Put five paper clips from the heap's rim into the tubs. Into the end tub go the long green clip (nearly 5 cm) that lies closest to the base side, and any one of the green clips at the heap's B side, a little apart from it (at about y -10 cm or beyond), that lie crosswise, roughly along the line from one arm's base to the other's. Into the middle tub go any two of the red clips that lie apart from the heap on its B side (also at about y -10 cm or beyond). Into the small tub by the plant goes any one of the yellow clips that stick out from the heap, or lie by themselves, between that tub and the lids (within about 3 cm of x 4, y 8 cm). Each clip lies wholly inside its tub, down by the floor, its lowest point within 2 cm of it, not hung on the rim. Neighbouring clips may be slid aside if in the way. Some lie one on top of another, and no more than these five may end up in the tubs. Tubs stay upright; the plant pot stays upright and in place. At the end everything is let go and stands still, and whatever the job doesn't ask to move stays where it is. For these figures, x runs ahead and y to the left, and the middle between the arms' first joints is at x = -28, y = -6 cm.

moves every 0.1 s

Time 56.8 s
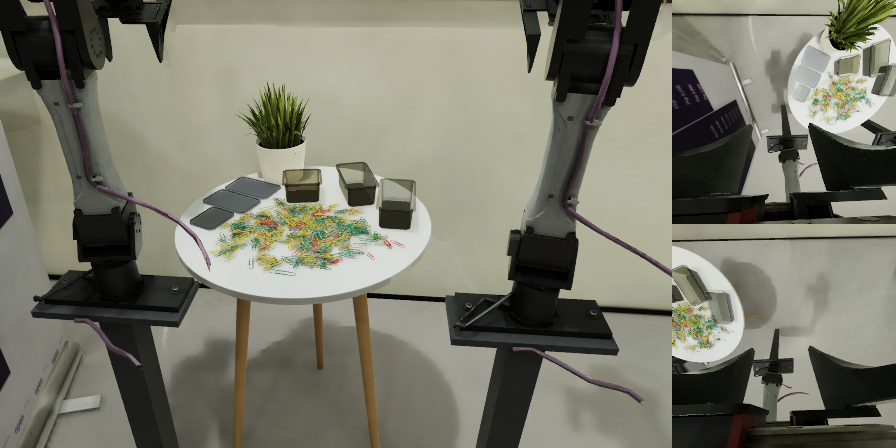C530 R589555469505589546600499492087 L412555483504588547600499492087

L509510500500505500460
L518520501499510500460
L535535500499519500460
L546541499500526501466
L553547496499532501475
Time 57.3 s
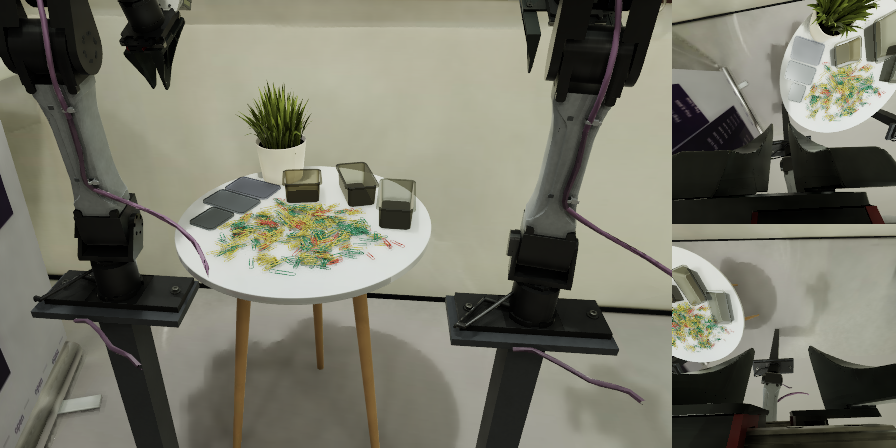C530 R589555469505589546600499492087 L423569485512590541597499474019

L555549496499534501492
L555551496499534501500
L555551496499535501500
L555552496499535502500
L555557497498535503500
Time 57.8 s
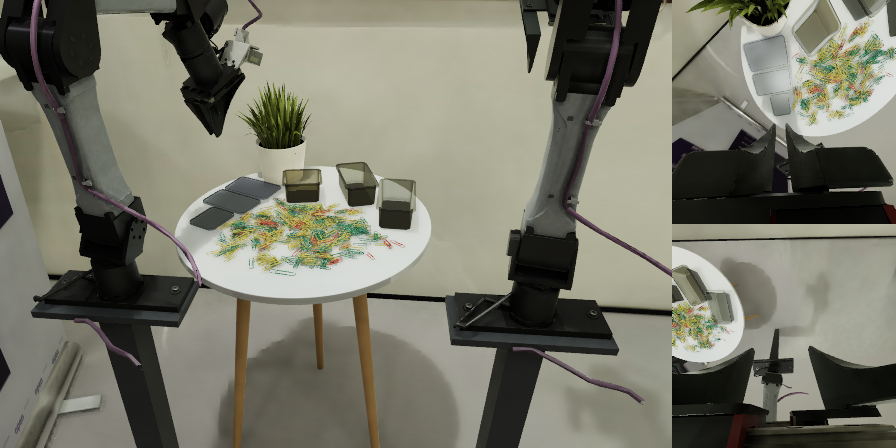C530 R589555469505589546600499492087 L446592485525592531576501435015

L549563497497533504500
L544566499497530504500
L533566501498521502500
L526566502499513500500
L516552501498507500500
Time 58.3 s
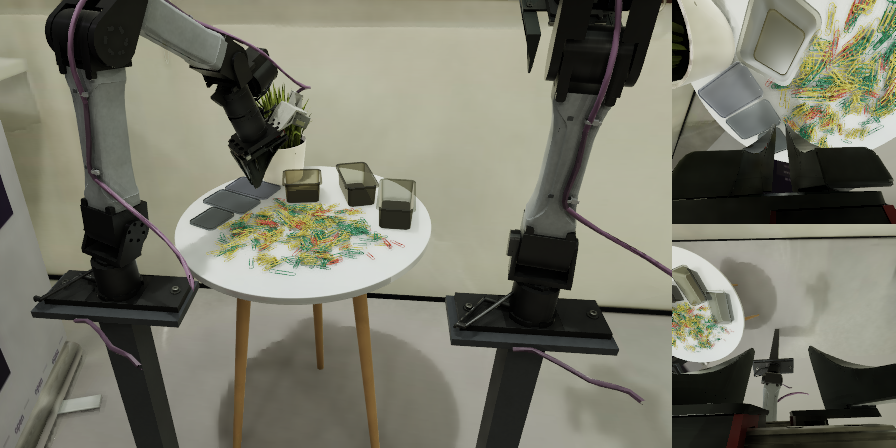C530 R589555469505589546600499492087 L460617487529593523556503417015

L511540499498504500500
L507521499499503499500
L505510498499503499500
L505504498500503499500
L505502498500503499500
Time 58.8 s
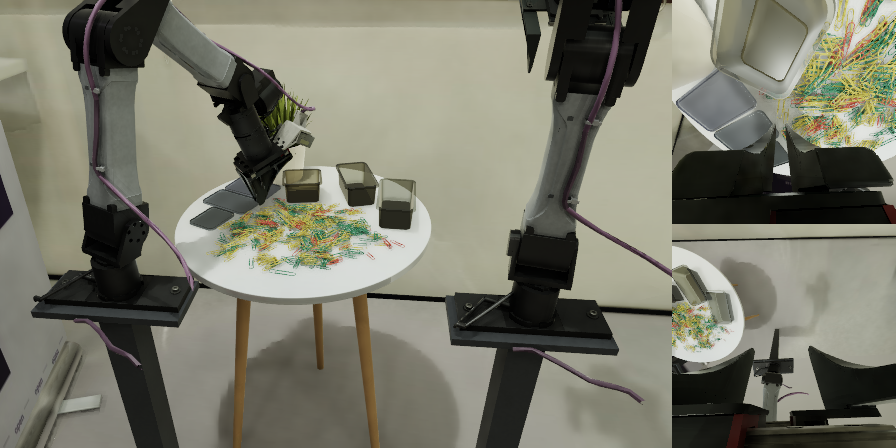C530 R589555469505589545600499492087 L462626487528594521555502417015

L505502498500503499500
L505502498500503499500
L504502498
L503502498
L502501499
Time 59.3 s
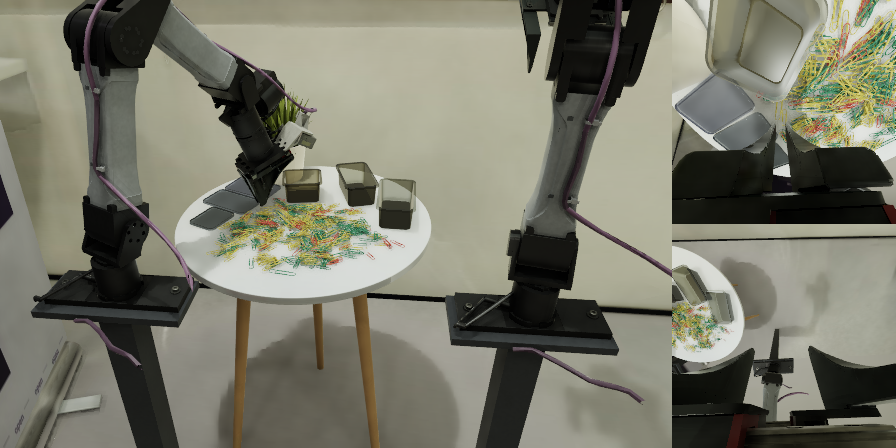C530 R589555469505589545600499492087 L462627487529593521553502415015

hold
hold
hold
hold
L501502500
L503505501499500500500
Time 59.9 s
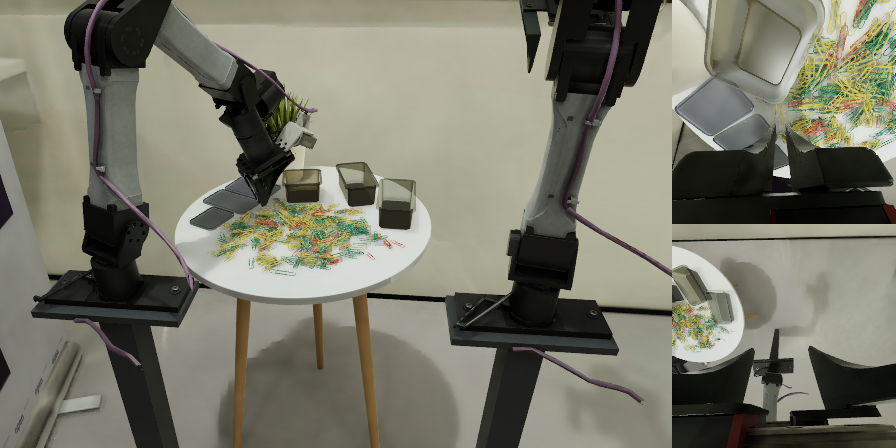C530 R589555469505589545600499492087 L463627487530593521553502415015

L501508499497500501500
L500509498497499502500
L501503500
hold
L500497502
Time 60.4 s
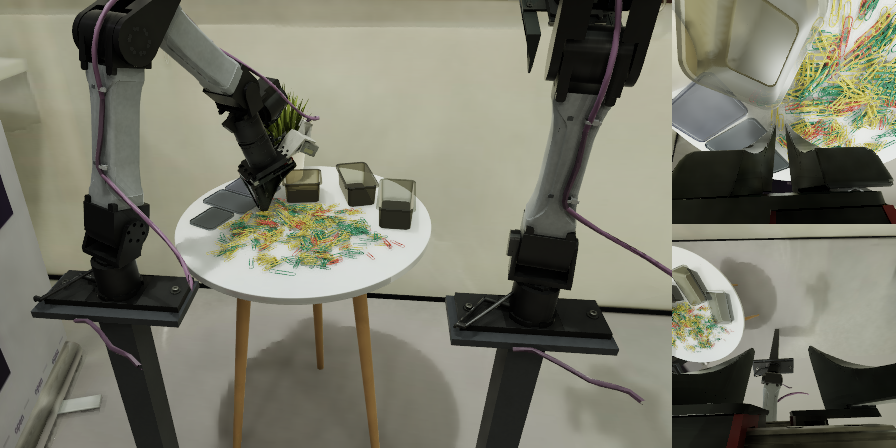C530 R589555469505589545600499492087 L463630486529594517552500415015

L500497502
L500497502
L500497503
L500498503
L500497503
L500497503
L500498503
L500498502
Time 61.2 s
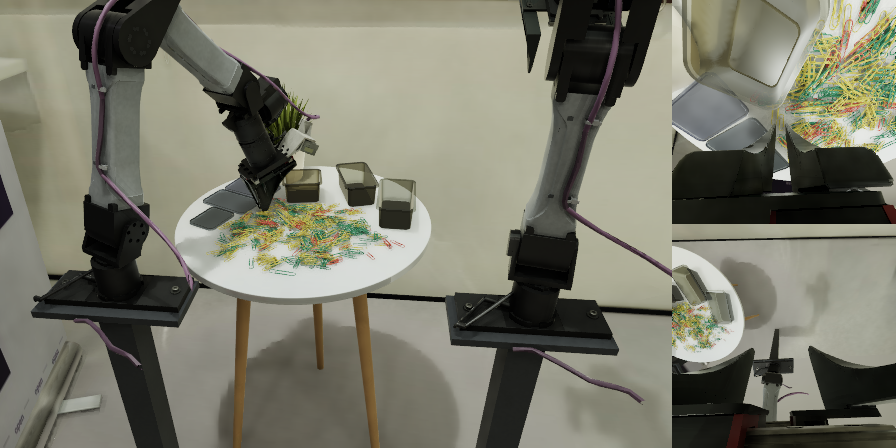C530 R589555469505589545600499492087 L463630486529594518553500415015

hold
hold
hold
L499505499498500501500
L498511497497500501500
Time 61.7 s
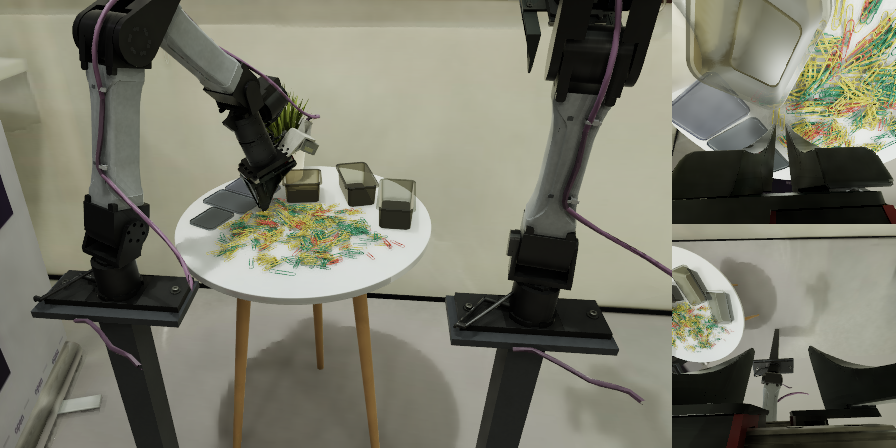C530 R589555469505589545600499492087 L463630486528594518553500415015

L498512497497500501500
L498510496497500501500
L498509497
L498508497
L498508496498500501495
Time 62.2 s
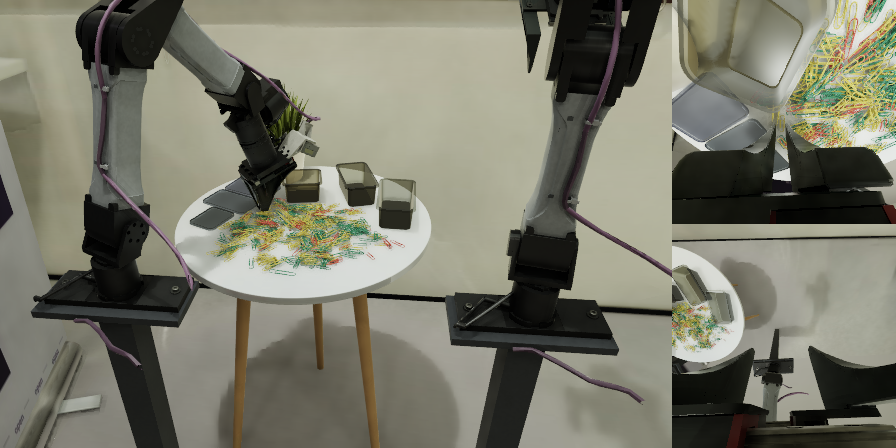C530 R589555469505589545600499492087 L463631486527595517553500415014

L498508496498500501495
L498509496497501501494
L498508496497501500495
L498508496497501500495
L498508495498501501495
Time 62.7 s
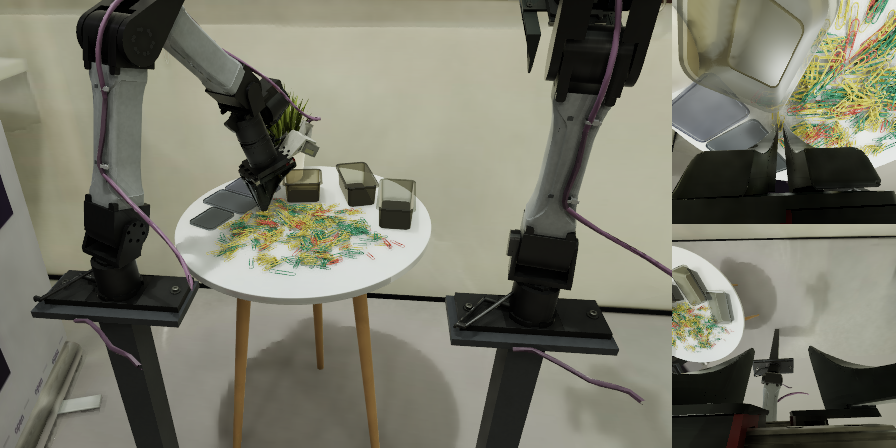C530 R589555469505589545600499492087 L463631486527595517553500415007

L498508495497501501495
L498508495497501501495
L499499498500501499505
L501491501503501497500
L503479503506501495500
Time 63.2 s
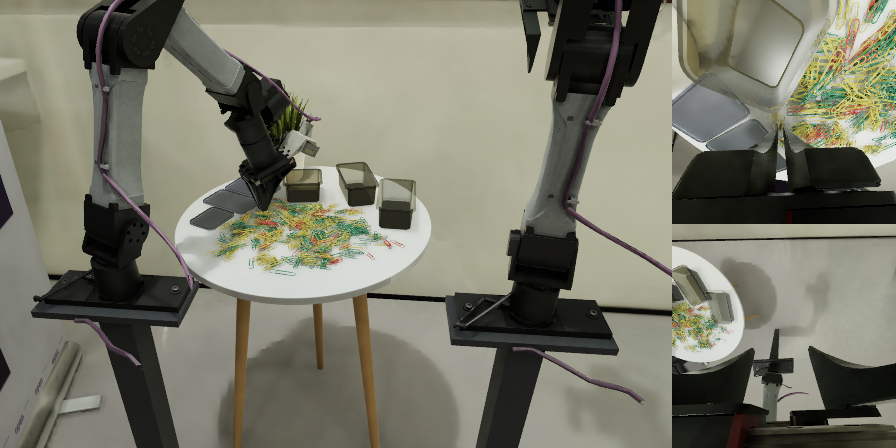C530 R589555469505589545600499492087 L463631487527595517553500415007

L504467506510501493500
L504454506509501494500
L503448504507501495500
L503460504505501496500
L506470508507501495500
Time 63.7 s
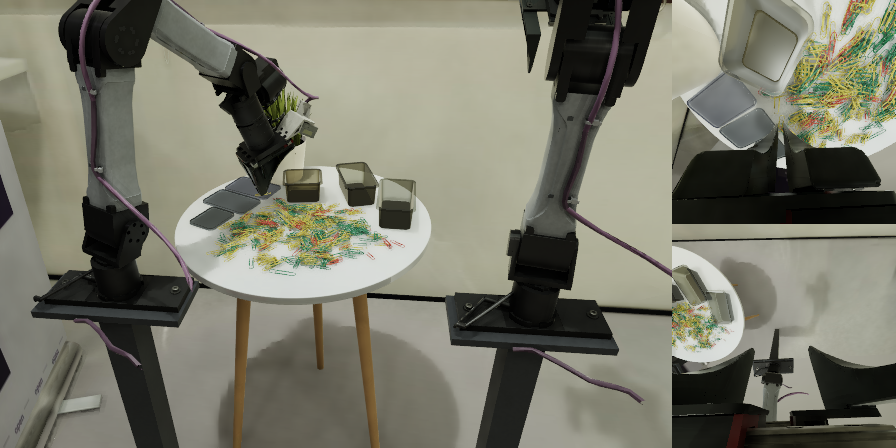C530 R589555469505589545600499492087 L463621487529593521553502415007

L504479506506501496500
L503482504505501496500
L503482504505501496500
L503482504505501496500
L503485504504501497500
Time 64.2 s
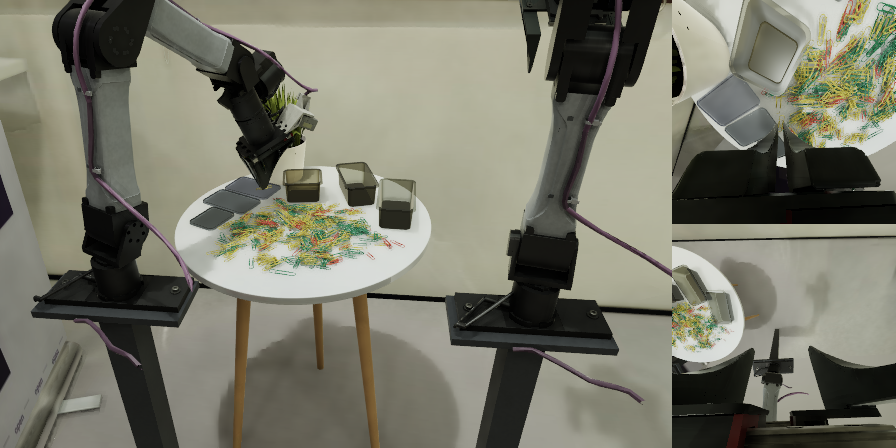C530 R589555469505589545600499492087 L464617488531592524553504415007

L502491502
L502496502
L501498501
hold
hold
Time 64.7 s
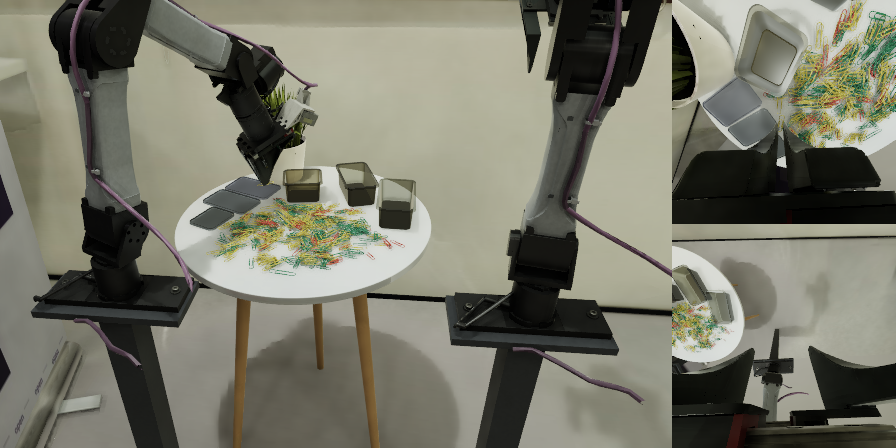C530 R589555469505589545600499492087 L465616488533591525553504415007

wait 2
L506493506498490500500
L513487511497481500500
L523487519496471500500
L527498520494465501500
L526514520492461503500
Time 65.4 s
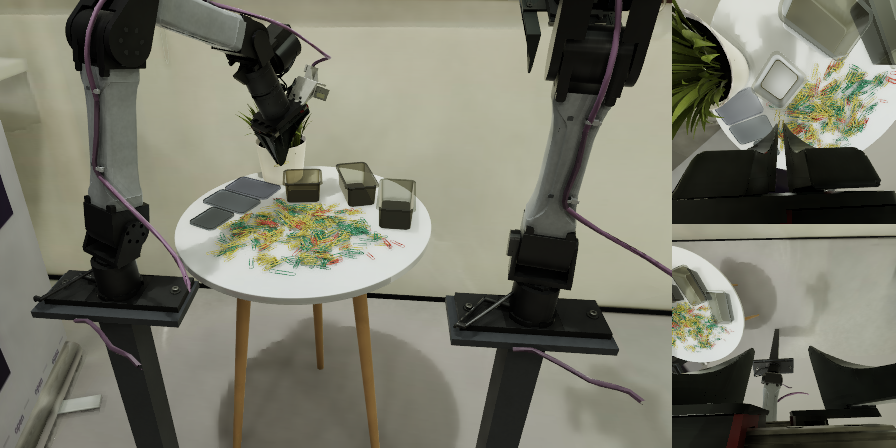C530 R589555469505589545600499492087 L474608494530591530570500429007

L524522520492459503500
L518532518494469504500
L512540515495479505500
L506545512495488506500
L504547512496493506505
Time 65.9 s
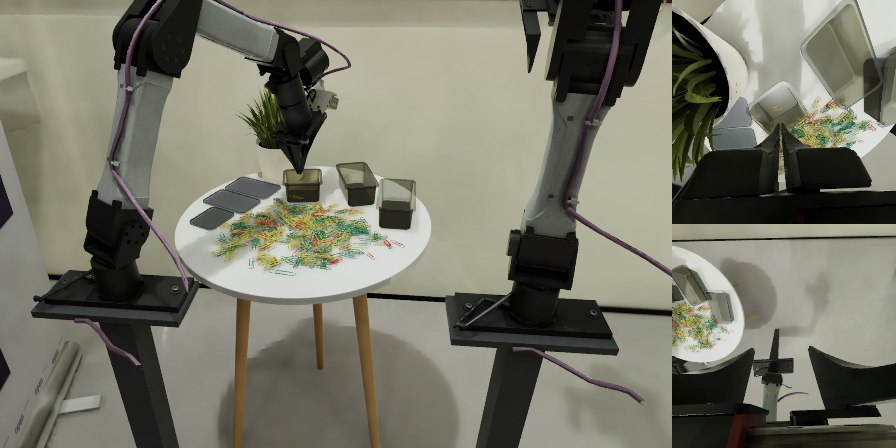C530 R589555469505589545600499492087 L481616500520593530587497450002

L502544510498495505500
L500500500500500500505
L500500500
hold
L501501504
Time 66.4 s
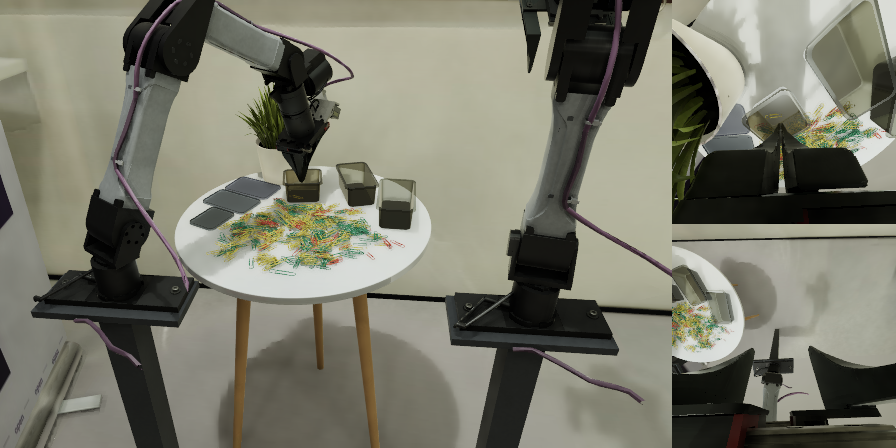C530 R589555469505589545600499492087 L482621501519594528587497451000

L501502503
L501502503
L500502501
L499502501
L499502500
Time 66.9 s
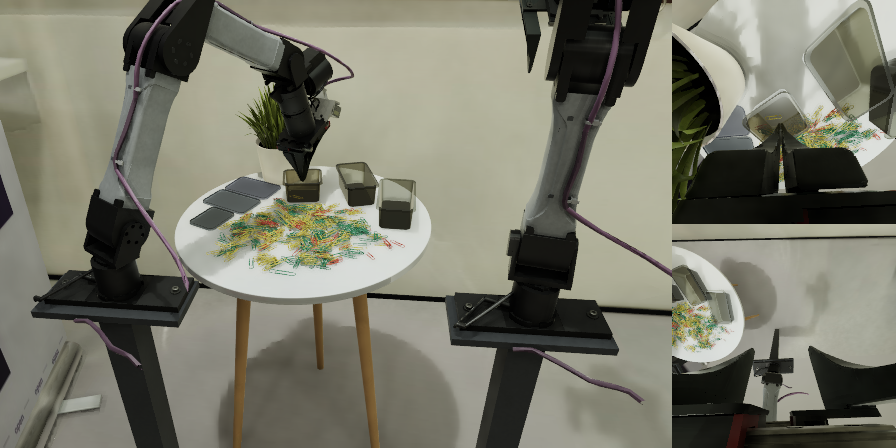C530 R589555469505589545600499492087 L482621502519594529587497451000

L498502500
L499502499501512501517
L501502499501525501517
L501503496501536501511
L502503495501541501500
L501503495501544501500
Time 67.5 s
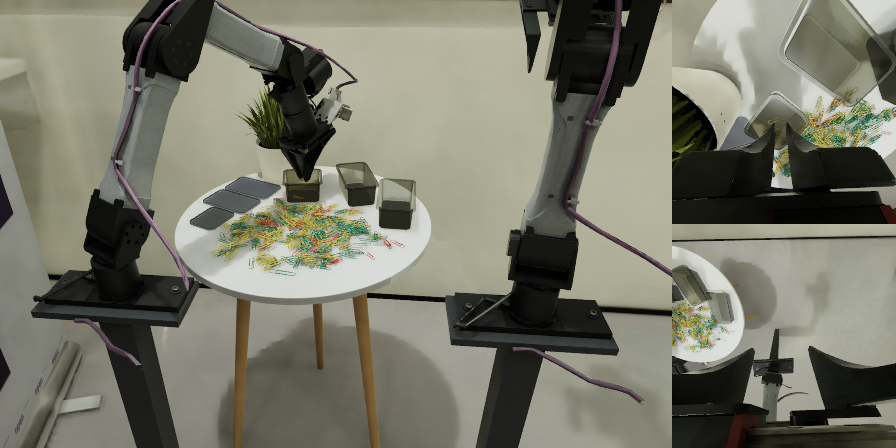C530 R589555469505589545600499492087 L483621502527593524567500426016

L500503494501545501500
L501503495501546501500
L503504496501546501500
L503506497501545500500
L502510496501544501500
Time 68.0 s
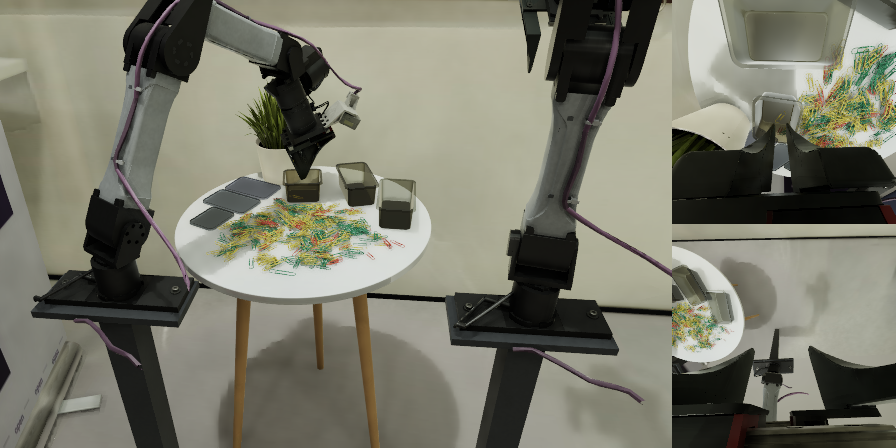C530 R589555469505589545600499492087 L483619500534594509518503402016

L501514497500531500500
L501515499499519499500
L499523500498510499500
L498532500497505500500
L497530496495502501500
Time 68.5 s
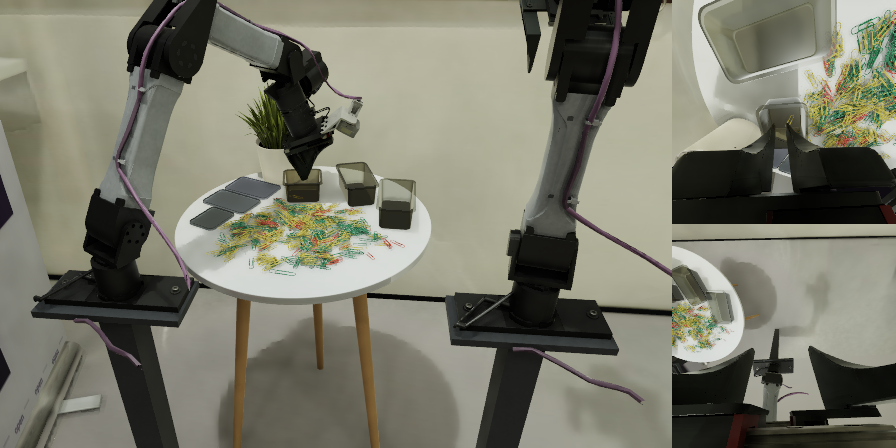C530 R589555469505589545600499492087 L484621503537593507497508400016

L494528489492501502500
L494521489493501502500
L495518490494500501500
L495518490494500501500
L495517490493500501500
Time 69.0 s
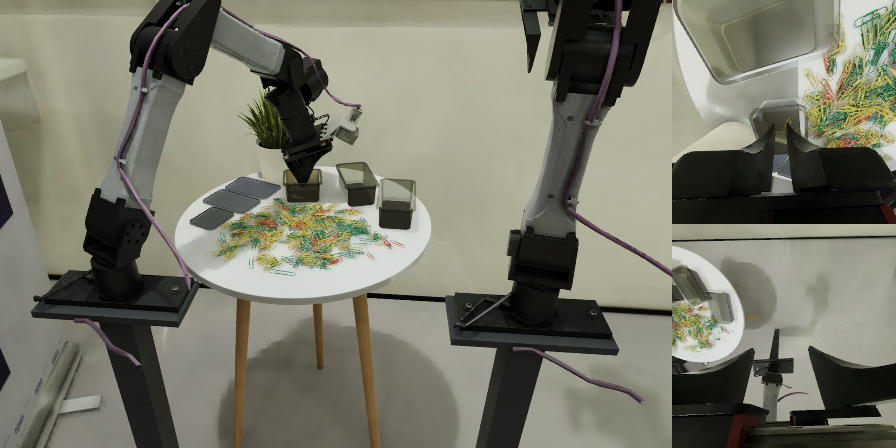C530 R589555469505589545600499492087 L483625502536593504496506400016

L496514492494500501500
L498509494496500501500
L498504495
L499501497
L500501498
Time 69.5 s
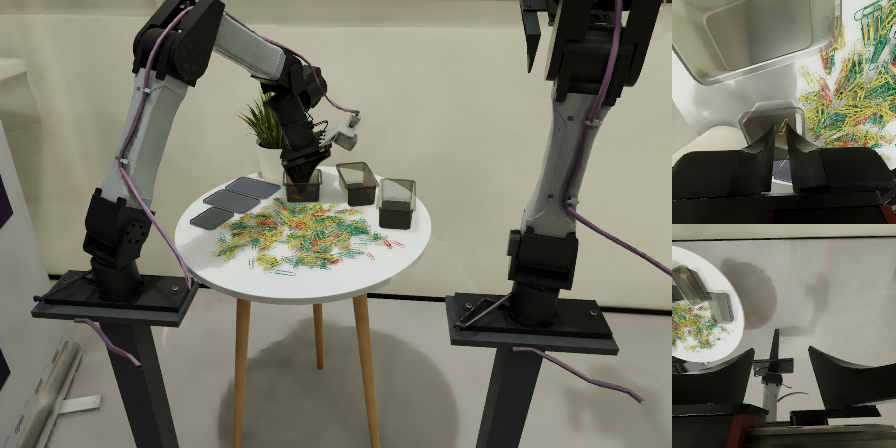C530 R589555469505589545600499492087 L482627501536593501497502400016

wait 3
L499501499
L498501499
L497506498498500501500
L498509498498500502500
L498511498498500502500
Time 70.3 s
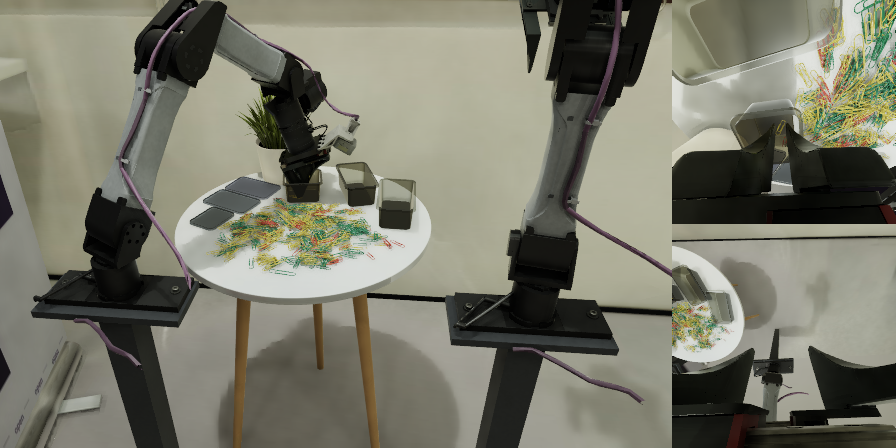C530 R589555469505589545600499492087 L481629499534594499497500400016

L498511499498500502500
L499507500
L499508500
L499508500
L499508500
L499508500499500501495
L499508500499500501495
L499507499499500501493
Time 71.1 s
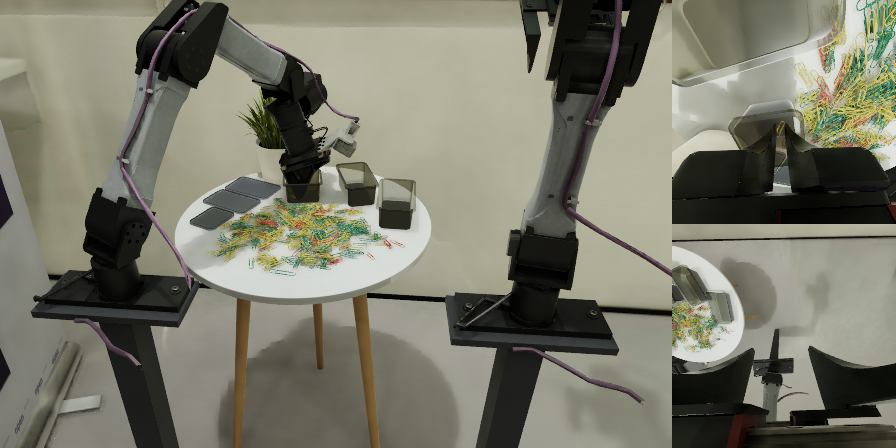C530 R589555469505589545600499492087 L481630499534594498497499400012

L498507499499500501494
L498507500499500501495
L498507500499500501495
L498507500499500501495
L498507500499500501495
L500499501501500500505
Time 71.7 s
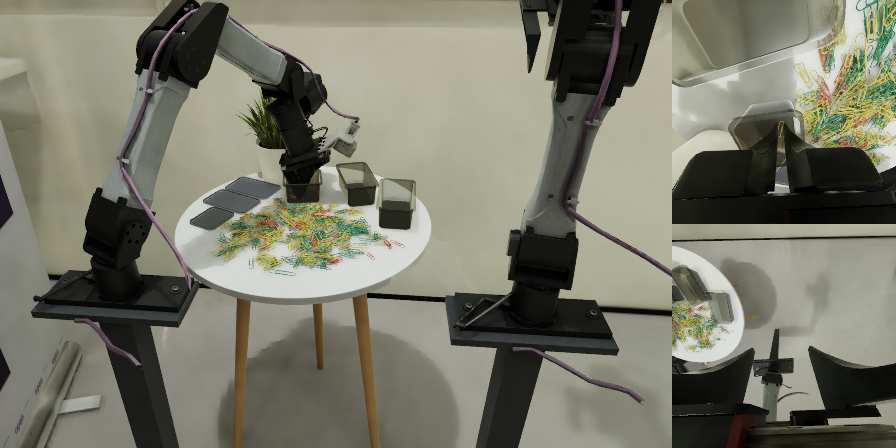C530 R589555469505589545600499492087 L481630499534594498496499400008

L501490503503500499500
L501488504503500498500
L502486504504500498500
L502483504504500498500
L502480504503500498500
L502480504503500498500
L502480505504500498500
L503480507505500497500
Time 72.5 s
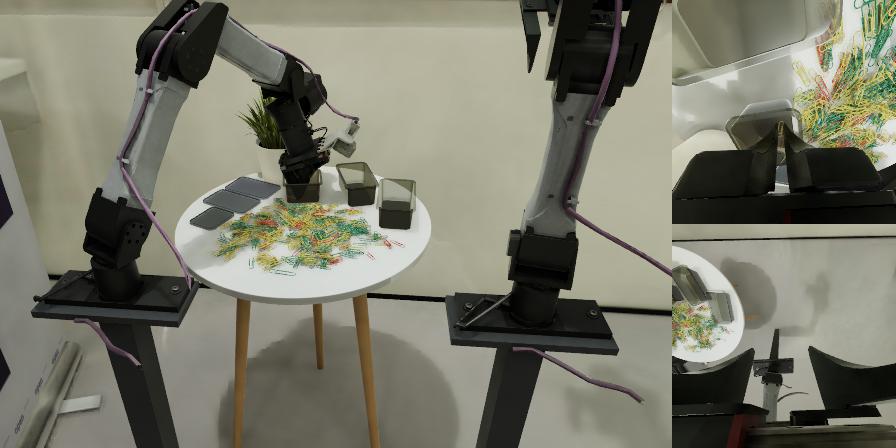C530 R589555469505589545600499492087 L481630498533594497496498400008

L503480507505500497500
L503481507505500497500
L503481507505500497500
L503481507505500497500
L503481506504500497500
L503484506504500498500
L502491504
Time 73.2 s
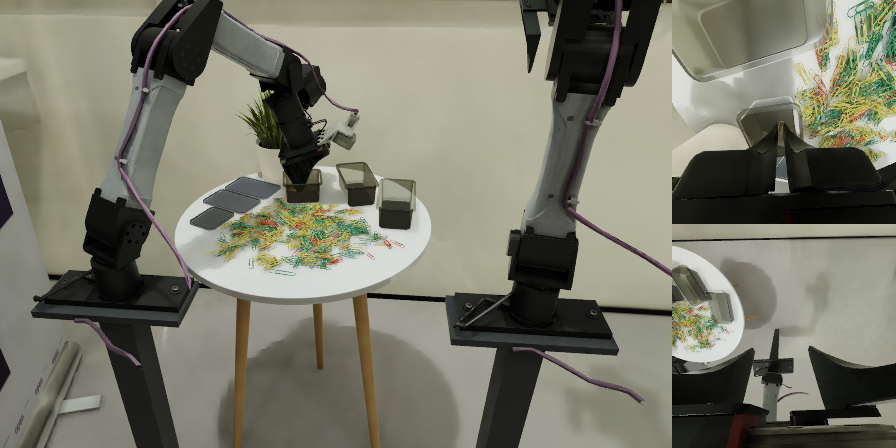C530 R589555469505589545600499492087 L481626499535594500496501400008

L501496503
hold
hold
hold
hold
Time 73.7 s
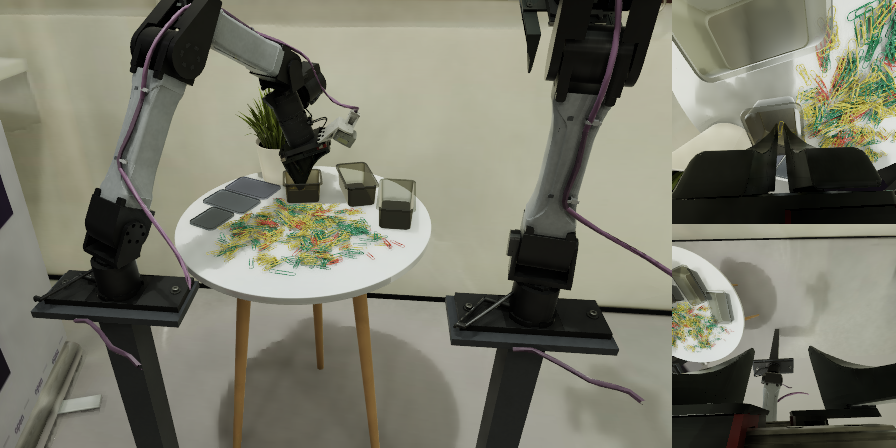C530 R589555469505589545600499492087 L482625500536593501496502400008

hold
L500501502499488500500
L501502504499475500500
L501503505498465500500
L498504500496459501500
L496507497494457502500
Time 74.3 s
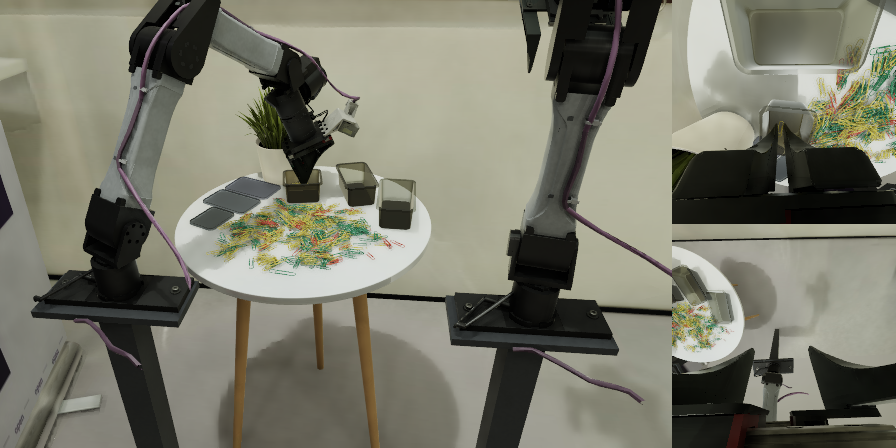C530 R589555469505589545600499492087 L483624504535593513526503404008

L495509496494456502500
L497510496495456502500
L497511495495455502500
L497511494496460502500
L497512495496464502500
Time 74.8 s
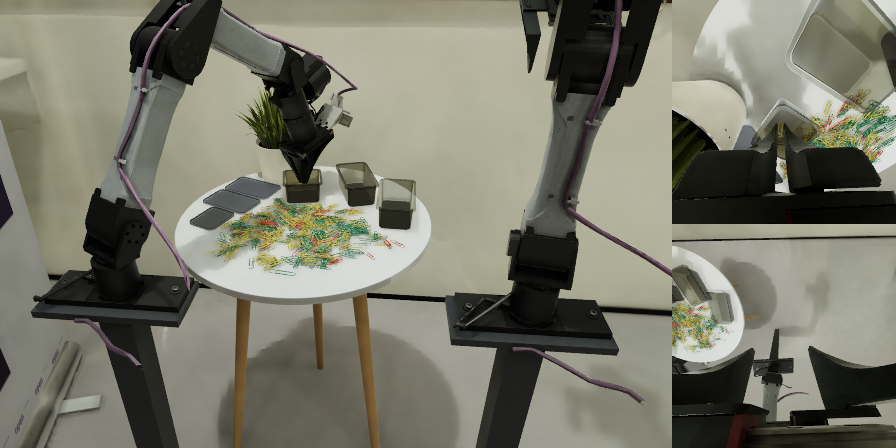C530 R589555469505589545600499492087 L482624505526594524570500428008

L498517495497476502500
L498522495498485502500
L499522494498492503500
L497522490497495504500
L497521490497497504514
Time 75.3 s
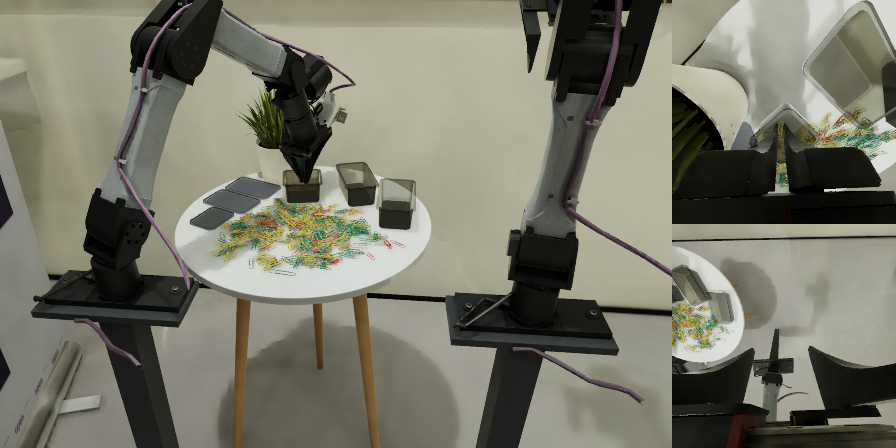C530 R589555469505589545600499492087 L483624506523593529580499440008

L497521490496498504508
L497520491497499504500
L497519491497499504500
L498518492497499504500
L498514495497499503500
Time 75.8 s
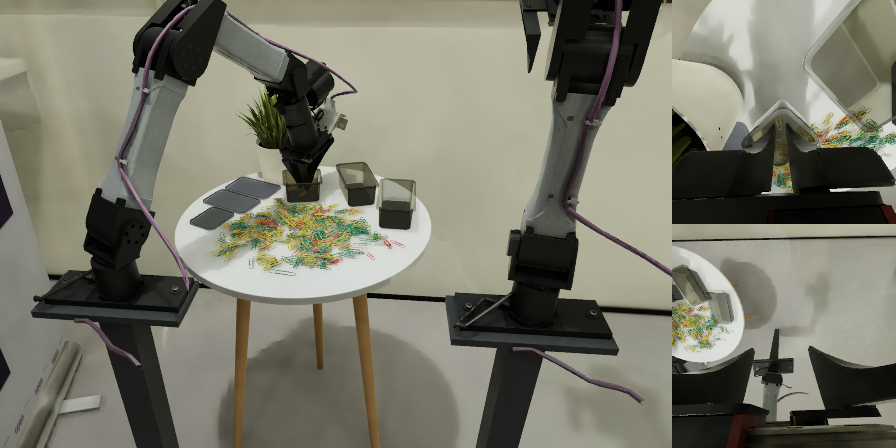C530 R589555469505589545600499492087 L483627505521594528580500440016

L498509497
L498504499
hold
hold
hold
R491508498500496500460 L501486502503500498500
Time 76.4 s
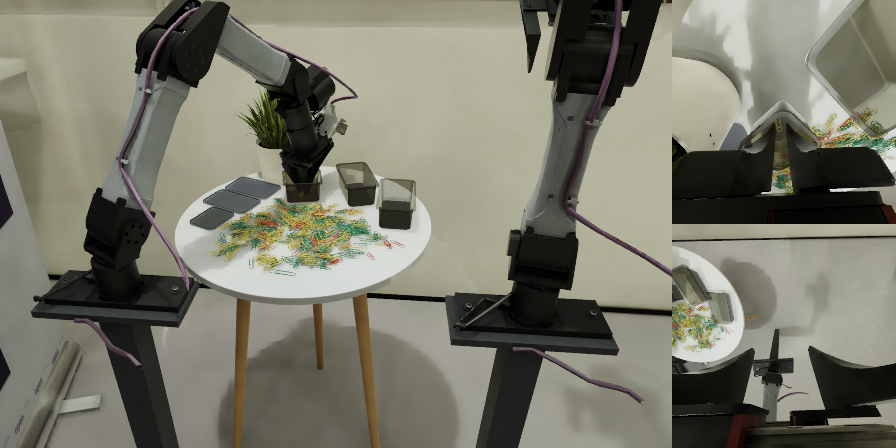C530 R589556469505589545600499492078 L482629504519594527581501441016

R481516496499492501460 L503472504506500495500
R464529492499485501460 L500448503507500495500
R452534489500480501471 L497423502508500494500
R444539485500476501480 L479418492508500494500
R442541485500475501494 L466422486509499493500
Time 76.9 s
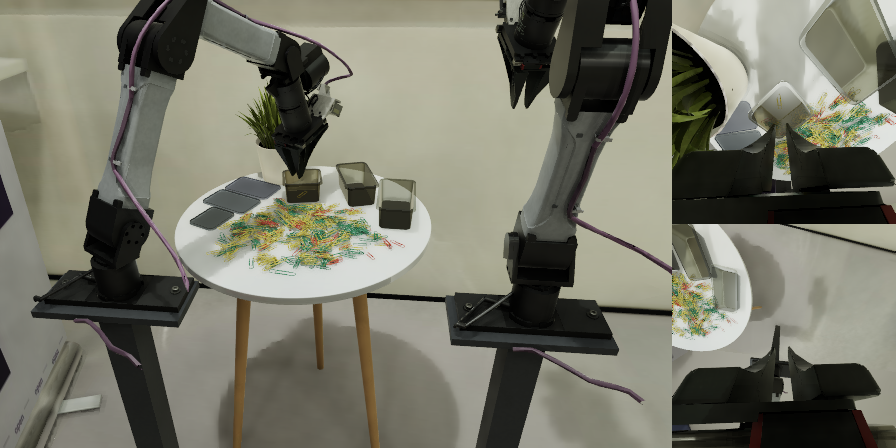C530 R573571466494591542599499515020 L478615500520594528581501442016

R442543485499475501500 L448435473506499495500
R442544485499475501500 L440450465502500498500
R443545485499476500500 L440458463501501498534
R443545484498477500500 L443459462502503498534
R445545483498478499500 L443458461504503496519
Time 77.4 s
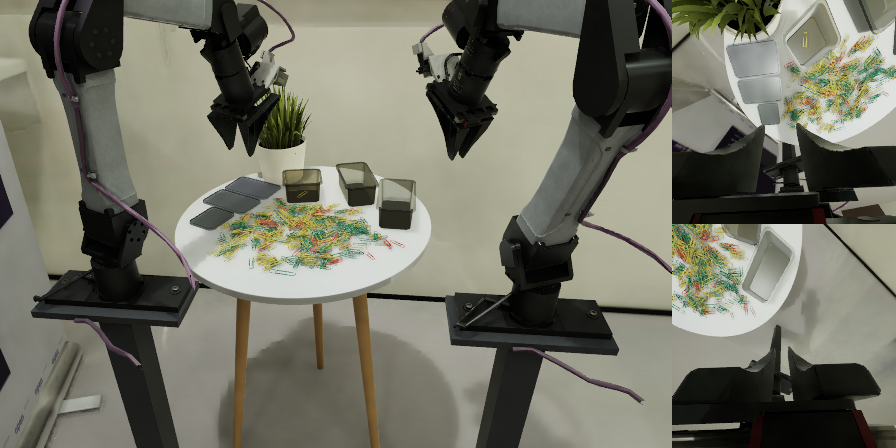C530 R547591461479591535586500551020 L452597485517594529584502446049

R447546484498478499500 L444458461505504495500
R453554487498481498500 L446460462506504495500
R460561490498483497500 L449462463506505495500
R472564493497490497500 L462470471505506495500
R481563497498496497500 L473477478505507496500
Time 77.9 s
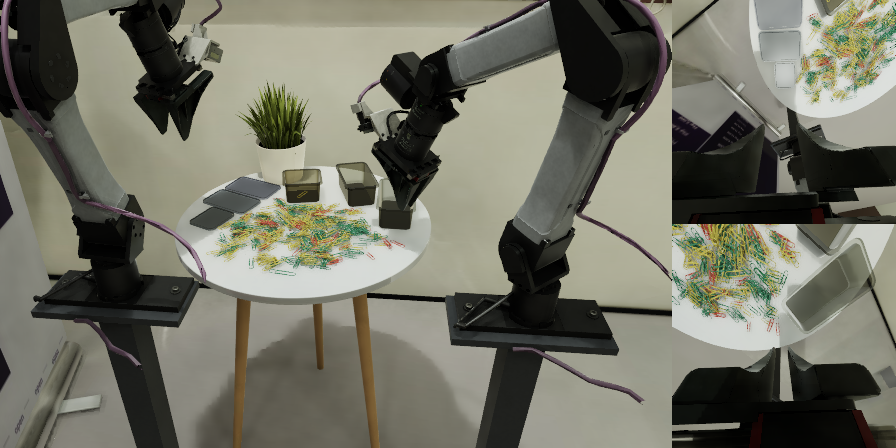C530 R528615458471591529570500572020 L428584469518593532586501450049

R491551498498500498500 L490485489505508496500
R497539498498501498500 L499488496505507496500
R499521498 L504490499505506496500
R499510499 L504490499504504497500
R499504498 L503491498504503497500
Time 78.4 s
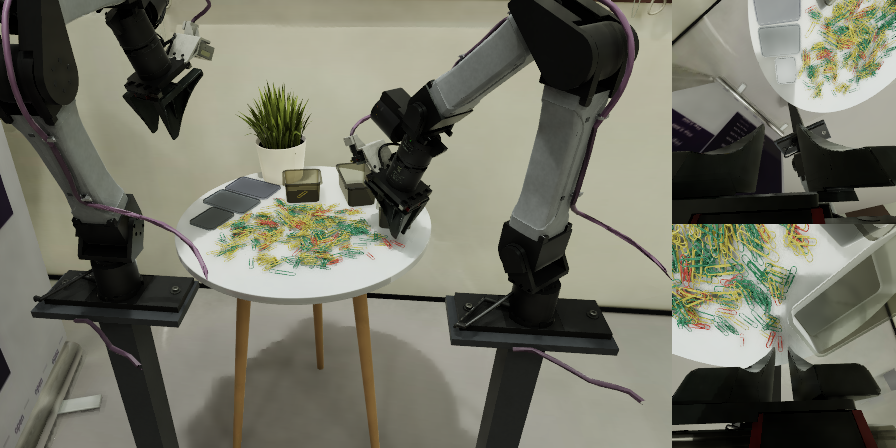C530 R527627458472592527570500572020 L426583468520593532584500446049

R499502499 L503491498504503497500
R499502499 L503491499503502497500
R499502499 L502494500502501498500
R500502499 L501495502
R500502499 L500496502
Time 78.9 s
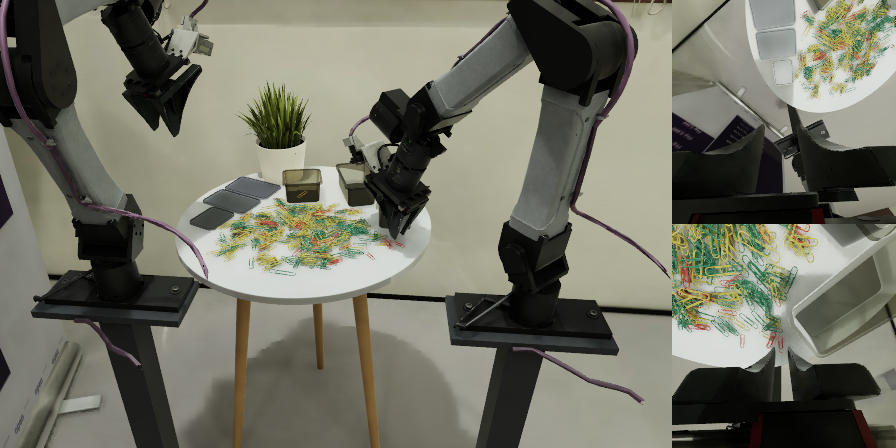C530 R526627458473592527570500572020 L427581467523591533583499444049

L500497501
hold
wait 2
R502507498498500498500
R504514495495500496500
R505516494494500496500
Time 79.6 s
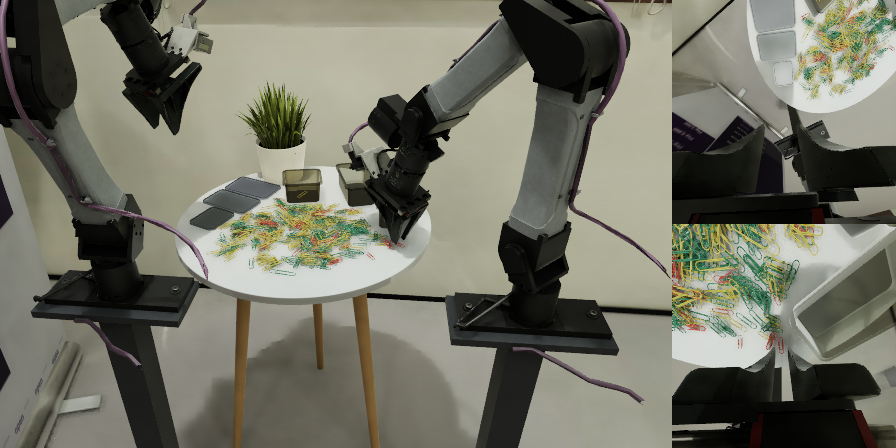C530 R527630457475594524570500571020 L427580467524591534583499444049

R504513495495500497500
R503507497497500498500
R503508496497500498500
R503508496497500498500
R503508496497500498500
R503508496497500498495
R503508496497500498495
R502508496497500498491
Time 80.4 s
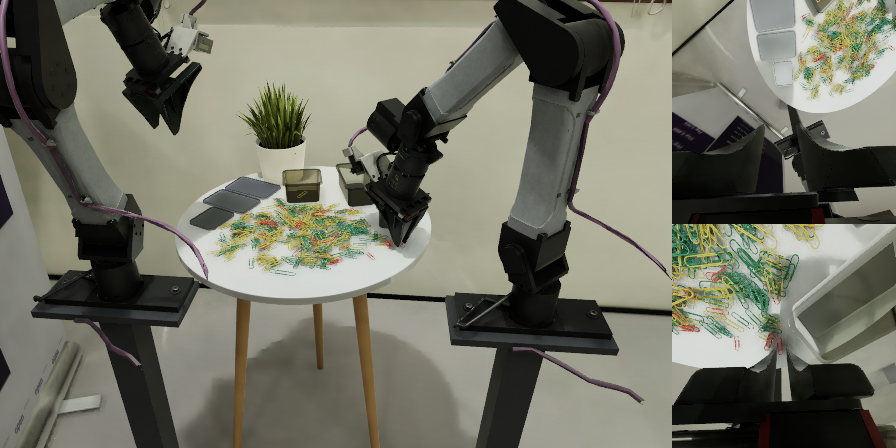C530 R528631457477594524571499571014 L427580467524591534583499444049

R502508495497500498492
R502508495496499498494
R502508494496499498495
R502508494496499499495
R502508494496499499495
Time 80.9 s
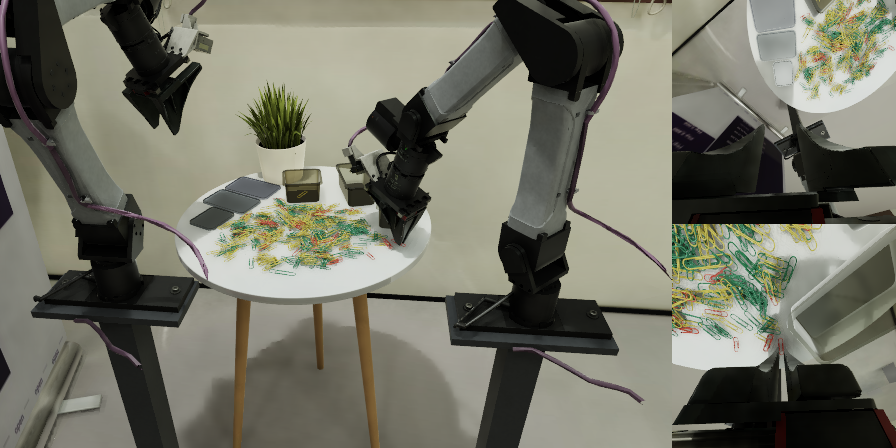C530 R528631458477594525571499571007 L427580467524591534583499444049

R500499497499499501505
R497490500502499503500
R495478504506499506500
R492466507510499509500
R492454508510499509500
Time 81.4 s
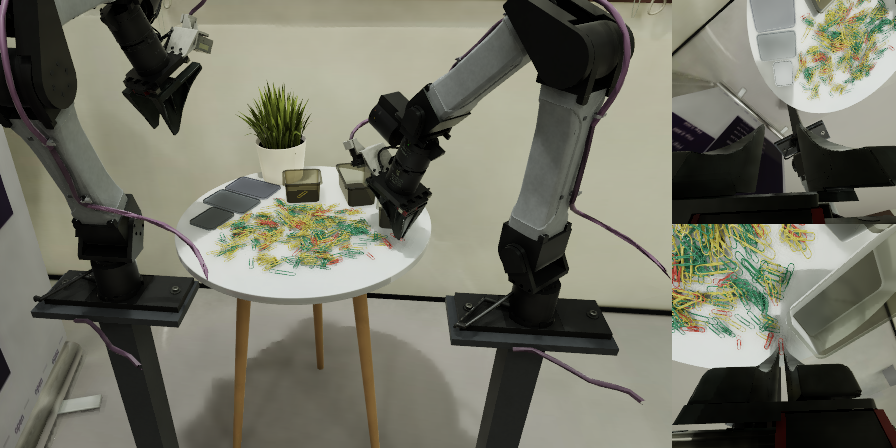C530 R527628458475593528571498571007 L427580467524591534583499444049

R494450505506499506500
R494462505504499504500
R489469511506499506500
R490477509505499506500
R492480508505499505500
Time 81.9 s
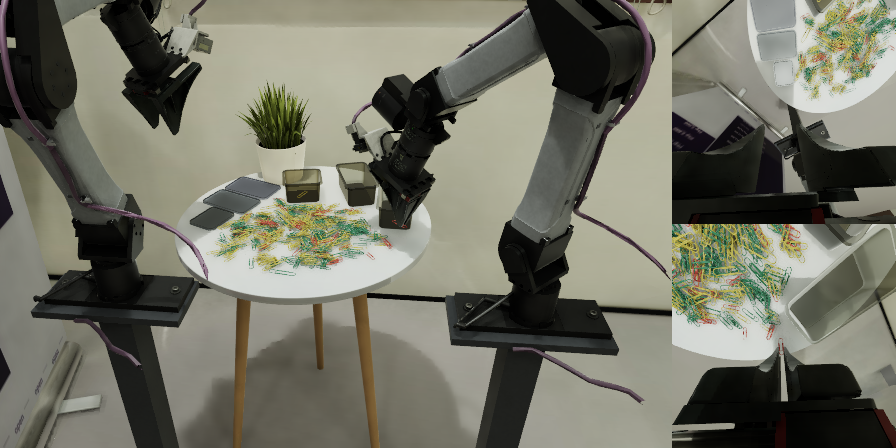C530 R528621458474592529571498570007 L427580467523591534583500444049

R492480507505499505500
R492480507504499505500
R493483507504499504500
R495490504502499503500
R498496501
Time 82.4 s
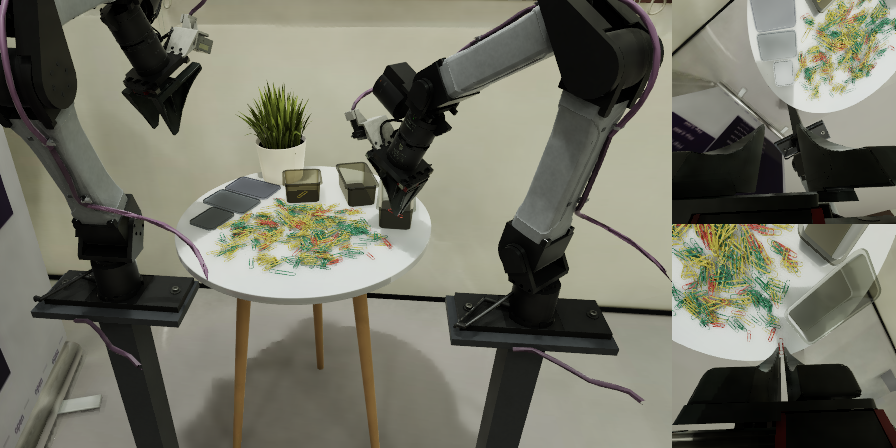C530 R526616459470590533571498571007 L427580467523591534583500444049

hold
hold
hold
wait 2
R497495513499504499500
R493490526498507499500
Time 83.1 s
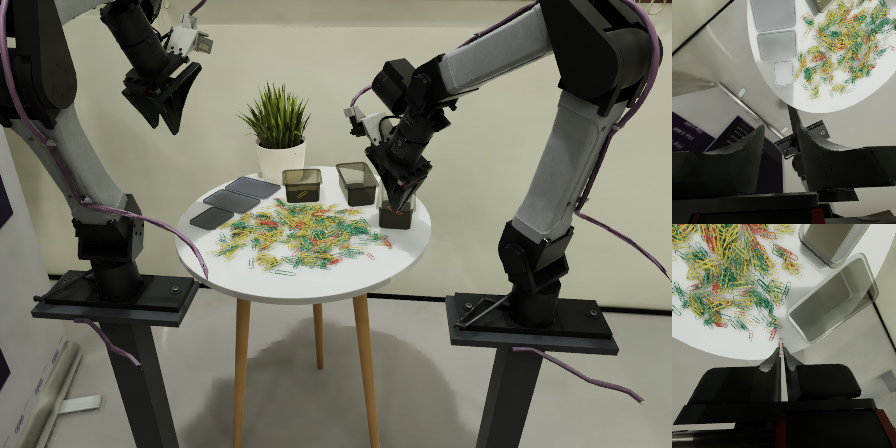C530 R524614461469589533571499571007 L427580467523591534583500444049

R486490550497513499500
R485496564495519498500
R484503573494523498500
R485507576494525498500
R486510577495525497500
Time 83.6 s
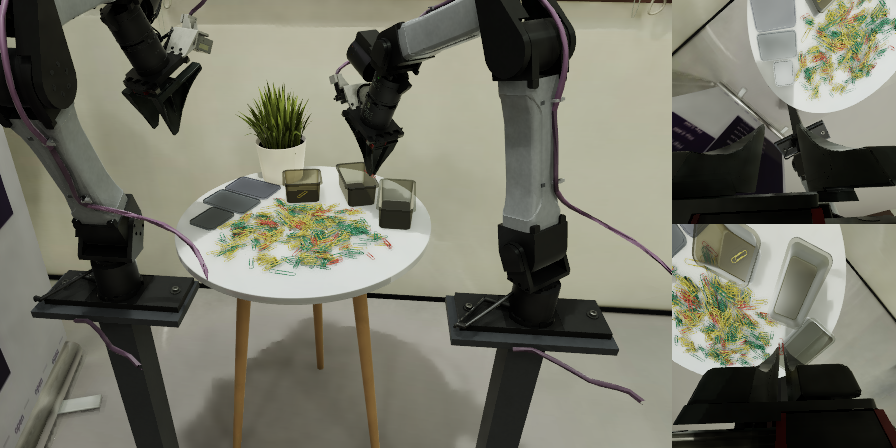C530 R514609489476591533584502554007 L427580467523591534583500444049

R487512577496526497500
R490523560496521496500
R494533545497516496500
R498545524495511495500
R501551513495507495500
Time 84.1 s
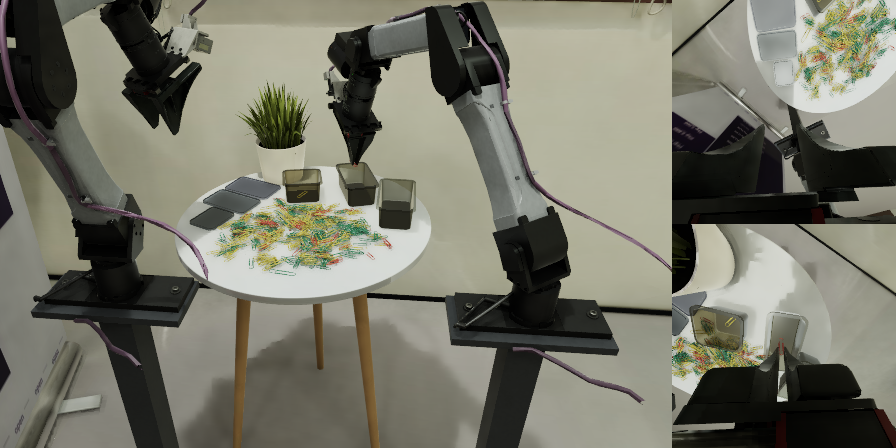C530 R508616509484593532593503538007 L427580467523591534583500444049

R503551506496505495500
R502547505498504496500
R505536501498504496500
R508531496496503495500
R510528494496503495514
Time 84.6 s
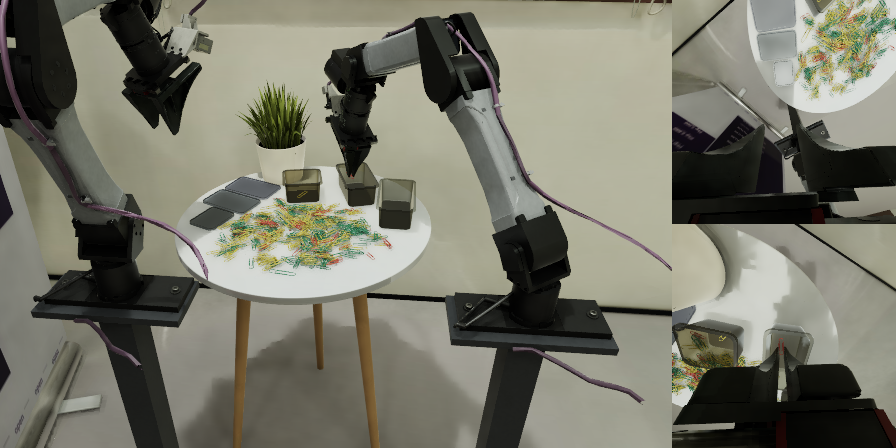C530 R506623512484593533593503536007 L427580467523591534583500444049

R509527495496503495509
R509527494496503495505
R509526494496503495500
R508523494496502495500
R506514497498502497500
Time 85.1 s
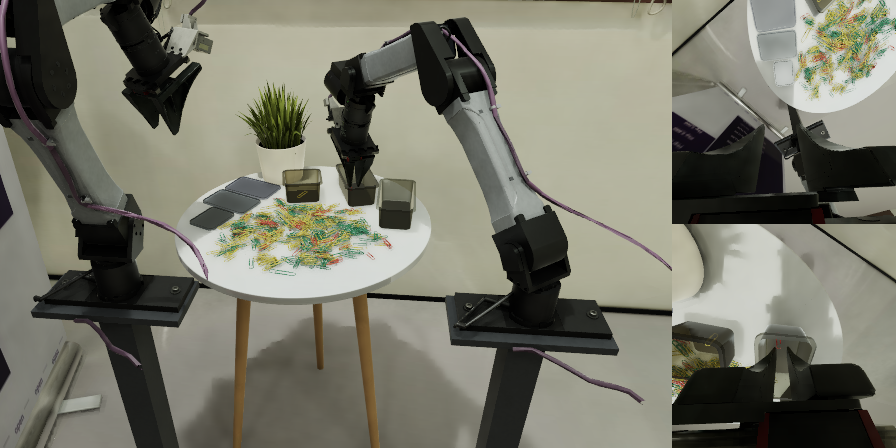C530 R508629510488595530594500534016 L427580467523591534583500444049

R503504500
hold
R499498501
R499498500
R499498501
R500498501
hold
hold
R499498500
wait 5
R498485502503500502500
R497471505505500503500
R497449500506499504500
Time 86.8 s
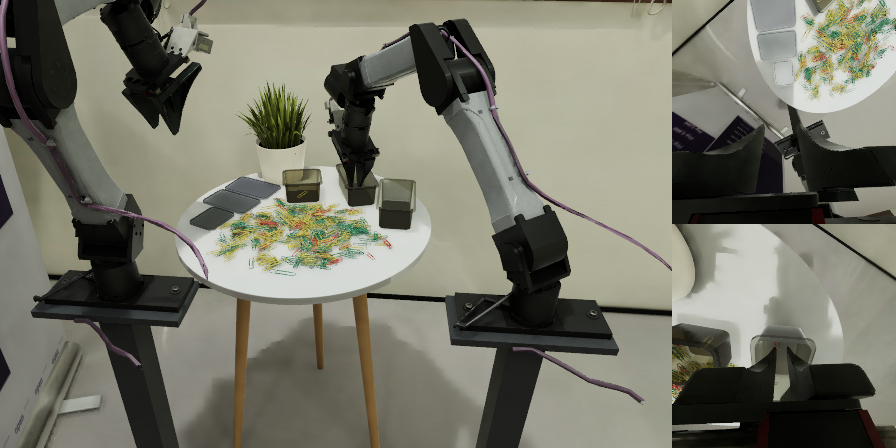C530 R509629510490595530594500533016 L427580467523591534583500444049

R497427496507499504500
R497433472508497505500
R495449453508494506500
R498473429504492503500
R499491421500491501500
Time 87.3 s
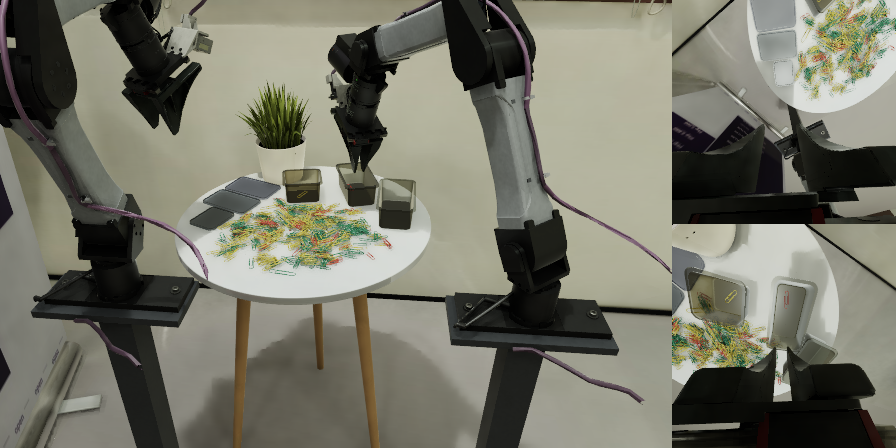C530 R510613496484592535592501538016 L427580467523591534583500444049

R502498420499492500500
R503497423500493501500
R502495425501494502500
R502496426501494502500
R502515439501495501500
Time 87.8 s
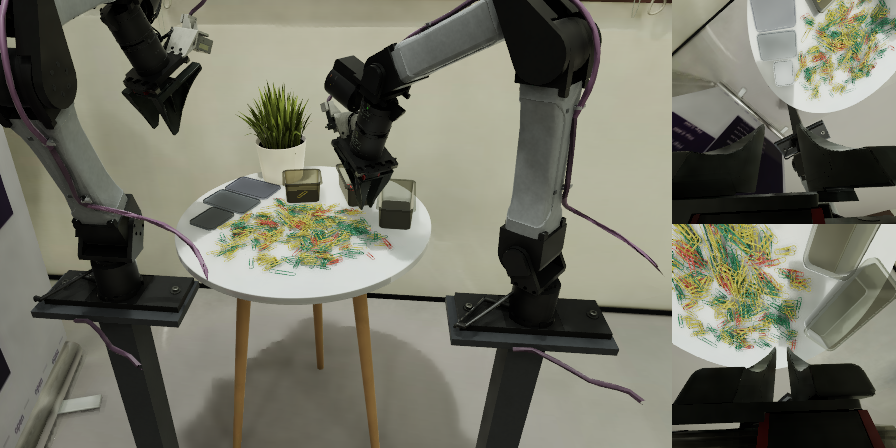C530 R511615459480593530586502551016 L427580467523591534583500444049

R501532452502497501500
R503539471
R506535483
R502517496
R502509497
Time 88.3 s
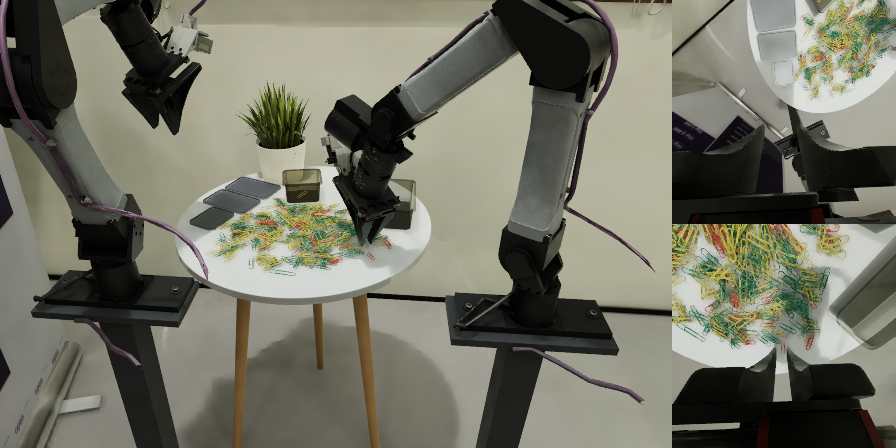C530 R512626450478592532585502553016 L427580467523591534583500444049

R502505497
R501504498
R501504498
R501504498
R501504498
R501503499
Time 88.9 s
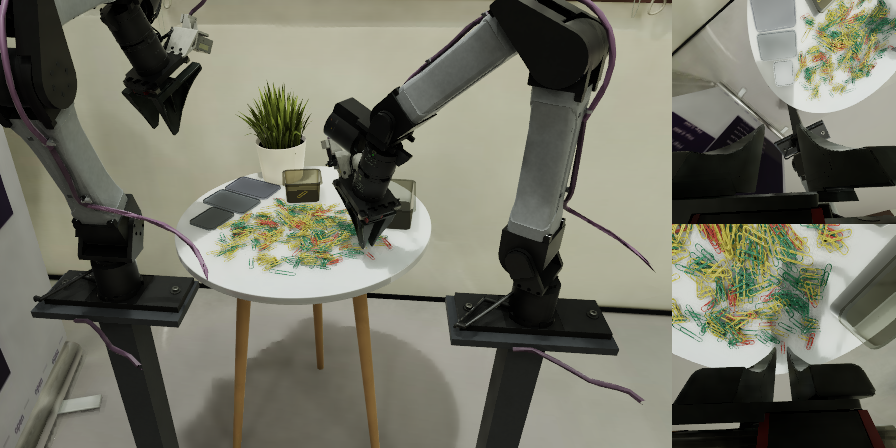C530 R512627449479592532585502552016 L427580467523591534583500444049

hold
hold
hold
R502506498498499498500
R504512496496499496500
R504514496496500495500
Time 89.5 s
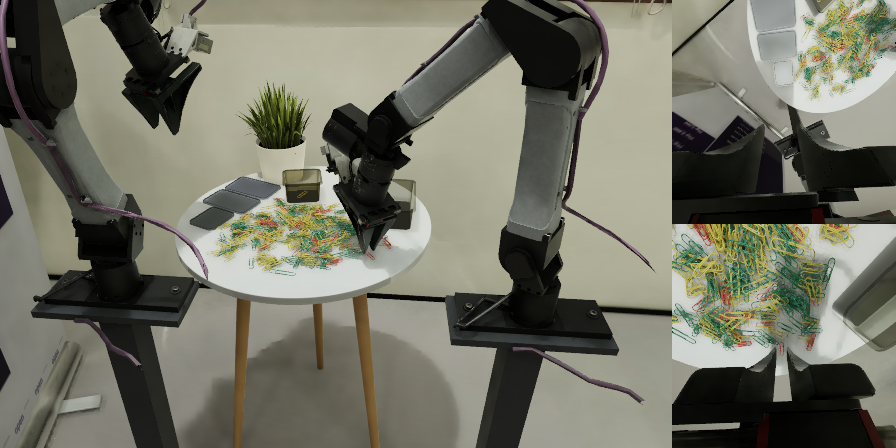C530 R513629449481593530585500552016 L427580467523591534583500444049

R504512496496500496500
R502506498498499498500
R502506498498500498500
R502506498498500498500
R502506498498500498500
R502506498498500498495
R502506498498500498495
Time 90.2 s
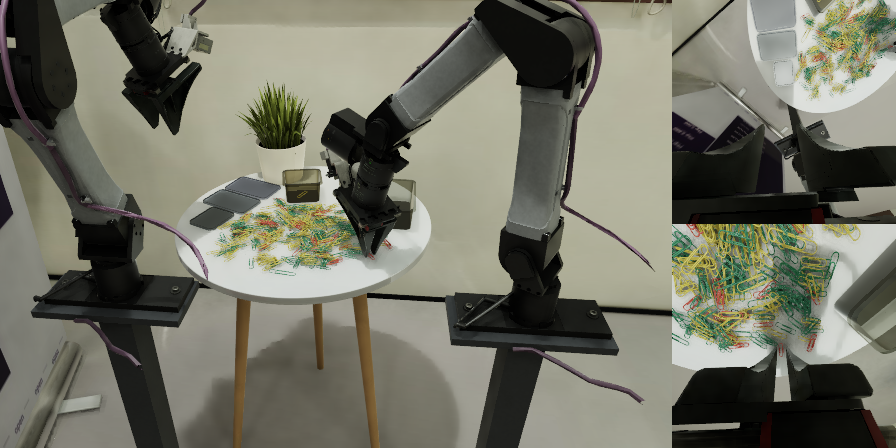C530 R514631448483594529585499552015 L427580467523591534583500444049

R502506498498500498493
R502506497497499498494
R502506497497499498495
R501506496497499499495
R501506496497499499495
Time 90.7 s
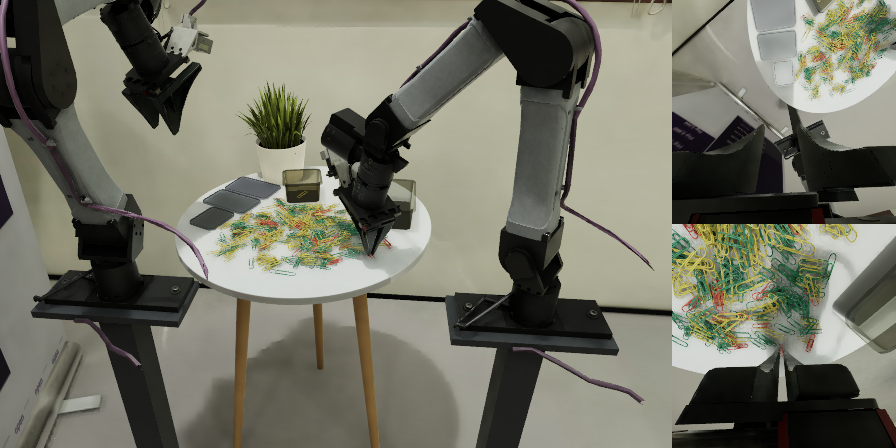C530 R514631449484594530585498552006 L427580467523591534583500444049

R501506496497499499495
R498497498499499501505
R495488500501499504500
R492476503504499508500
R489465506507499512500
R490454505506499511500
R494453502503499507500
R494465501501499504500
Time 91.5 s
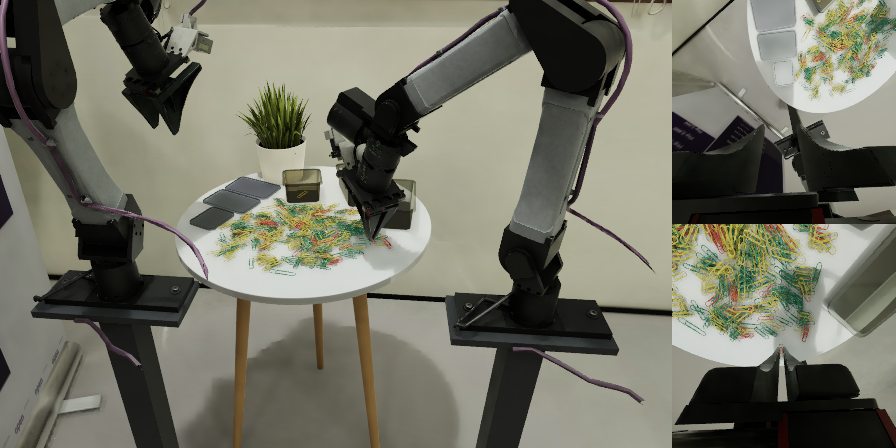C530 R514623449479592533585500552006 L427580467523591534583500444049

R488472506503499506500
R489479505502499506500
R492483504502499505500
R491483504502499505500
R491482504502499505500
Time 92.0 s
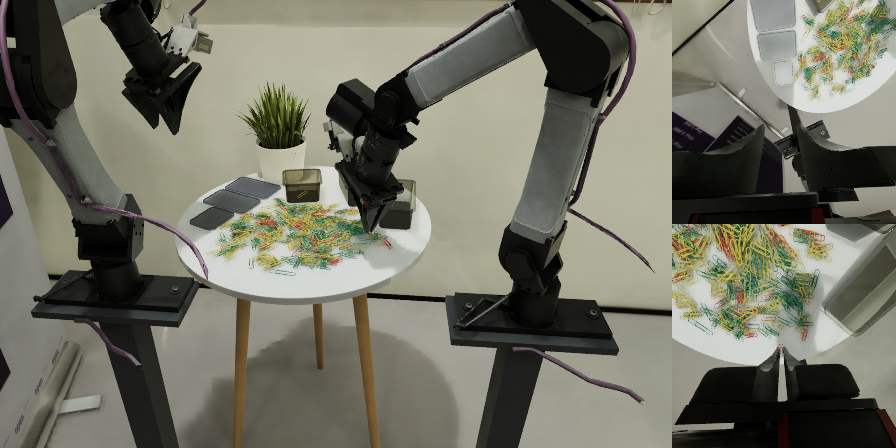C530 R513619450478591534585501552006 L427580467523591534583500444049

R492485503502499505500
R495491502501499503500
R498497500
hold
hold
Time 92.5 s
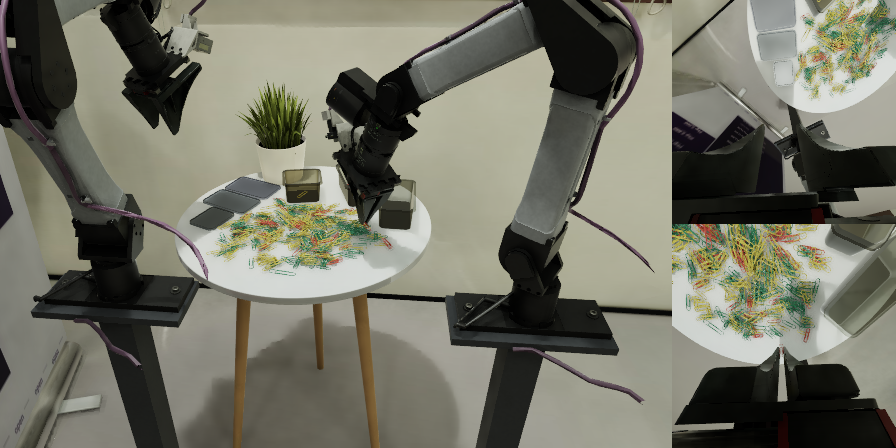C530 R511615450474590535585504553006 L427580467523591534583500444049

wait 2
R500496511499501499500
R500491522498503499500
R499489543498505498500
R503493557497506497500
R505500566497506496500
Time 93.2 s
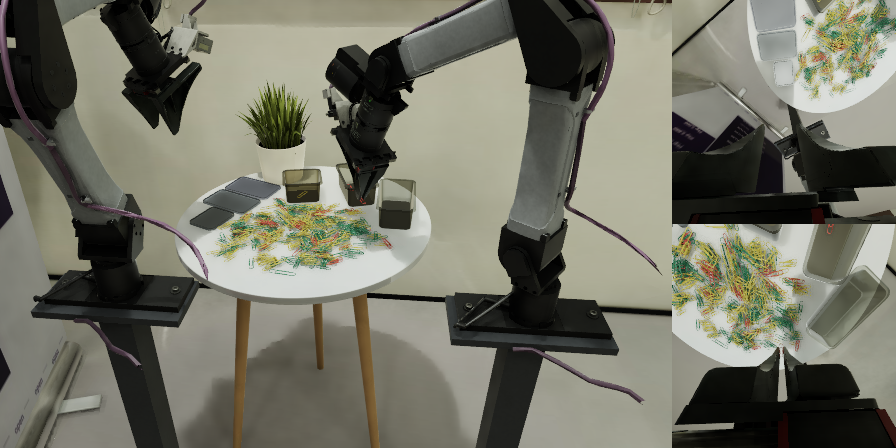C530 R510609465477591536589504546006 L427580467523591534583500444049

R506505569497506497500
R506508569496506497500
R507510569496506496500
R505512565496505497500
R504515560497505497500
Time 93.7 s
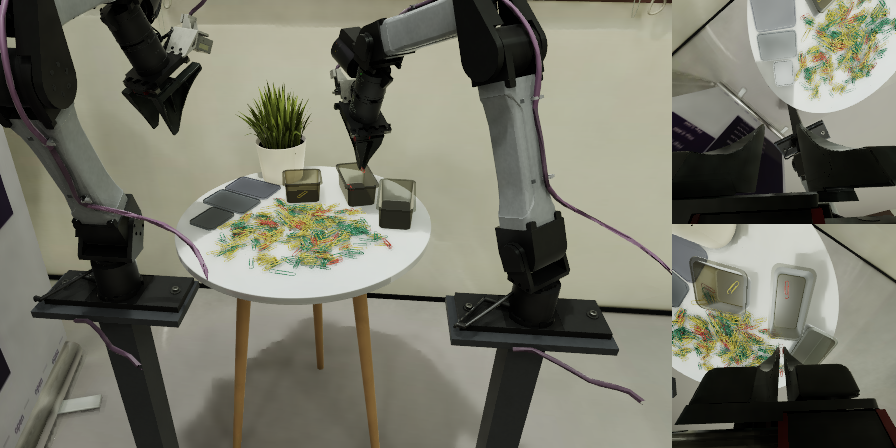C530 R511609492484592535593502536006 L427580467523591534583500444049

R502526541497503497500
R499535526496501497500
R498543512495500496500
R497546507496500496500
R497543505498500497500
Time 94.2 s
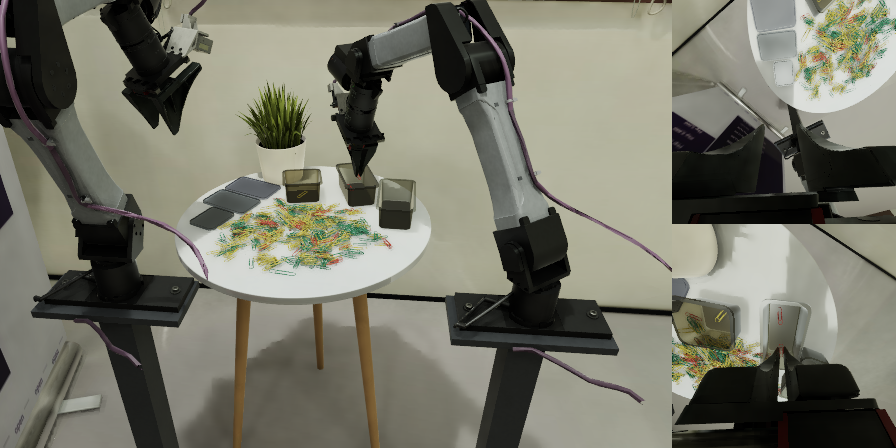C530 R510620504487594533594501534006 L427580467523591534583500444049

R498540502498500498500
R502533498497500497500
R505529493495500496500
R506526491495500496514
R506523492496500497510
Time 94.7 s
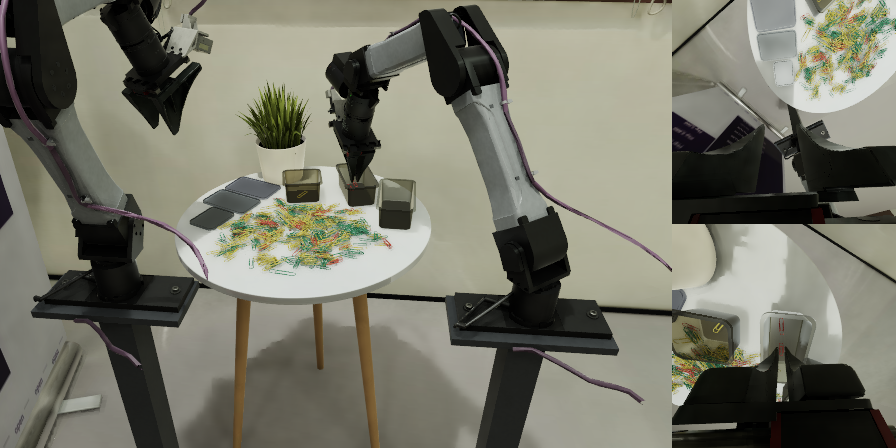C530 R508624507486593534594502534009 L427580467523591534583500444049

R506522492496500497506
R506522492496500497500
R505518493496500497500
R503512496498500498500
R502505499
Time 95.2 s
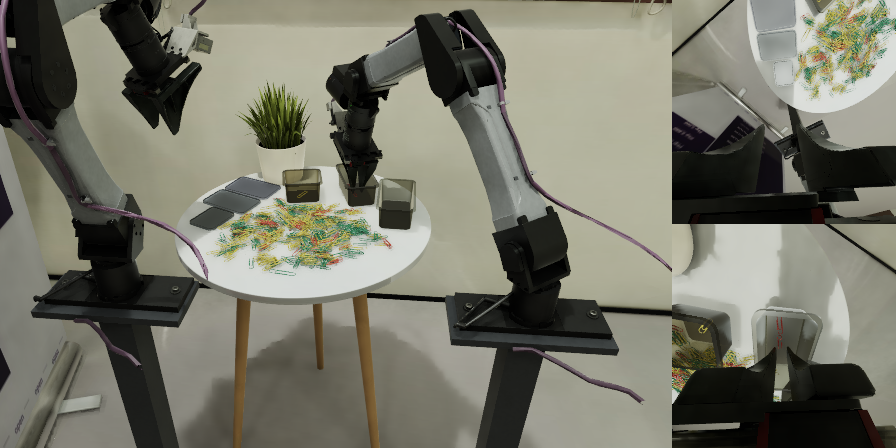C530 R510629504489595530594501534016 L427580467523591534583500444049

hold
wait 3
R499487502503500501500
R498474505506500503500
R497453504507500503500
R496432503508500504500
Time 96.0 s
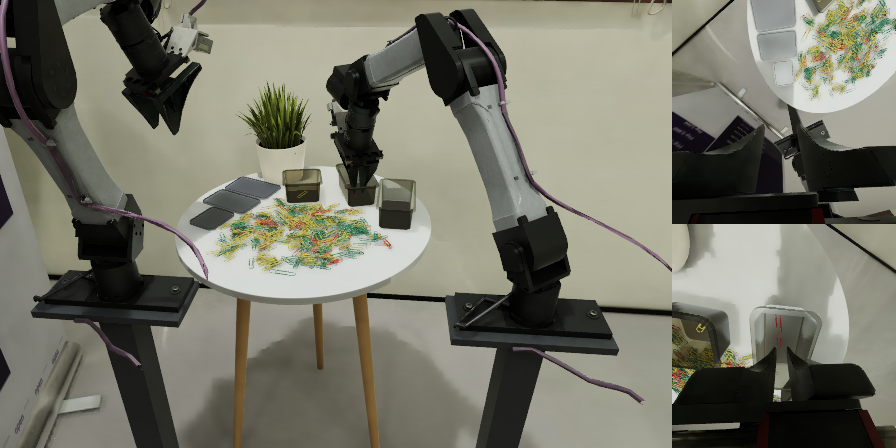C530 R511628503490595529594500533016 L427580467523591534583500444049

R493431490508490504500
R488438481510479506500
R489457464507469504500
R490477453504463502500
R491488449502460501500
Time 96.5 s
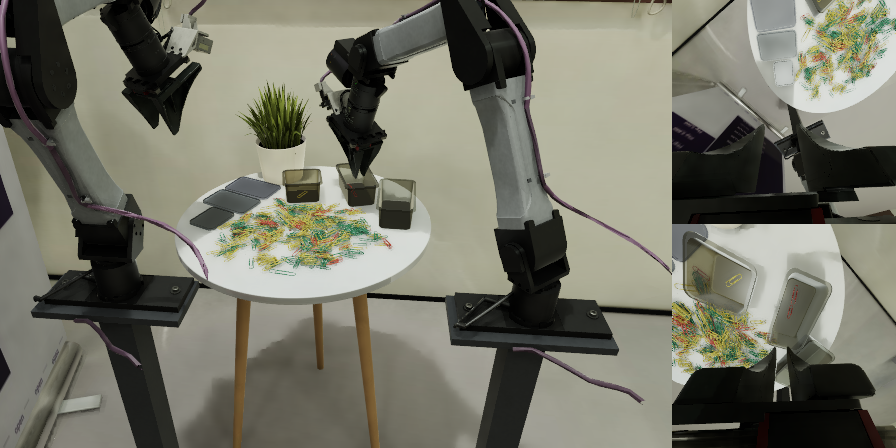C530 R510615492481593530581498558016 L427580467523591534583500444049

R491489448501459502500
R490485450502458503537
R489483451503458504537
R489484451503457505521
R490486450502458505500
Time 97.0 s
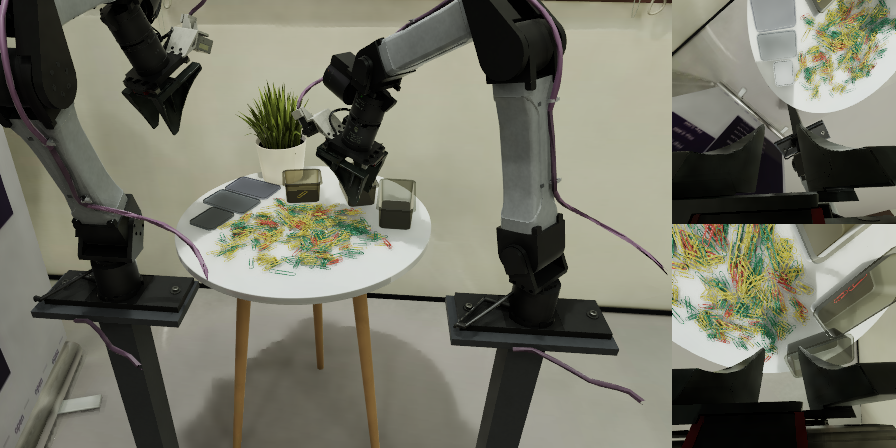C530 R509616470471595515542498591053 L427580467523591534583500444049

R491491450502458505500
R491496450502458504500
R492511457501465504500
R493523465501473505500
R495526478500482505500
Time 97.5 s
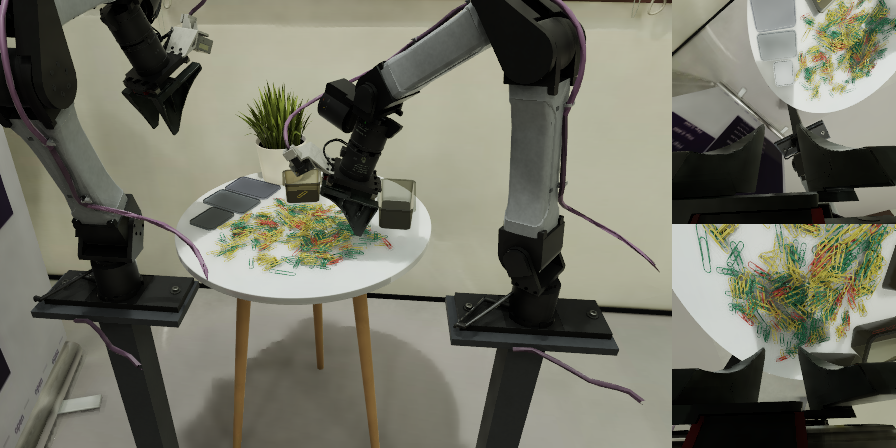C530 R508622455467594503501497600053 L427580467523591534583500444049

R497523485500487504500
R494509493500492504500
R496503493498495503500
R495499494497497502500
R495499494497498503500
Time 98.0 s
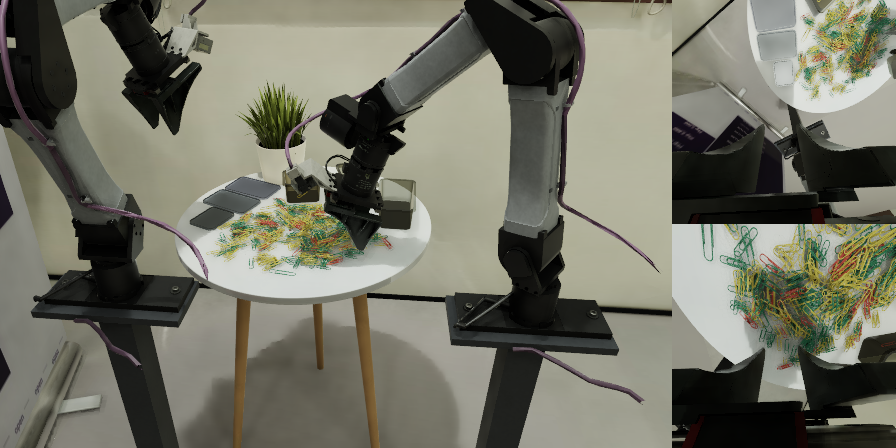C530 R508628452466594502492495600053 L427580467523591534583500444049

R495499495498498503500
R495498494498498503500
R496498495498499502500
R497498497
R498498499
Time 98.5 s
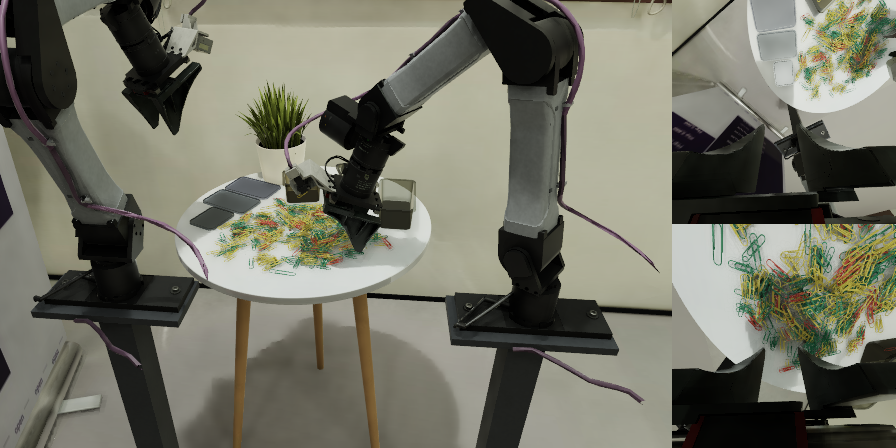C530 R507628451464593499490497599053 L427580467523591534583500444049

R499498500
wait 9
R502505499499500498500
R505512497497500496500
R506515496496500496500
R506518496496500495500
R505514496496500496500
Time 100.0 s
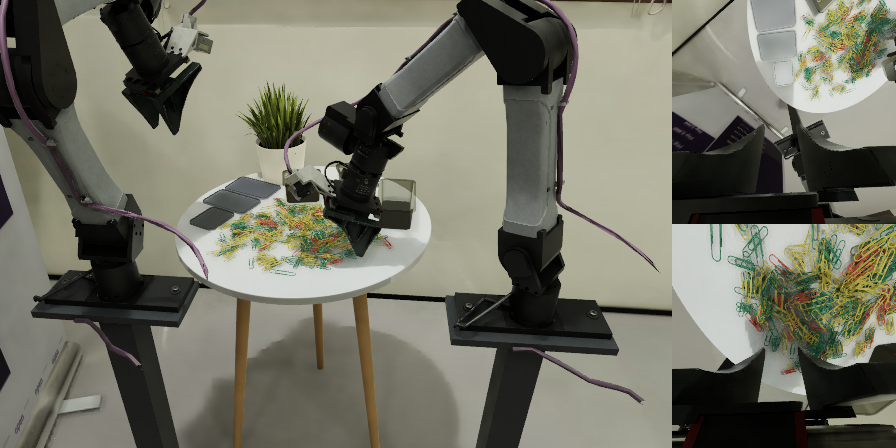C530 R508630450466594497490500599053 L427580467523591534583500444049

R505512497497500497500
R504508498498500498500
R503507498
R503507498498500498484
R503507498498500498484
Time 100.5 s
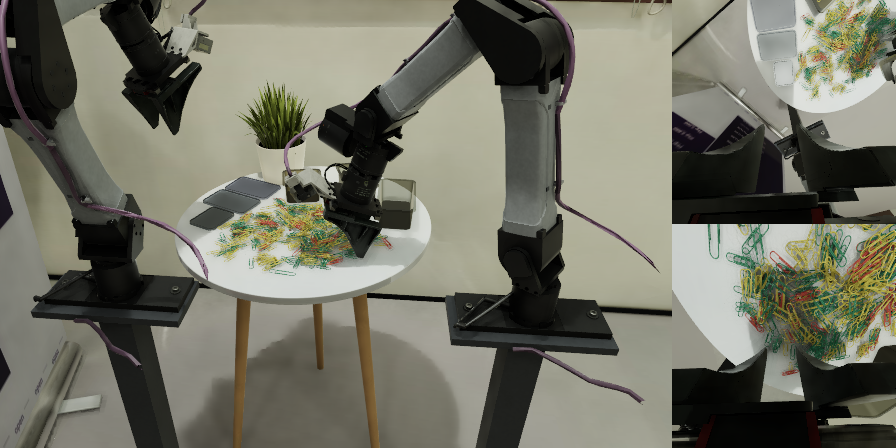C530 R508631450467594496490501599042 L427580467523591534583500444049

R503507498498500498490
R503507498
R503507498
R503506498
R503507498
R503507498
R500497501501500501500
R497487503503500503500
R502486508503502504479
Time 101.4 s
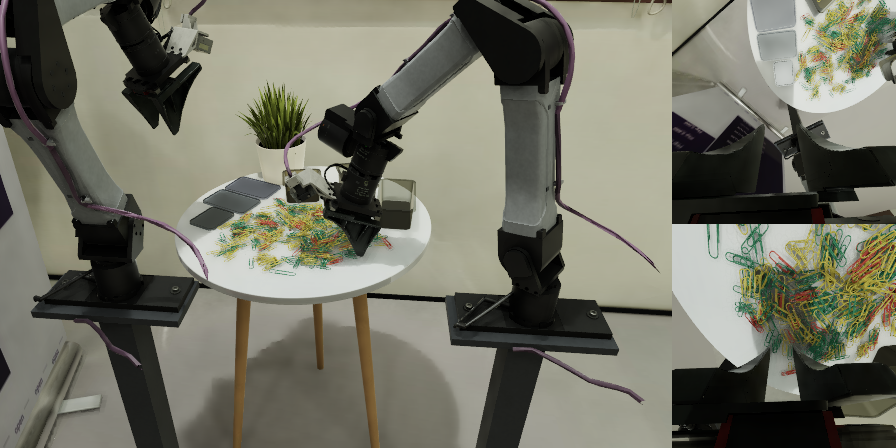C530 R508631450467594496490501599037 L427580467523591534583500444049

R505484513504504504479
R506484515504505505488
R506485514504504504500
R506486512504503504500
R503488508503502503500
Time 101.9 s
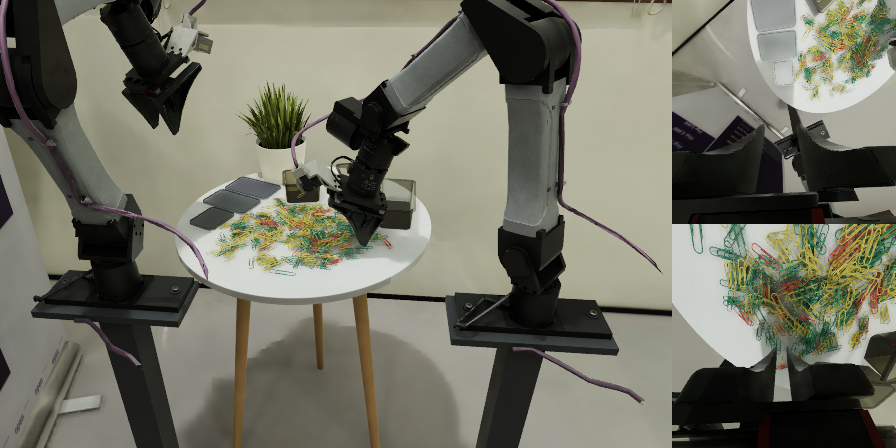C530 R510629454465594499495499600016 L427580467523591534583500444049

R502489506503501503500
R501492504502500502500
R502495503
R502498502501500501500
R503500501500501500500
R503500501
R503500501
R503500501
R503500501
R502500500
hold
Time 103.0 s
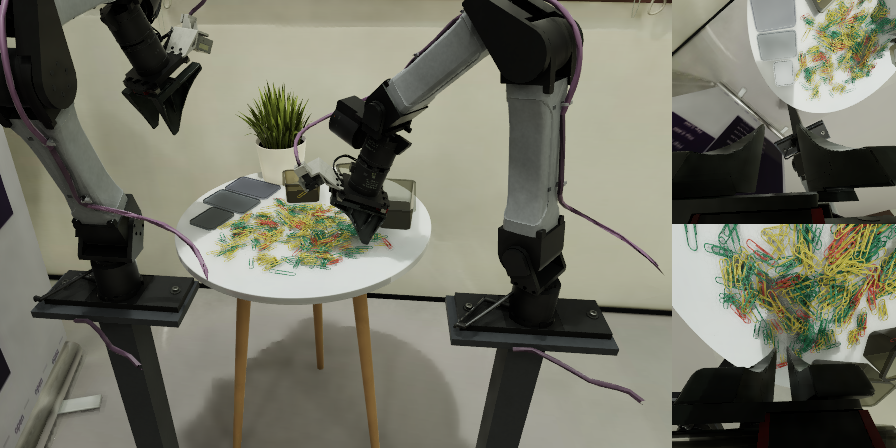C530 R511629454465594500496499600016 L427580467523591534583500444049

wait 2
R500498501
R500498501
R499498501
R499498501
R499498501
R501499497
R502499492
R503505491498499499500
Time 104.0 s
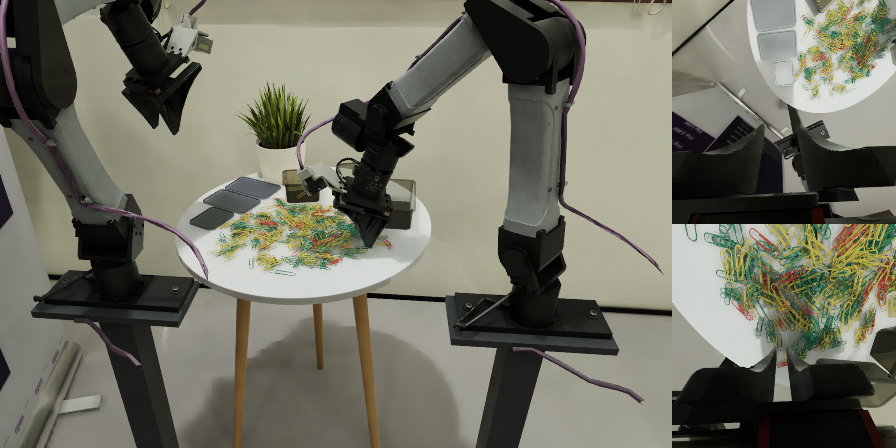C530 R513630453466594499496500600016 L427580467523591534583500444049

R503511493497500497500
R502511495497500497500
R502511495497500497500
R501510496497500497500
R501508496498500498500
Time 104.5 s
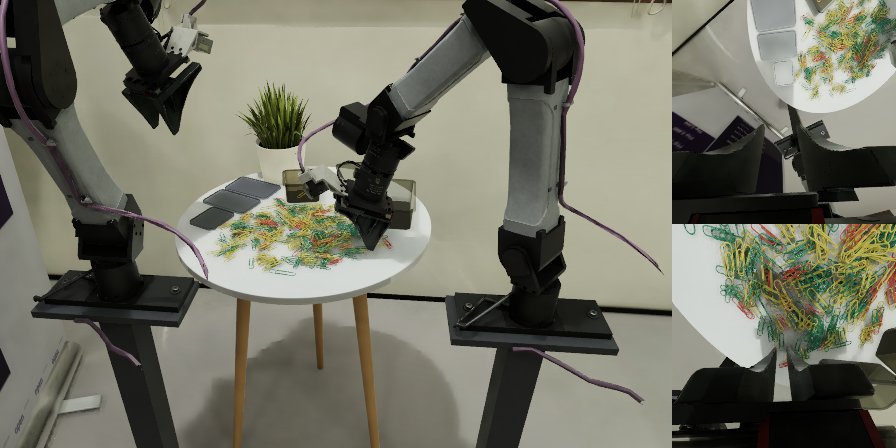C530 R513631452467594498496501600016 L427580467523591534583500444049

R500507497498500498495
R500507497498500498495
R500507497498500498493
R500507496498500498494
R501506495497500499495
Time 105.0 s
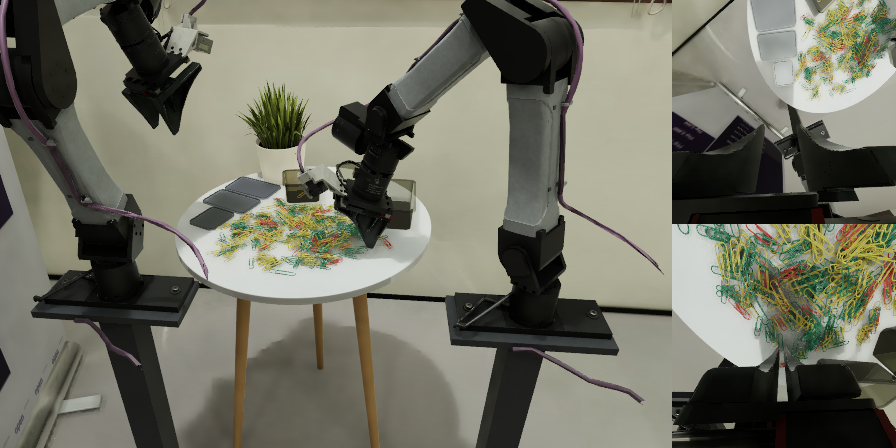C530 R513631453467595499496499600007 L427580467523591534583500444049

R501506494497500499495
R501506494497500499495
R501506494497500499495
R498498496499500501505
R496489499502500503500
R493477502505500507500
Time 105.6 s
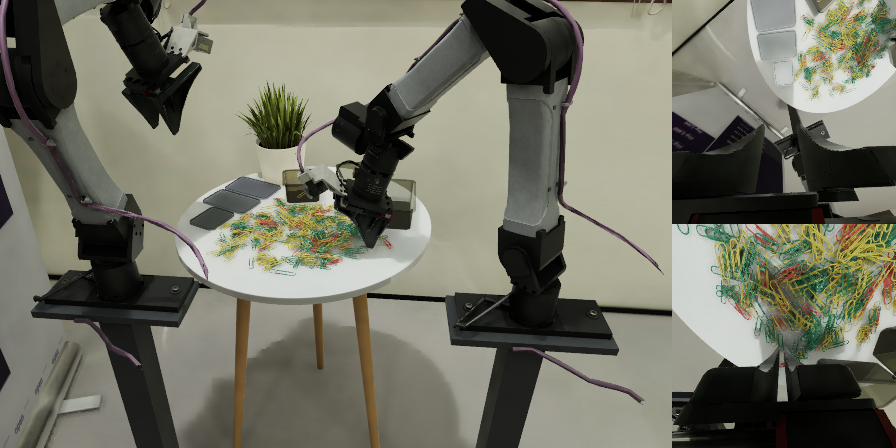C530 R513631453467595499496500600007 L427580467523591534583500444049

R490466505508499510500
R490453506508499509500
R492448505506499507500
R492458506505500505500
R488467511507500507500
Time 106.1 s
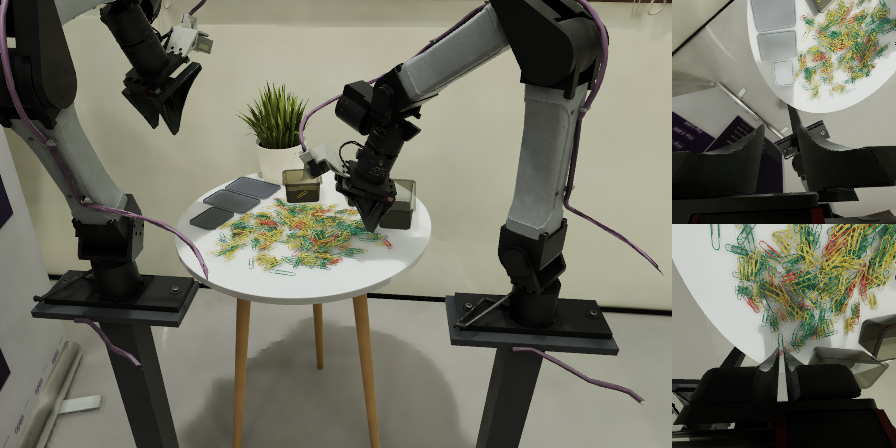C530 R513621452464593501496497600007 L427580467523591534583500444049

R490476509506500506500
R492479507505499505500
R492480507505499505500
R492480507505499505500
R493482507505499504500
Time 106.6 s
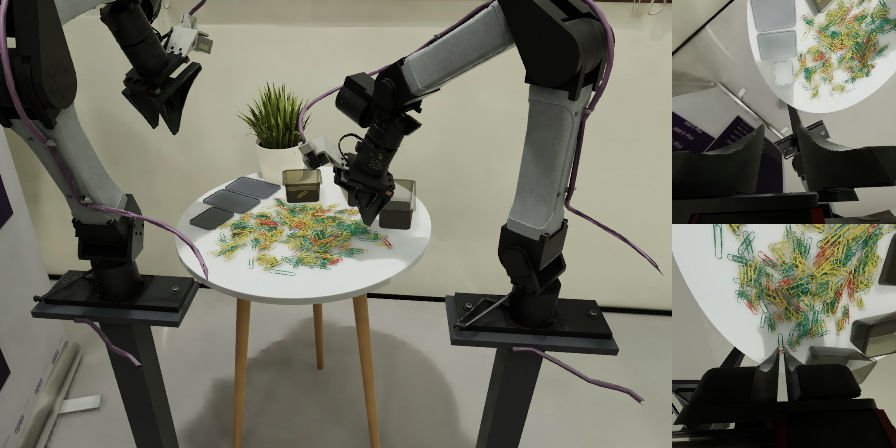C530 R512619453462592503496495600007 L427580467523591534583500444049

R495488504503500503500
R498495502
R500500500
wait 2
R505507496499505499500
R510515491498510499500
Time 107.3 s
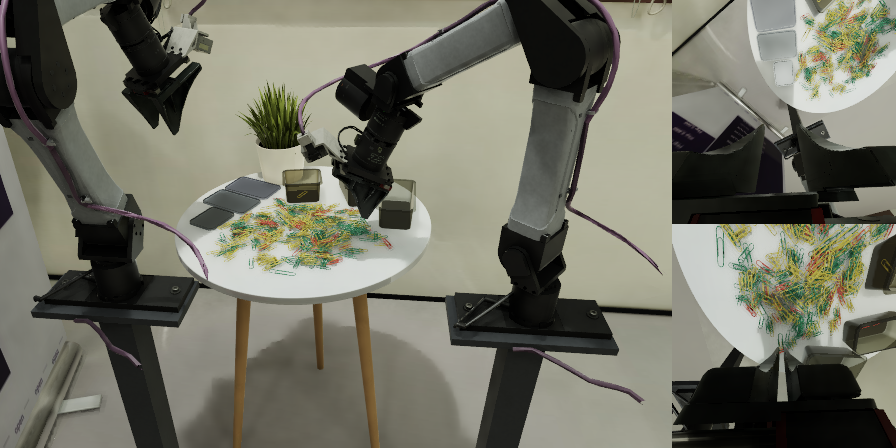C530 R510616454458591506498492600007 L427580467523591534583500444049

R518526485497517498500
R527536478494523496500
R527535479494522495500
R525530483494521495500
R519525488495514494500
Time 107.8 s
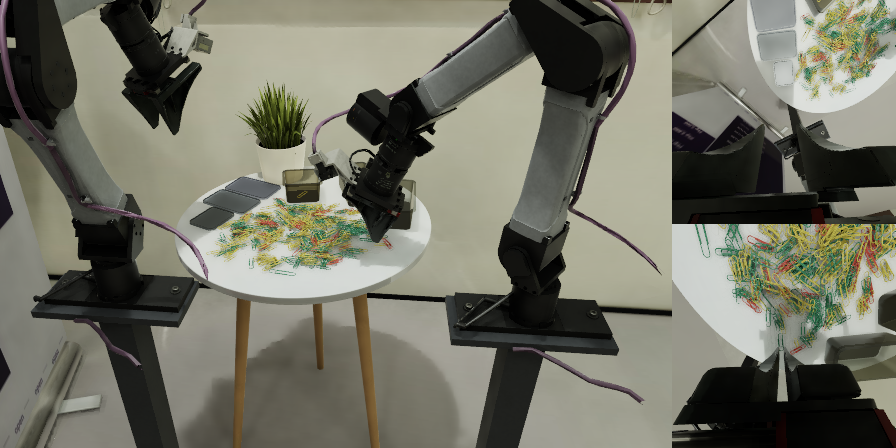C530 R516625448461591510519498598007 L427580467523591534583500444049

R517524490495509492500
R513521493496506493500
R513521494496504493500
R512519494497503494500
R512517495498502494500
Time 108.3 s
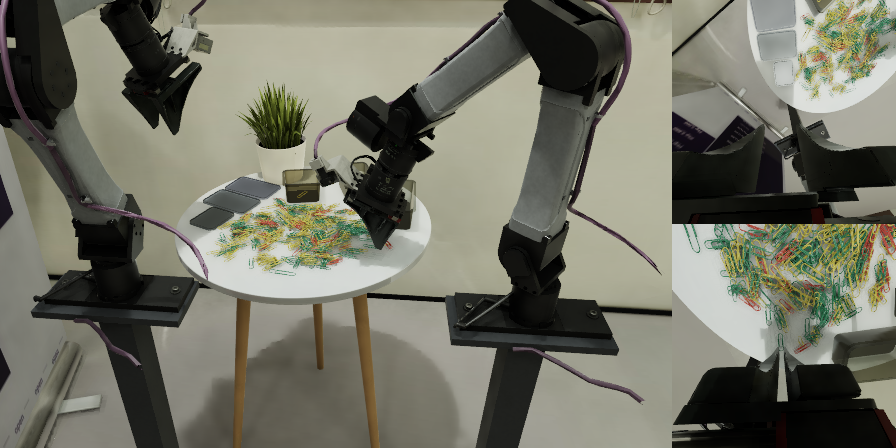C530 R517627447463593509523500597007 L427580467523591534583500444049

R512516495498502494514
R512516495498502494514
R511516495498502495510
R511515495498502495500
R510512495498502496500
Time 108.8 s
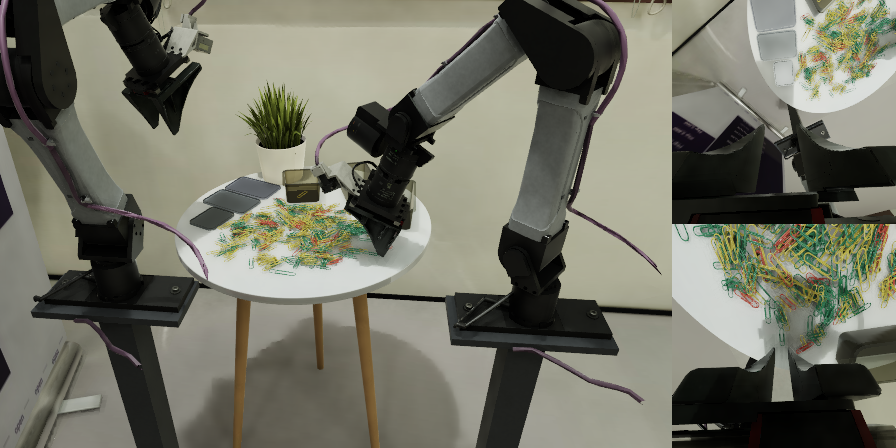C530 R519630446466594508524500597020 L427580467523591534583500444049

R506507498499501497500
R494498503501501500500
R483491507503500503500
R483489508503500504500
R485489508503500504500
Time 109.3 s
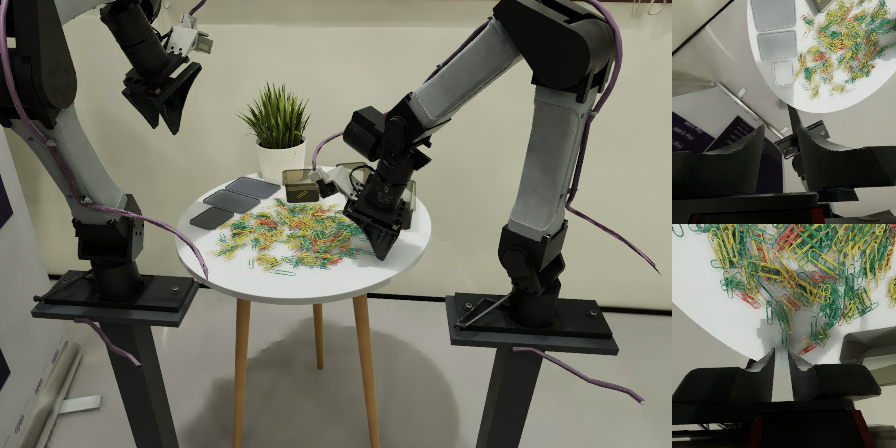C530 R518631445468594508525500597020 L427580467523591534583500444049

R490493508502500503500
R491495506501500502500
R492495506
R491494507
R491493507
R492493507
R492493506
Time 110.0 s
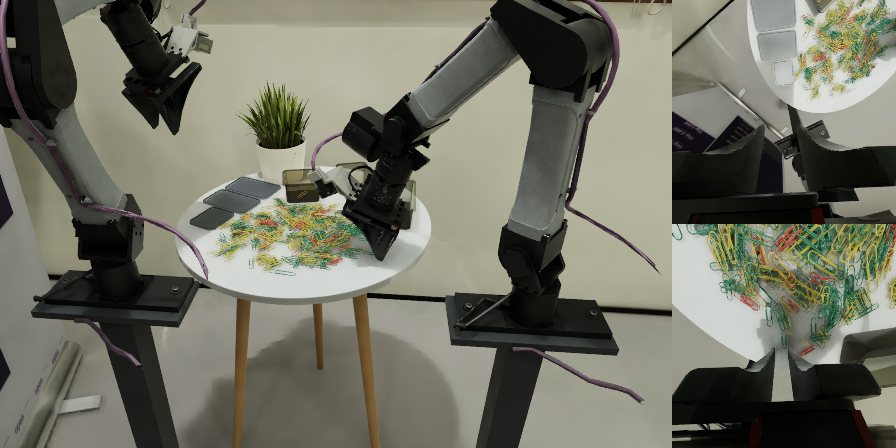C530 R518631446468594508525500597020 L427580467523591534583500444049

R492493506
R493494505
R495496503
R497498501
hold
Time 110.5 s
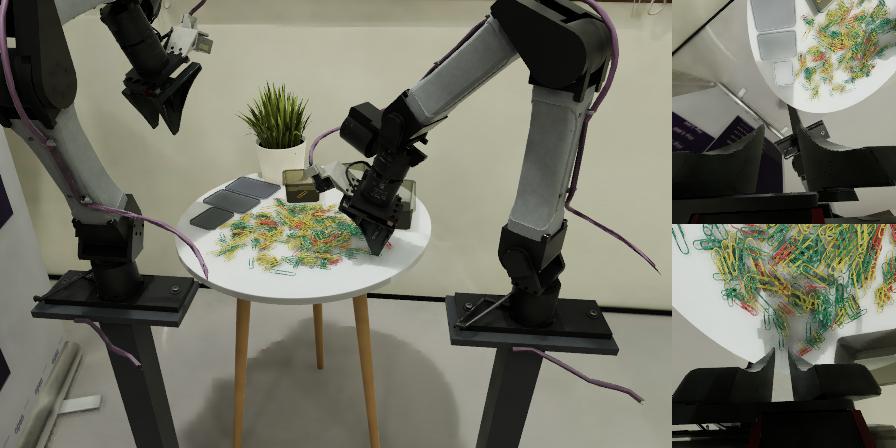C530 R516630447466594510525499597020 L427580467523591534583500444049

hold
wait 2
R496500502
R492500504
R493500503
R496500501
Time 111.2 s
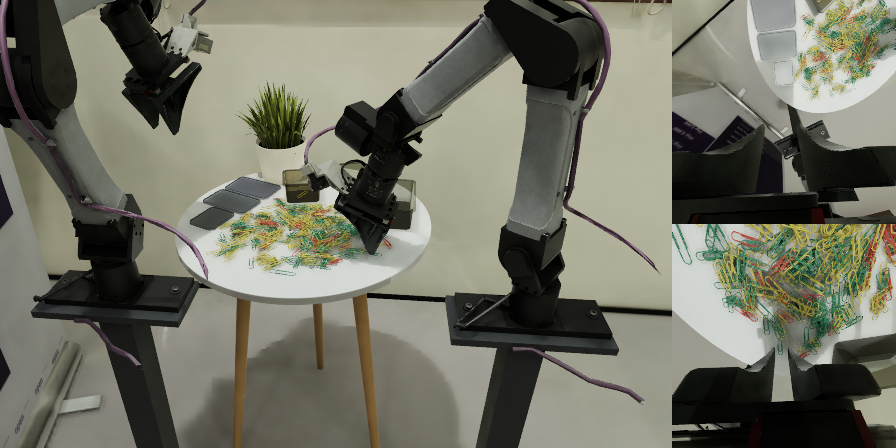C530 R514630448466594510525499597020 L427580467523591534583500444049

R501506498498500498500
R504512496496501496500
R504512496496501496500
R503508497498500497500
R504507496498500498500
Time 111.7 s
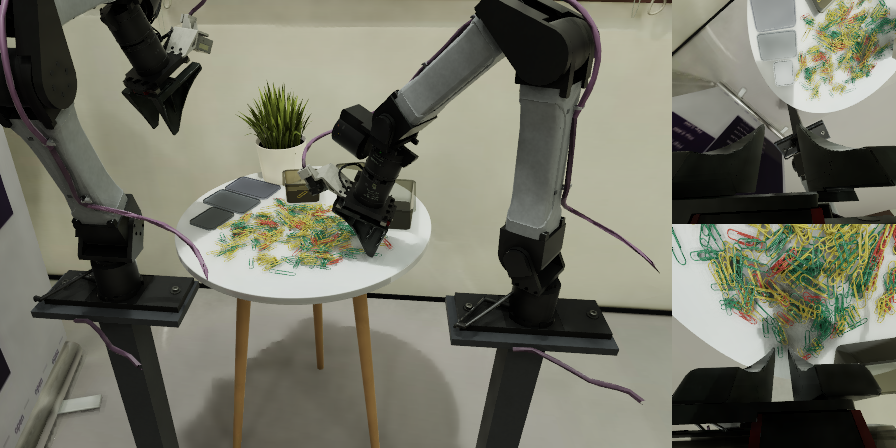C530 R514631448468594508525500597020 L427580467523591534583500444049

R505507495
R505507495498500498495
R505507495498500498495
R505507495498500498491
R505507494497500498492
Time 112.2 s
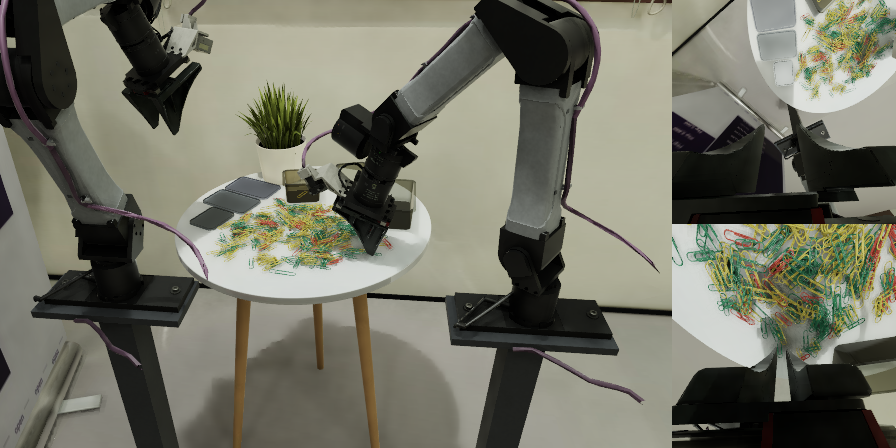C530 R514631449468594509525499597012 L427580467523591534583500444049

R505507493497500498493
R505507493497500498495
R505507492497500498495
R505507492497500498495
R505507492497500498495
R502498495499500501505
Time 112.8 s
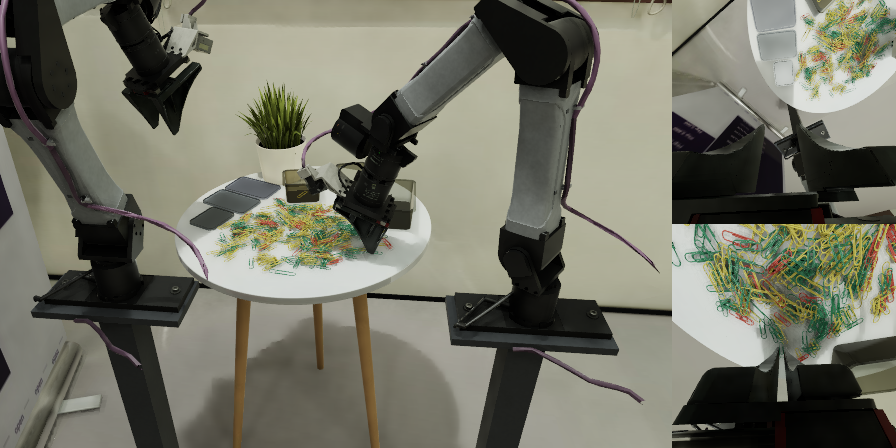C530 R514631449468594510525499597007 L427580467523591534583500444049

R499489497501500504500
R496477500505500507500
R493466503508499511500
R492453506508500510500
R494448506506500507500
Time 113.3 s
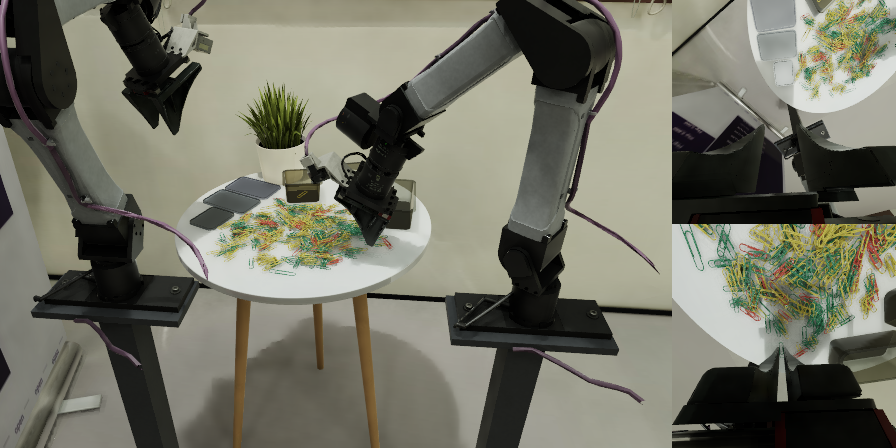C530 R514625448465593510525498597007 L427580467523591534583500444049

R495459507505500505500
R490467512507501507500
R492475510507501506500
R494478509506501505500
R494478509506501505500
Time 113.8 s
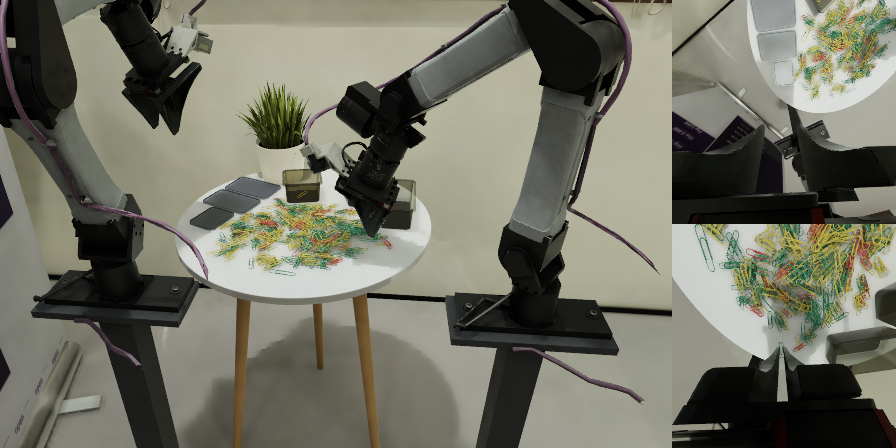C530 R513621448464593511524498597007 L427580467523591534583500444049

R494478509506501505500
R494481508505501505500
R497489506503501502500
R500496503
R501500502
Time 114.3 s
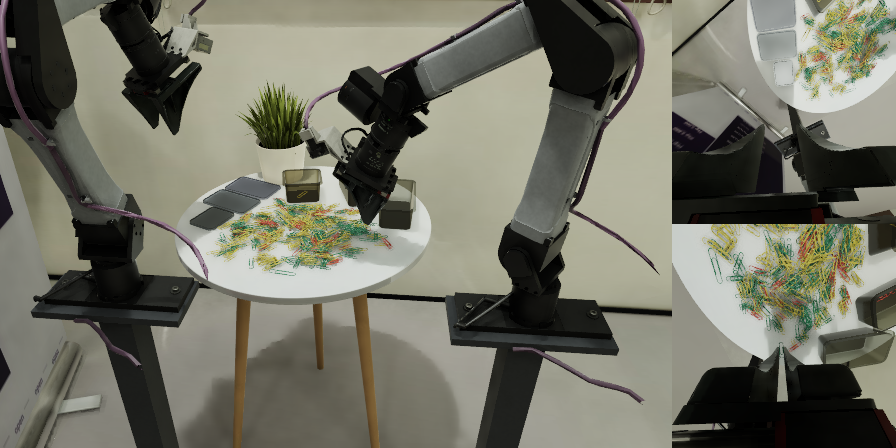C530 R511616450459590515525495597007 L427580467523591534583500444049

R501501502
R501501501
hold
hold
hold
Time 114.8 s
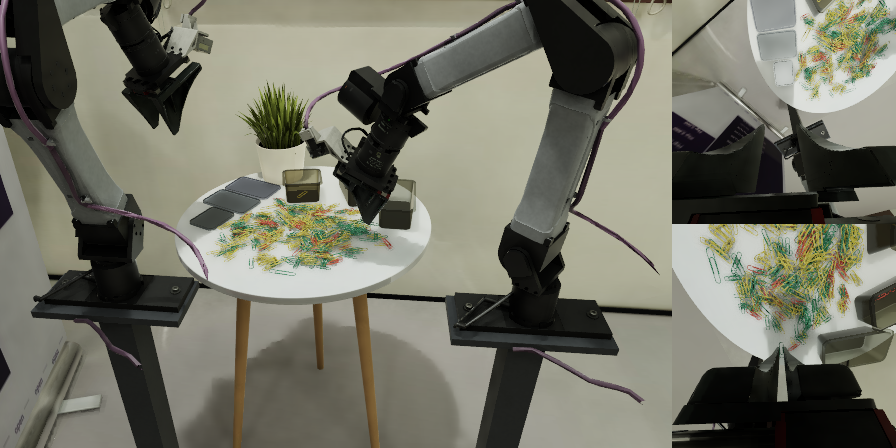C530 R512616450460590515525495597007 L427580467523591534583500444049

hold
R505496511499510500500
R509491521497520500500
R514489531496530501500
R517492537495536500500
R521498537493538499500
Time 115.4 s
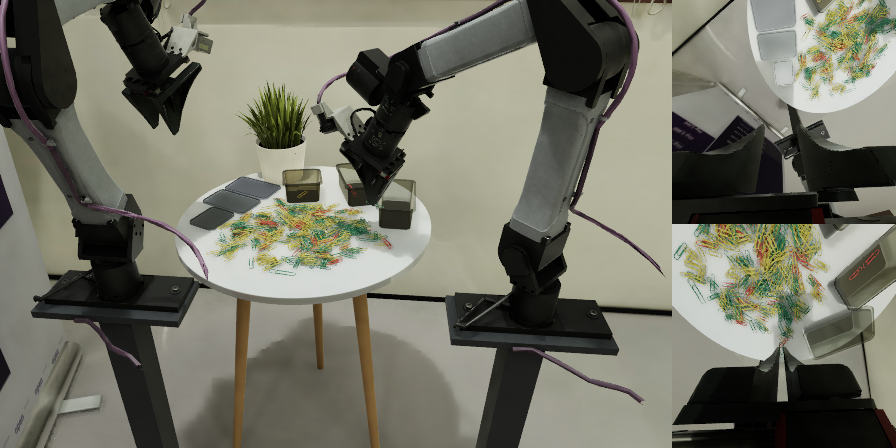C530 R514611458463590523548497588007 L427580467523591534583500444049

R522502537493539499500
R524504537494540499500
R524505536494541499500
R525506536495541499500
R525506536495541498500
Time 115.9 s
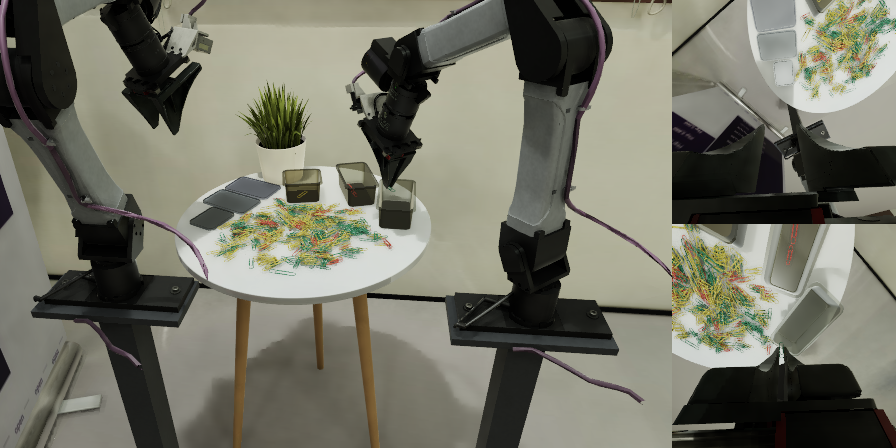C530 R524610475480592532587502549007 L427580467523591534583500444049

R526507536495541498500
R525509536496542498500
R520520530497533497500
R514529525497524497500
R507539515498514497500
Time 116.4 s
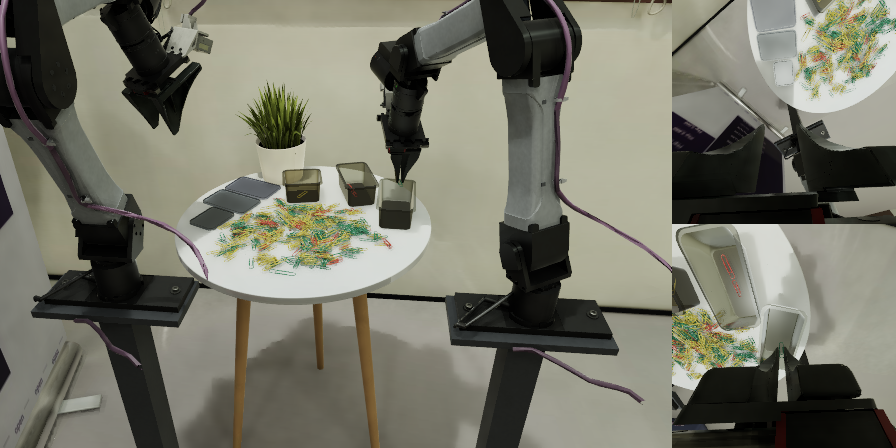C530 R530614487495594533599501510007 L427580467523591534583500444049

R502542511499508498500
R501540503499504498500
R503543495496502497500
R506536490495502496500
R507526490495501496500
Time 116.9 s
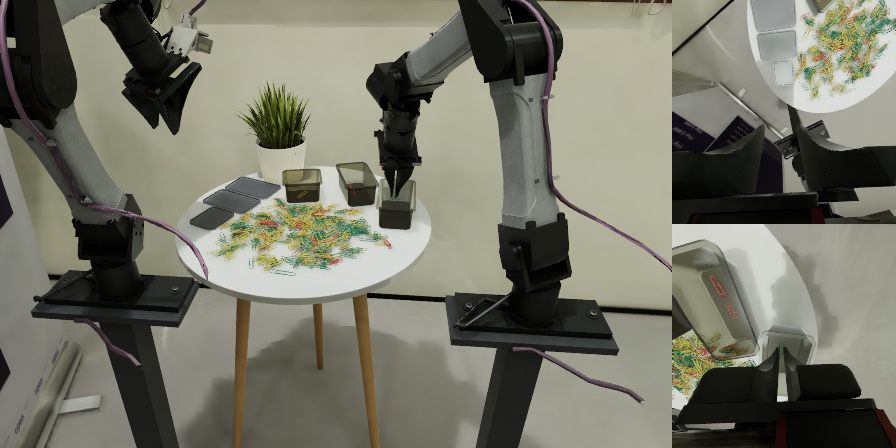C530 R529625492497593536600502504007 L427580467523591534583500444049

R507518491496501497514
R506515492497501497509
R506515492497500497505
R506515492497500497500
R505514493497500498500
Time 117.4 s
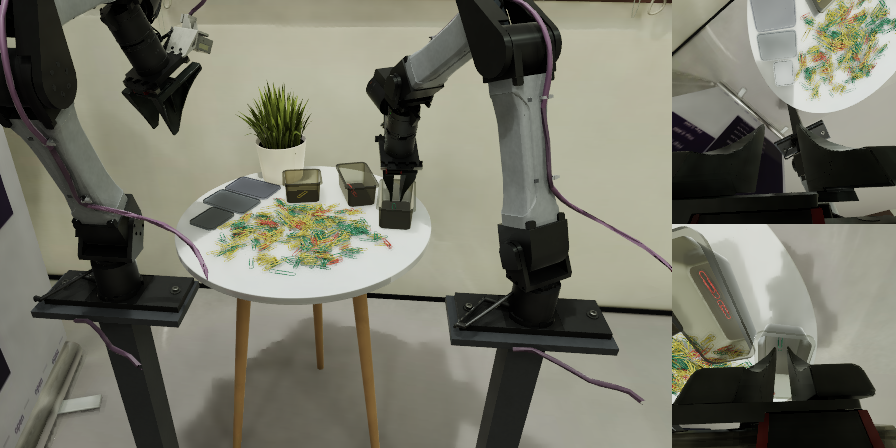C530 R530627491498594534600500503016 L427580467523591534583500444049

R504509495
R502504498
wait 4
R499486503503500502500
R497472506507500503500
R491449502508498504500
R486427498509496504500
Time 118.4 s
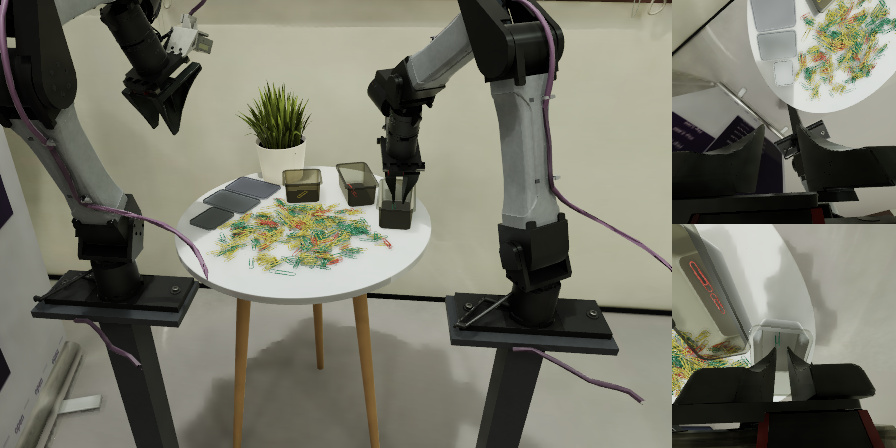C530 R531625488499595533600499503016 L427580467523591534583500444049

R466436483509484504500
R445453472510472504500
R437474453505463502500
R439488443501460500500
R442493440500459500505
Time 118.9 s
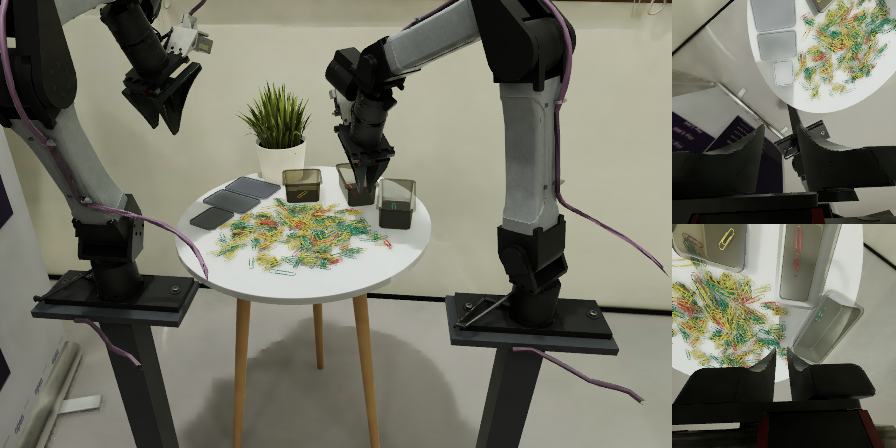C530 R510614473485593535591499541017 L427580467523591534583500444049

R442492439500459500505
R442490439500458501500
R441490439499458502500
R441492440498458502500
R438494441498458502500
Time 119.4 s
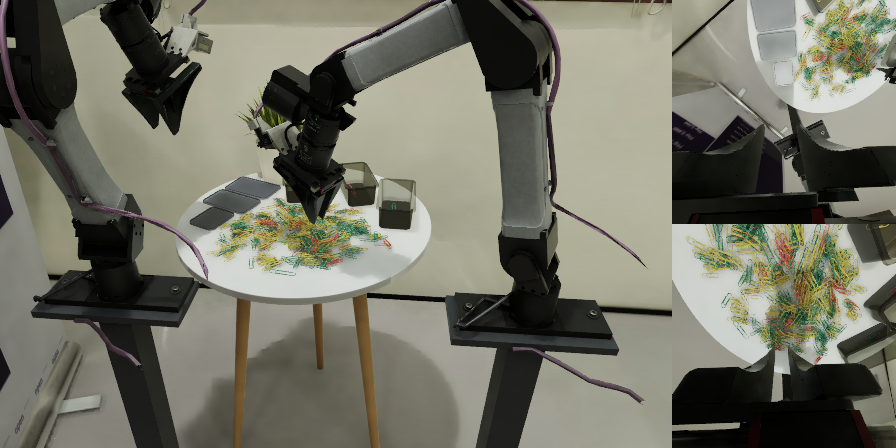C530 R490615450473593524561497579021 L427580467523591534583500444049

R446512448498463502500
R455529456498468503500
R471534473499478502500
R488534483498485500500
R498521490498491499500
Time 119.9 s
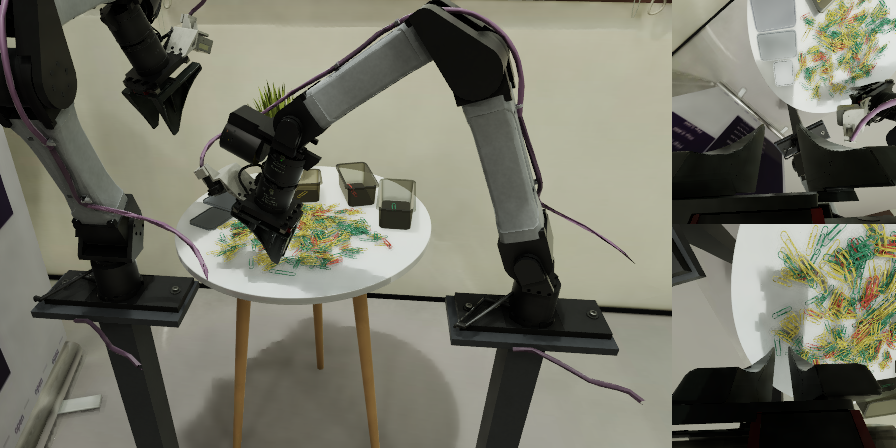C530 R474627435466593512528497596021 L427580467523591534583500444049

R499509493498494500500
R497500493498496501500
R497498493497496501500
R497499493497497501500
R497498493497497501500
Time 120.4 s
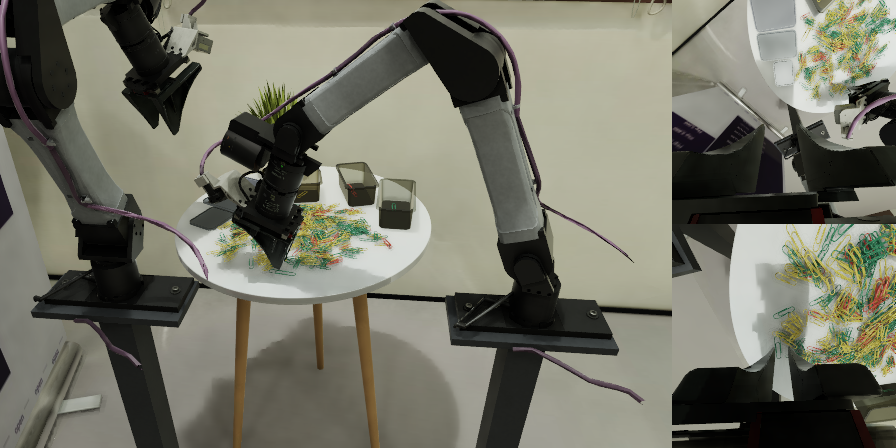C530 R474628435466593511525498597021 L427580467523591534583500444049

R498498494498498501500
R498499496
R499499497
hold
hold
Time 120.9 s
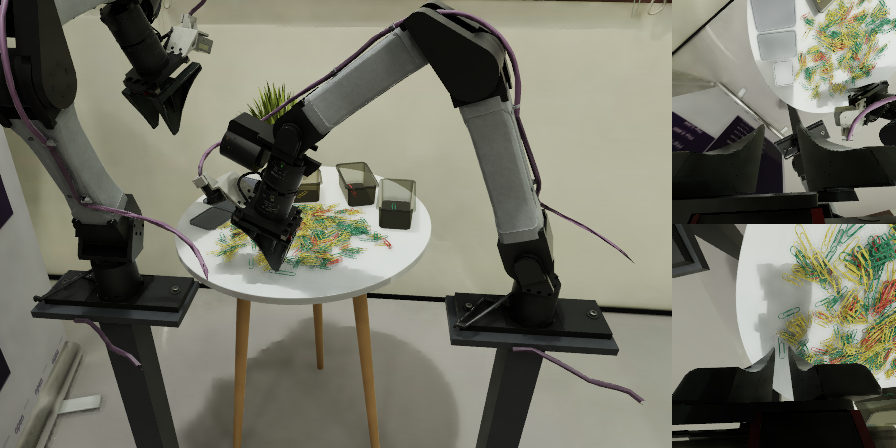C530 R473628434465593509523500597021 L427580467523591534583500444049

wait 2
R503499499
R506499497
R508505496500500498500
R506508497499500498500
R503508499499500498500
R504511499499500497500
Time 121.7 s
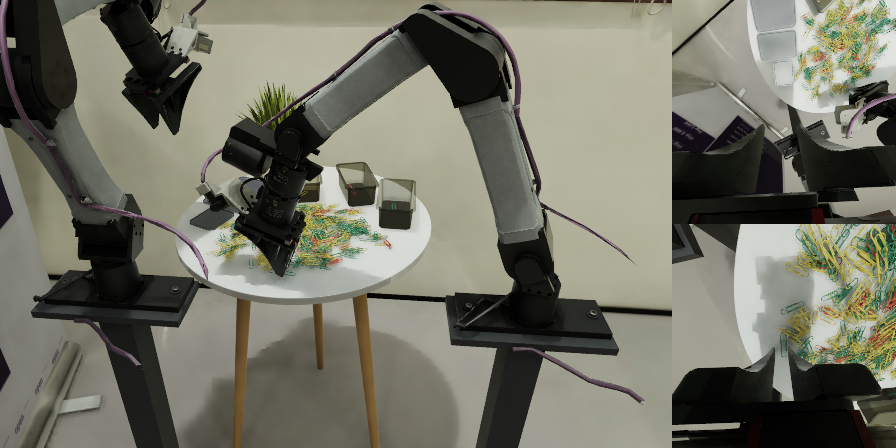C530 R475630432467594508523500597021 L427580467523591534583500444049

R504511500499500497500
R504510500
R503508500
R503508500
R503508500500500498495
R503508500500501498495
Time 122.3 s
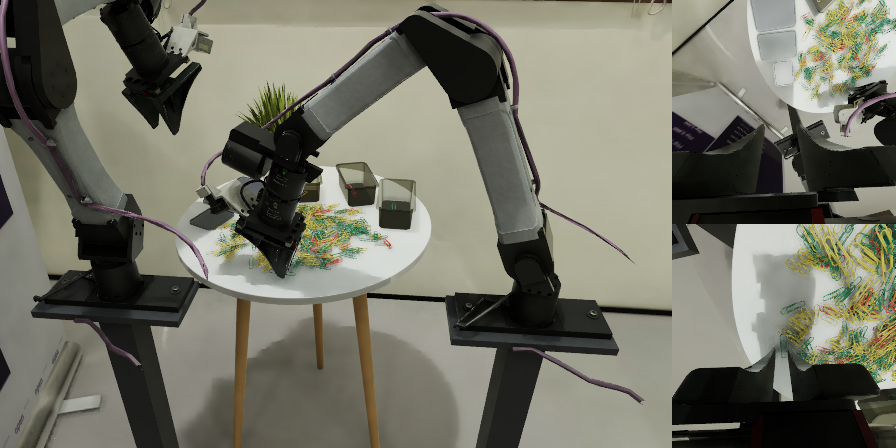C530 R476631432468594507523500597019 L427580467523591534583500444049

R503508500499501498490
R503508499499501498492
R503508499499500498493
R503508498498500498495
R504508498498500498495
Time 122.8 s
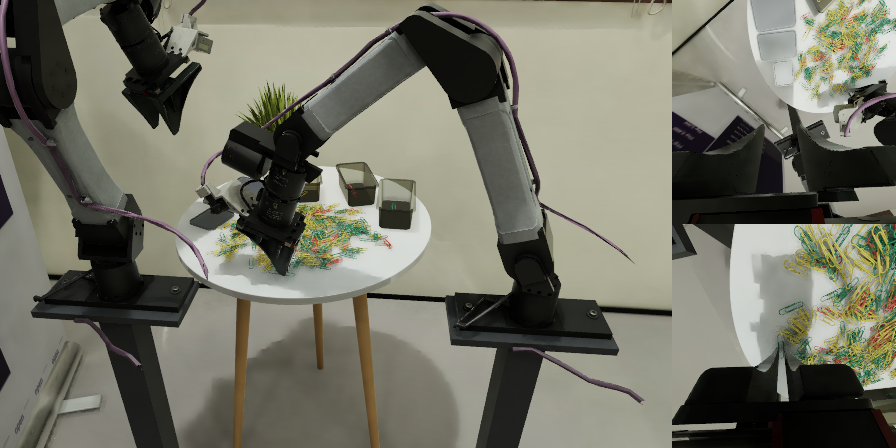C530 R476631433468594509523499597009 L427580467523591534583500444049

R503507498498501498495
R503508498498501498505
R505503497499500499500
R507499497499500500500
R507495497499500502500
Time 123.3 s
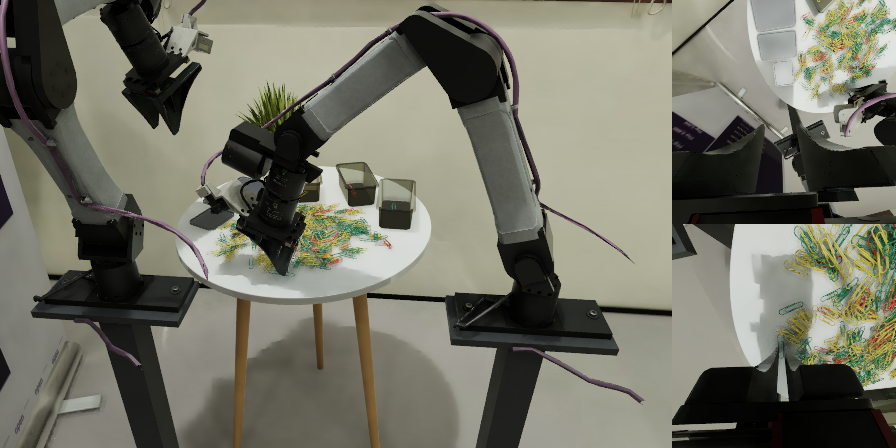C530 R476631433467594509523499597009 L427580467523591534583500444049

R508491497500500503500
R505479498501500505500
R501467500502501508500
R498454502502501508500
R495442504503501508500
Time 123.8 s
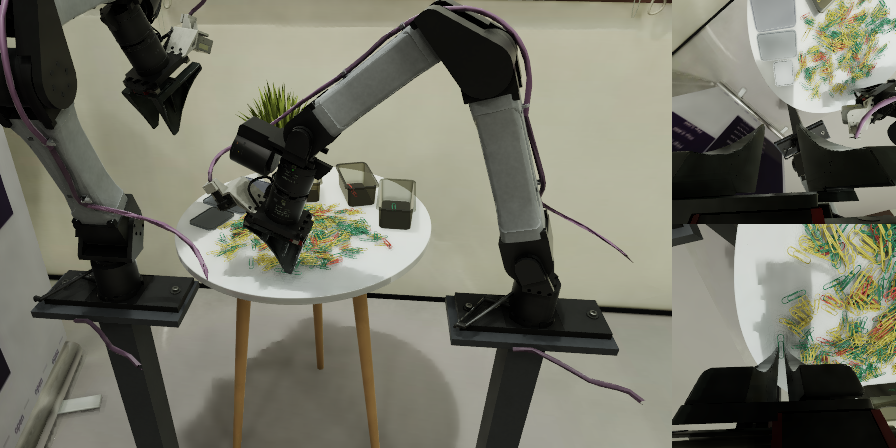C530 R480628431468594507522500598009 L427580467523591534583500444049

R491449505503501508500
R484457508504501510500
R487466507504501509500
R490470506503501508500
R490470506503501508500
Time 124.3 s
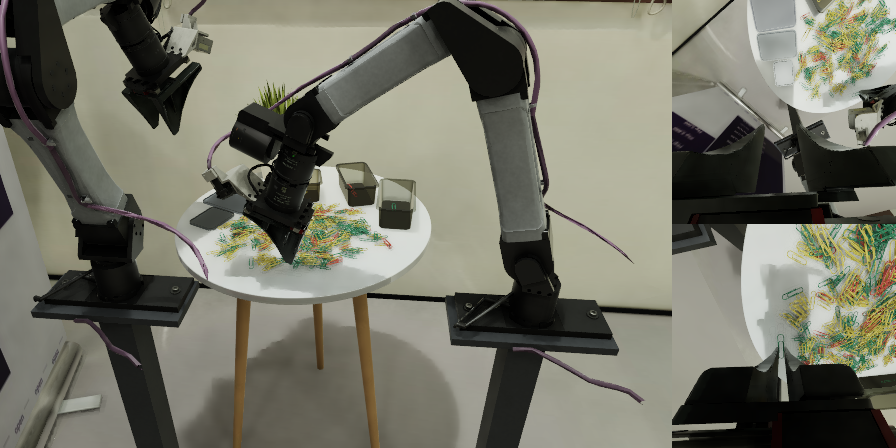C530 R479623431467594507522500598009 L427580467523591534583500444049

R490471506503501508500
R490473506503501507500
R493482505502501505500
R498493503
hold
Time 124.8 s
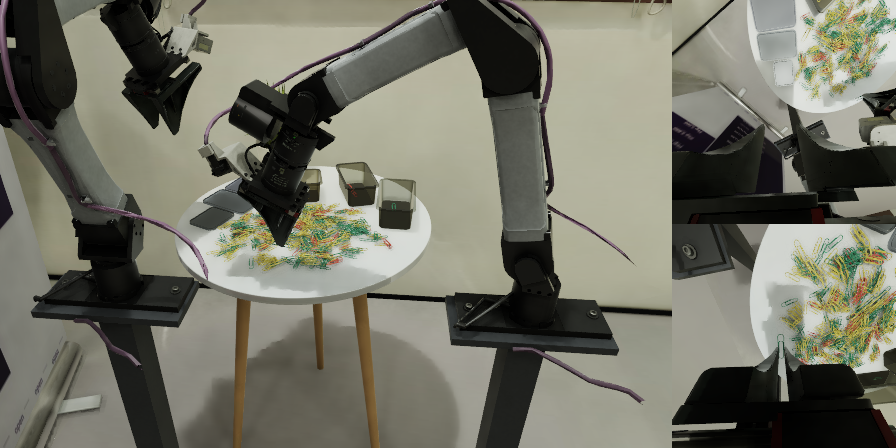C530 R476616432460591510522499598009 L427580467523591534583500444049

R501502500
R501502500
R501502500
R501502500
R501502500
R501502500
R501502500
R501502500
hold
R510496510499507499500
R520491519498515499500
R535487535498526499500
R545483545499534500500
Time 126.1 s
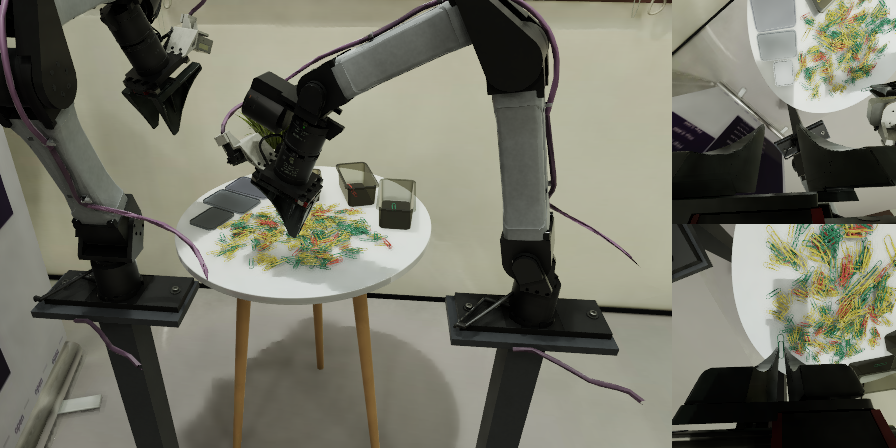C530 R483613439463592513538502592009 L427580467523591534583500444049

R555490549499539499500
R560499549498541498500
R562505547497541497500
R563506545497541497500
R562504544498541497500
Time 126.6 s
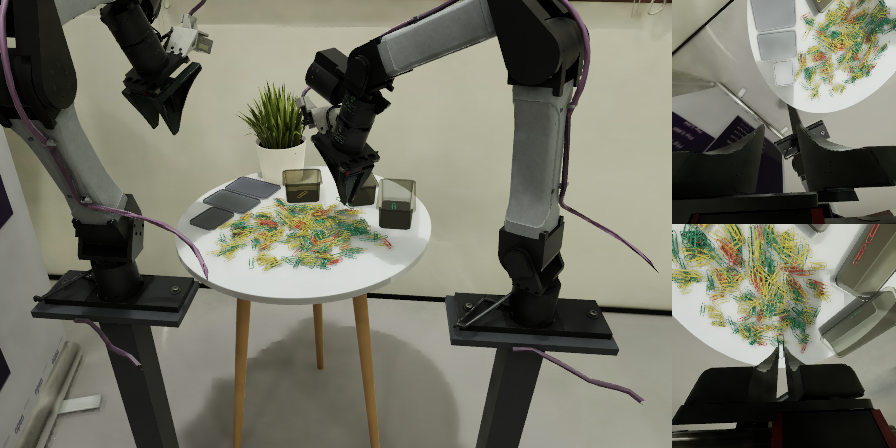C530 R505611461476593528581504558009 L427580467523591534583500444049

R562503544498541497500
R562503543498540497500
R560503544499540497500
R544513538500531497500
R529524532500522497500
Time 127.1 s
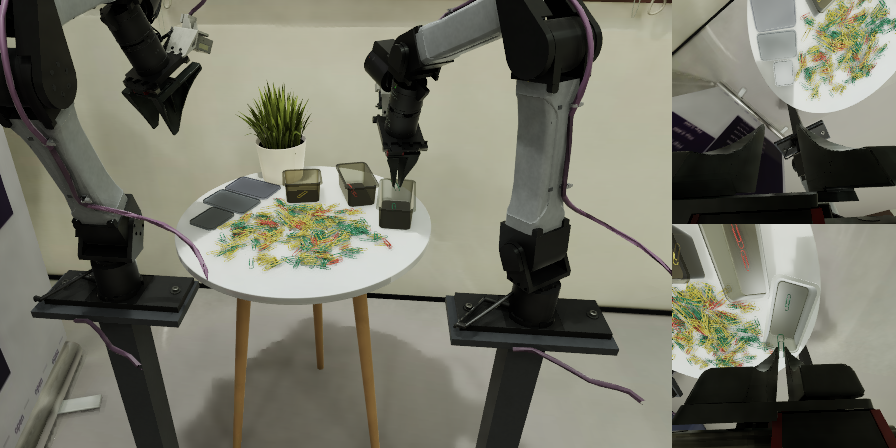C530 R529612478494594533599502511009 L427580467523591534583500444049

R512537520499512497500
R502543511499506497500
R500544502498503497500
R503546495496502496500
R505534494496502495500
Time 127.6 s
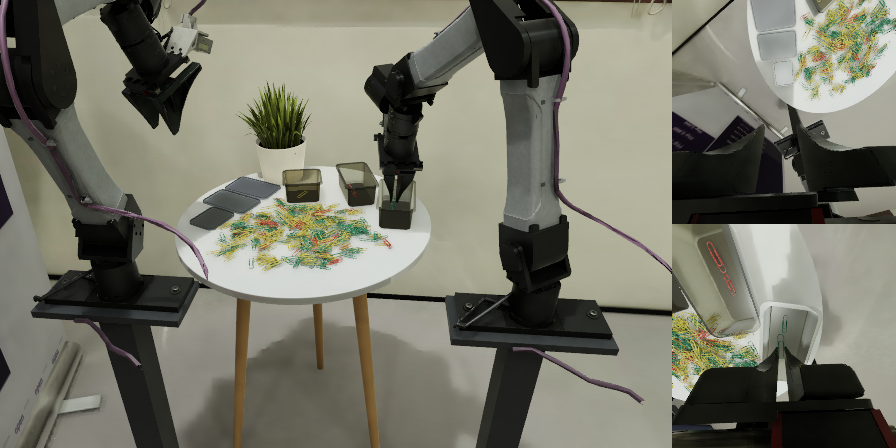C530 R528624484496594535600503504009 L427580467523591534583500444049

R506523494497501496500
R505515495498501496514
R505513495498500497509
R505513494498500496505
R505513494498500496500
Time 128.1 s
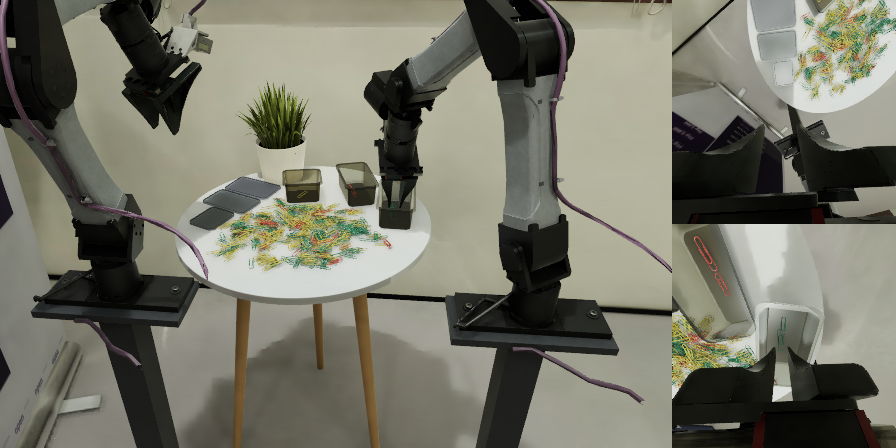C530 R529626483498594534600502503018 L427580467523591534583500444049

R504511495498500497500
R502508497
R500503499
hold
hold
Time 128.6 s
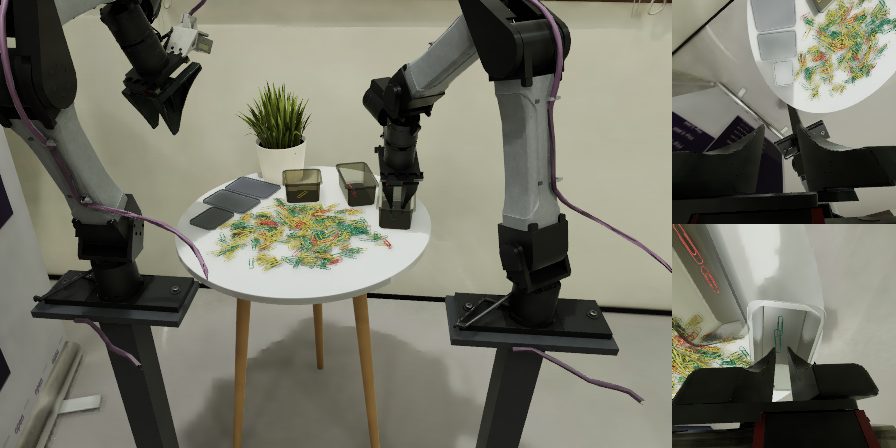C530 R529629482500594533600499503018 L427580467523591534583500444049

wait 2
R499490502503500502500
R497479505506500503500
R496458506508500505500
R495438508511500506500
R496423502510493504500
R495415500510486502500
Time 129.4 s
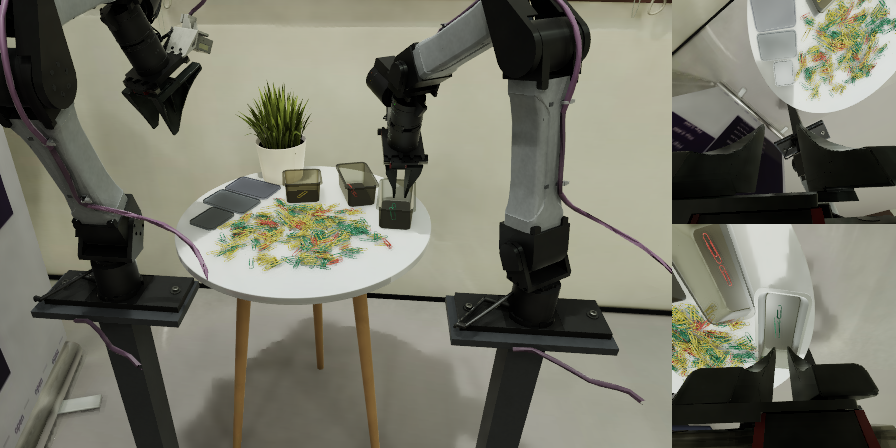C530 R530619481498594535600500503018 L427580467523591534583500444049

R496419493510479501500
R497425488510474501500
R497439488509476503531
R496450491509479504531
R495465495507485504518
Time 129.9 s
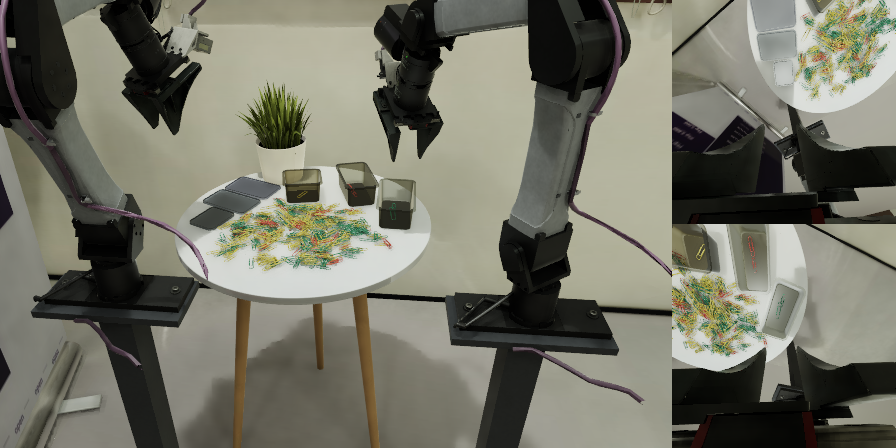C530 R531597476491591540596498526048 L427580467523591534583500444049

R495474497505490504500
R495480500504494504500
R495481500503495504500
R495481500503496504500
R495481500504496504500
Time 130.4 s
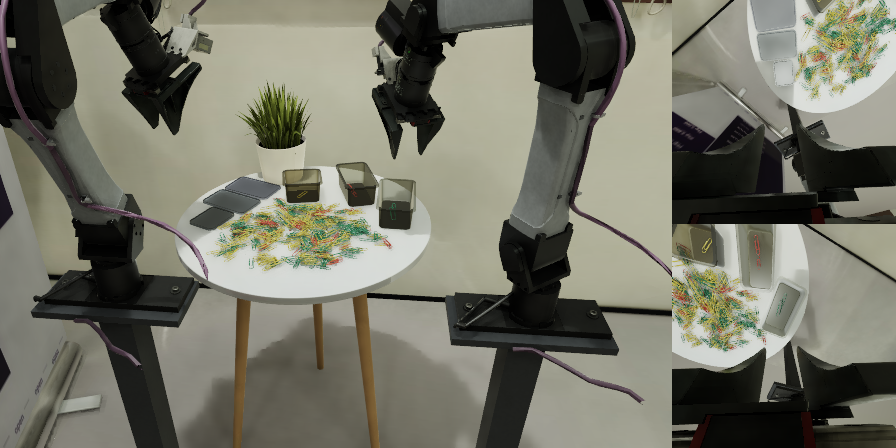C530 R531594475488591541594498533049 L427580467523591534583500444049

R496483501504498504500
R497488501503498503500
R498494501
R500500500
hold
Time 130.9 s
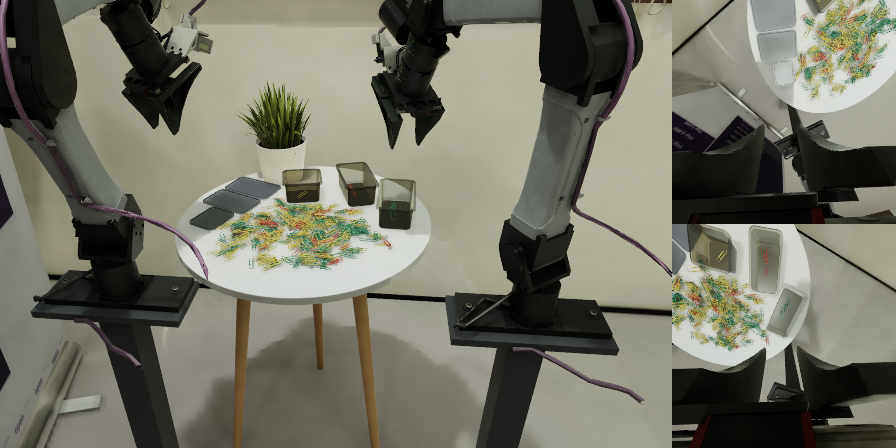C530 R530590475484589543594500535049 L427580467523591534583500444049

hold
hold
hold
hold
hold
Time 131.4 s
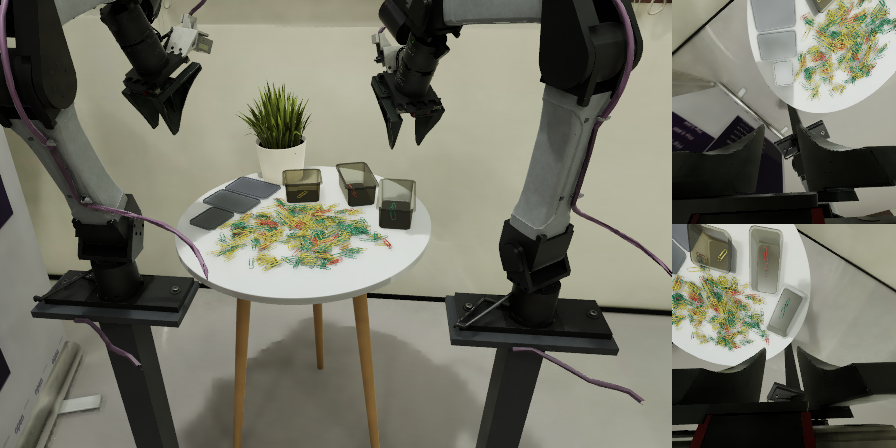C530 R530590475484589543594500535049 L427580467523591534583500444049

hold
hold
hold
hold
hold
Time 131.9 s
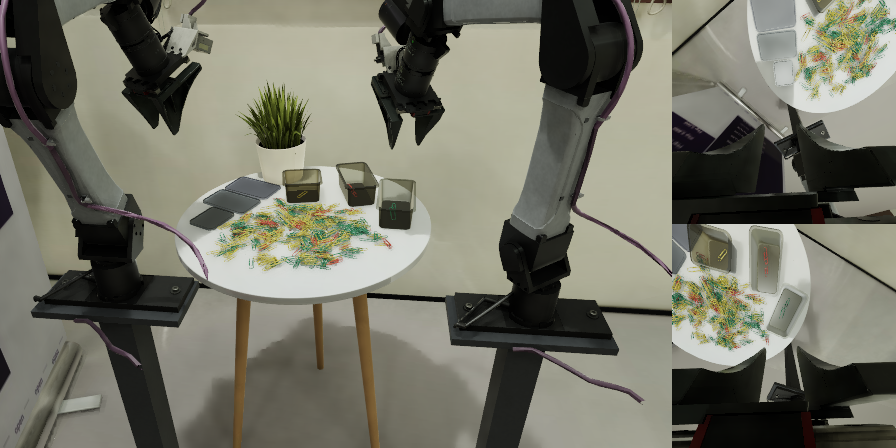C530 R530590475484589543594500535049 L427580467523591534583499444049

hold
hold
hold
hold
hold
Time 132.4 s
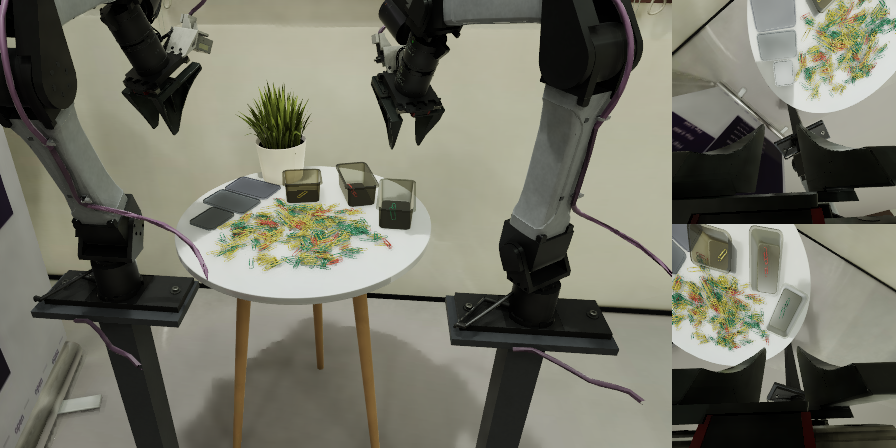C530 R530590475484589543594500535049 L427580467523591534583499444049

done
